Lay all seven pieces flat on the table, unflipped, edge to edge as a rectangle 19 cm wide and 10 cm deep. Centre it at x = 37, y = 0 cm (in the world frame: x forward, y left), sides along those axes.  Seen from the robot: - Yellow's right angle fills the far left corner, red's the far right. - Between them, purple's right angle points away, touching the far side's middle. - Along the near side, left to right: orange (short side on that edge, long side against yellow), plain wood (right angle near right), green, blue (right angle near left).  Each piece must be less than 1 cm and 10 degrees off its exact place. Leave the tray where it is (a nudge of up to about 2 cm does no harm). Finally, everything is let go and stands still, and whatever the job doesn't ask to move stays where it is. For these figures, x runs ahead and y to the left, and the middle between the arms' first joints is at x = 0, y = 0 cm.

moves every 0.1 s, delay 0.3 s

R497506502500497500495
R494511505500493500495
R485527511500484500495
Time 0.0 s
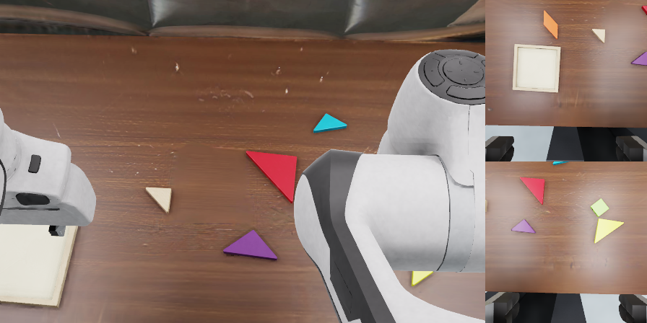C559 R541682333500600500600500495078e537596218 L430686335500600497600500497079e426596223

R476543516499477500500
R466562522498468500500
R460575527497461500500
R457583530497458499500
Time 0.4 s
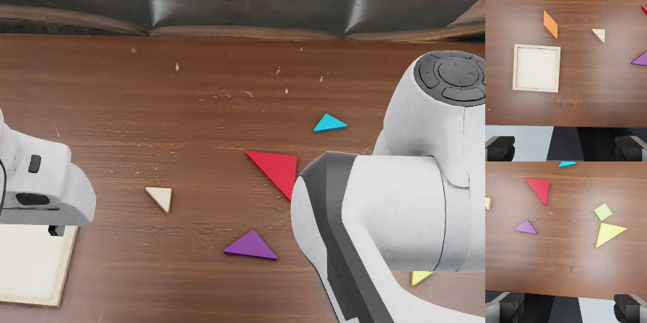C559 R540684334500600502600500504068e537595221 L430686335500600497600500497078e426596223

R457585532496457499500
R458586532496456499500
R459583535496456499500
R459582538497456499500
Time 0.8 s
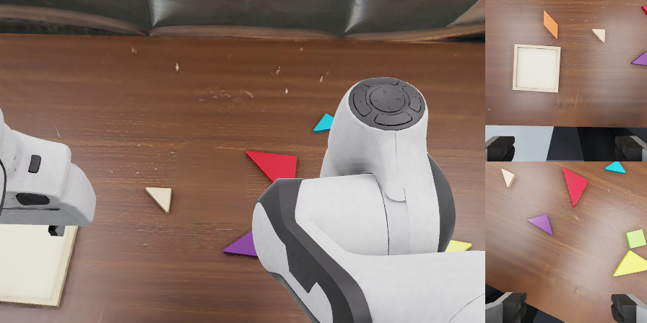C559 R528702342500600503591499541066e539591239 L430686335500600497600500497078e426596223

R458582539497456499500
R459578537498458499500
R460575534498461499500
R467563529498467499500
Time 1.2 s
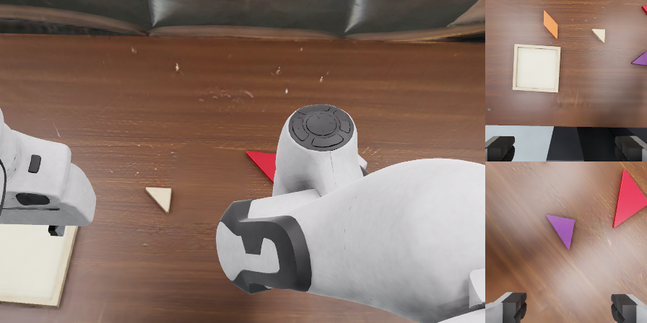C559 R517725350500600502563499577066e534593269 L430686335500600497600500497078e426596223

R473553525499472499500
R482537519499480499500
R488525514500486499500
R493514508500492499500
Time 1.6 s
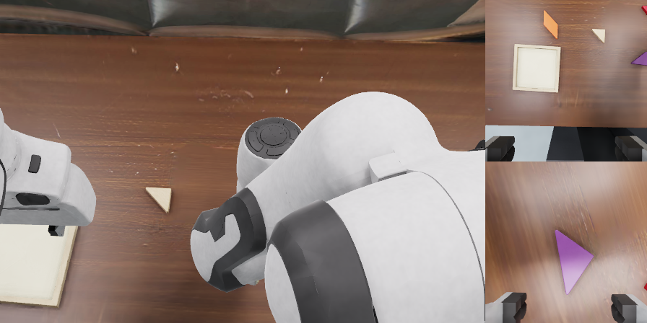C559 R506744358500600500530500595066e528603292 L430686335500600497600500497078e426596223

R496508505500495499500
R497505502500496500500
R498505501500497500500
R498505501
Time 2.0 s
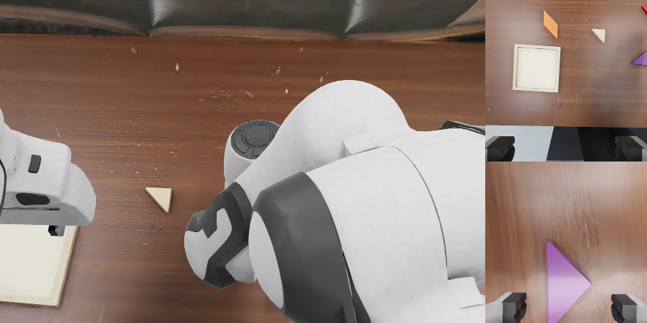C559 R502751362500600500518500598066e525609300 L430686335500600497600500497078e426596223

R499505501
R499505501
R500505501
R500504501
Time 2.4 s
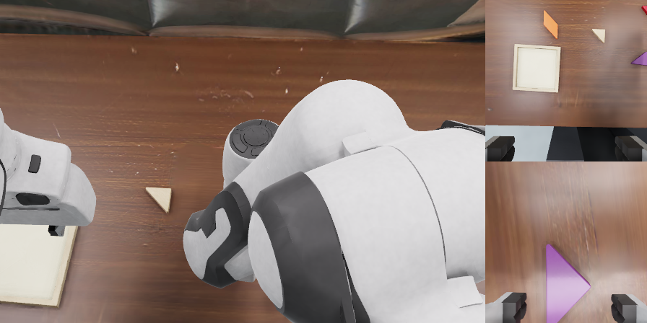C559 R502751362500600500516500599066e525609300 L430686335500600497600500497078e426596223

R500502501
hold
hold
hold
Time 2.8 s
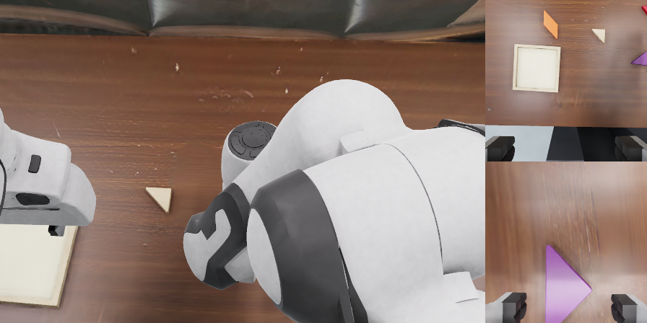C559 R502753362500600500515500599066e525610301 L430686335500600497600500497078e426596223

hold
hold
hold
hold
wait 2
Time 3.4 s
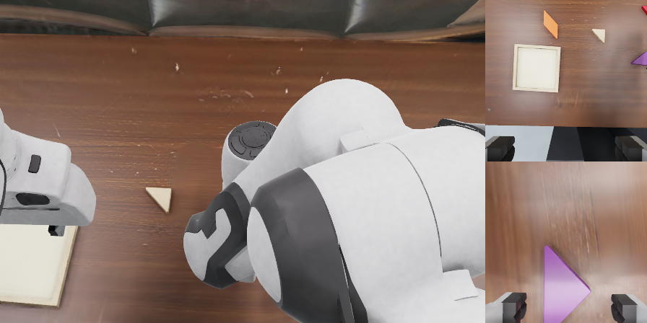C559 R502753363500600500515500599066e525610302 L430686335500600497600500497078e426596223

R500504499
R500508499
R500509499
R500512499
R500513499
R500513500
R500513501
R500512502
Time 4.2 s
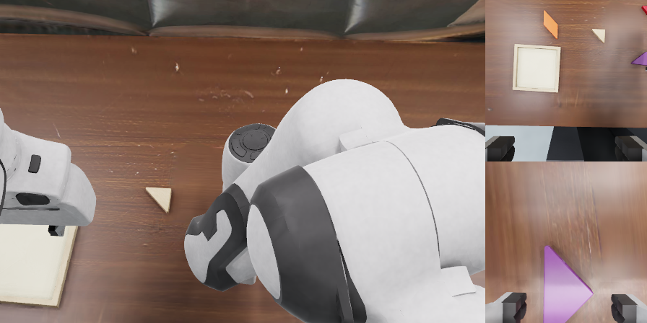C559 R501754362500600500515500599066e525611302 L430686335500600497600500497078e426596223

R501510503
R501508503
R501506503
R501505503
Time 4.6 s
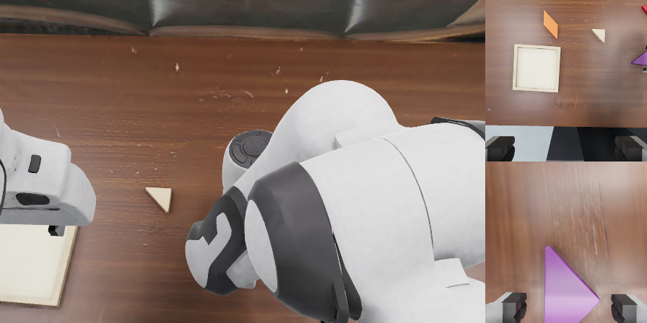C559 R501757362499600499514501599066e525612304 L430686335500600497600500497078e426596223

R501504503
R502504503
R501504502
R501503501
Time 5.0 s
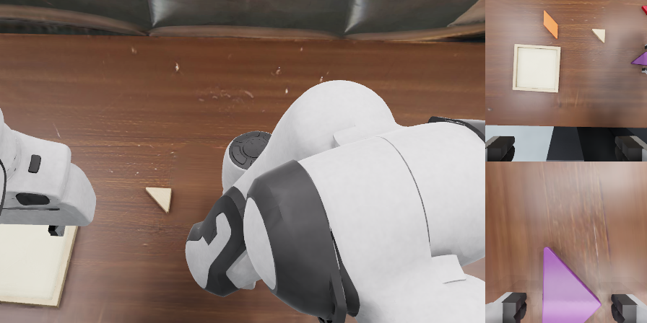C559 R501758362499600499514501599066e525613305 L430686335500600497600500497078e426596223

R499502500
hold
R498499500
R498499500
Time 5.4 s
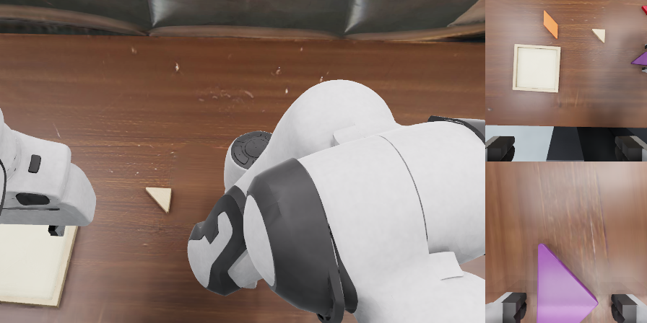C559 R502759362499600499515501599066e525614306 L430686335500600497600500497078e426596223

hold
hold
hold
hold
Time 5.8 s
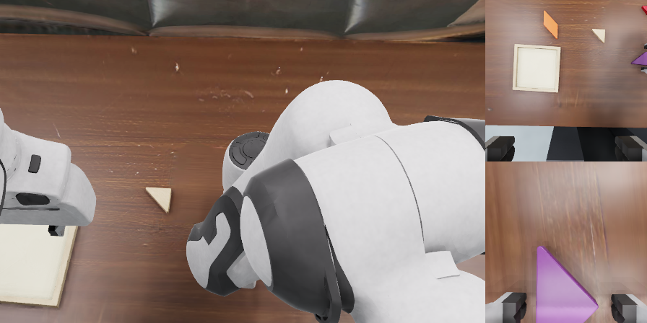C559 R501759363500600500515500599066e524614306 L430686335500600497600500497078e426596223

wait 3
R500499499500499499495
R500499499500499499495
R500499499500500500495
R500499499500500500495
R500499499500500500495
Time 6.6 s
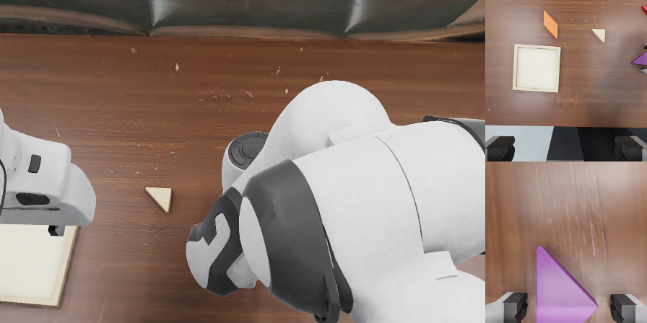C559 R502759363500600500515500599061e524614306 L430686335500600497600500497078e426596223

R500499499500500500495
R500499499500500500495
R500499499500500500495
R500499499500500500495
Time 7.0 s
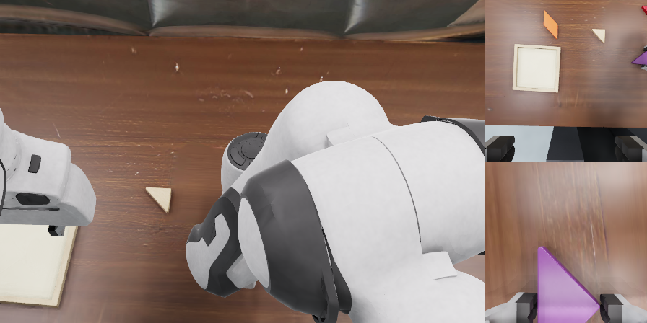C559 R501759363500600500515500599050e524614306 L430686335500600497600500497078e426596223

R500499499500500500495
R500499499500500500495
R500492499500500500508
R500484499
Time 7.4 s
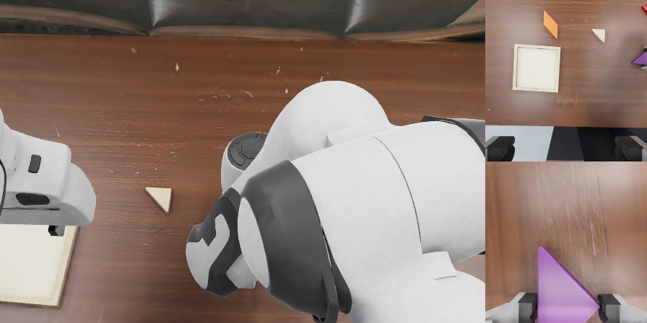C559 R501759363500600500515500599046e524614306 L430686335500600497600500497078e426596223

R496474495500499500500
R492465490
R483471479499496500500
R478479472499495500500
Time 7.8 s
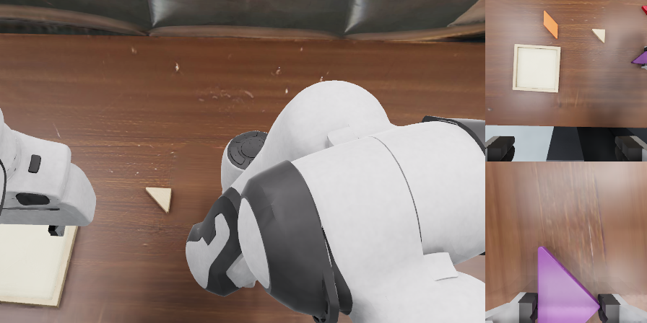C559 R501758363500600501515499599045e524613305 L430686335500600497600500497078e426596223

R477489468499495500500
R483495473498496499500
R488499479499497499500
R491501484499497500500
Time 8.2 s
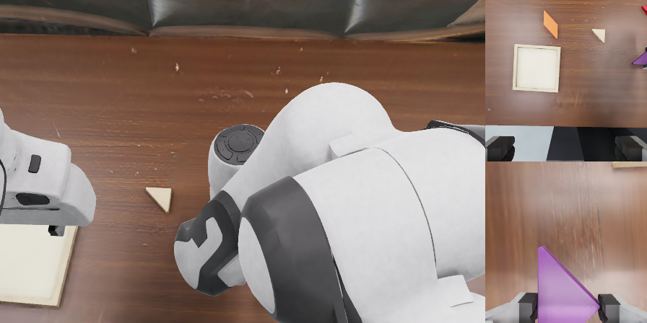C559 R496751360500600501511499599045e523609300 L430686335500600497600500497078e426596223

R493502486
R494502488
R494502489500498500500
R494502490
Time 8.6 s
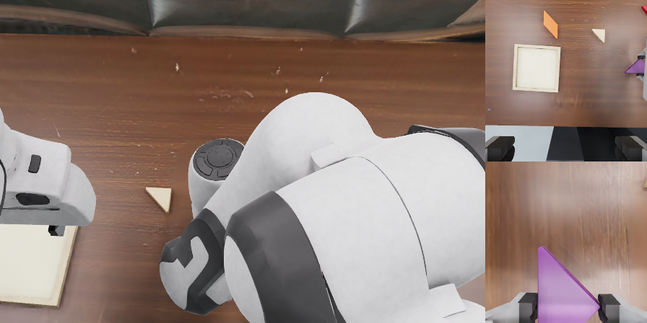C559 R491752355501600500508500600045e521608298 L430686335500600497600500497078e426596223

R494504491
R495505491501498501500
R496506492
R498506494
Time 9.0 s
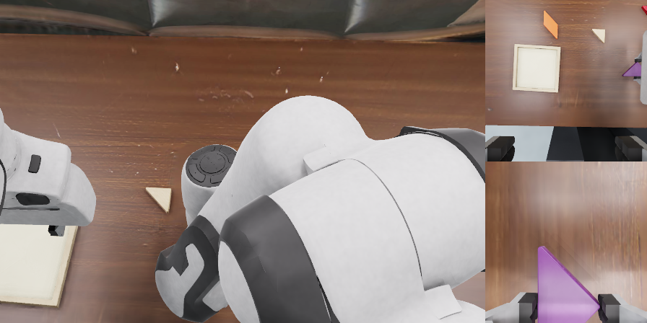C559 R489752352501600499506501600045e520608297 L430686335500600497600500497078e426596223

R499505496
R500505498
R501504498
R501505498
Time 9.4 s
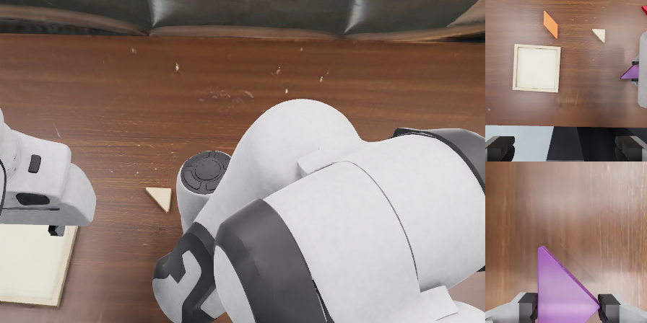C559 R488753351501600500505500600046e519608297 L430686335500600497600500497078e426596223

R501505498
R501504498
R501503499
hold
hold
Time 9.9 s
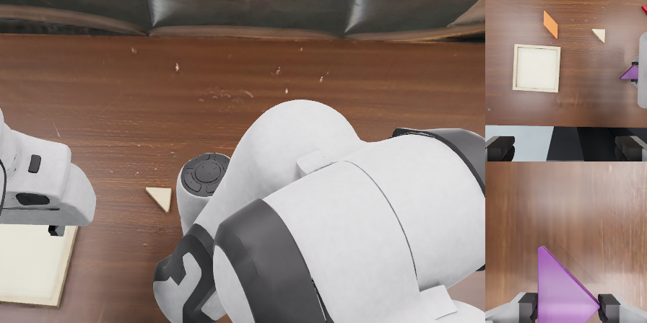C559 R488753350501600500505500600046e519608297 L430686335500600497600500497078e426596223

hold
hold
R500503501
R500506501
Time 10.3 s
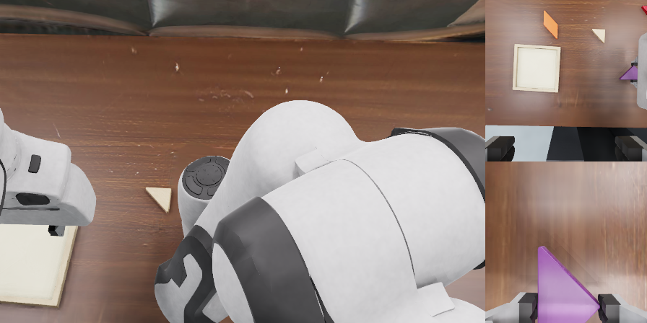C559 R488754350500600500505500600046e519609298 L430686335500600497600500497078e426596223

R500508501
R500510501
R499511501
R499508502
R498507503
R497506504
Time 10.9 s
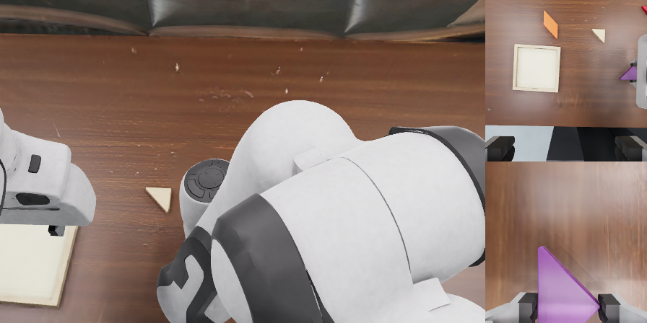C559 R488756350500600500505500600046e518610299 L430686335500600497600500497078e426596223

R497505504
R497505505
R497504505
R496503505
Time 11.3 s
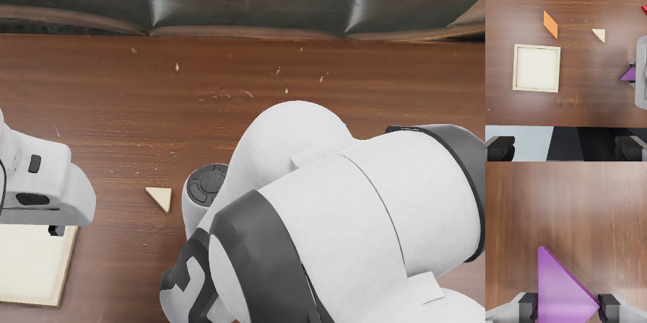C559 R489758349500600500505500600046e518611300 L430686335500600497600500497078e426596223

R496502505
R496502505
R496502505
R498502503
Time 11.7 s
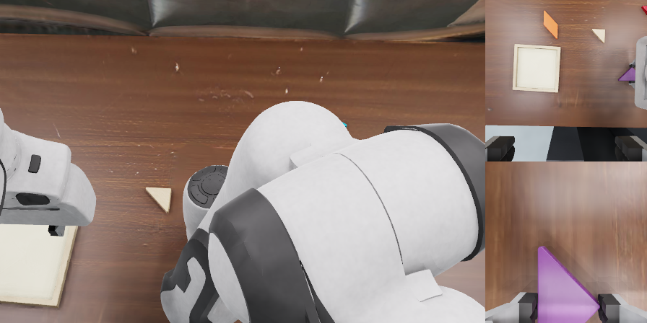C559 R489758349500600500505500600046e518611301 L430686335500600497600500497078e426596223

R499501502
hold
hold
hold
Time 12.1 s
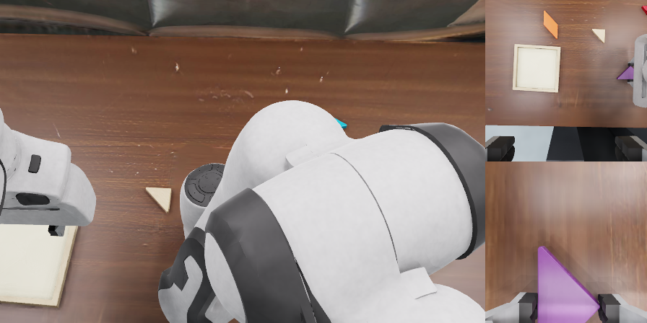C559 R488759350500600500505500600046e517612301 L430686335500600497600500497078e426596223

hold
hold
hold
hold
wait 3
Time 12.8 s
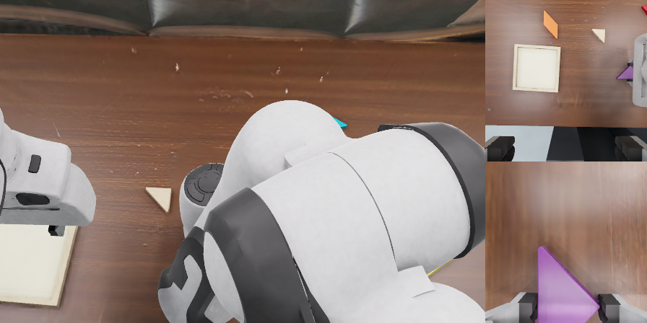C559 R488759351500600500505500600046e517612301 L430686335500600497600500497078e426596223

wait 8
R500498499500501500515
R500499499500501500515
R500499499500501500509
hold
hold
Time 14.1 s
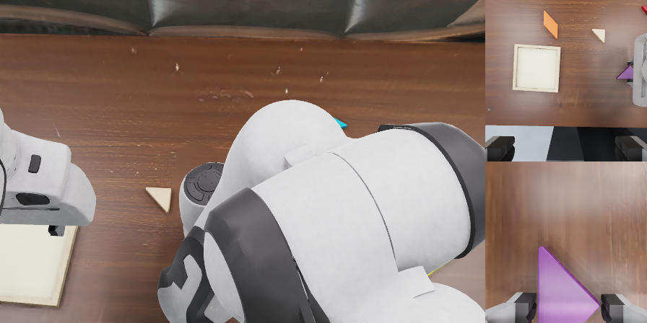C559 R488759351500600500505500600056e517612301 L430686335500600497600500497078e426596223

hold
hold
hold
R500493499 L504503503
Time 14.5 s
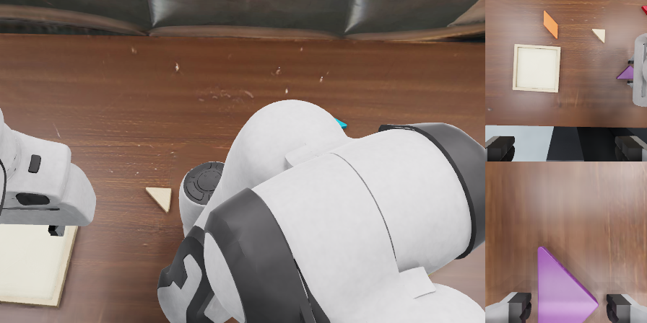C559 R488759351500600500505500600059e517612301 L430686335500600497600500497078e426596223

R500485499 L507506506500498500500
R507475500500502500500 L518514514500496500500
R513467501500504500500 L528523521500493500500
R532468505500509501509 L541534530499491500500
R549471508500514502509 L549543536498489499500
R569482513500520502506 L553547541497488499500
R582491516499524502500 L555548545496488498500
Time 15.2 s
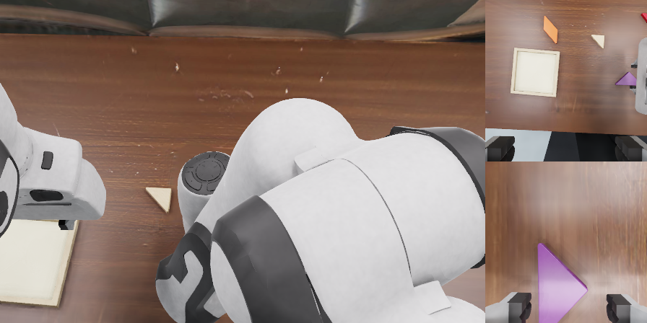C559 R489753352502600500507500600060e519608298 L434688338499600500600501500078e427595227

R589498518499525502500 L556548547496488498500
R590501519500525502500 L556548547496488498500
R589502520500525502500 L556549547496487498500
R587502522500525502500 L555549546497487498500
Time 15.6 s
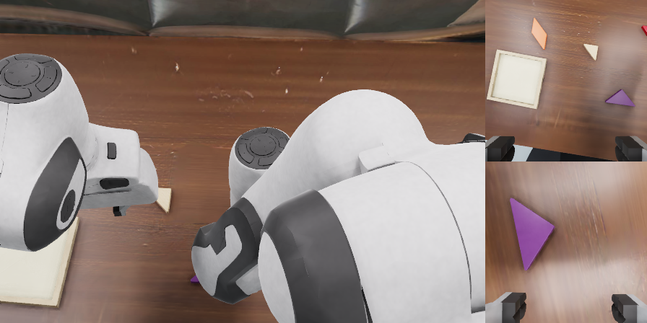C559 R509746357502600500528499596067e528604294 L448698348498600501599502511078e430591244

R586502525500525502500 L554549547498488499500
R586502528500525502500 L553549547498488500500
R580509529500524502500 L553549547498488501500
R576517529500522502500 L553549547498489501500
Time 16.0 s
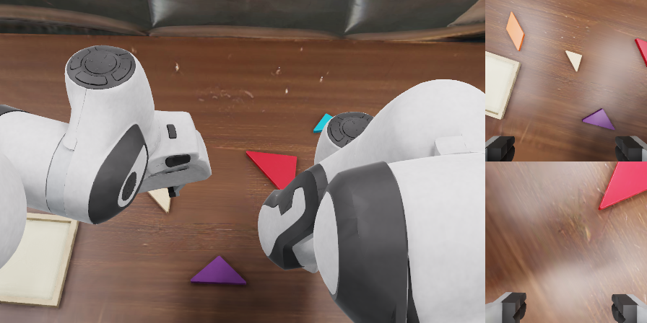C559 R537746362502600500554499584067e538604295 L464710359500600500597500524078e434591267

R562525526500518502500 L554549547499489500500
R551530523500515502500 L553550547500489500500
R534529518500510501500 L552551548500488501500
R523527515500506501500 L551551548500488502500
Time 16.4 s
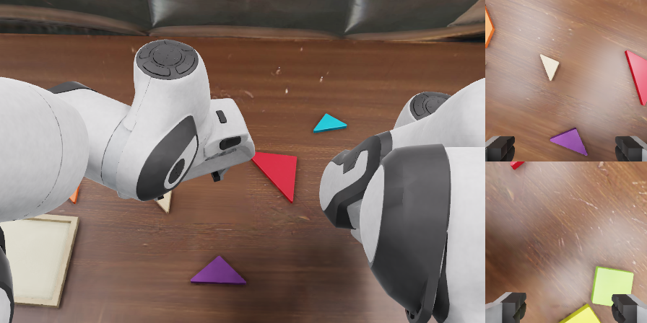C559 R562744368502600500574499567067e545605297 L479722370501600499594500535078e438598288

R512520512500504501500 L551551548500488502500
R507515509500503502500 L551551548500488502500
R505512508 L548548546500489502500
R504510506 L544545544500490503500
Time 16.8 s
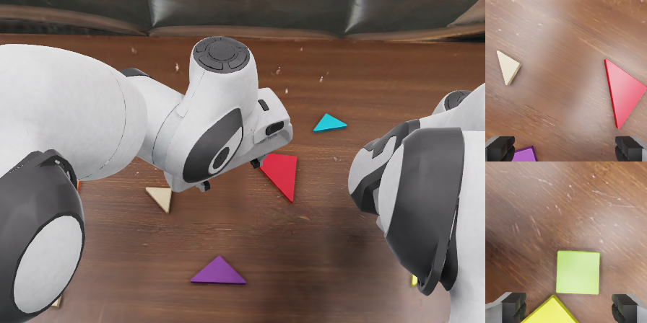C559 R572749371502600499580499559067e549610302 L494733381502600499589499546078e445609304

R504510506 L536538538500492503500
R504510506 L530532533501493503500
R504510505 L521525525501495503500
R503508504 L514520518501496503500
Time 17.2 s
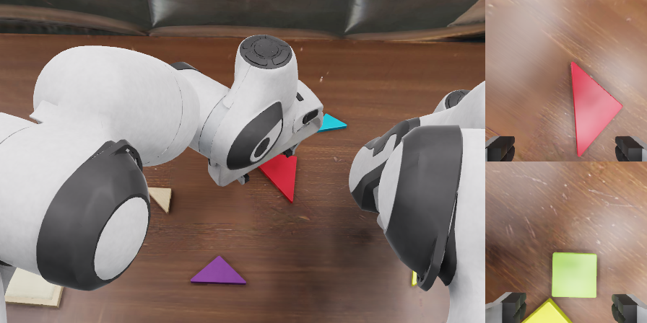C559 R572750372501600499581499558067e550611303 L509745392503600499583498556078e453623315

R501505503 L507514512501498503500
R500502501 L503510509501499503500
L501507506
R499497499 L500507505
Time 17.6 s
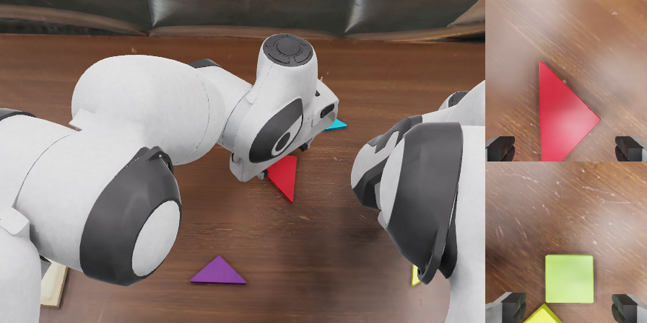C559 R573752373500600499583500556067e551613305 L515750398502600499580498560078e458631319

R500497499 L501507504
R500497499 L501507504
R500497499 L501507504
R500497499 L501505503
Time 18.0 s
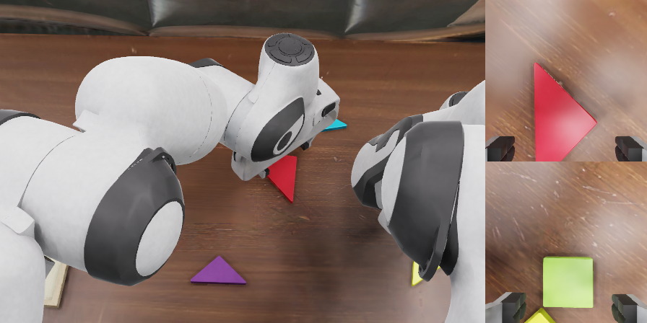C559 R573753374500600499582501557067e551614306 L515751398502600500580498560078e459633319

R500497499 L501504502
R500497499
R500497499
R500497499 L499498500
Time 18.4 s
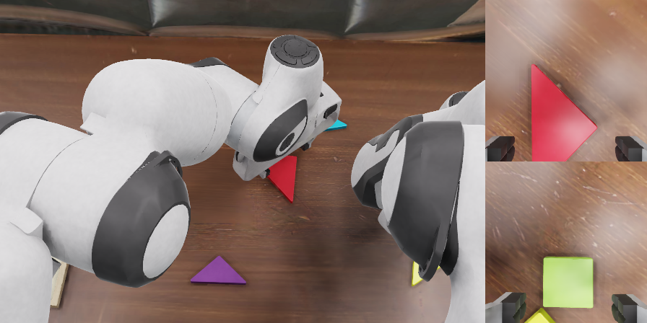C559 R573753374500600499582501558067e551614305 L516753399500600500580500560078e460634320

R500498499 L499498500
R500499498 L499498499
R500500497 L499498499
R499500497 L499498499
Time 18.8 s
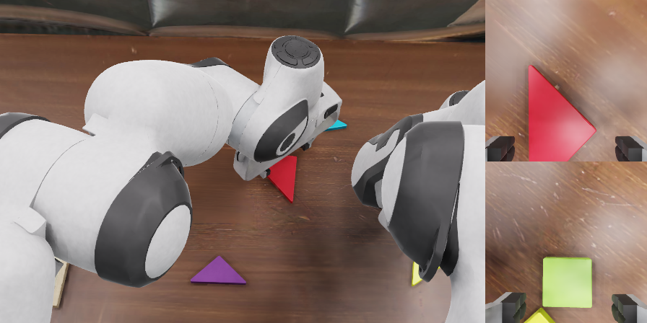C559 R573753374500600500582500558067e551613305 L516753400500600500580500560078e460635320

R499500497 L499498499
R499500497 L499498499
R499500498 L499498499
L499498499
L499498499
L499499499
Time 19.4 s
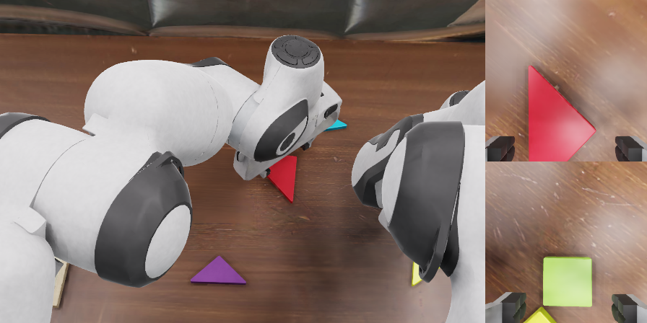C559 R573753374500600499582500557067e551613305 L516753400500600500580500560078e460635320

L499499499
L499498499
L499498499
L499504499
L498508499
L498510499
L498513499
L499516499
L499518499
L500519500
L501518501
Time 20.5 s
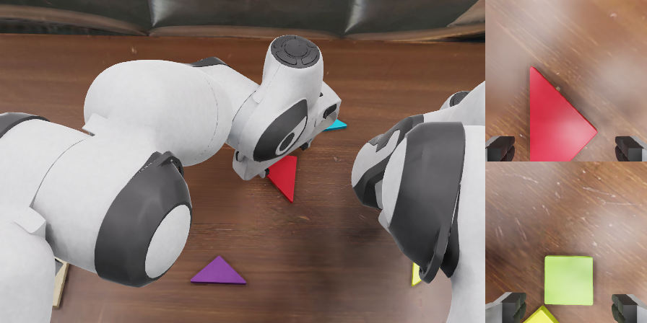C559 R573752374500600500582500557067e551613305 L515753400499600500580500560078e460635320

L502516502
L503514503
L503512504
L503511504
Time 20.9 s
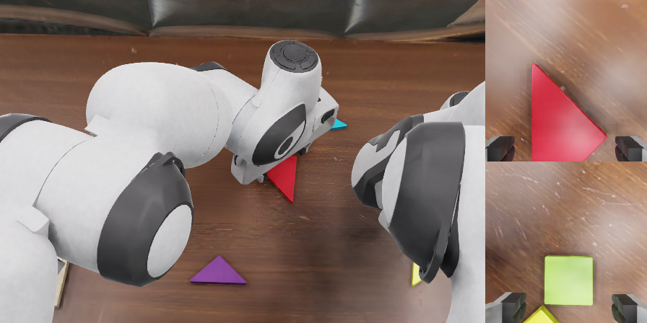C559 R573752374500600500582500557067e551613305 L515756399499600499580502560078e460636321

L503510504
L503510504
L503509504
L502507503
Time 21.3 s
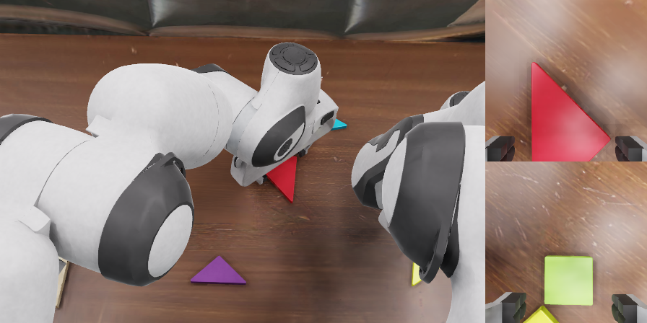C559 R573752374500600500582500557067e551613305 L514757399499600499580502560078e460637321

L502503503
L502500503
L502498502
L501498501
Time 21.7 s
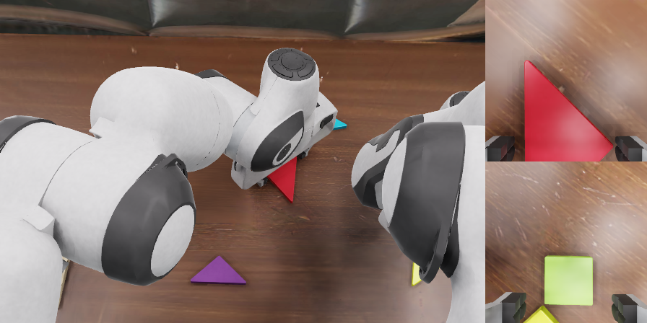C559 R573752374500600500582500557067e551613305 L515759399500600500580500560078e461638321

hold
hold
hold
hold
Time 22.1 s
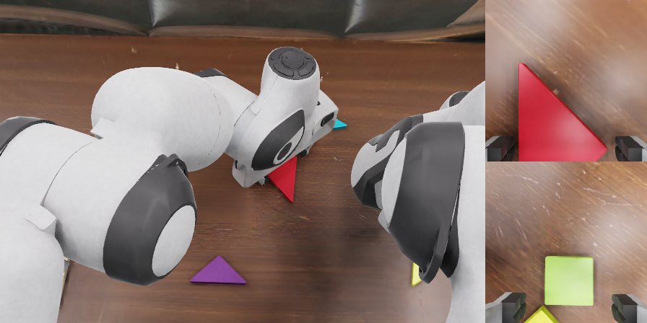C559 R573752374500600500582500558067e551613305 L515759400500600501580499560078e461639322

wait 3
L499500499499500500495
L500500499499500500495
L500500500500500500495
L500499500500500499495
L500499500500500499495
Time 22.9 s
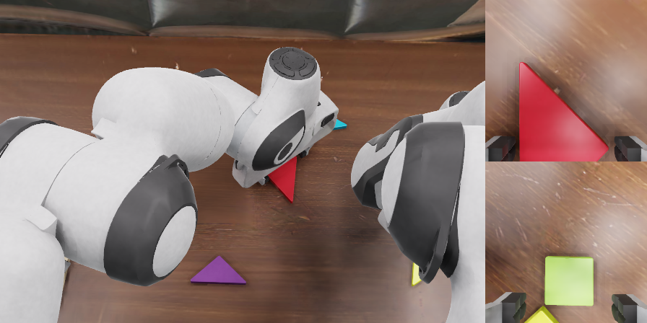C559 R573752374500600500582500558067e551613305 L515759400500600500580500560073e461639322

L500499500500500499495
L500499500500500499495
L500499500500499499495
L500499500500499499495
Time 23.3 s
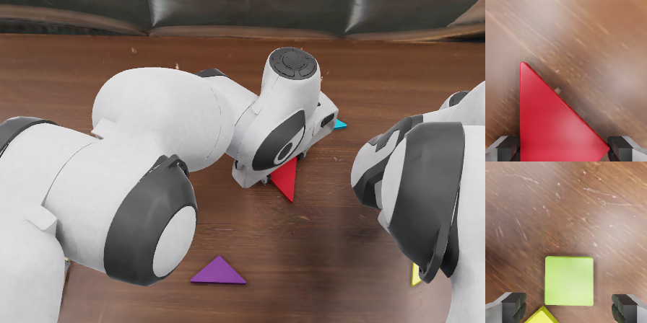C559 R573752374500600500582500558067e551613305 L515759400500600500580500560066e461639322

L500492500500499499508
L500484500
L499474494
L498465488
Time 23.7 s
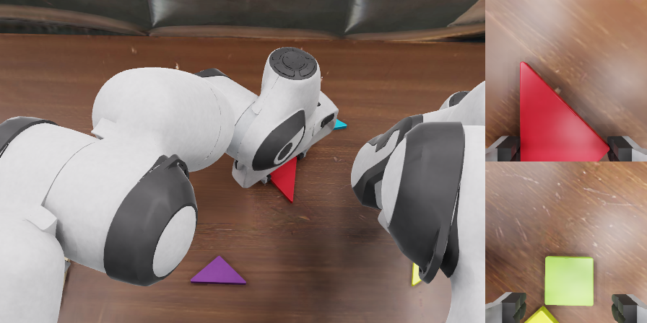C559 R573752374500600500582500558067e551613305 L515759400500600500580500560066e461639322

L494465471
L490468455498497500500
L489476453497497500500
L488483448498496500500
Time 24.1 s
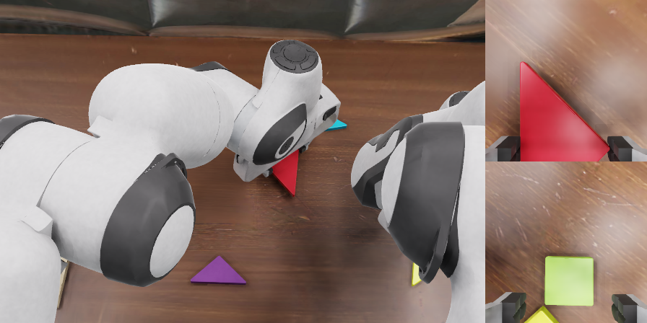C559 R573752374500600500582500558067e551613305 L516755401500600502580499560066e460636320

L487489445499495500500
L487492440499494499500
L489493451499495499500
L488493450499495500500
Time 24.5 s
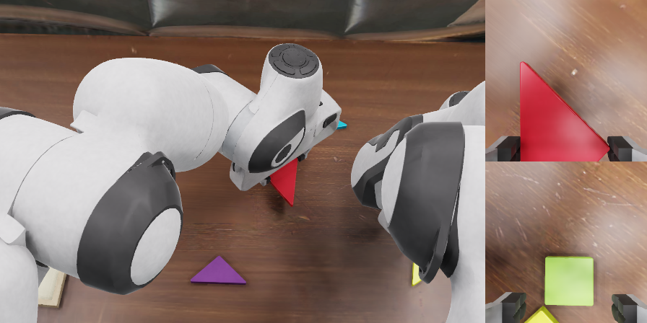C559 R573752374500600500582500558067e551613305 L514749391500600501580500560066e459627316

L487494449500494500500
L487495444500494499500
L488495453500495500500
L487497454500495500500
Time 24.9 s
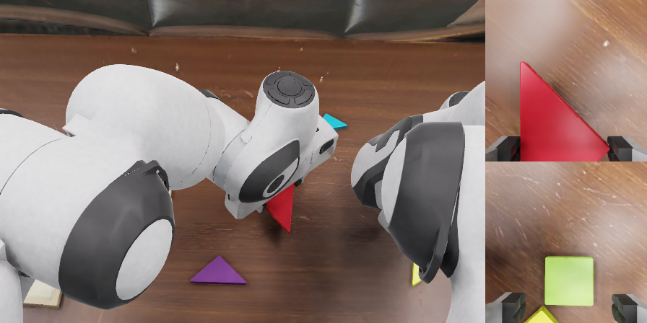C559 R573752374500600500582500558067e551613305 L512749379500600500579500561066e458621311

L487497457500495500500
L487499458500495500500
L488498463500495500500
L489498468500495500500
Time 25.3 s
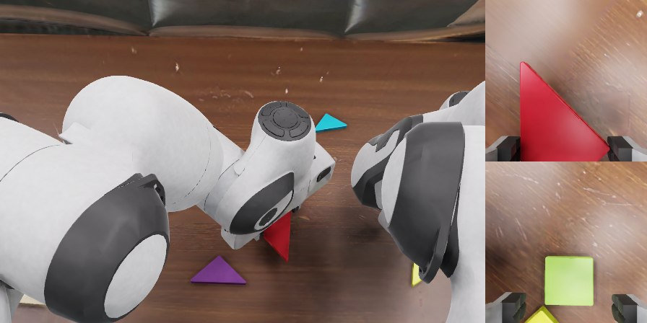C559 R573752374500600500582500558067e551613305 L511751367500600500578500563066e458617307

L490498473501495500500
L491498476501495500500
L492498478501496500500
L492497479500496500500
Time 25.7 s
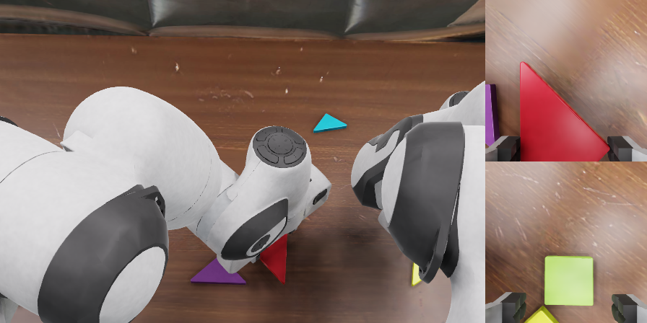C559 R573752374500600500582500557067e551613305 L509753359500600499577500564066e458615305

L492496482500496500500
L492496483501496500500
L493497484501496500500
L493498484501496500500
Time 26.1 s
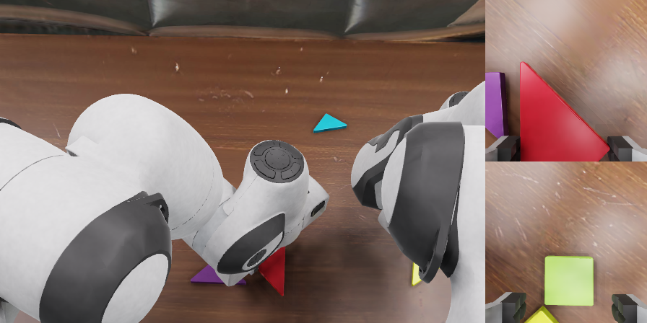C559 R573752374500600500582500557067e551613305 L508754355500600499576500565066e459614304

L494496486500497500500
L494495488500497500500
L495494490500497500500
L495494491501497500500
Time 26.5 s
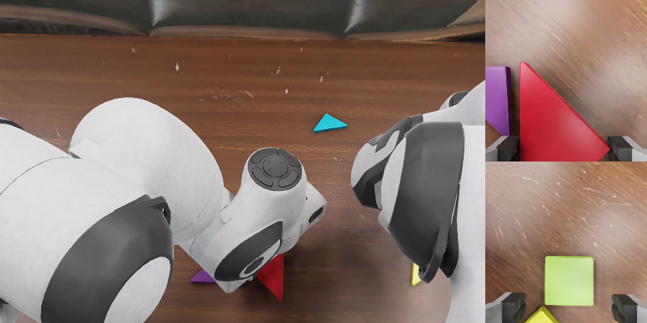C559 R573752374500600500582500557067e551613305 L508755353500600499576500565066e459614303

L495494491501497500500
L495494491500497500500
L495494491
L496495494
L498496496
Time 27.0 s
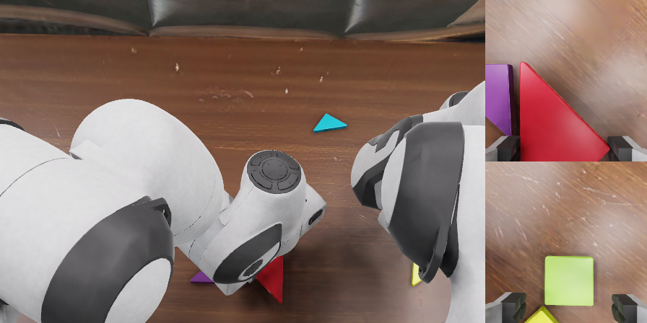C559 R573752374500600500582500557067e551613305 L507755353500600500576500566066e459614303

hold
hold
L501502501
L501503502
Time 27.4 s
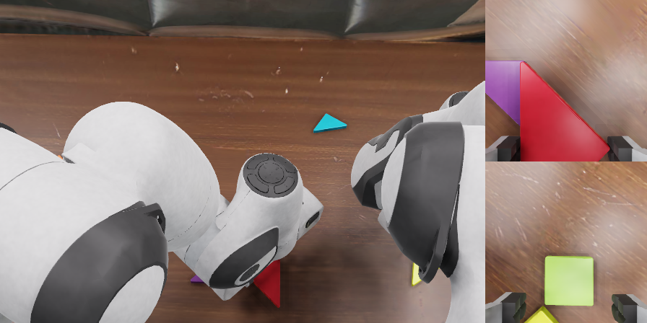C559 R573752374500600500582500557067e551613305 L506754350500600500574500567066e459612301

L501503502
L501503502
L501503501
L501503501
L501503501
L501503501
L501503501
L501503501
L501503501
L501502501
L502502502
L502501502
L502500502
L502500502
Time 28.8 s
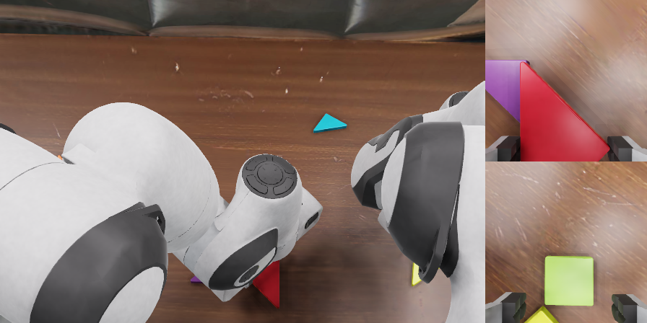C559 R573752374500600500582500557067e551613305 L506754350500600499574500567066e459612301

hold
hold
hold
hold
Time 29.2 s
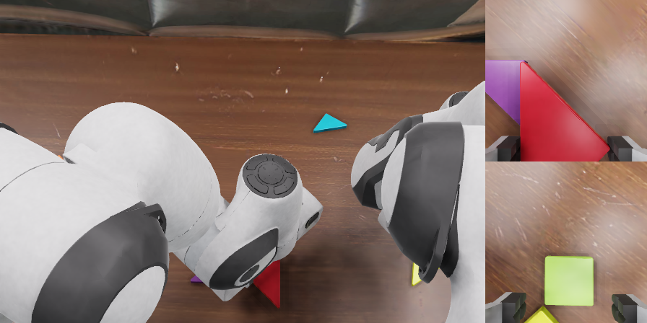C559 R573752374500600500582500557067e551613305 L506754350500600500574500567066e459612301

hold
R500505500 L500503499
R500510500 L500506499
R500510501 L500506500
R500512501 L501507500
R500512502 L501506501
R500511503 L501506501
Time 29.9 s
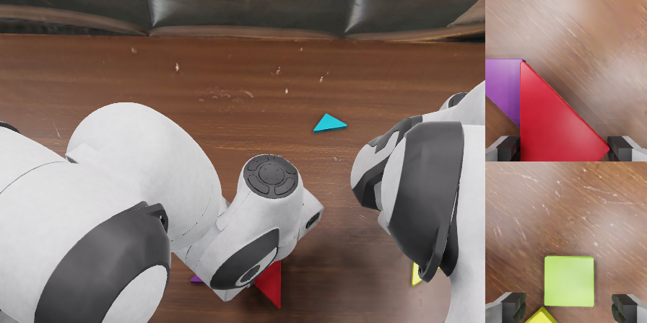C559 R573753373500600500582500557067e551614305 L506755350500600499574500567066e459613302

R500510503 L500505502
R499509503 L500504502
R499507503 L499502502
R499505503 L499501501
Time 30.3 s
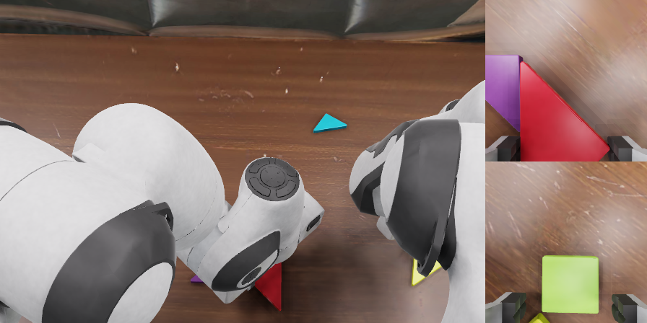C559 R573756373500600499582500557067e551615307 L507757350500600499574501567066e460614303

R499503503
R499502503 L498500500
R499501503 L497500499
R499501503 L497501498
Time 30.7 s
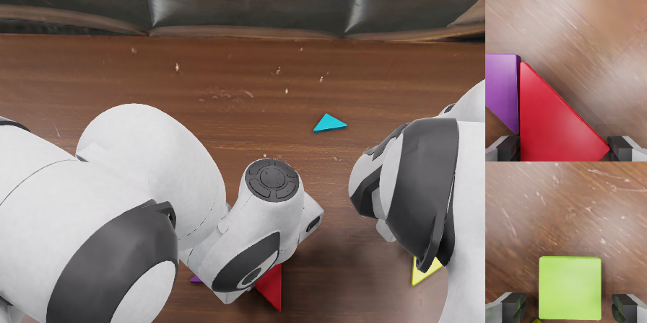C559 R574758373501600499582500557067e552617308 L507757350500600499574501567066e460615303

R499501502 L497501497
L497501497
L497500497
L497500497
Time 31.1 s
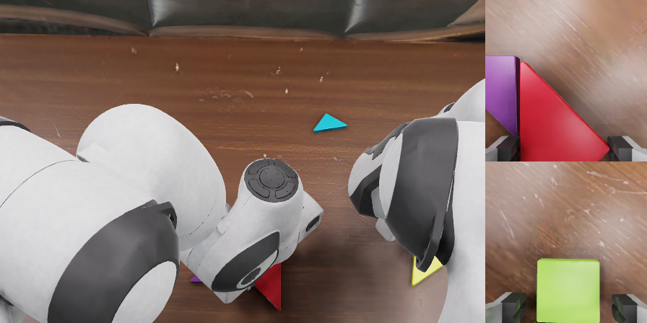C559 R573758374501600500582500558067e552617309 L507757351500600499574500567066e461615303

L497499497
L497499497
L497499497
L497499497
L498499498
L498498499
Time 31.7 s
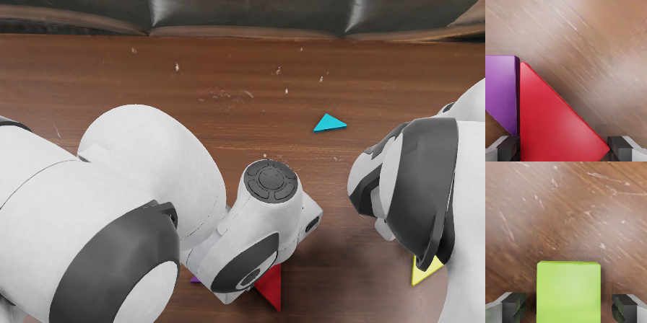C559 R573759374500600500582500558067e552617309 L506758350500600499574500567066e461615303

L499498499
L499498499
L499498499
L499498499
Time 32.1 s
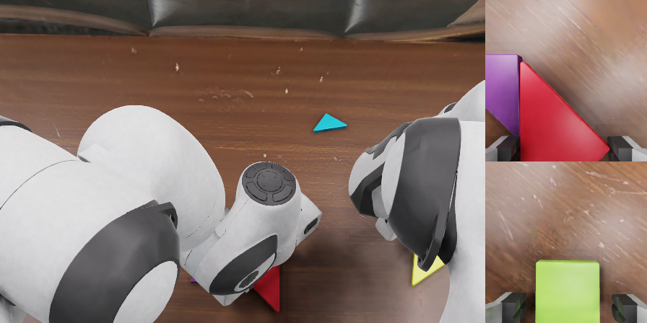C559 R573759374500600500582500557067e552617309 L506758350500600499574500567066e461615303

L499498499
L499498499
L499498500
L499498500
L499498500
L500498500
L500498501
L501498501
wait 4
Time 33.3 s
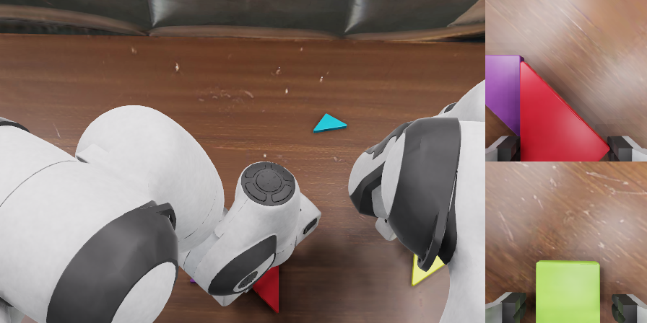C559 R573759374500600500582500557067e552617309 L506757350501600499574500567066e460614303

hold
R500500500500499500495 L500500500500500500514
R500500500500499500495 L500500500500500500508
R500500500500499500495
R500500500500499500495
R500500500500500500495
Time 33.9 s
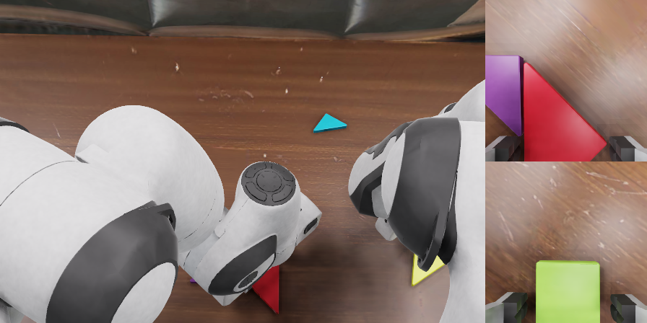C559 R573759374500600500582500557061e552617309 L506757350501600500574500567072e460614303

R500500500500500500495
R500500500500500500495
R500500500500500500495
R500500500500500500495
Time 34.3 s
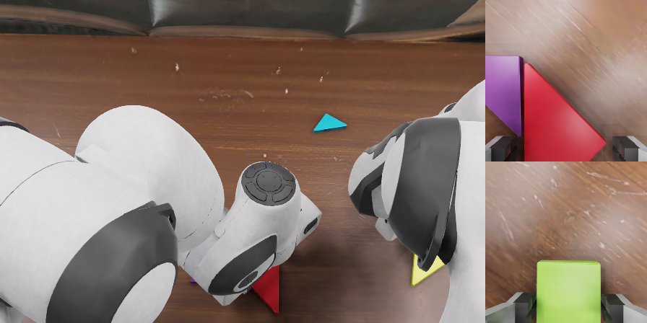C559 R573759374500600500582500558052e552617309 L506757350501600500574500567073e460614303

R500500500500500500495
R500500500500500500495
R500492500500500500508 L499493500
R500485500 L499485500
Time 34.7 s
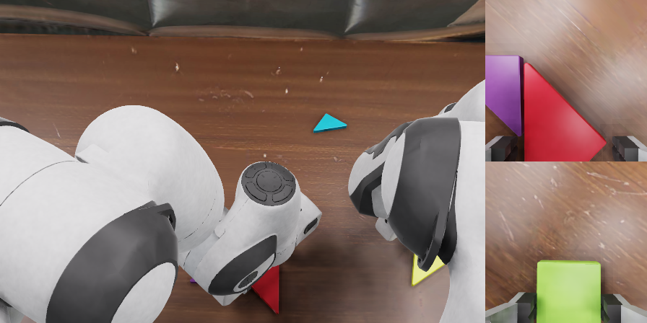C559 R573759374500600500582500558047e552617309 L506757350501600500574500567073e460614303

R493475496500501500500 L493476503
R487466492500503500500 L487468505
R469464481499507500500 L471471512500500500495
R452466470499511500500 L457478518499500500495
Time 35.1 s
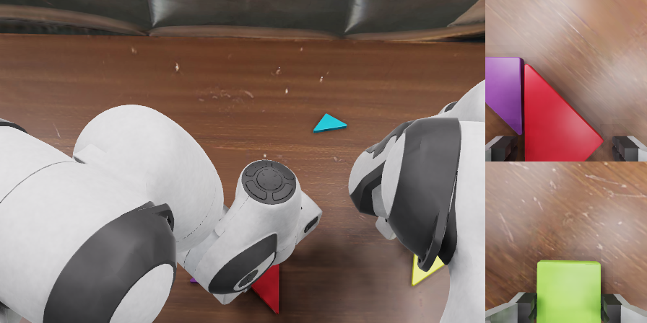C559 R573758374500600500582500558047e552616308 L506756350500600500574500567073e460613302

R432475458499516499500 L439488526499500499495
R421484450499519499500 L428496532499501499495
R417490446500521499500 L423500535499501499495
R418492445501521498500 L423501536499501498495
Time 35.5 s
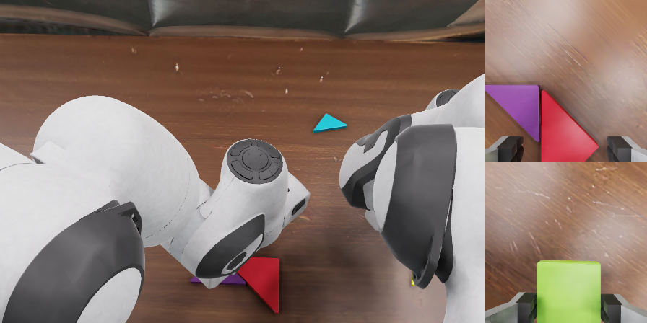C559 R566750373499600500585501553047e548611303 L498748355499600501574500567065e454608299

R421493446501522498500 L426501536
R423492447501522498500 L428501537
R424494449502522499500 L430501538
R424496450502522499500 L431501541
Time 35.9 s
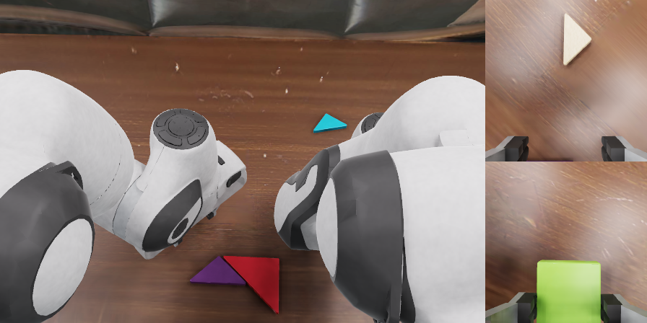C559 R539749361499600498593502536047e536605297 L474747366498600501575501567057e444607302

R430500453502521499500 L431502544
R435504457502520499500 L431504545
R448507465502517499500 L436512545
R459510471502514499500 L441521544498500497500
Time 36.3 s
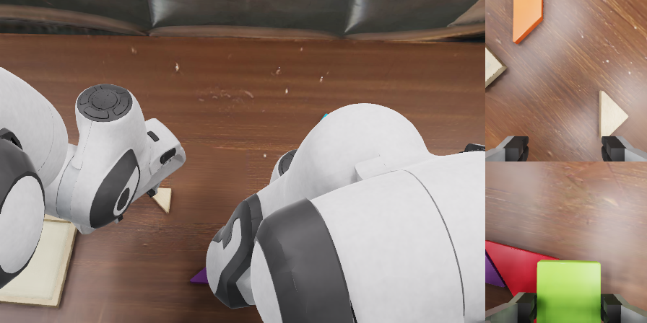C559 R513749347500600498599501516047e525603291 L450746376498600501575501566057e434607304

R475511480502510499500 L453528538498500497500
R487513487502508499500 L463532534498500497500
R496511492502506499500 L477530527499500497500
R500508495501504499500 L487527522499500496500
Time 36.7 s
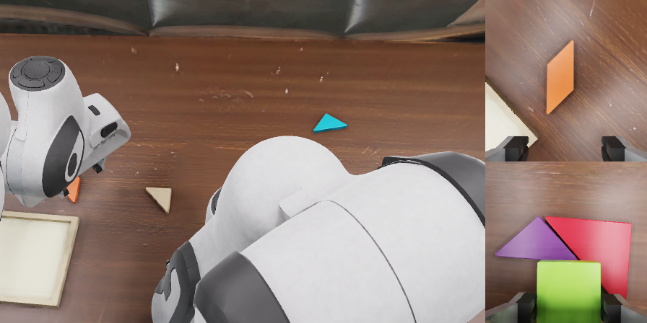C559 R495751337500600498600500501047e516603287 L428744386497600501575501566057e426609307

R501506497501503499500 L496520517499501496500
R500504497501503500500 L500515514499500496500
R500503498501503500500 L502512512500500496500
R500503498501503500500 L502510510500500497500
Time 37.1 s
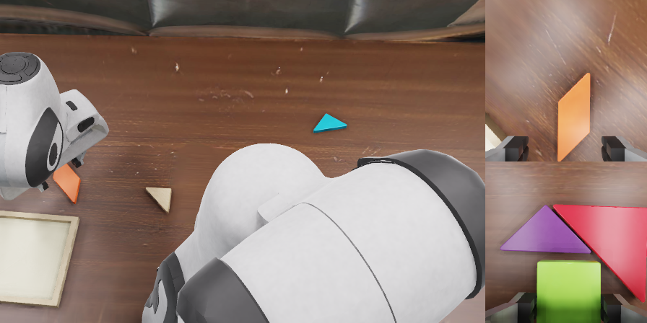C559 R493753335500600499600500498047e513604288 L419750391497600500575502566057e422614313

R500503498 L502510509499500497500
R500503497 L502510509499500497500
R500502497 L502510508499500497500
R501501498 L502509507
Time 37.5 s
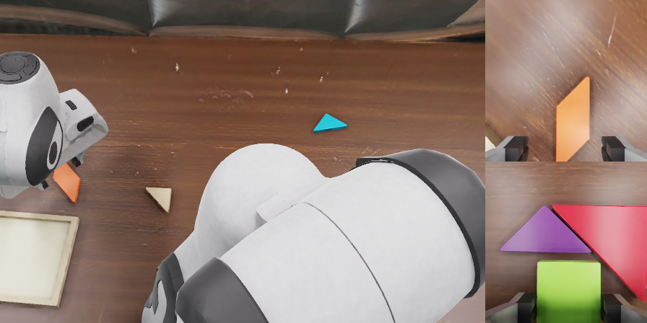C559 R493753335500600499600500496047e513604288 L419751392497600500575502566057e422615314

L501506504
L500502502
hold
L499496499
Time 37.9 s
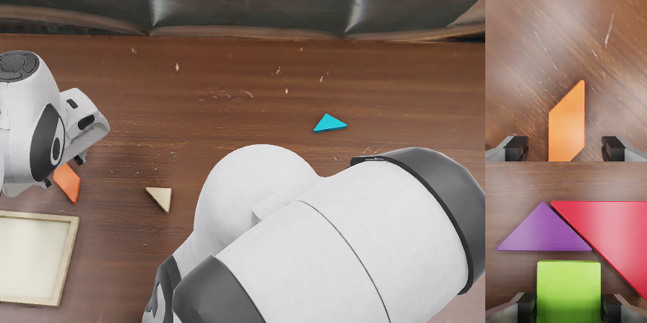C559 R493754335500600499600500495047e512605289 L420753394500600500575501566057e422617316

L500496498
L500497498
L501497497
L501497497
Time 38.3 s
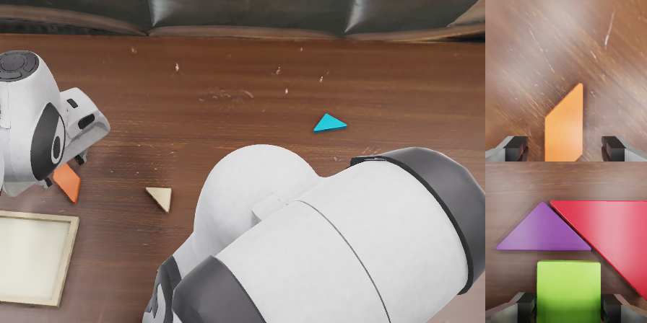C559 R493754334500600499600500495047e512605289 L419754395500600499575500566057e421618317

L500497497
L500497497
L500497497
L500497497
L500497497
L500498497
L500499497
L500499497
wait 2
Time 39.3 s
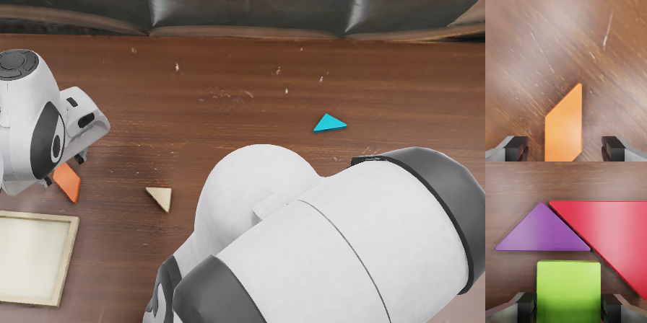C559 R493754335500600499600500495048e512605289 L420753394500600499575500566057e421618316

hold
hold
hold
R500503499 L500506501
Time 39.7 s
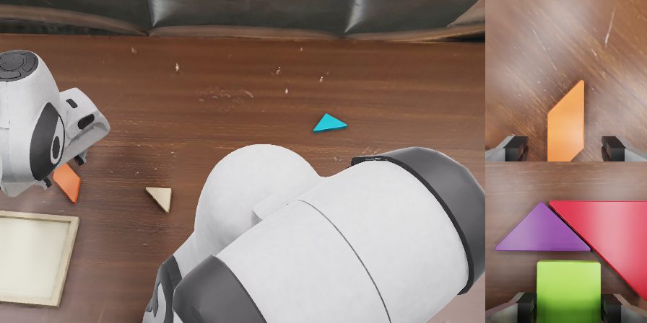C559 R493754335500600499600500495048e512605289 L420753394500600499575500566057e421617316

R500507499 L500511501
R500508499 L500511501
R500510500 L500514502
R500513501 L500516503
R500514501 L500518504
R500515501 L500519505
R500515502 L499519505
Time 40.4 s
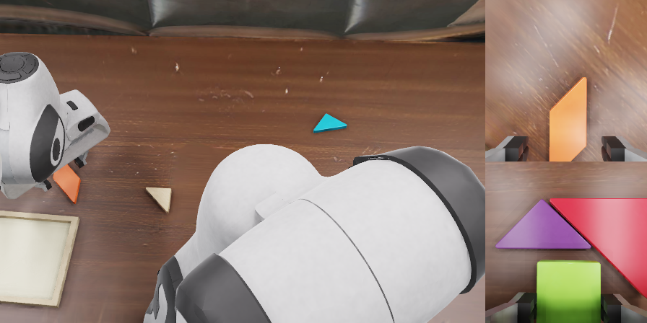C559 R493754334499600500600500495048e513605289 L420753393500600499575501566057e421617316

R500514502 L499518506
R500513503 L499516507
R500512504 L499514507
R500512505 L499512508
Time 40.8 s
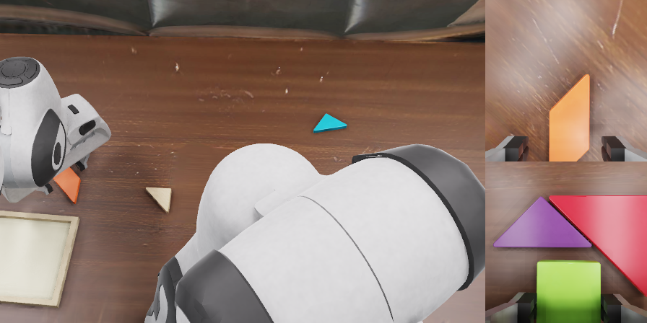C559 R493755334499600500600501495048e513605290 L420756392500600499575501566057e421618317

R499511506 L499511508
R498509507 L499511508
R497507508 L499511508
R497505508 L499510507
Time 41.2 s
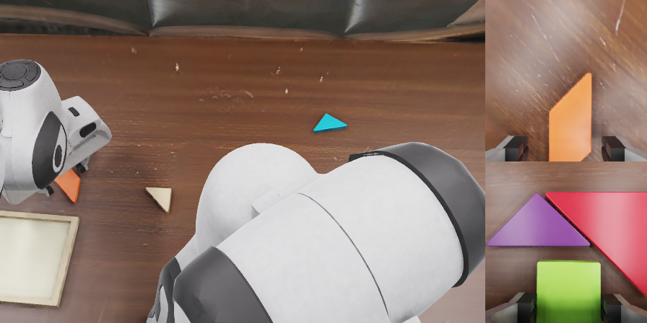C559 R493756333500600500600500495048e512606291 L420756392501600499575501566057e421619317

R497504507 L499508507
R498504506 L500505506
R498504506 L501502505
R498504506 L501499502
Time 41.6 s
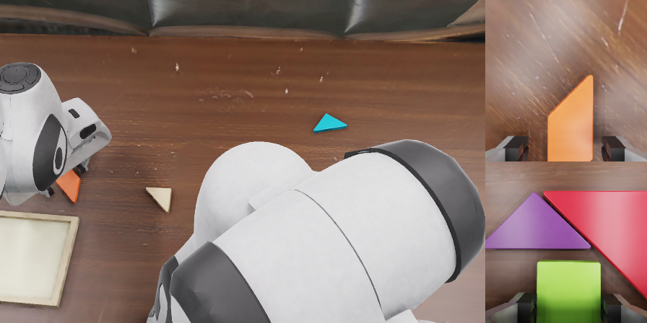C559 R493757334500600500600500495048e512607292 L420758392501600499575500566057e421620318

R498504505 L501498500
R498503503 L500498499
R499502501 L500498498
L499498498
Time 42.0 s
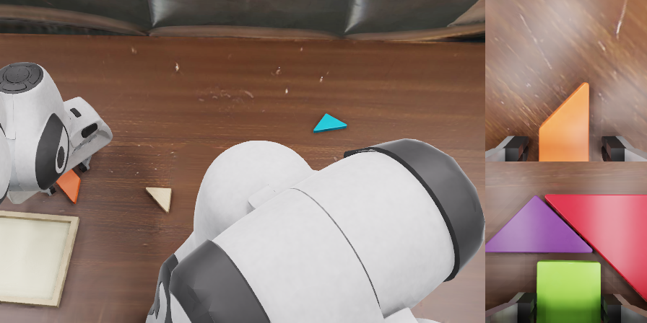C559 R493758335500600500600500495048e511607292 L420760394500600500575500566057e421622320

L500498498
L500498498
L500498498
L500498498
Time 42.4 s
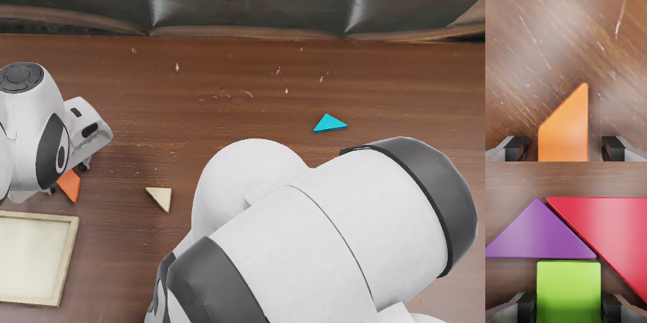C559 R493759336500600500600500495048e511608293 L420760394500600500575500566057e421622320

L500498498
L500498498
L500498498
L500498498
L500498498
L500498498
L500498498
L500498498
L500498498
L500498498
L500499498
hold
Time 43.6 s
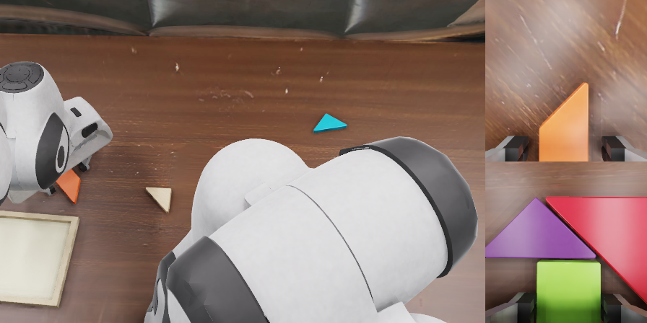C559 R493759336500600500600500495048e511608293 L420760394500600500575500566057e421622319

hold
hold
hold
hold
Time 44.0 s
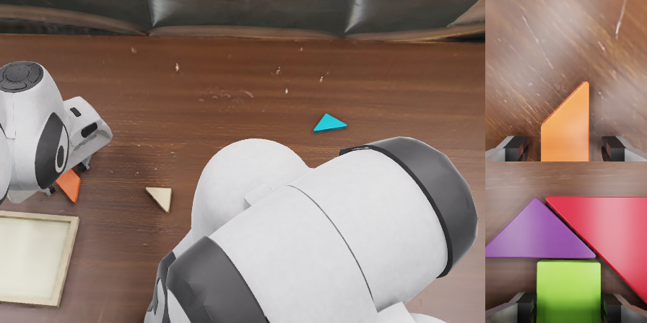C559 R493759336500600499600500495048e511608293 L420759394500600499575500566057e421621319

hold
R500499500501500500514 L500500501501500500495
R500499500501500500514 L500500501501500500495
R500499500501500500509 L500500501501500500495
L500500501501500500495
L500501501501500500495
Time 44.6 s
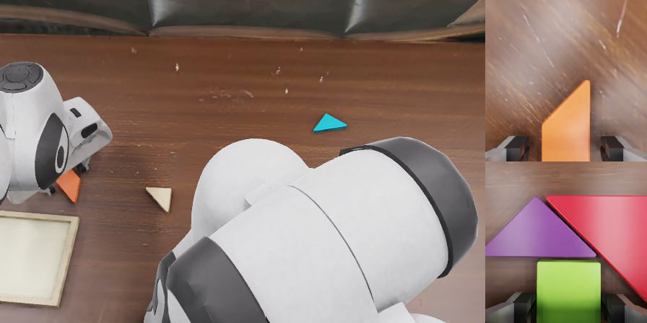C559 R493759335500600499600500495057e511608293 L420759394500600499575500566052e421621319

L500501500501500500495
L500501500500500500495
L500501500500500500495
L500500500500500500495
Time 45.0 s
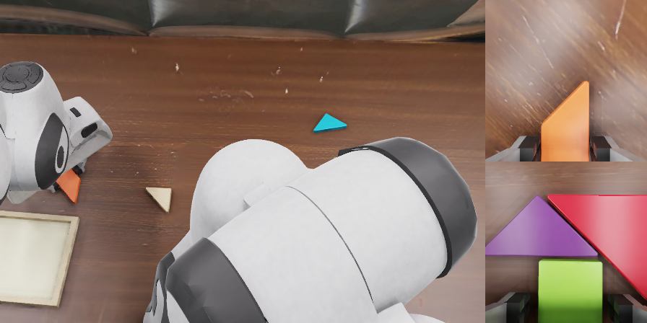C559 R493759335500600499600500495061e511608293 L420759394500600500575500566040e421621319

L500500500500500500495
L500500500500500500495
L500500500500500500495
R502493499 L500493500500500500508
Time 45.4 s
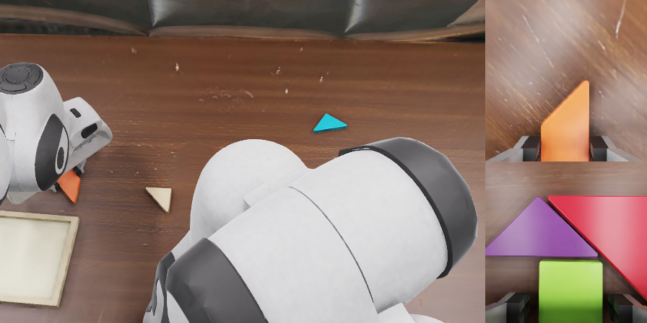C559 R492759335500600499600500495061e511608293 L420759394500600500575500566035e421621319

R501485499 L500485500
R507475501500495500500 L504475496500503500500
R513467502499490500500 L509467490499507500500
R530468505498477500516 L521467476499517500500
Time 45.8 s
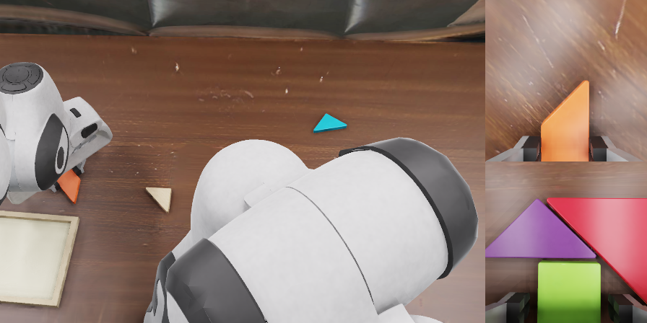C559 R493758336500600500600500495061e511608292 L420759394500600500575500566035e422621319

R546471509498465499516 L531469465498526500500
R566481515498452499509 L542479451498536500500
R581490519498443499500 L549487443499542501500
R588496521498437499500 L552493439500546501500
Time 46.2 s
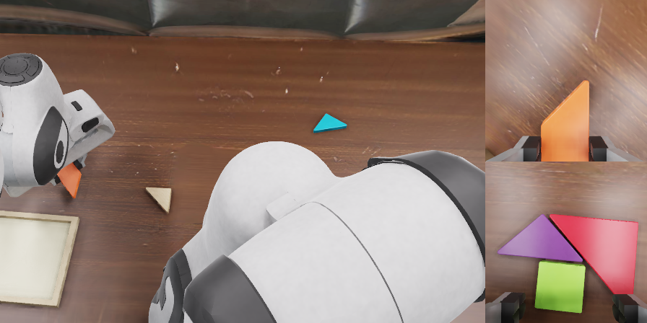C559 R497750338499600501600500508073e516603288 L423751392501600501580499560035e422616314

R589500522498434499500 L553496438500548501500
R588501523498431499500 L553496438500549501500
R587501525498429499500 L552496440501549501500
R588501529498428499500e554508510 L552498442501549501500
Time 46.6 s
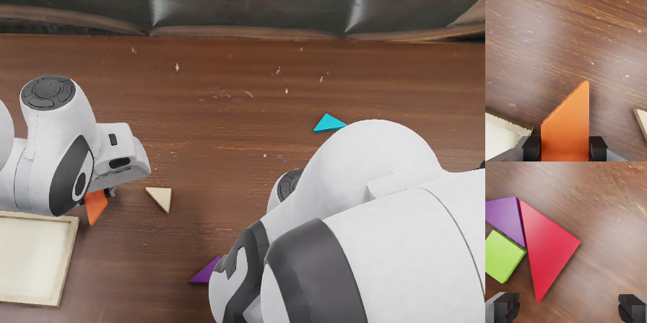C559 R519747343500600502581499559077e529600287 L438748376501600500597499523035e426608306

R587502532498429499500e556511510 L552500442501549501500
R566504527498446499500e544511511 L535500461501535501500
R563511526498449500500e546517516 L532503465501532501500
R561519526497449500500 L531506468501533500500
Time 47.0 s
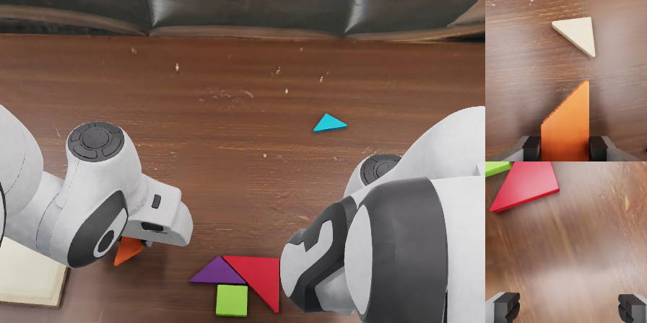C559 R544745348500600502529498596077e542600288 L455749358501600499597499475035e430604301

R554525524497454500500 L530509470501532500500
R548528523497461500500 L529512472501529500500
R534528519497472501500 L521513481501521500500
R522525516497481501500 L513513490501515500500
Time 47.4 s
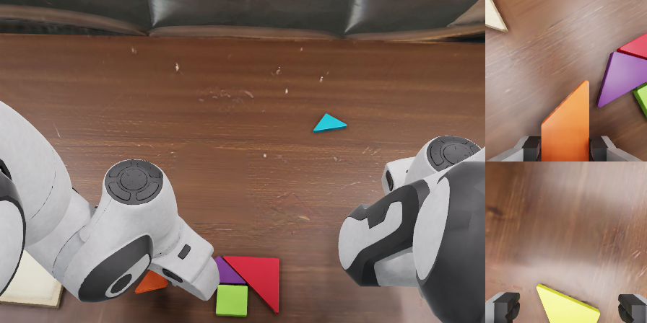C559 R564744353501600502475498597077e553601289 L467750345501600499583499444035e435603299

R512519513498488501500 L506512497500510500500
R507514510498493501500 L502511502500506500500
R505510508498496501500 L501510504499504500500
R506509507498497500500 L501510504499504500500
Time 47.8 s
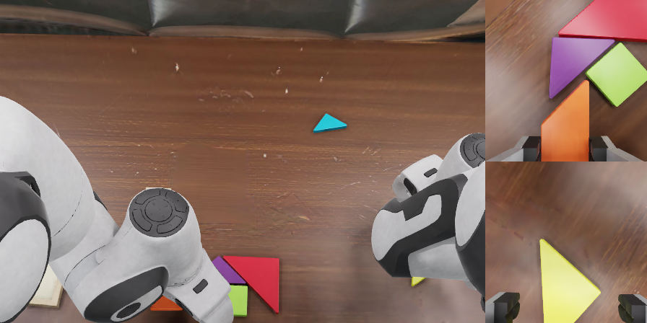C559 R574749357501600502450499586077e560606293 L473751337500600500571500429035e439603298

R507509506498497500500 L501509504499504500500
R507509506498497500500 L501509504499503500500
R506508505 L501509505
R504507504 L502507506
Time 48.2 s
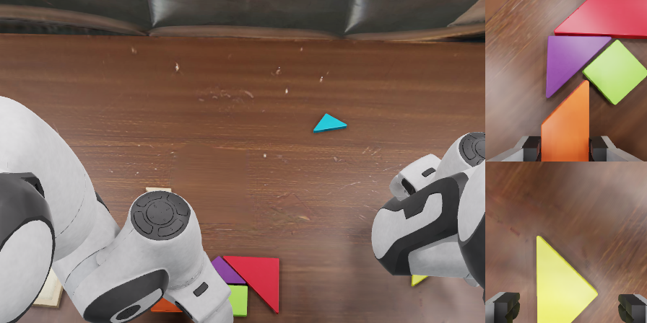C559 R574750358500600502447499585077e562607294 L473752337500600500569500428035e439603298

R501505503 L503505506
R499502501 L503502505
R498499500 L502500503
R498497499
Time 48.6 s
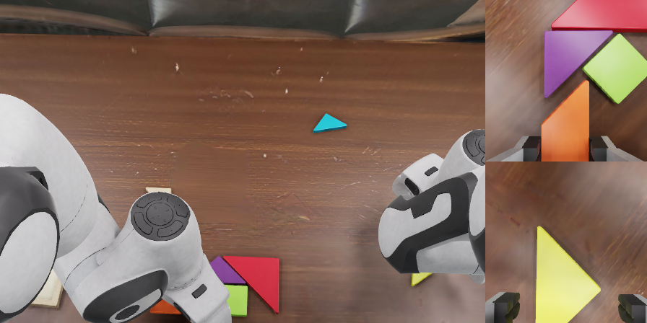C559 R576752359500600500445500583077e564609295 L473754337500600499568499426035e440605300

R499497499 L500498499
R500497499 L500498499
R500497498 L500498499
R500497498 L499498499
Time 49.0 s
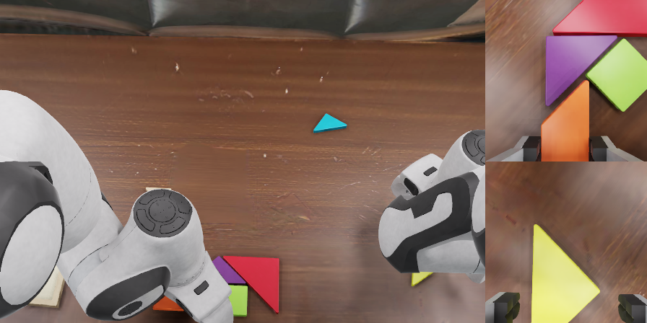C559 R575753359500600500445500583077e565610296 L474755338500600499568499426035e440606302

R500497498 L499498499
R500497498 L499498499
R500497498 L499498499
R500497498 L499498499
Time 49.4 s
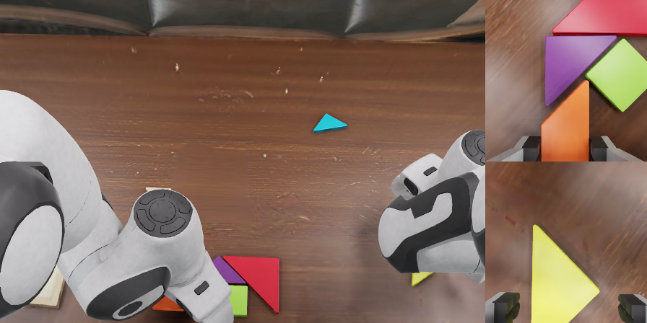C559 R575753359500600500445500584077e565610296 L474755338500600499567499426035e440606302

R500497498 L499498499
R499498498 L499498499
R499499498 L499498499
R499500498 L499498499
R499500498 L499498499
R499500498 L499498499
L499498499
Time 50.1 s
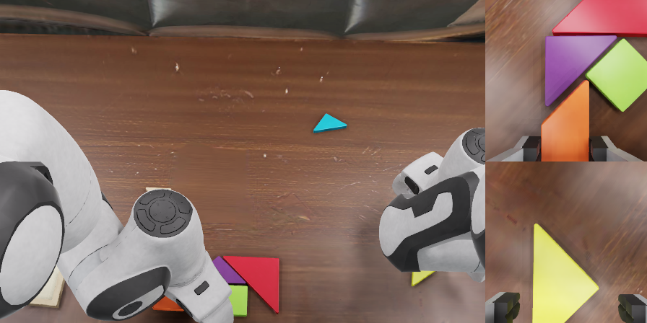C559 R576752359500600500445500584077e565609295 L474755338500600499567499426035e440606302

L499498499
L499498499
L499498498
L499499498
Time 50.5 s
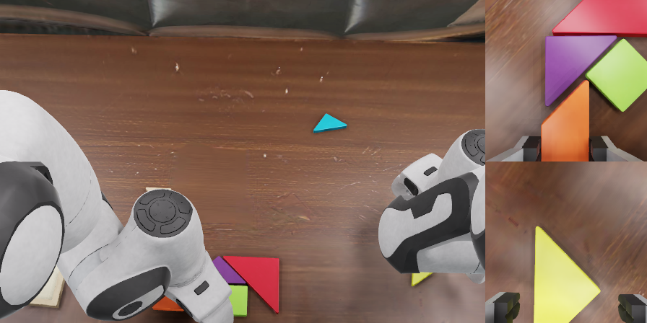C559 R575752359500600500445500584077e564609295 L474755338500600499567499426035e440606301

L499499498
hold
hold
hold
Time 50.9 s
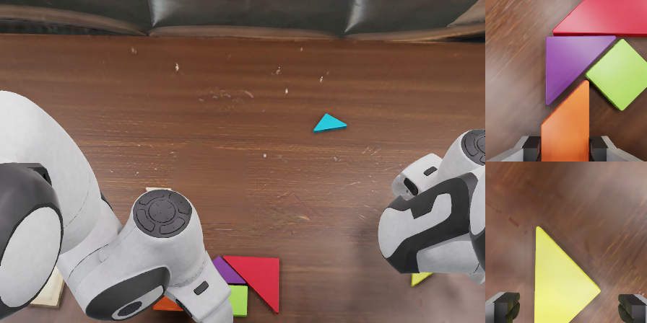C559 R575752359500600500445500584077e564609295 L474754338500600499567499426035e440605301

hold
R500506500 L500505500
R500511500 L500509500
R500511500 L500509499
R499514501 L501511499
R499517502 L502513499
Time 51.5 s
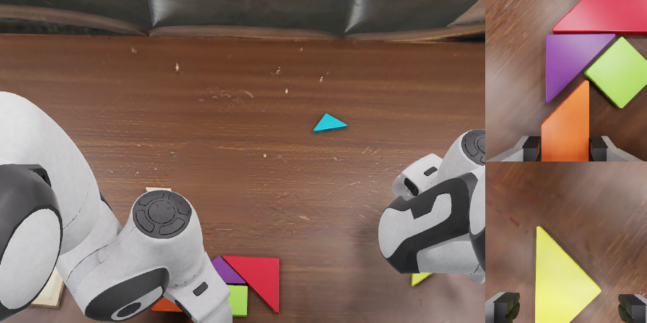C559 R575752359501600499445501584077e564609295 L473754338500600500567500426035e440605301

R499518503 L503514500
R499519503 L503514500
R499519504 L504515500
R500517505 L504515500
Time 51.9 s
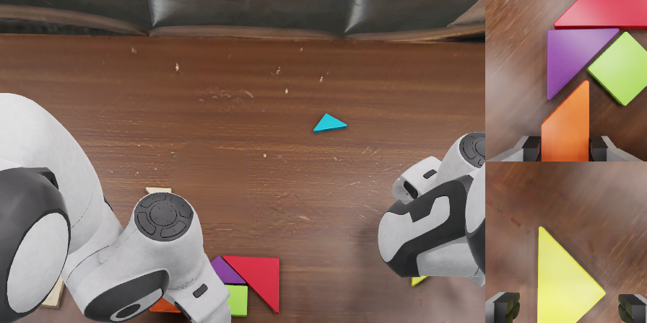C559 R576753358501600499445501584077e564609296 L472754338498600500567501426035e441605300

R500515505 L504514501
R500513506 L505514502
R501511507 L505513503
R501511507 L506513504
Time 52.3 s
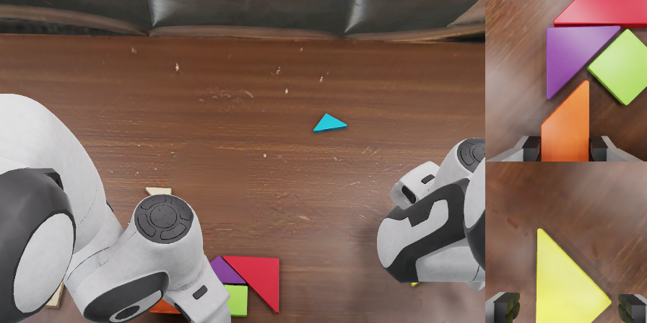C559 R575756357501600499445501584077e564610297 L472755337498600500567501426035e442605301

R501511507 L506513505
R501510507 L506513506
R501508506 L507514506
R501505505 L507514506
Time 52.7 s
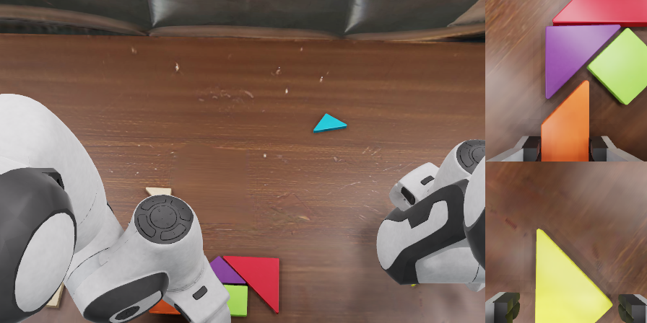C559 R575756357501600499445501584077e564611298 L472755337498600500567501426035e442606301

R501502503 L507514506
L507514506
R500497499 L507514506
R500497498 L505513505
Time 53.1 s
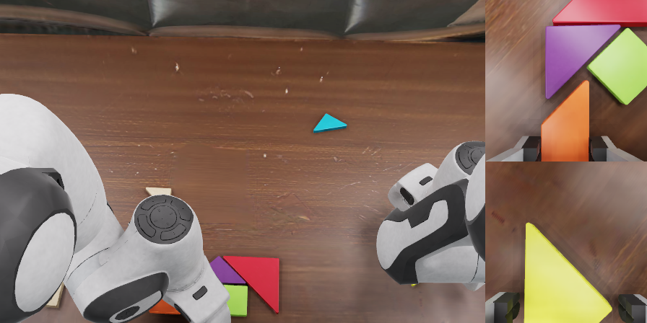C559 R575759359500600500445500584077e566613300 L472755337498600500567501426035e442606301

R500497498 L503512502
R500497498 L501508501
R500497498 L499504500
R500497498
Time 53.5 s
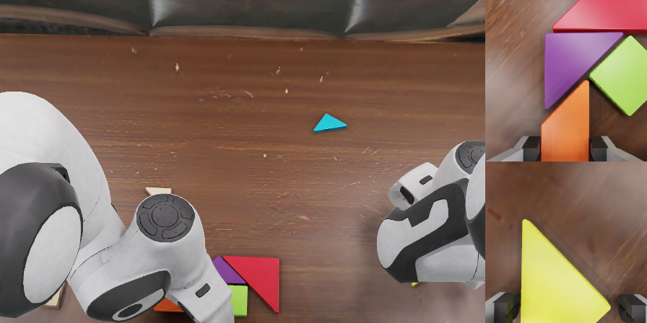C559 R575759359500600500445500584077e566614300 L474757339500600500567500426035e443607303

R500497498 L498498500
R500497498 L498498499
R500497498 L498498499
R500497498 L498498499
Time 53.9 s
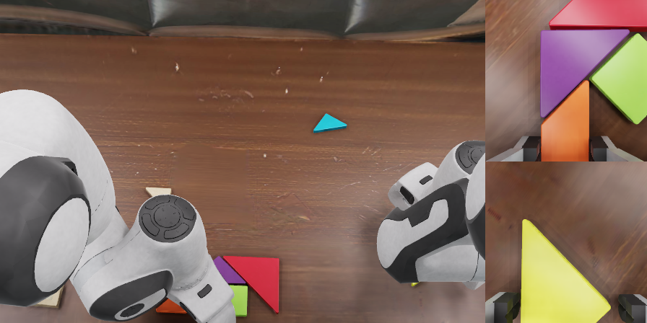C559 R575759359500600500445500584077e566614300 L474759339500600499567499426035e443609305

R500497498 L499498499
R500498497 L499498499
R499499497 L499498499
R499499497 L499498499
R499500498 L499498499
R500500499 L499498499
L499498499
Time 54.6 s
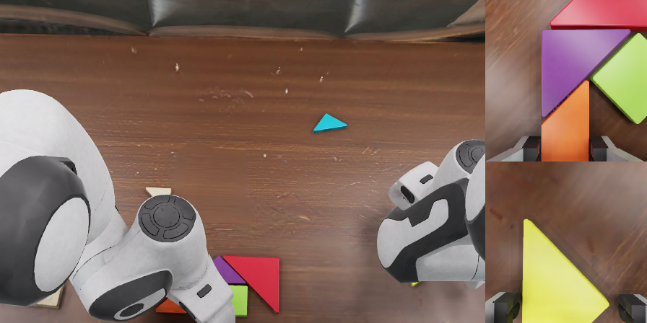C559 R575759359500600500445500584077e566613300 L474759339500600499568499426035e443609305

L500498499
L500498499
L500498498
L500498498
L500498498
R500500500500501500495 L500498498500501500514
R500500500500501500495 L500498498500501500514
R500500500500500500495 L500498499501501500510
R500500500500500500495 L500498500
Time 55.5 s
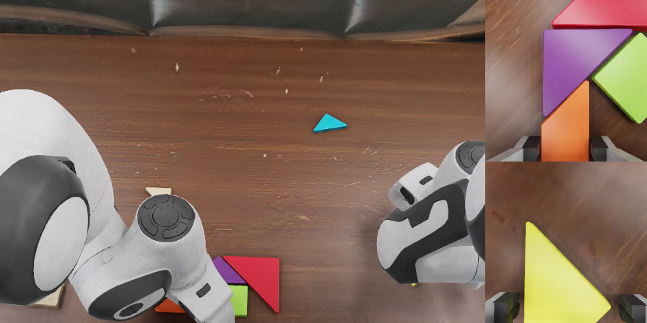C559 R575759359500600500445500584075e565613300 L474759339500600499568499426037e443609305

R500500500500500500495 L500498501
R500500500500500500495
R500500500500500500495
R500500500500500500495
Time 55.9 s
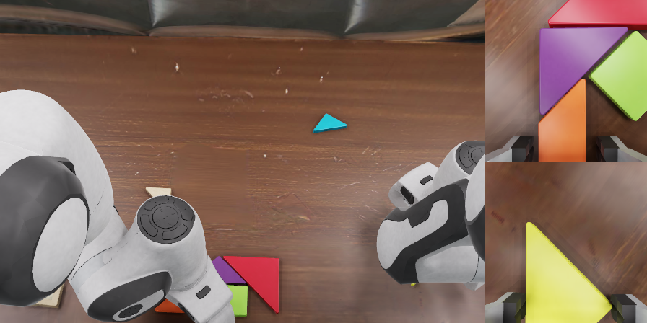C559 R575759359500600500446500584065e565613300 L474759339500600499567499426048e443609305

R500493500500500500508 L501493500
R500485500 L501485499
R494475499 L496475503500496500500
R486467498 L490468507499491501500
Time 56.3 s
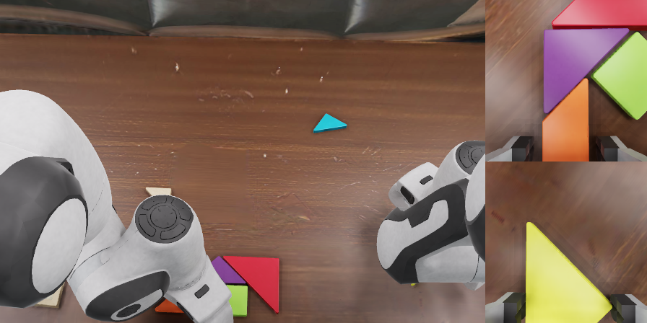C559 R575759359500600500446500584065e565613299 L474759339500600500567500426048e443608304

R468467496499499501500 L475468517499480501506
R453470494499499501500 L463471525499472500506
R434480492499498502500 L449481535498461500505
R422488491 L442491540498453499500
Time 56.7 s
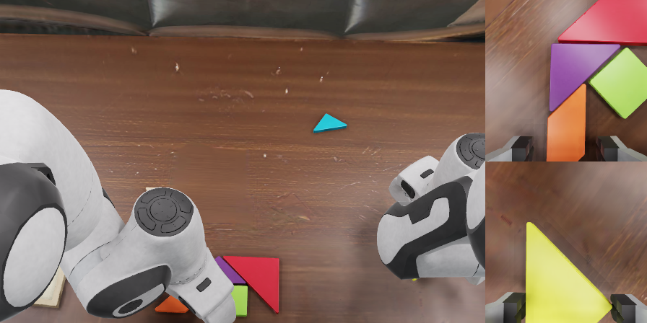C559 R574753359501600501445500583065e564610296 L474753341500600501571500430049e440605301

R414495492499498501500 L440498544497448499500
R411497493499498501500 L441503549498446499500
R412498495500497501500 L443504553497445499500
R414497496 L445506555497444498500
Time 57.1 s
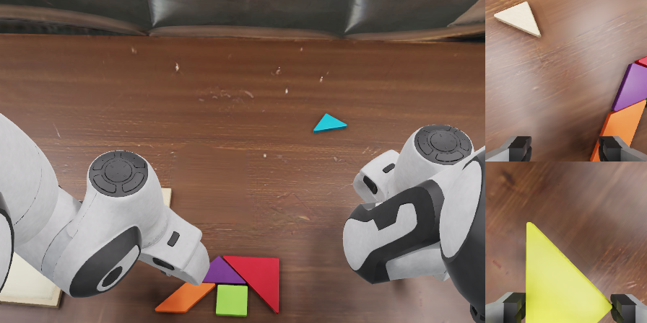C559 R556748358501600500442500582065e556605292 L458746351500600502593501463052e433601296

R416497496501497501500 L450505553497447498500
R416497497501497501500 L454504551497451497500
R416498497501497500500 L463504544497459497500
R415498499501497500500 L471505538497466497500
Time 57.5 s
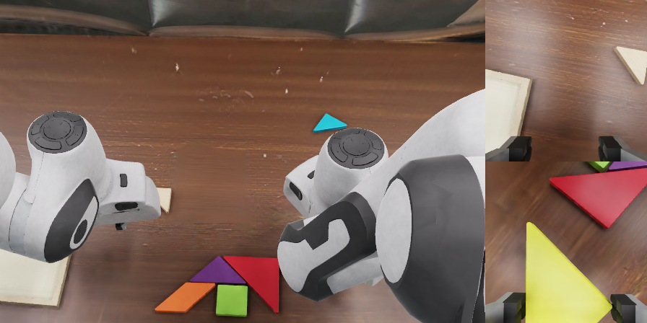C559 R530747355500600499440501580065e545604294 L439743364498600503598501519052e428601296

R415501501501496500500 L482508528497476497500
R414504503500496500500 L490510521497483497500
R418512504499496500500 L497513514497490497500
R422519505499497500500 L501514510497494497500
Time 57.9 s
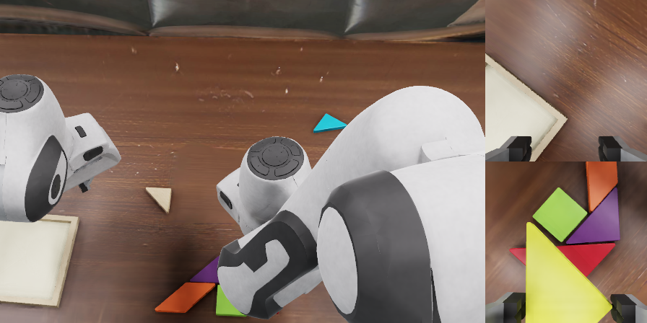C559 R504746352500600500437500578065e535604295 L425739375498600503583500556052e426602299

R434525506498497500500 L503514508497496497500
R445528507 L503513508497497497500
R462527509 L503513508497497497500
R474525510 L503512507497499498500
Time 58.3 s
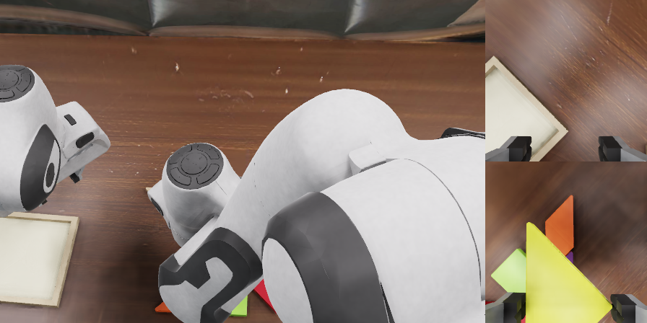C559 R481746350500600502434499575065e526605296 L423739378498600503577500564052e425603300

R484519509 L503509506
R489514508 L502505503
R491511507
R492509507 L499498499
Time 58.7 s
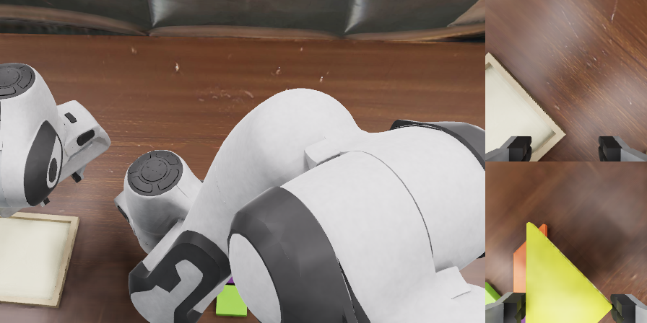C559 R471751350500600500433500574065e521610300 L423741379499600500575500566052e425605302

R492508506 L498496498
R492508505 L499496498
R494507503 L500496498
R496505502 L501496498
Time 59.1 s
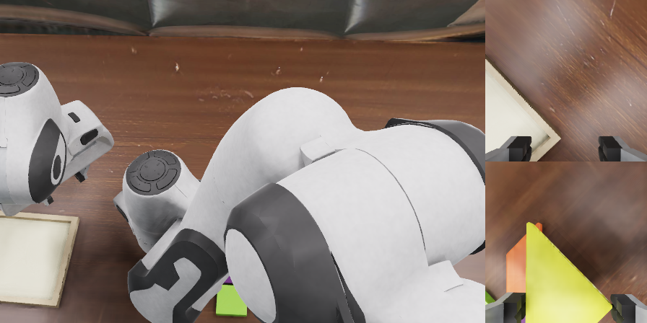C559 R470752351500600500433500574065e520612302 L424743380500600499575501566052e425606304

R499502501 L501496498
L500496498
R502497500 L500496498
R502497499 L500497498
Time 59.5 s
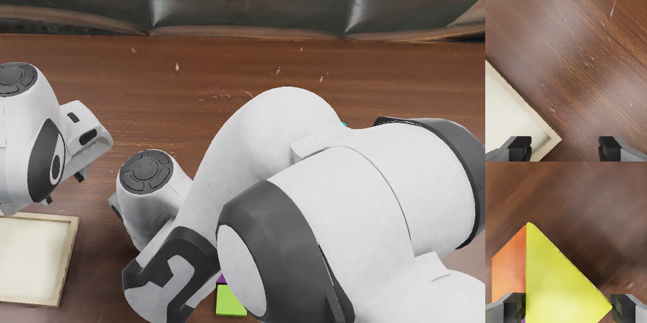C559 R468754352500600500433500574065e519614304 L424743380500600499576500565052e425606304

R501497499 L500497498
R501497499 L500499497
R501497499 L500500497
R501497499 L500501497
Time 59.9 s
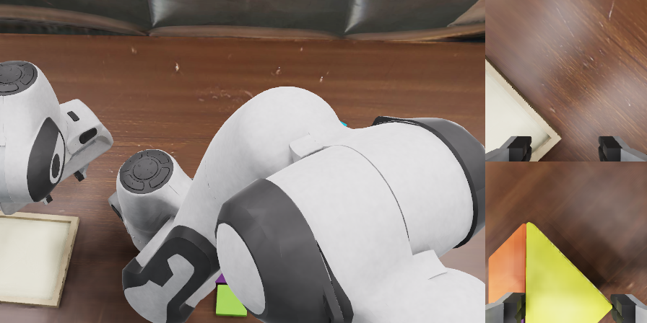C559 R468754353500600500433501574065e519614304 L424742380500600500576500565052e425606304

R502497499 L500501497
R502497499 L500500498
R501497499
R502497499
R502498498
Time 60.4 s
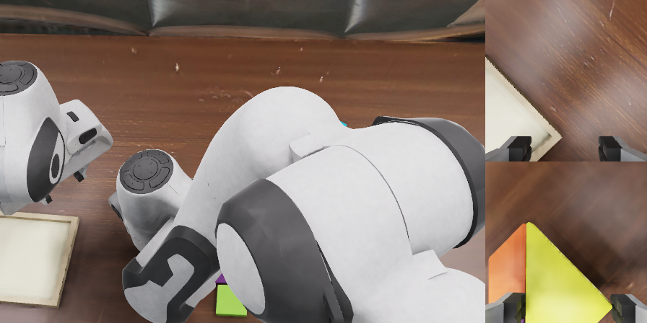C559 R468754353500600500433501574065e519614304 L424742380500600499576501565052e425606303

R502499498
R502499497
R501500497
R501500498
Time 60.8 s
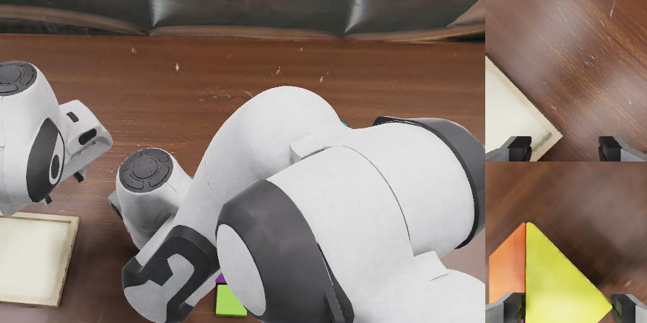C559 R468754353500600500433500574065e519614304 L424742380500600499576501565052e425606303

hold
hold
hold
hold
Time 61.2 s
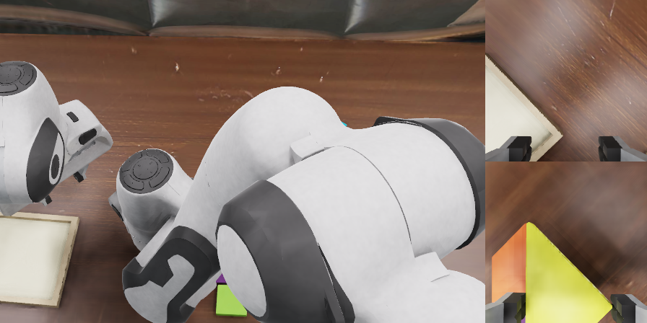C559 R468754352501600500433501574065e519613304 L424742380500600499576501565052e425606303

R500503500
R500506500
R500507500
R500509501
R500511501
R499511502
R498512502
R497511502
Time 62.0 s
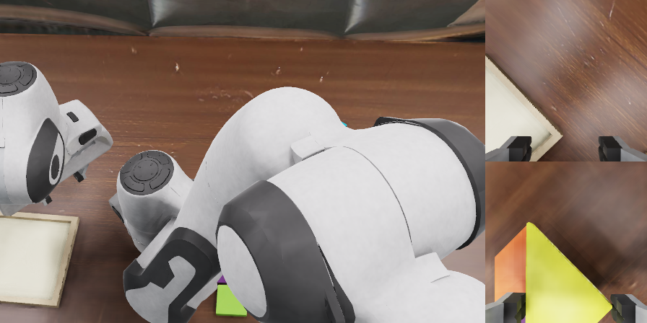C559 R469754352501600500433501574065e519613303 L424742380500600500576500565052e425606303

R496511502
R497511501
R497511501
R497511500
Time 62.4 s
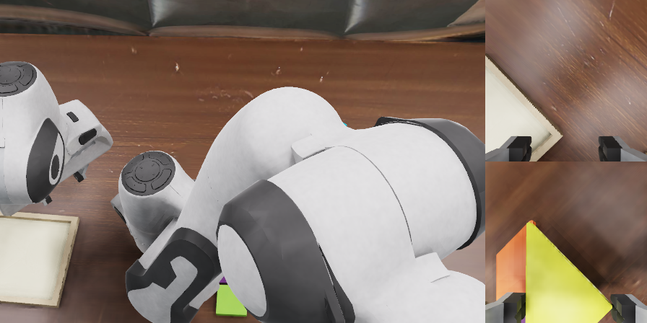C559 R470754352501600500433501574065e519613304 L424742380500600500576500565052e425606303

R497509500
R497508500
R497507500
R497507500
R497506500
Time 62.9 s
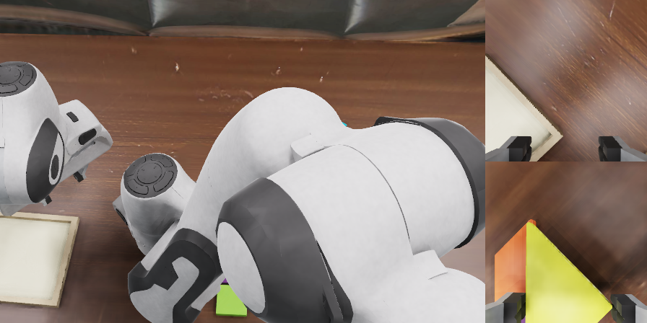C559 R470756351501600499433501574065e519614304 L424742380500600500576500565052e425606303

R497506501
R497506501
R498505501
R498503501
R498503501
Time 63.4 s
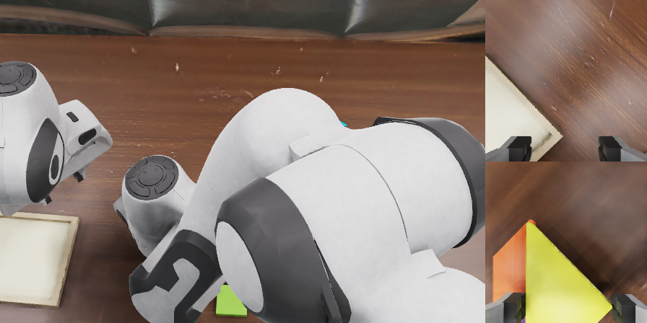C559 R470756351501600500433501574065e519614304 L424742380500600500576500565052e425606303

R499503501
R499502502
R499500503
R499499503
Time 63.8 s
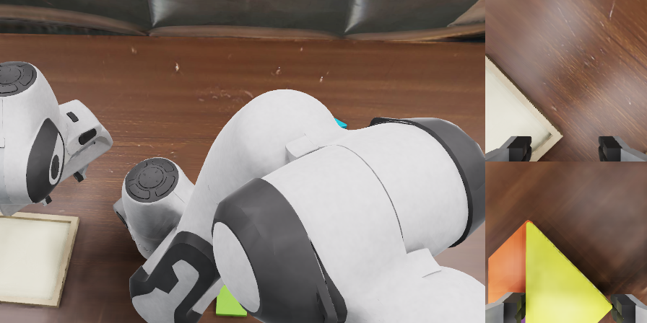C559 R470757351500600500433500574065e518615305 L424742380500600500576500565052e425606303

R499499503
R499498502
R500498501
hold
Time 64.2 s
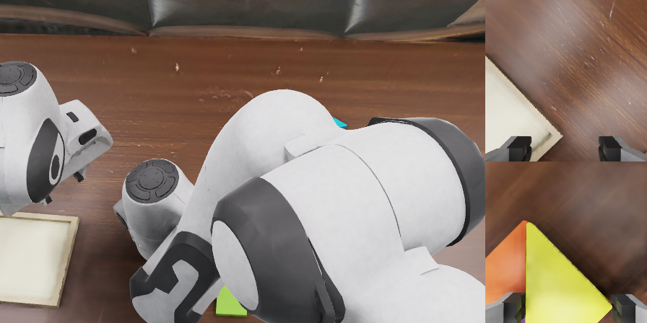C559 R470758351500600500433500574065e518615305 L424742380500600500576500565052e425606303

hold
hold
R501499499500500500514
R501499499500500500509
R501499499500500500505
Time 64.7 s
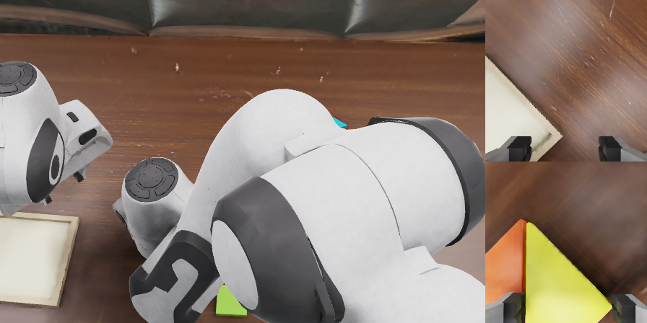C559 R469757352500600500433500574065e518615305 L424742380500600500576500565052e425606303

hold
hold
hold
hold
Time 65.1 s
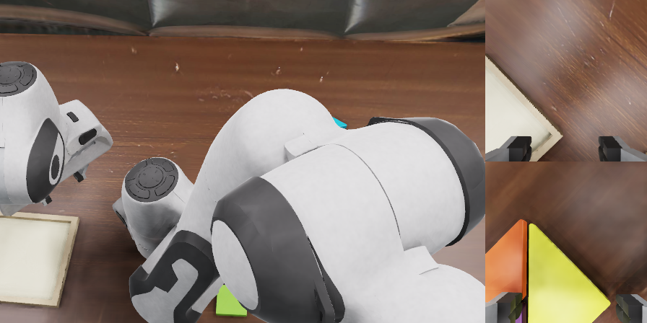C559 R469757352500600500433500574073e518615305 L424742380500600500576500565052e425606303

R501492499
R501484499
R505474504
R511464509500502500500
R525466521499505500495 L503502500
R537472531499508500495 L506502501
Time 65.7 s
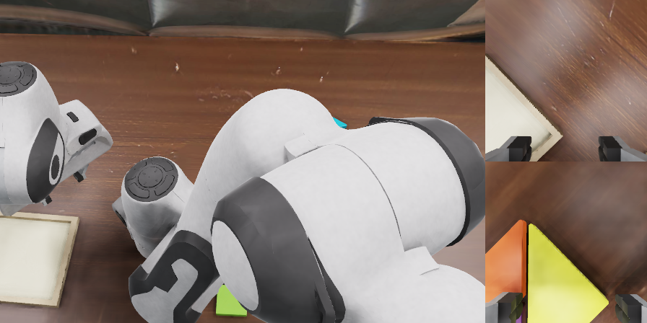C559 R469757352500600500433500574072e518615305 L424742380500600500576500565052e425606303

R550482543498510500495 L515505502
R557491551498512501495 L522507503
R559496559497513501495 L531509505
R559499562497514502495 L536511507
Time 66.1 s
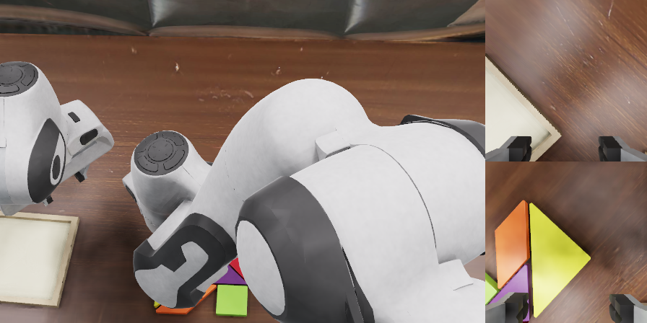C559 R478748361501600502438499579065e525611303 L425742380500600500576500565052e426606303

R557503564497514503500 L539512509
R554506565497514503500 L540512512
R553508566497514503500 L540509514
R552509567497514504500 L540506515
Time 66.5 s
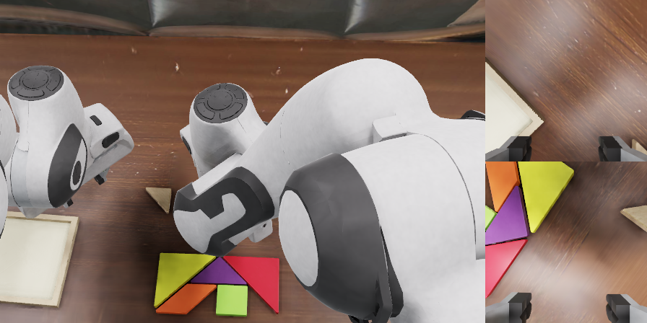C559 R496745377503600503449499586056e532612304 L434744380500600500576500565052e429607305

R552509568497513504500 L540504515
R552508569498513504500 L540502514
R549512565498513504500 L537506513
R545517562498512505500 L535510512
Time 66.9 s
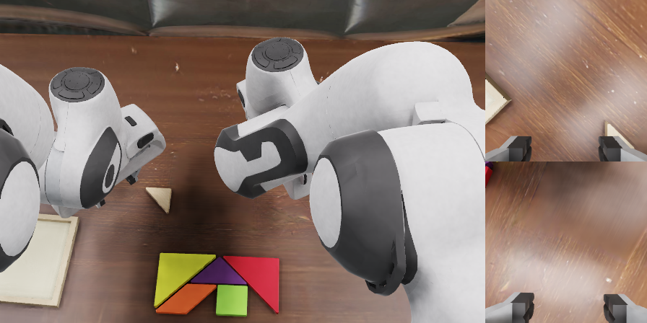C559 R515745395504600502463499593054e538617310 L446746381500600500576500565052e434609307

R535521552498509505500 L528514511
R527523544498507505500 L523517510
R515521532498505505500 L516516510
R507517523498503505500 L511513509
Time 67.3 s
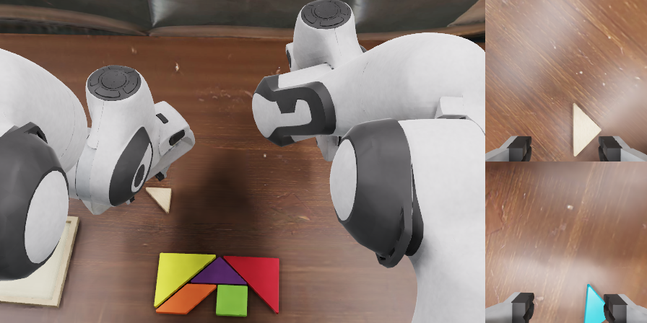C559 R532746413505600502477499597054e544627317 L458748383500600501576499565052e439611309

R500511514498501505500 L506508509
R497506509499500505500 L503504509
R496502505499500505500 L502501508
R496501503499500505500 L502500507
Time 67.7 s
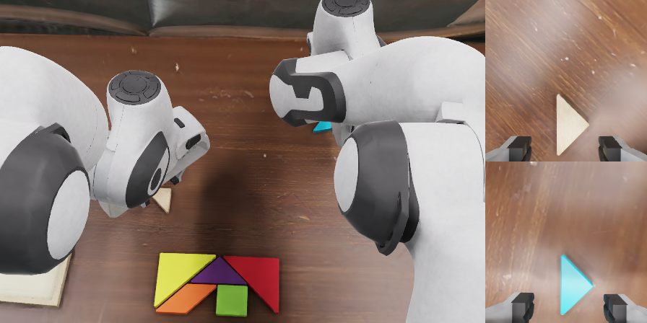C559 R539752422505600501483500598054e546636322 L462752383500600500576500565052e441614311

R496501503498500505500 L502500507
R496501502498500505500 L502500507
R496501502499499504500 L501500506
R497502502499499503500 L501501504
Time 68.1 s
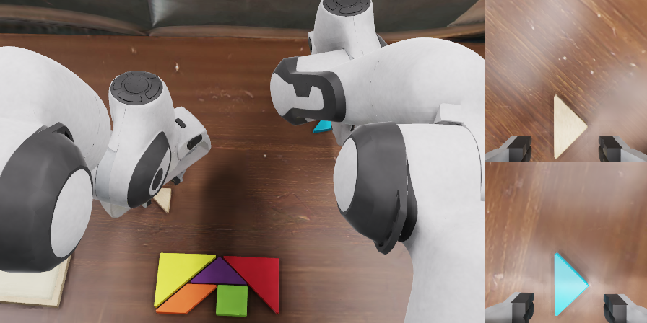C559 R539752423504600501483500599054e546638323 L463752384500600500576500565052e442615312

R498502501
R499502501
R499501500
R499500500
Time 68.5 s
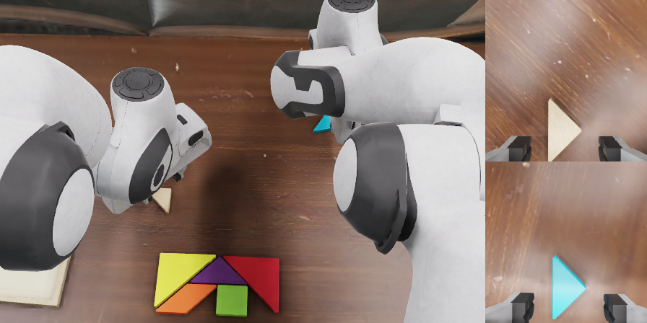C559 R539752423501600500483500598054e546638324 L463752386500600500575500566052e442615313

hold
hold
hold
hold
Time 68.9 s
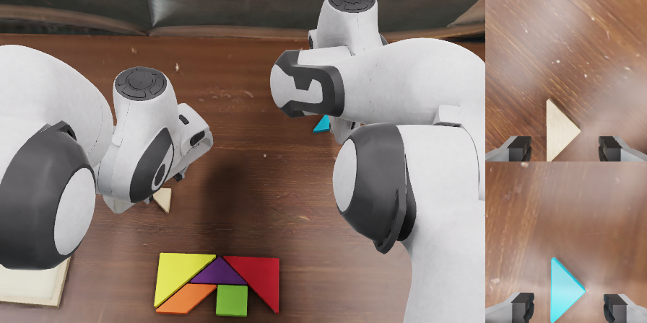C559 R538753424500600500482500598054e546639324 L463753386500600500576501565052e442616313

hold
hold
hold
hold
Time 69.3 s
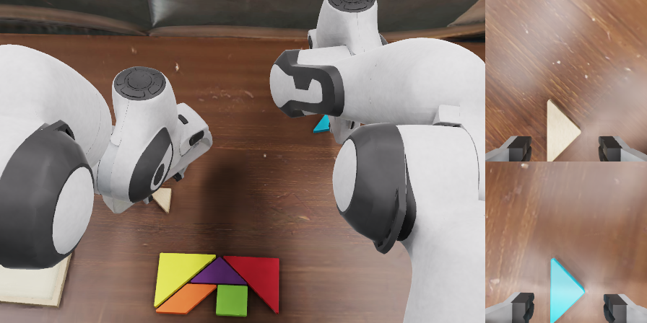C559 R538753424500600500482500598054e546639324 L463753386500600500576501565052e441616313

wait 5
L499504499
L499508499
L499510499
L499512499
L500514500
L500514501
L500514503
L500514504
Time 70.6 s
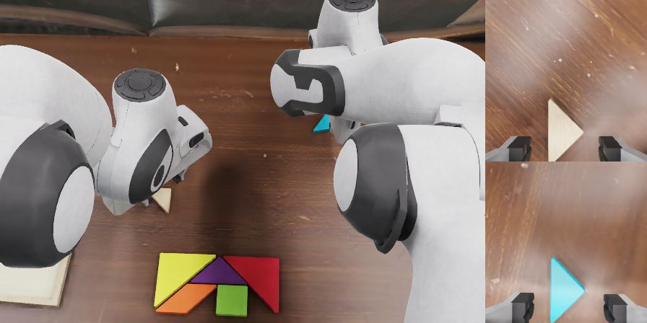C559 R538753424500600500482500598054e546639324 L463754385500600499576501565052e441616313

L501512505
L501511505
L501509506
L501507506
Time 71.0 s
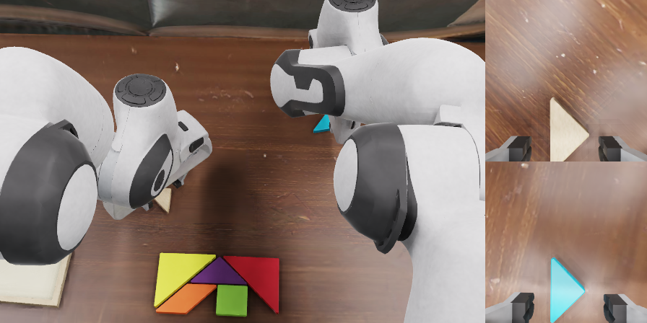C559 R538753424500600500482500598054e546639324 L463756384500600498576502565052e442618314

L500506505
L500506505
L500506505
L500506504
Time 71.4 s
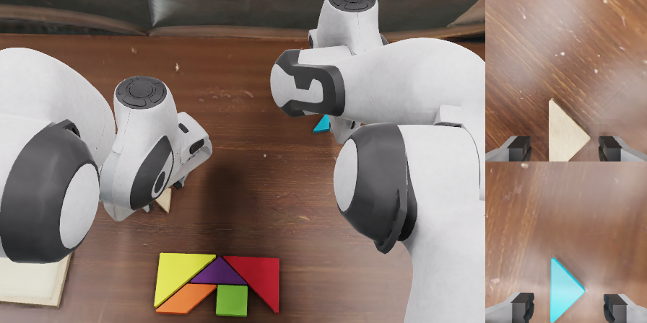C559 R538753424500600500482500598054e546639324 L463757384500600498576502565052e442618315

L500504503
L499502502
hold
hold
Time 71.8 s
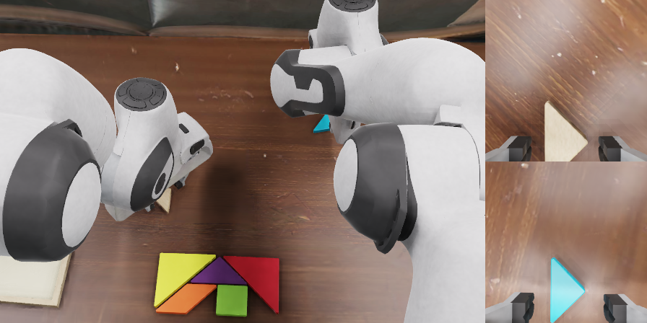C559 R538753424500600500482500598054e546639324 L463758385500600499576500565052e442619316

hold
hold
hold
hold
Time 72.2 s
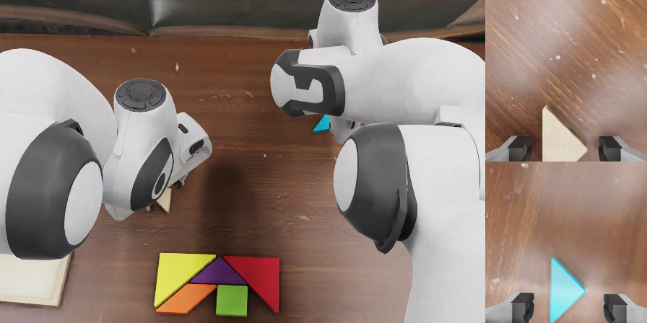C559 R538753424500600500482500598054e546639324 L463759386500600500576500565052e442620316

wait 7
L500499499500500500495
L500499499500500499495
L500499499500500499495
L500499499500500499495
L500499499500500499495
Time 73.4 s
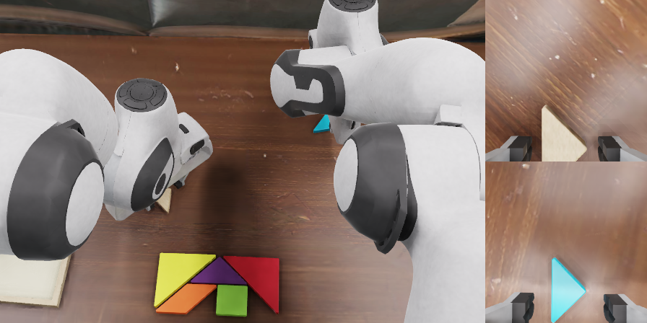C559 R538753424500600499482501598054e546639324 L463759386500600500576500565047e442620316

L500499499500500499495
L500499499500500499495
L500499499500500500495
L500499499500500500495
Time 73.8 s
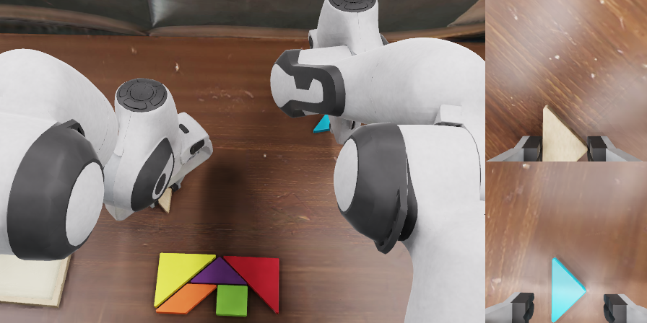C559 R538753424500600499482501598054e546639324 L463759386500600500576500565035e442620316

L500499499500500500495
L500499499500500500495
L500499499500500500495
L500492499500500500508
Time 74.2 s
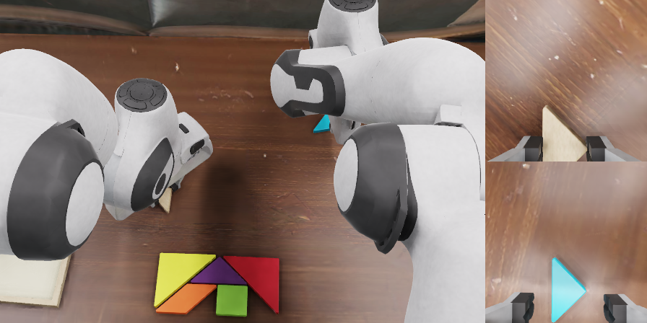C559 R538753424500600499482501598054e546639324 L463759386500600500576500565033e442620316

L500484499
L502474493500504500500
L503467487499508500500
L507468472499519500500
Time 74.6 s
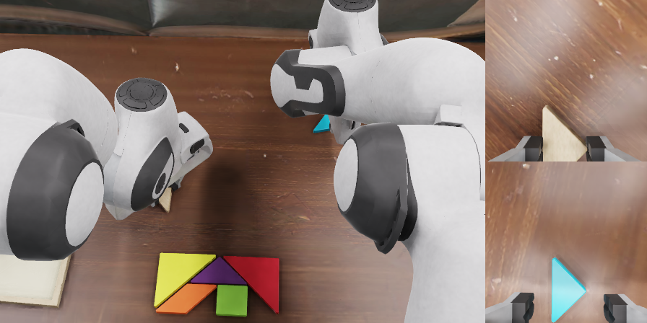C559 R538753424500600499482501598054e546639324 L463758386500600500576500565032e442619316

L511471460499528500500
L514481445499539501500
L516489436499547501500
L518495432500552501500
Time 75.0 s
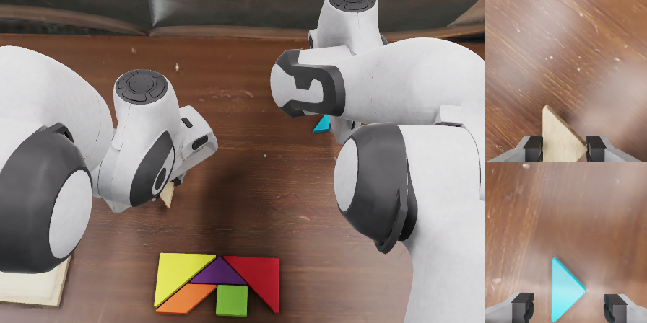C559 R538753424500600499482501598054e546639324 L465751383501600501583499556032e441614311

L518497431500554500500
L518500432500554500500
L518501434501554500500
L516505439501551500500
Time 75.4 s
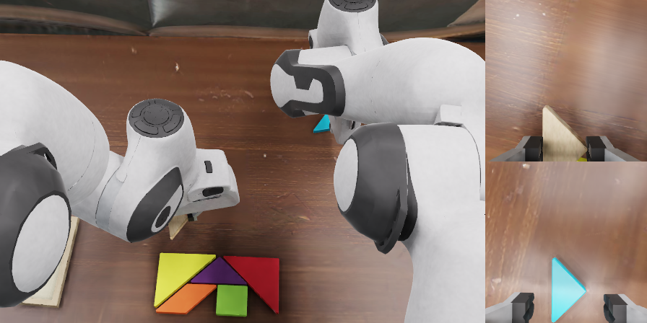C559 R538753424500600499482501598054e546639324 L472747365501600500599500511032e440607303

L515508444501548500500
L513510454501540501500
L512512463501533501500
L509511477501523501500
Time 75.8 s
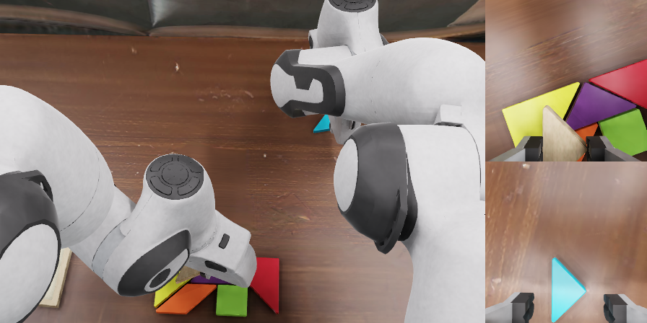C559 R538753424500600499482501598054e546639324 L478749345501600499590499456032e441604298

L505510487501515500500
L502508496501508500500
L500507500500504500500
L499507502
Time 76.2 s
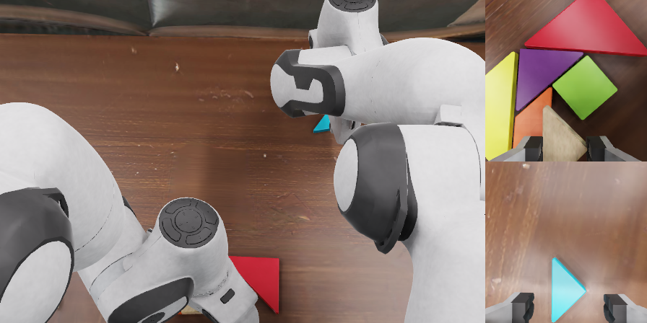C559 R538753424500600499482501598054e546639324 L482752333500600499571499430032e444604297

L500507503
L500507503
L500507503
L500507502
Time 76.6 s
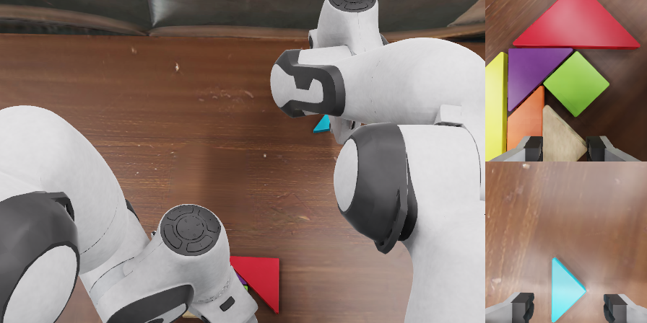C559 R538753424500600499482501598054e546639324 L482752332500600500568500427032e444604297

L501506502
L502505502
L503504503
L503502504
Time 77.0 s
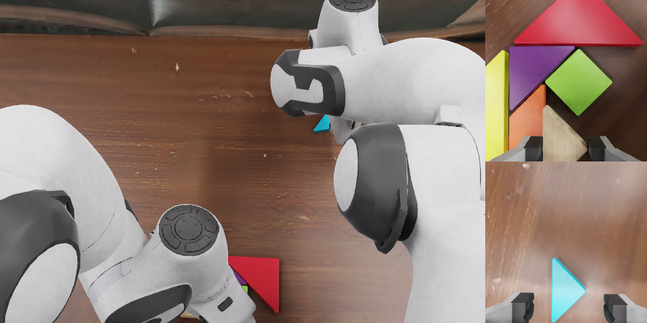C559 R538753424500600499482501598054e546639324 L482752332500600500568500426032e444604297

L503501503
L501500502
hold
hold
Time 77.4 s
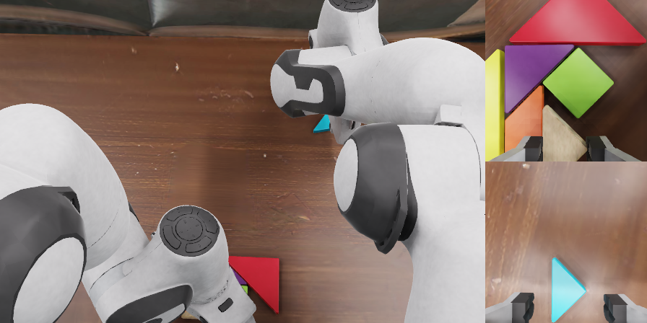C559 R538753424500600499482501598054e546639324 L482754332500600499567499426032e445605299

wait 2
R500505500 L500502499
R500510500 L500505499
R500514500 L500507499
R501518501 L501509499
R501516502 L502508499
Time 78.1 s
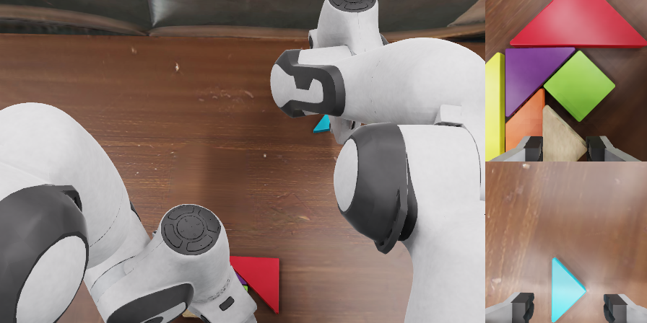C559 R538753423500600499482501598054e546639324 L482754333500600500567500426032e445605299

R501515503 L503506499
R500513504 L503504500
R500511504 L503503501
R500510505 L503502502
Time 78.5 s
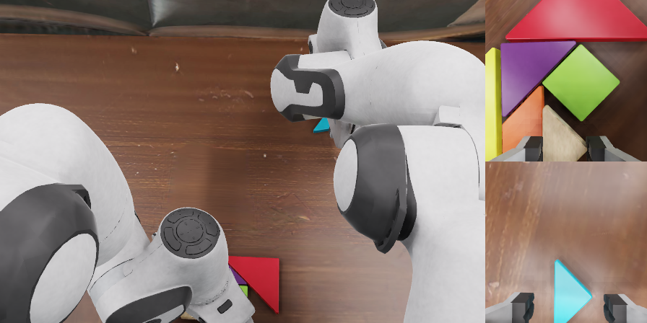C559 R538756423500600499482501598054e546640324 L482756332500600499566500425032e447606300

R500508505 L503501503
R501507505 L504501504
R501507506 L505501505
R501507506 L505501505
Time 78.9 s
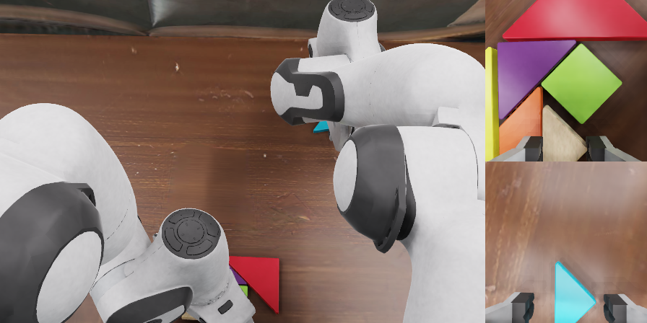C559 R538757422500600498482501598054e546641325 L482757333500600499566500425032e447607301

R500506505 L505502505
R500505505 L504502504
R500502505 L503501502
R499501504 L502501501
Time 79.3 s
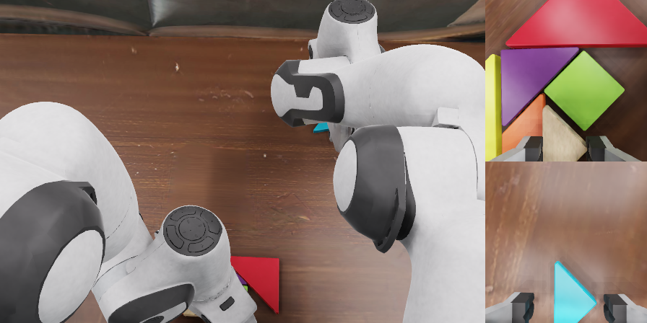C559 R539758422500600499482501598054e546641325 L482757334500600500566500425032e447607301

R499499503
hold
hold
hold
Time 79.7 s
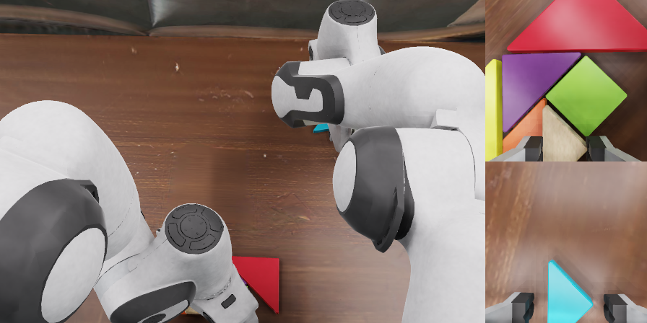C559 R539759424500600500482500598054e546643325 L483757335500600500566500425032e448608302

R500500498
R501500498
R501500498
R500500498
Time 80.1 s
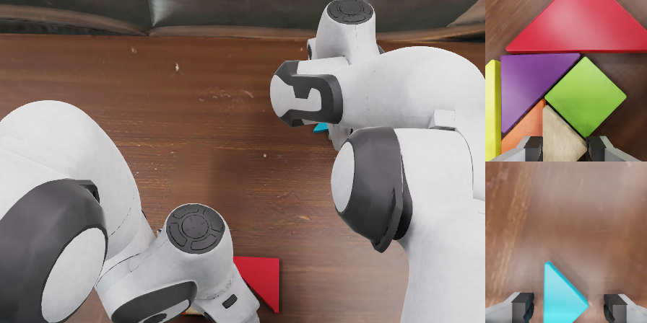C559 R538759424500600500482500598054e546643325 L483757335500600500567500425032e448608302

R500500498
R500499498
hold
hold
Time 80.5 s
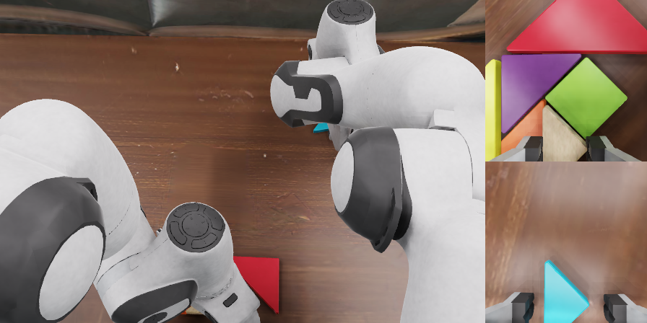C559 R539759424500600500482500598054e546643325 L483757335500600500567500426032e447608302

R499499499500501500495 L500500499500501500514
R499499499500501500495 L500500499500501500509
R499499499500501500495 L500500499500501500505
R500499499500501500495
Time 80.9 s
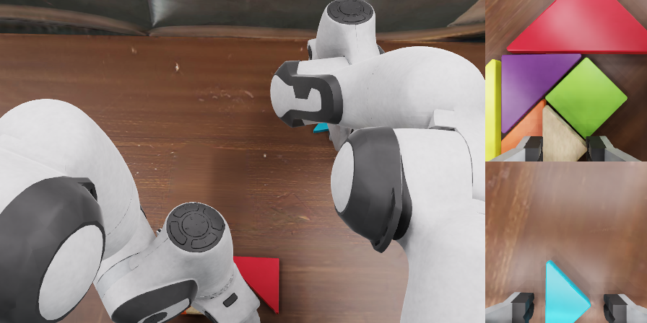C559 R539759424500600500482500598054e546643325 L483757335500600500567500426034e447608302

R500499499500501500495
R500499499500500500495
R500499499500500500495
R500499499500500500495
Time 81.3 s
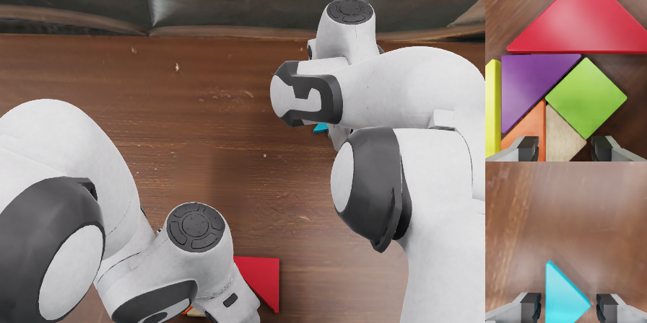C559 R539759424500600500483500598036e546643325 L483757335500600500567500426041e447608302

R500499499500500500495
R500499499500500500495
R500499499500500500495
R500492499500500500508 L500492500
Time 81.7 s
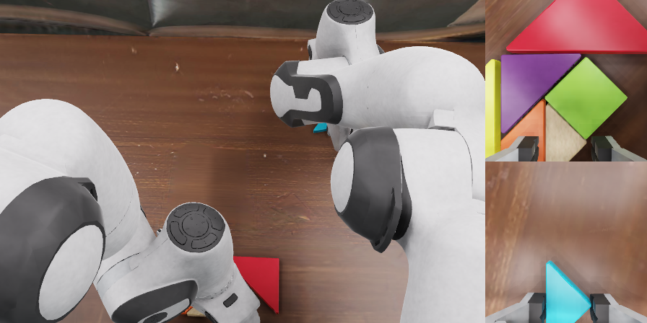C559 R539759424500600500483500598033e546643325 L483757335500600500567500426041e447608302

R500484499 L500485500
R498474494500497500500 L494474503
R496466488500493500500 L486464507
R490467473500484501500 L469464516
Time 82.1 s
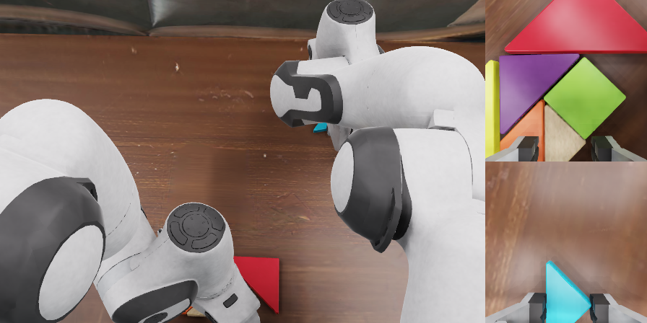C559 R539759424500600500483500598033e546642325 L484757335500600499566499425041e447608302

R486470459499476501500 L453468520
R482480443499467501500 L436477524
R480488433500461501500 L427485526
R479494428501457502500 L423489528
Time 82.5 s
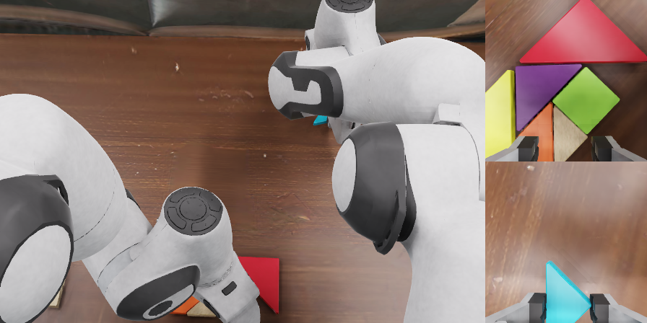C559 R537751422501600500476500597033e546636322 L482752338501600498566498425041e441605300

R479496425501455502500 L424491529
R479495425501454502500 L425485530
R479494426501454502500 L427478533
R479493428502454502500 L433472533
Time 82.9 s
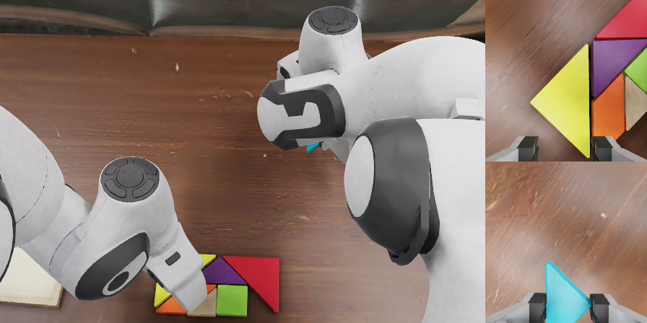C559 R530748406502600499442502581033e546625316 L462749348501600499566498425041e431603298

R479492429502455502500 L438470532
R479492430502455502500 L449472526
R479491431502455502500 L458476521
R479491432502454502500 L472481514
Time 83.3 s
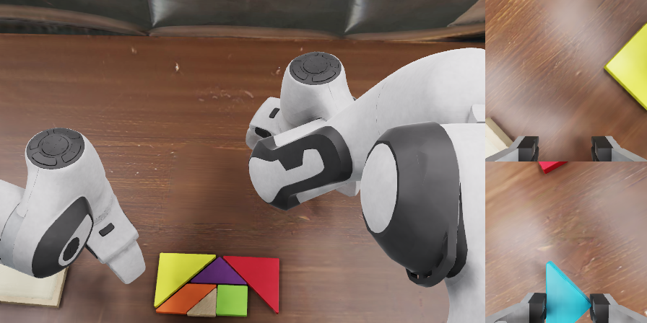C559 R522749385502600498412502547033e547616308 L440746358502600499566498425041e422602297

R479491433502454502500 L482485508
R480494434502454502500 L491488504
R480496434502455502500 L495489501
R481501439502458502500 L496490500
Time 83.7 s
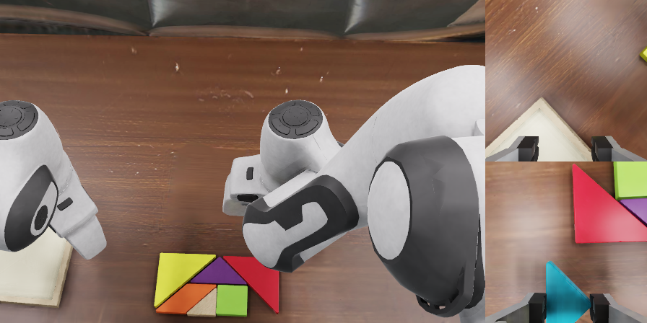C559 R515749365501600498400502503033e546609302 L427741364501600499566499425041e418601295

R482504444502460502500 L495490500
R484506455502466502500 L494490500
R486507465502472502500 L494490500
R490506479502480502500 L495491499
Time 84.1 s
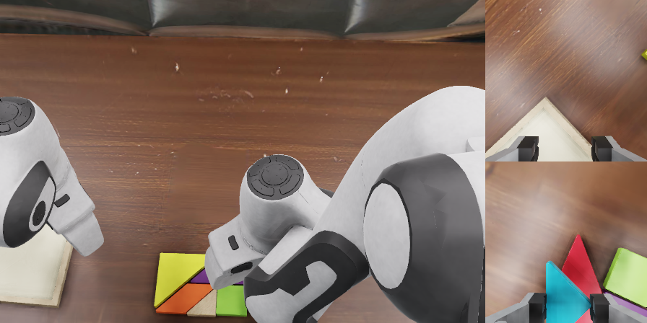C559 R508750345502600498408501460033e544605297 L427741365501600499566499425041e417601295

R492505488502486502500 L496493499
R494502496502491502500 L498496498
R495501500501495503500 L500499497
R495500502501497503500 L501501497
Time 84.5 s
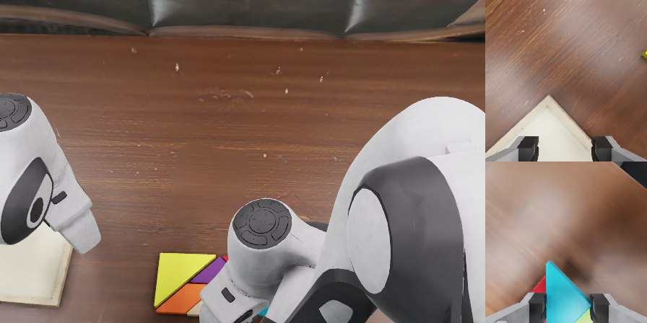C559 R505753333502600499422501437033e542605297 L426739365501600499567499425041e417600293

R495500502501498503500 L501502497
R496500502501498503500 L501502497
R496500502501498503500 L500502498
R496500501 L500501499
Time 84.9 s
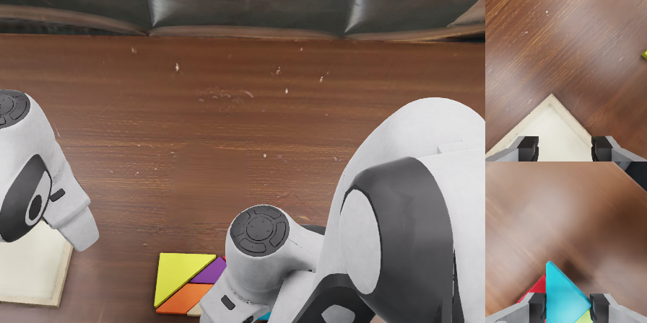C559 R504754332502600499425501434033e541605297 L425738365500600500567500425041e418599292

R497501501
R498501500
hold
hold
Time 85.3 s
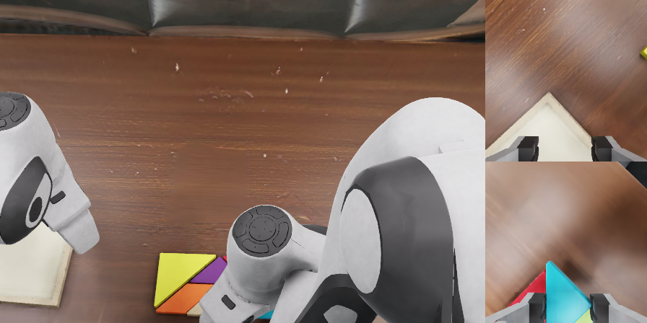C559 R504753332500600500425500433033e541605297 L426739365500600499567499425041e418599292

hold
hold
R500505500
R500508501
R499509501
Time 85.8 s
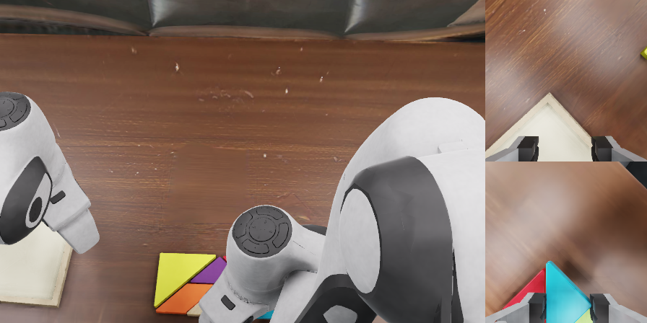C559 R503753332500600500426500433033e541605297 L426738365500600499567499425041e418599292

R498510503
R497508505
R496506507
R496504508
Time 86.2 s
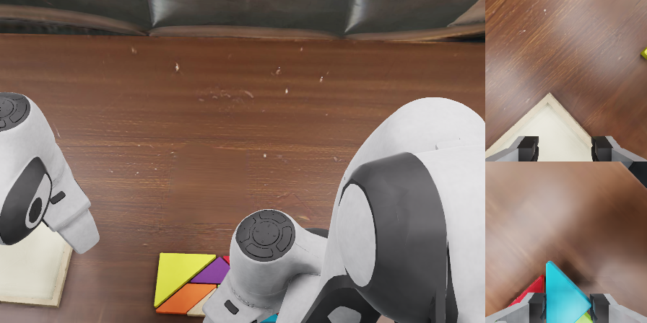C559 R504755331500600500427499431033e540606298 L426738365500600500567500425041e418599292

R496502508501503500500
R495501509501503500500
R495501510501503500500
R495501512501503500500
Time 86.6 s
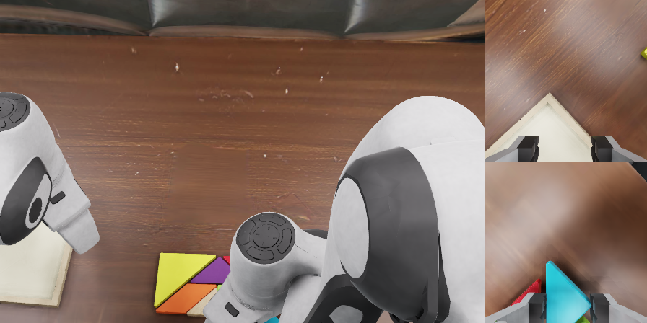C559 R504757331499600499427499431033e540608300 L426738365500600500567500425041e418599292

R494501513
R494501512
R494501511
R494501509
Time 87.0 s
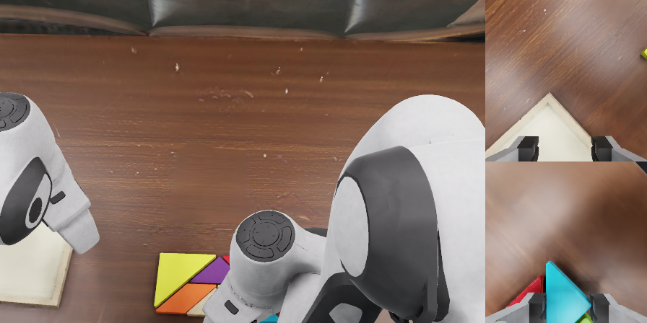C559 R504757332499600500427499431033e540608301 L426738365500600500567500425041e418599292

R495501507
R495501506
R495500506
R496500506
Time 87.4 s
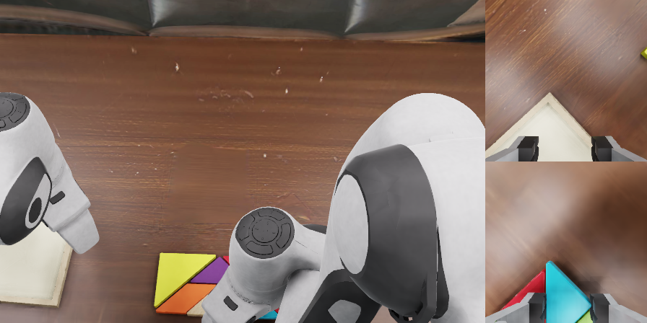C559 R503757333499600500427499431033e540608301 L426738365500600500567500426041e418599292

R498501504
R501501502
R502501500
R502500499
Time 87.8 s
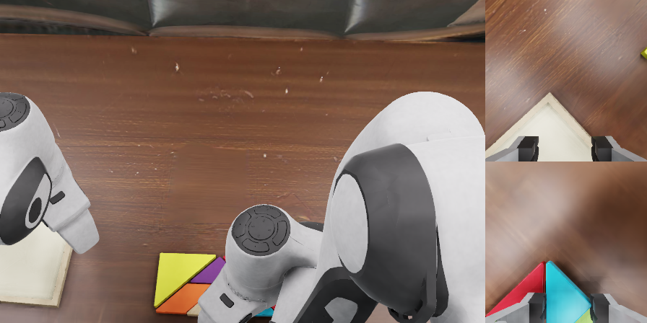C559 R502757335499600501427499432033e540609302 L426738365500600500567500426041e418599292

hold
hold
hold
hold
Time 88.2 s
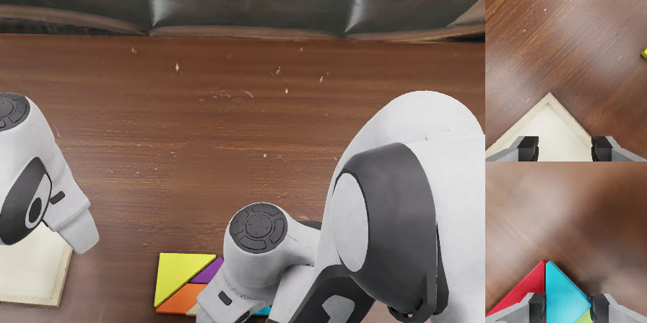C559 R502757335499600500426500433033e540609302 L426738365500600500567500426041e418599292

hold
R501499499500499499514
R501499499500499499509
hold
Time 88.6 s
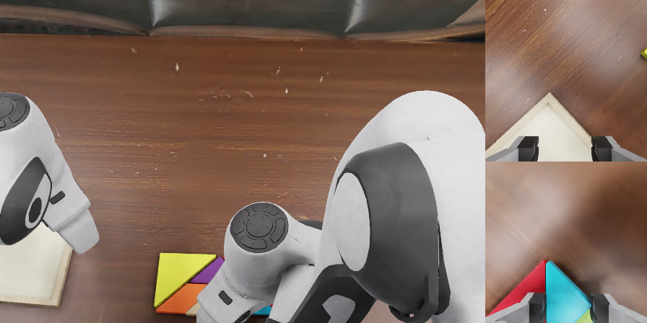C559 R502757335499600500425500433033e540609302 L426738365500600500567500426041e418599292

hold
hold
hold
hold
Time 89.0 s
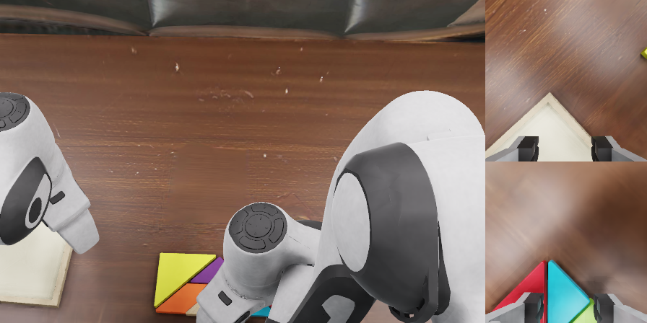C559 R502757335500600500426500433039e540609302 L426738365500600500567500426041e418599292

R501491500
R501484500
R507474502501504500500
R515465504501509500500
R532467509502521499500
R546473514502531498500
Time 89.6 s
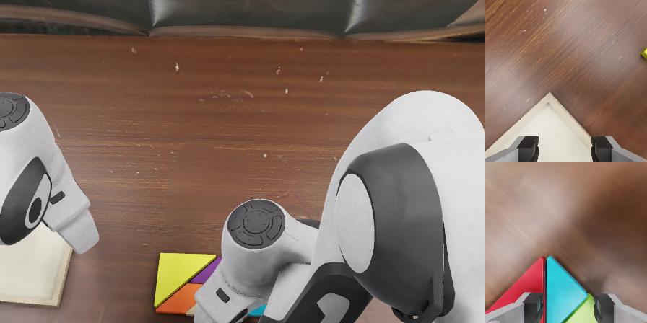C559 R501756336499600499425499434039e541608301 L426738365500600500567500426041e418599292

R562482521502544497500
R569490526501554498500
R572489529501560499500
R573487532501563499500
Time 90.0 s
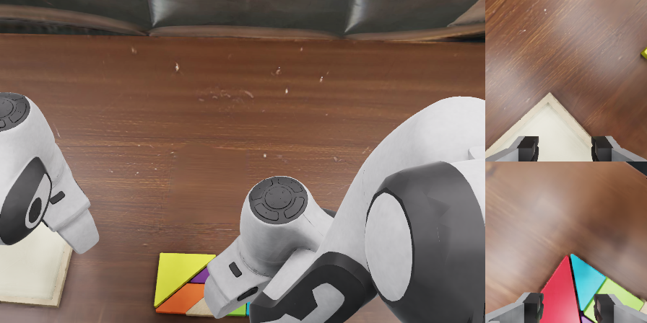C559 R509749340499600499412498453039e545603294 L426738365500600500567500426041e418599292

R568481535501560498500
R564476535501556498500
R551476531501546498500
R542477526501538498500
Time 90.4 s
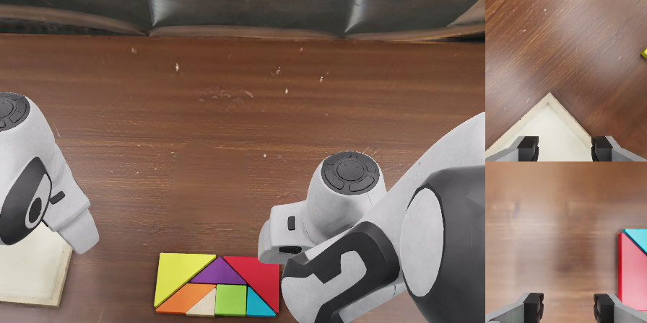C559 R531747348498600499401498512039e550602290 L426738365500600500567500426041e418599292

R528483518501527498500
R519487512501519498500
R511491507501511498500
R506493504501507498500
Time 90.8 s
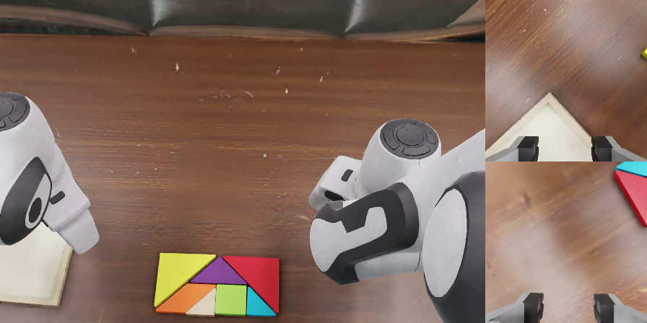C559 R547741356498600499417499556039e553601287 L426738365500600500567500426041e418599292

R505494504501504498500
R504494504501503498500
R504494504501502498500
R504494504501502498500
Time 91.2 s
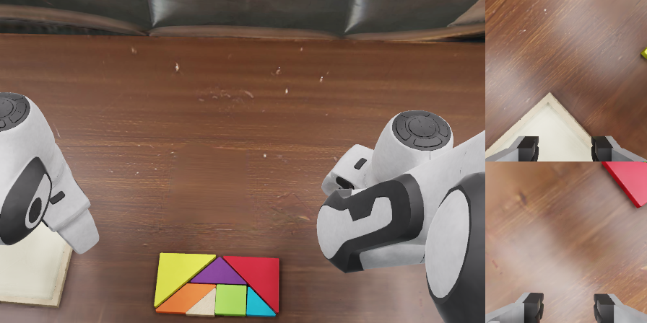C559 R550740358498600499424499564039e553600287 L426738365500600500567500426041e418599292

R504494503
R502495502
R500497501
hold
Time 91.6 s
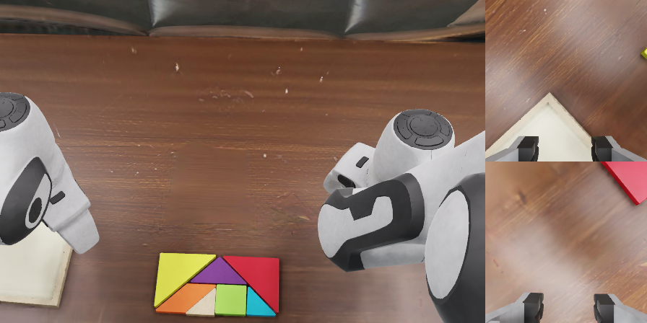C559 R550740358499600500425499566039e553600286 L426739365500600500567500425041e418599292

hold
hold
hold
hold
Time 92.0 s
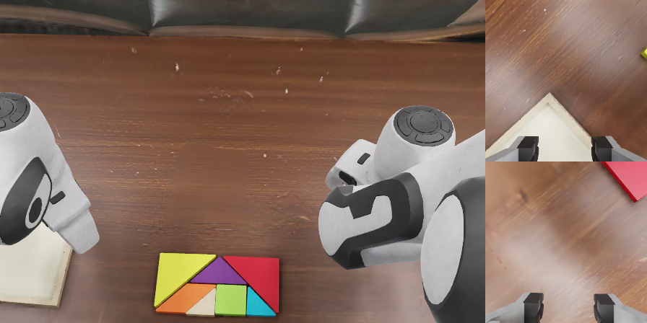C559 R551738359500600500425500566039e552599285 L426739365500600500567500425041e418599292

hold
hold
hold
hold
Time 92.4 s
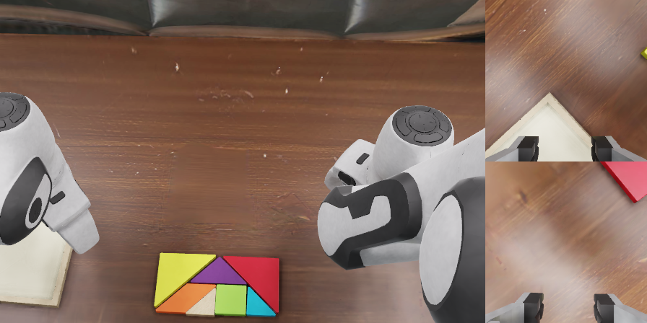C559 R551738359500600500425500566039e552599285 L426739365500600500567500425041e418599292

hold
hold
hold
hold
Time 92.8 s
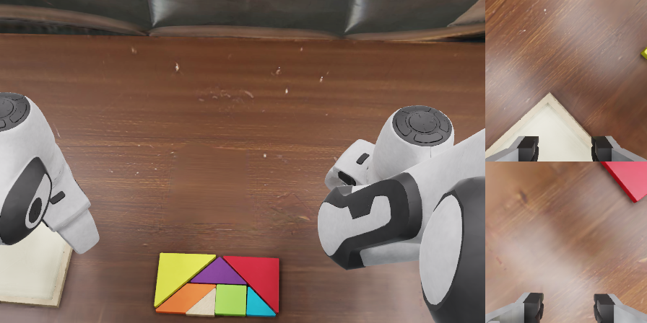C559 R551738359500600500425500566039e552599285 L426739365500600500567500425041e418599292

hold
hold
hold
hold
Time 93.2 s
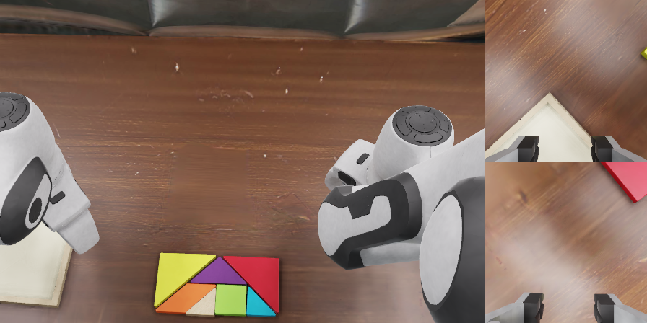C559 R551738359500600500425500566039e552599285 L426739365500600500567500425041e418599292

hold
hold
hold
hold
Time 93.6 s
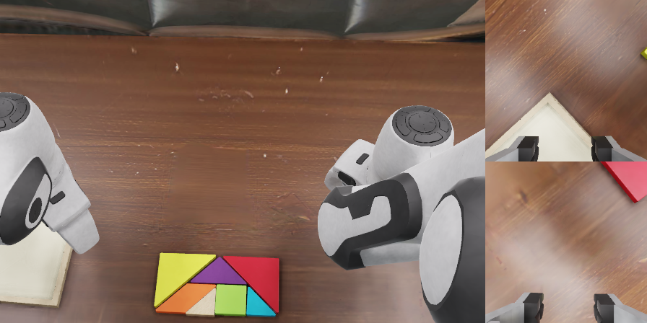C559 R551738359500600500425500566039e552599285 L426739365500600500567500425041e418599292

done
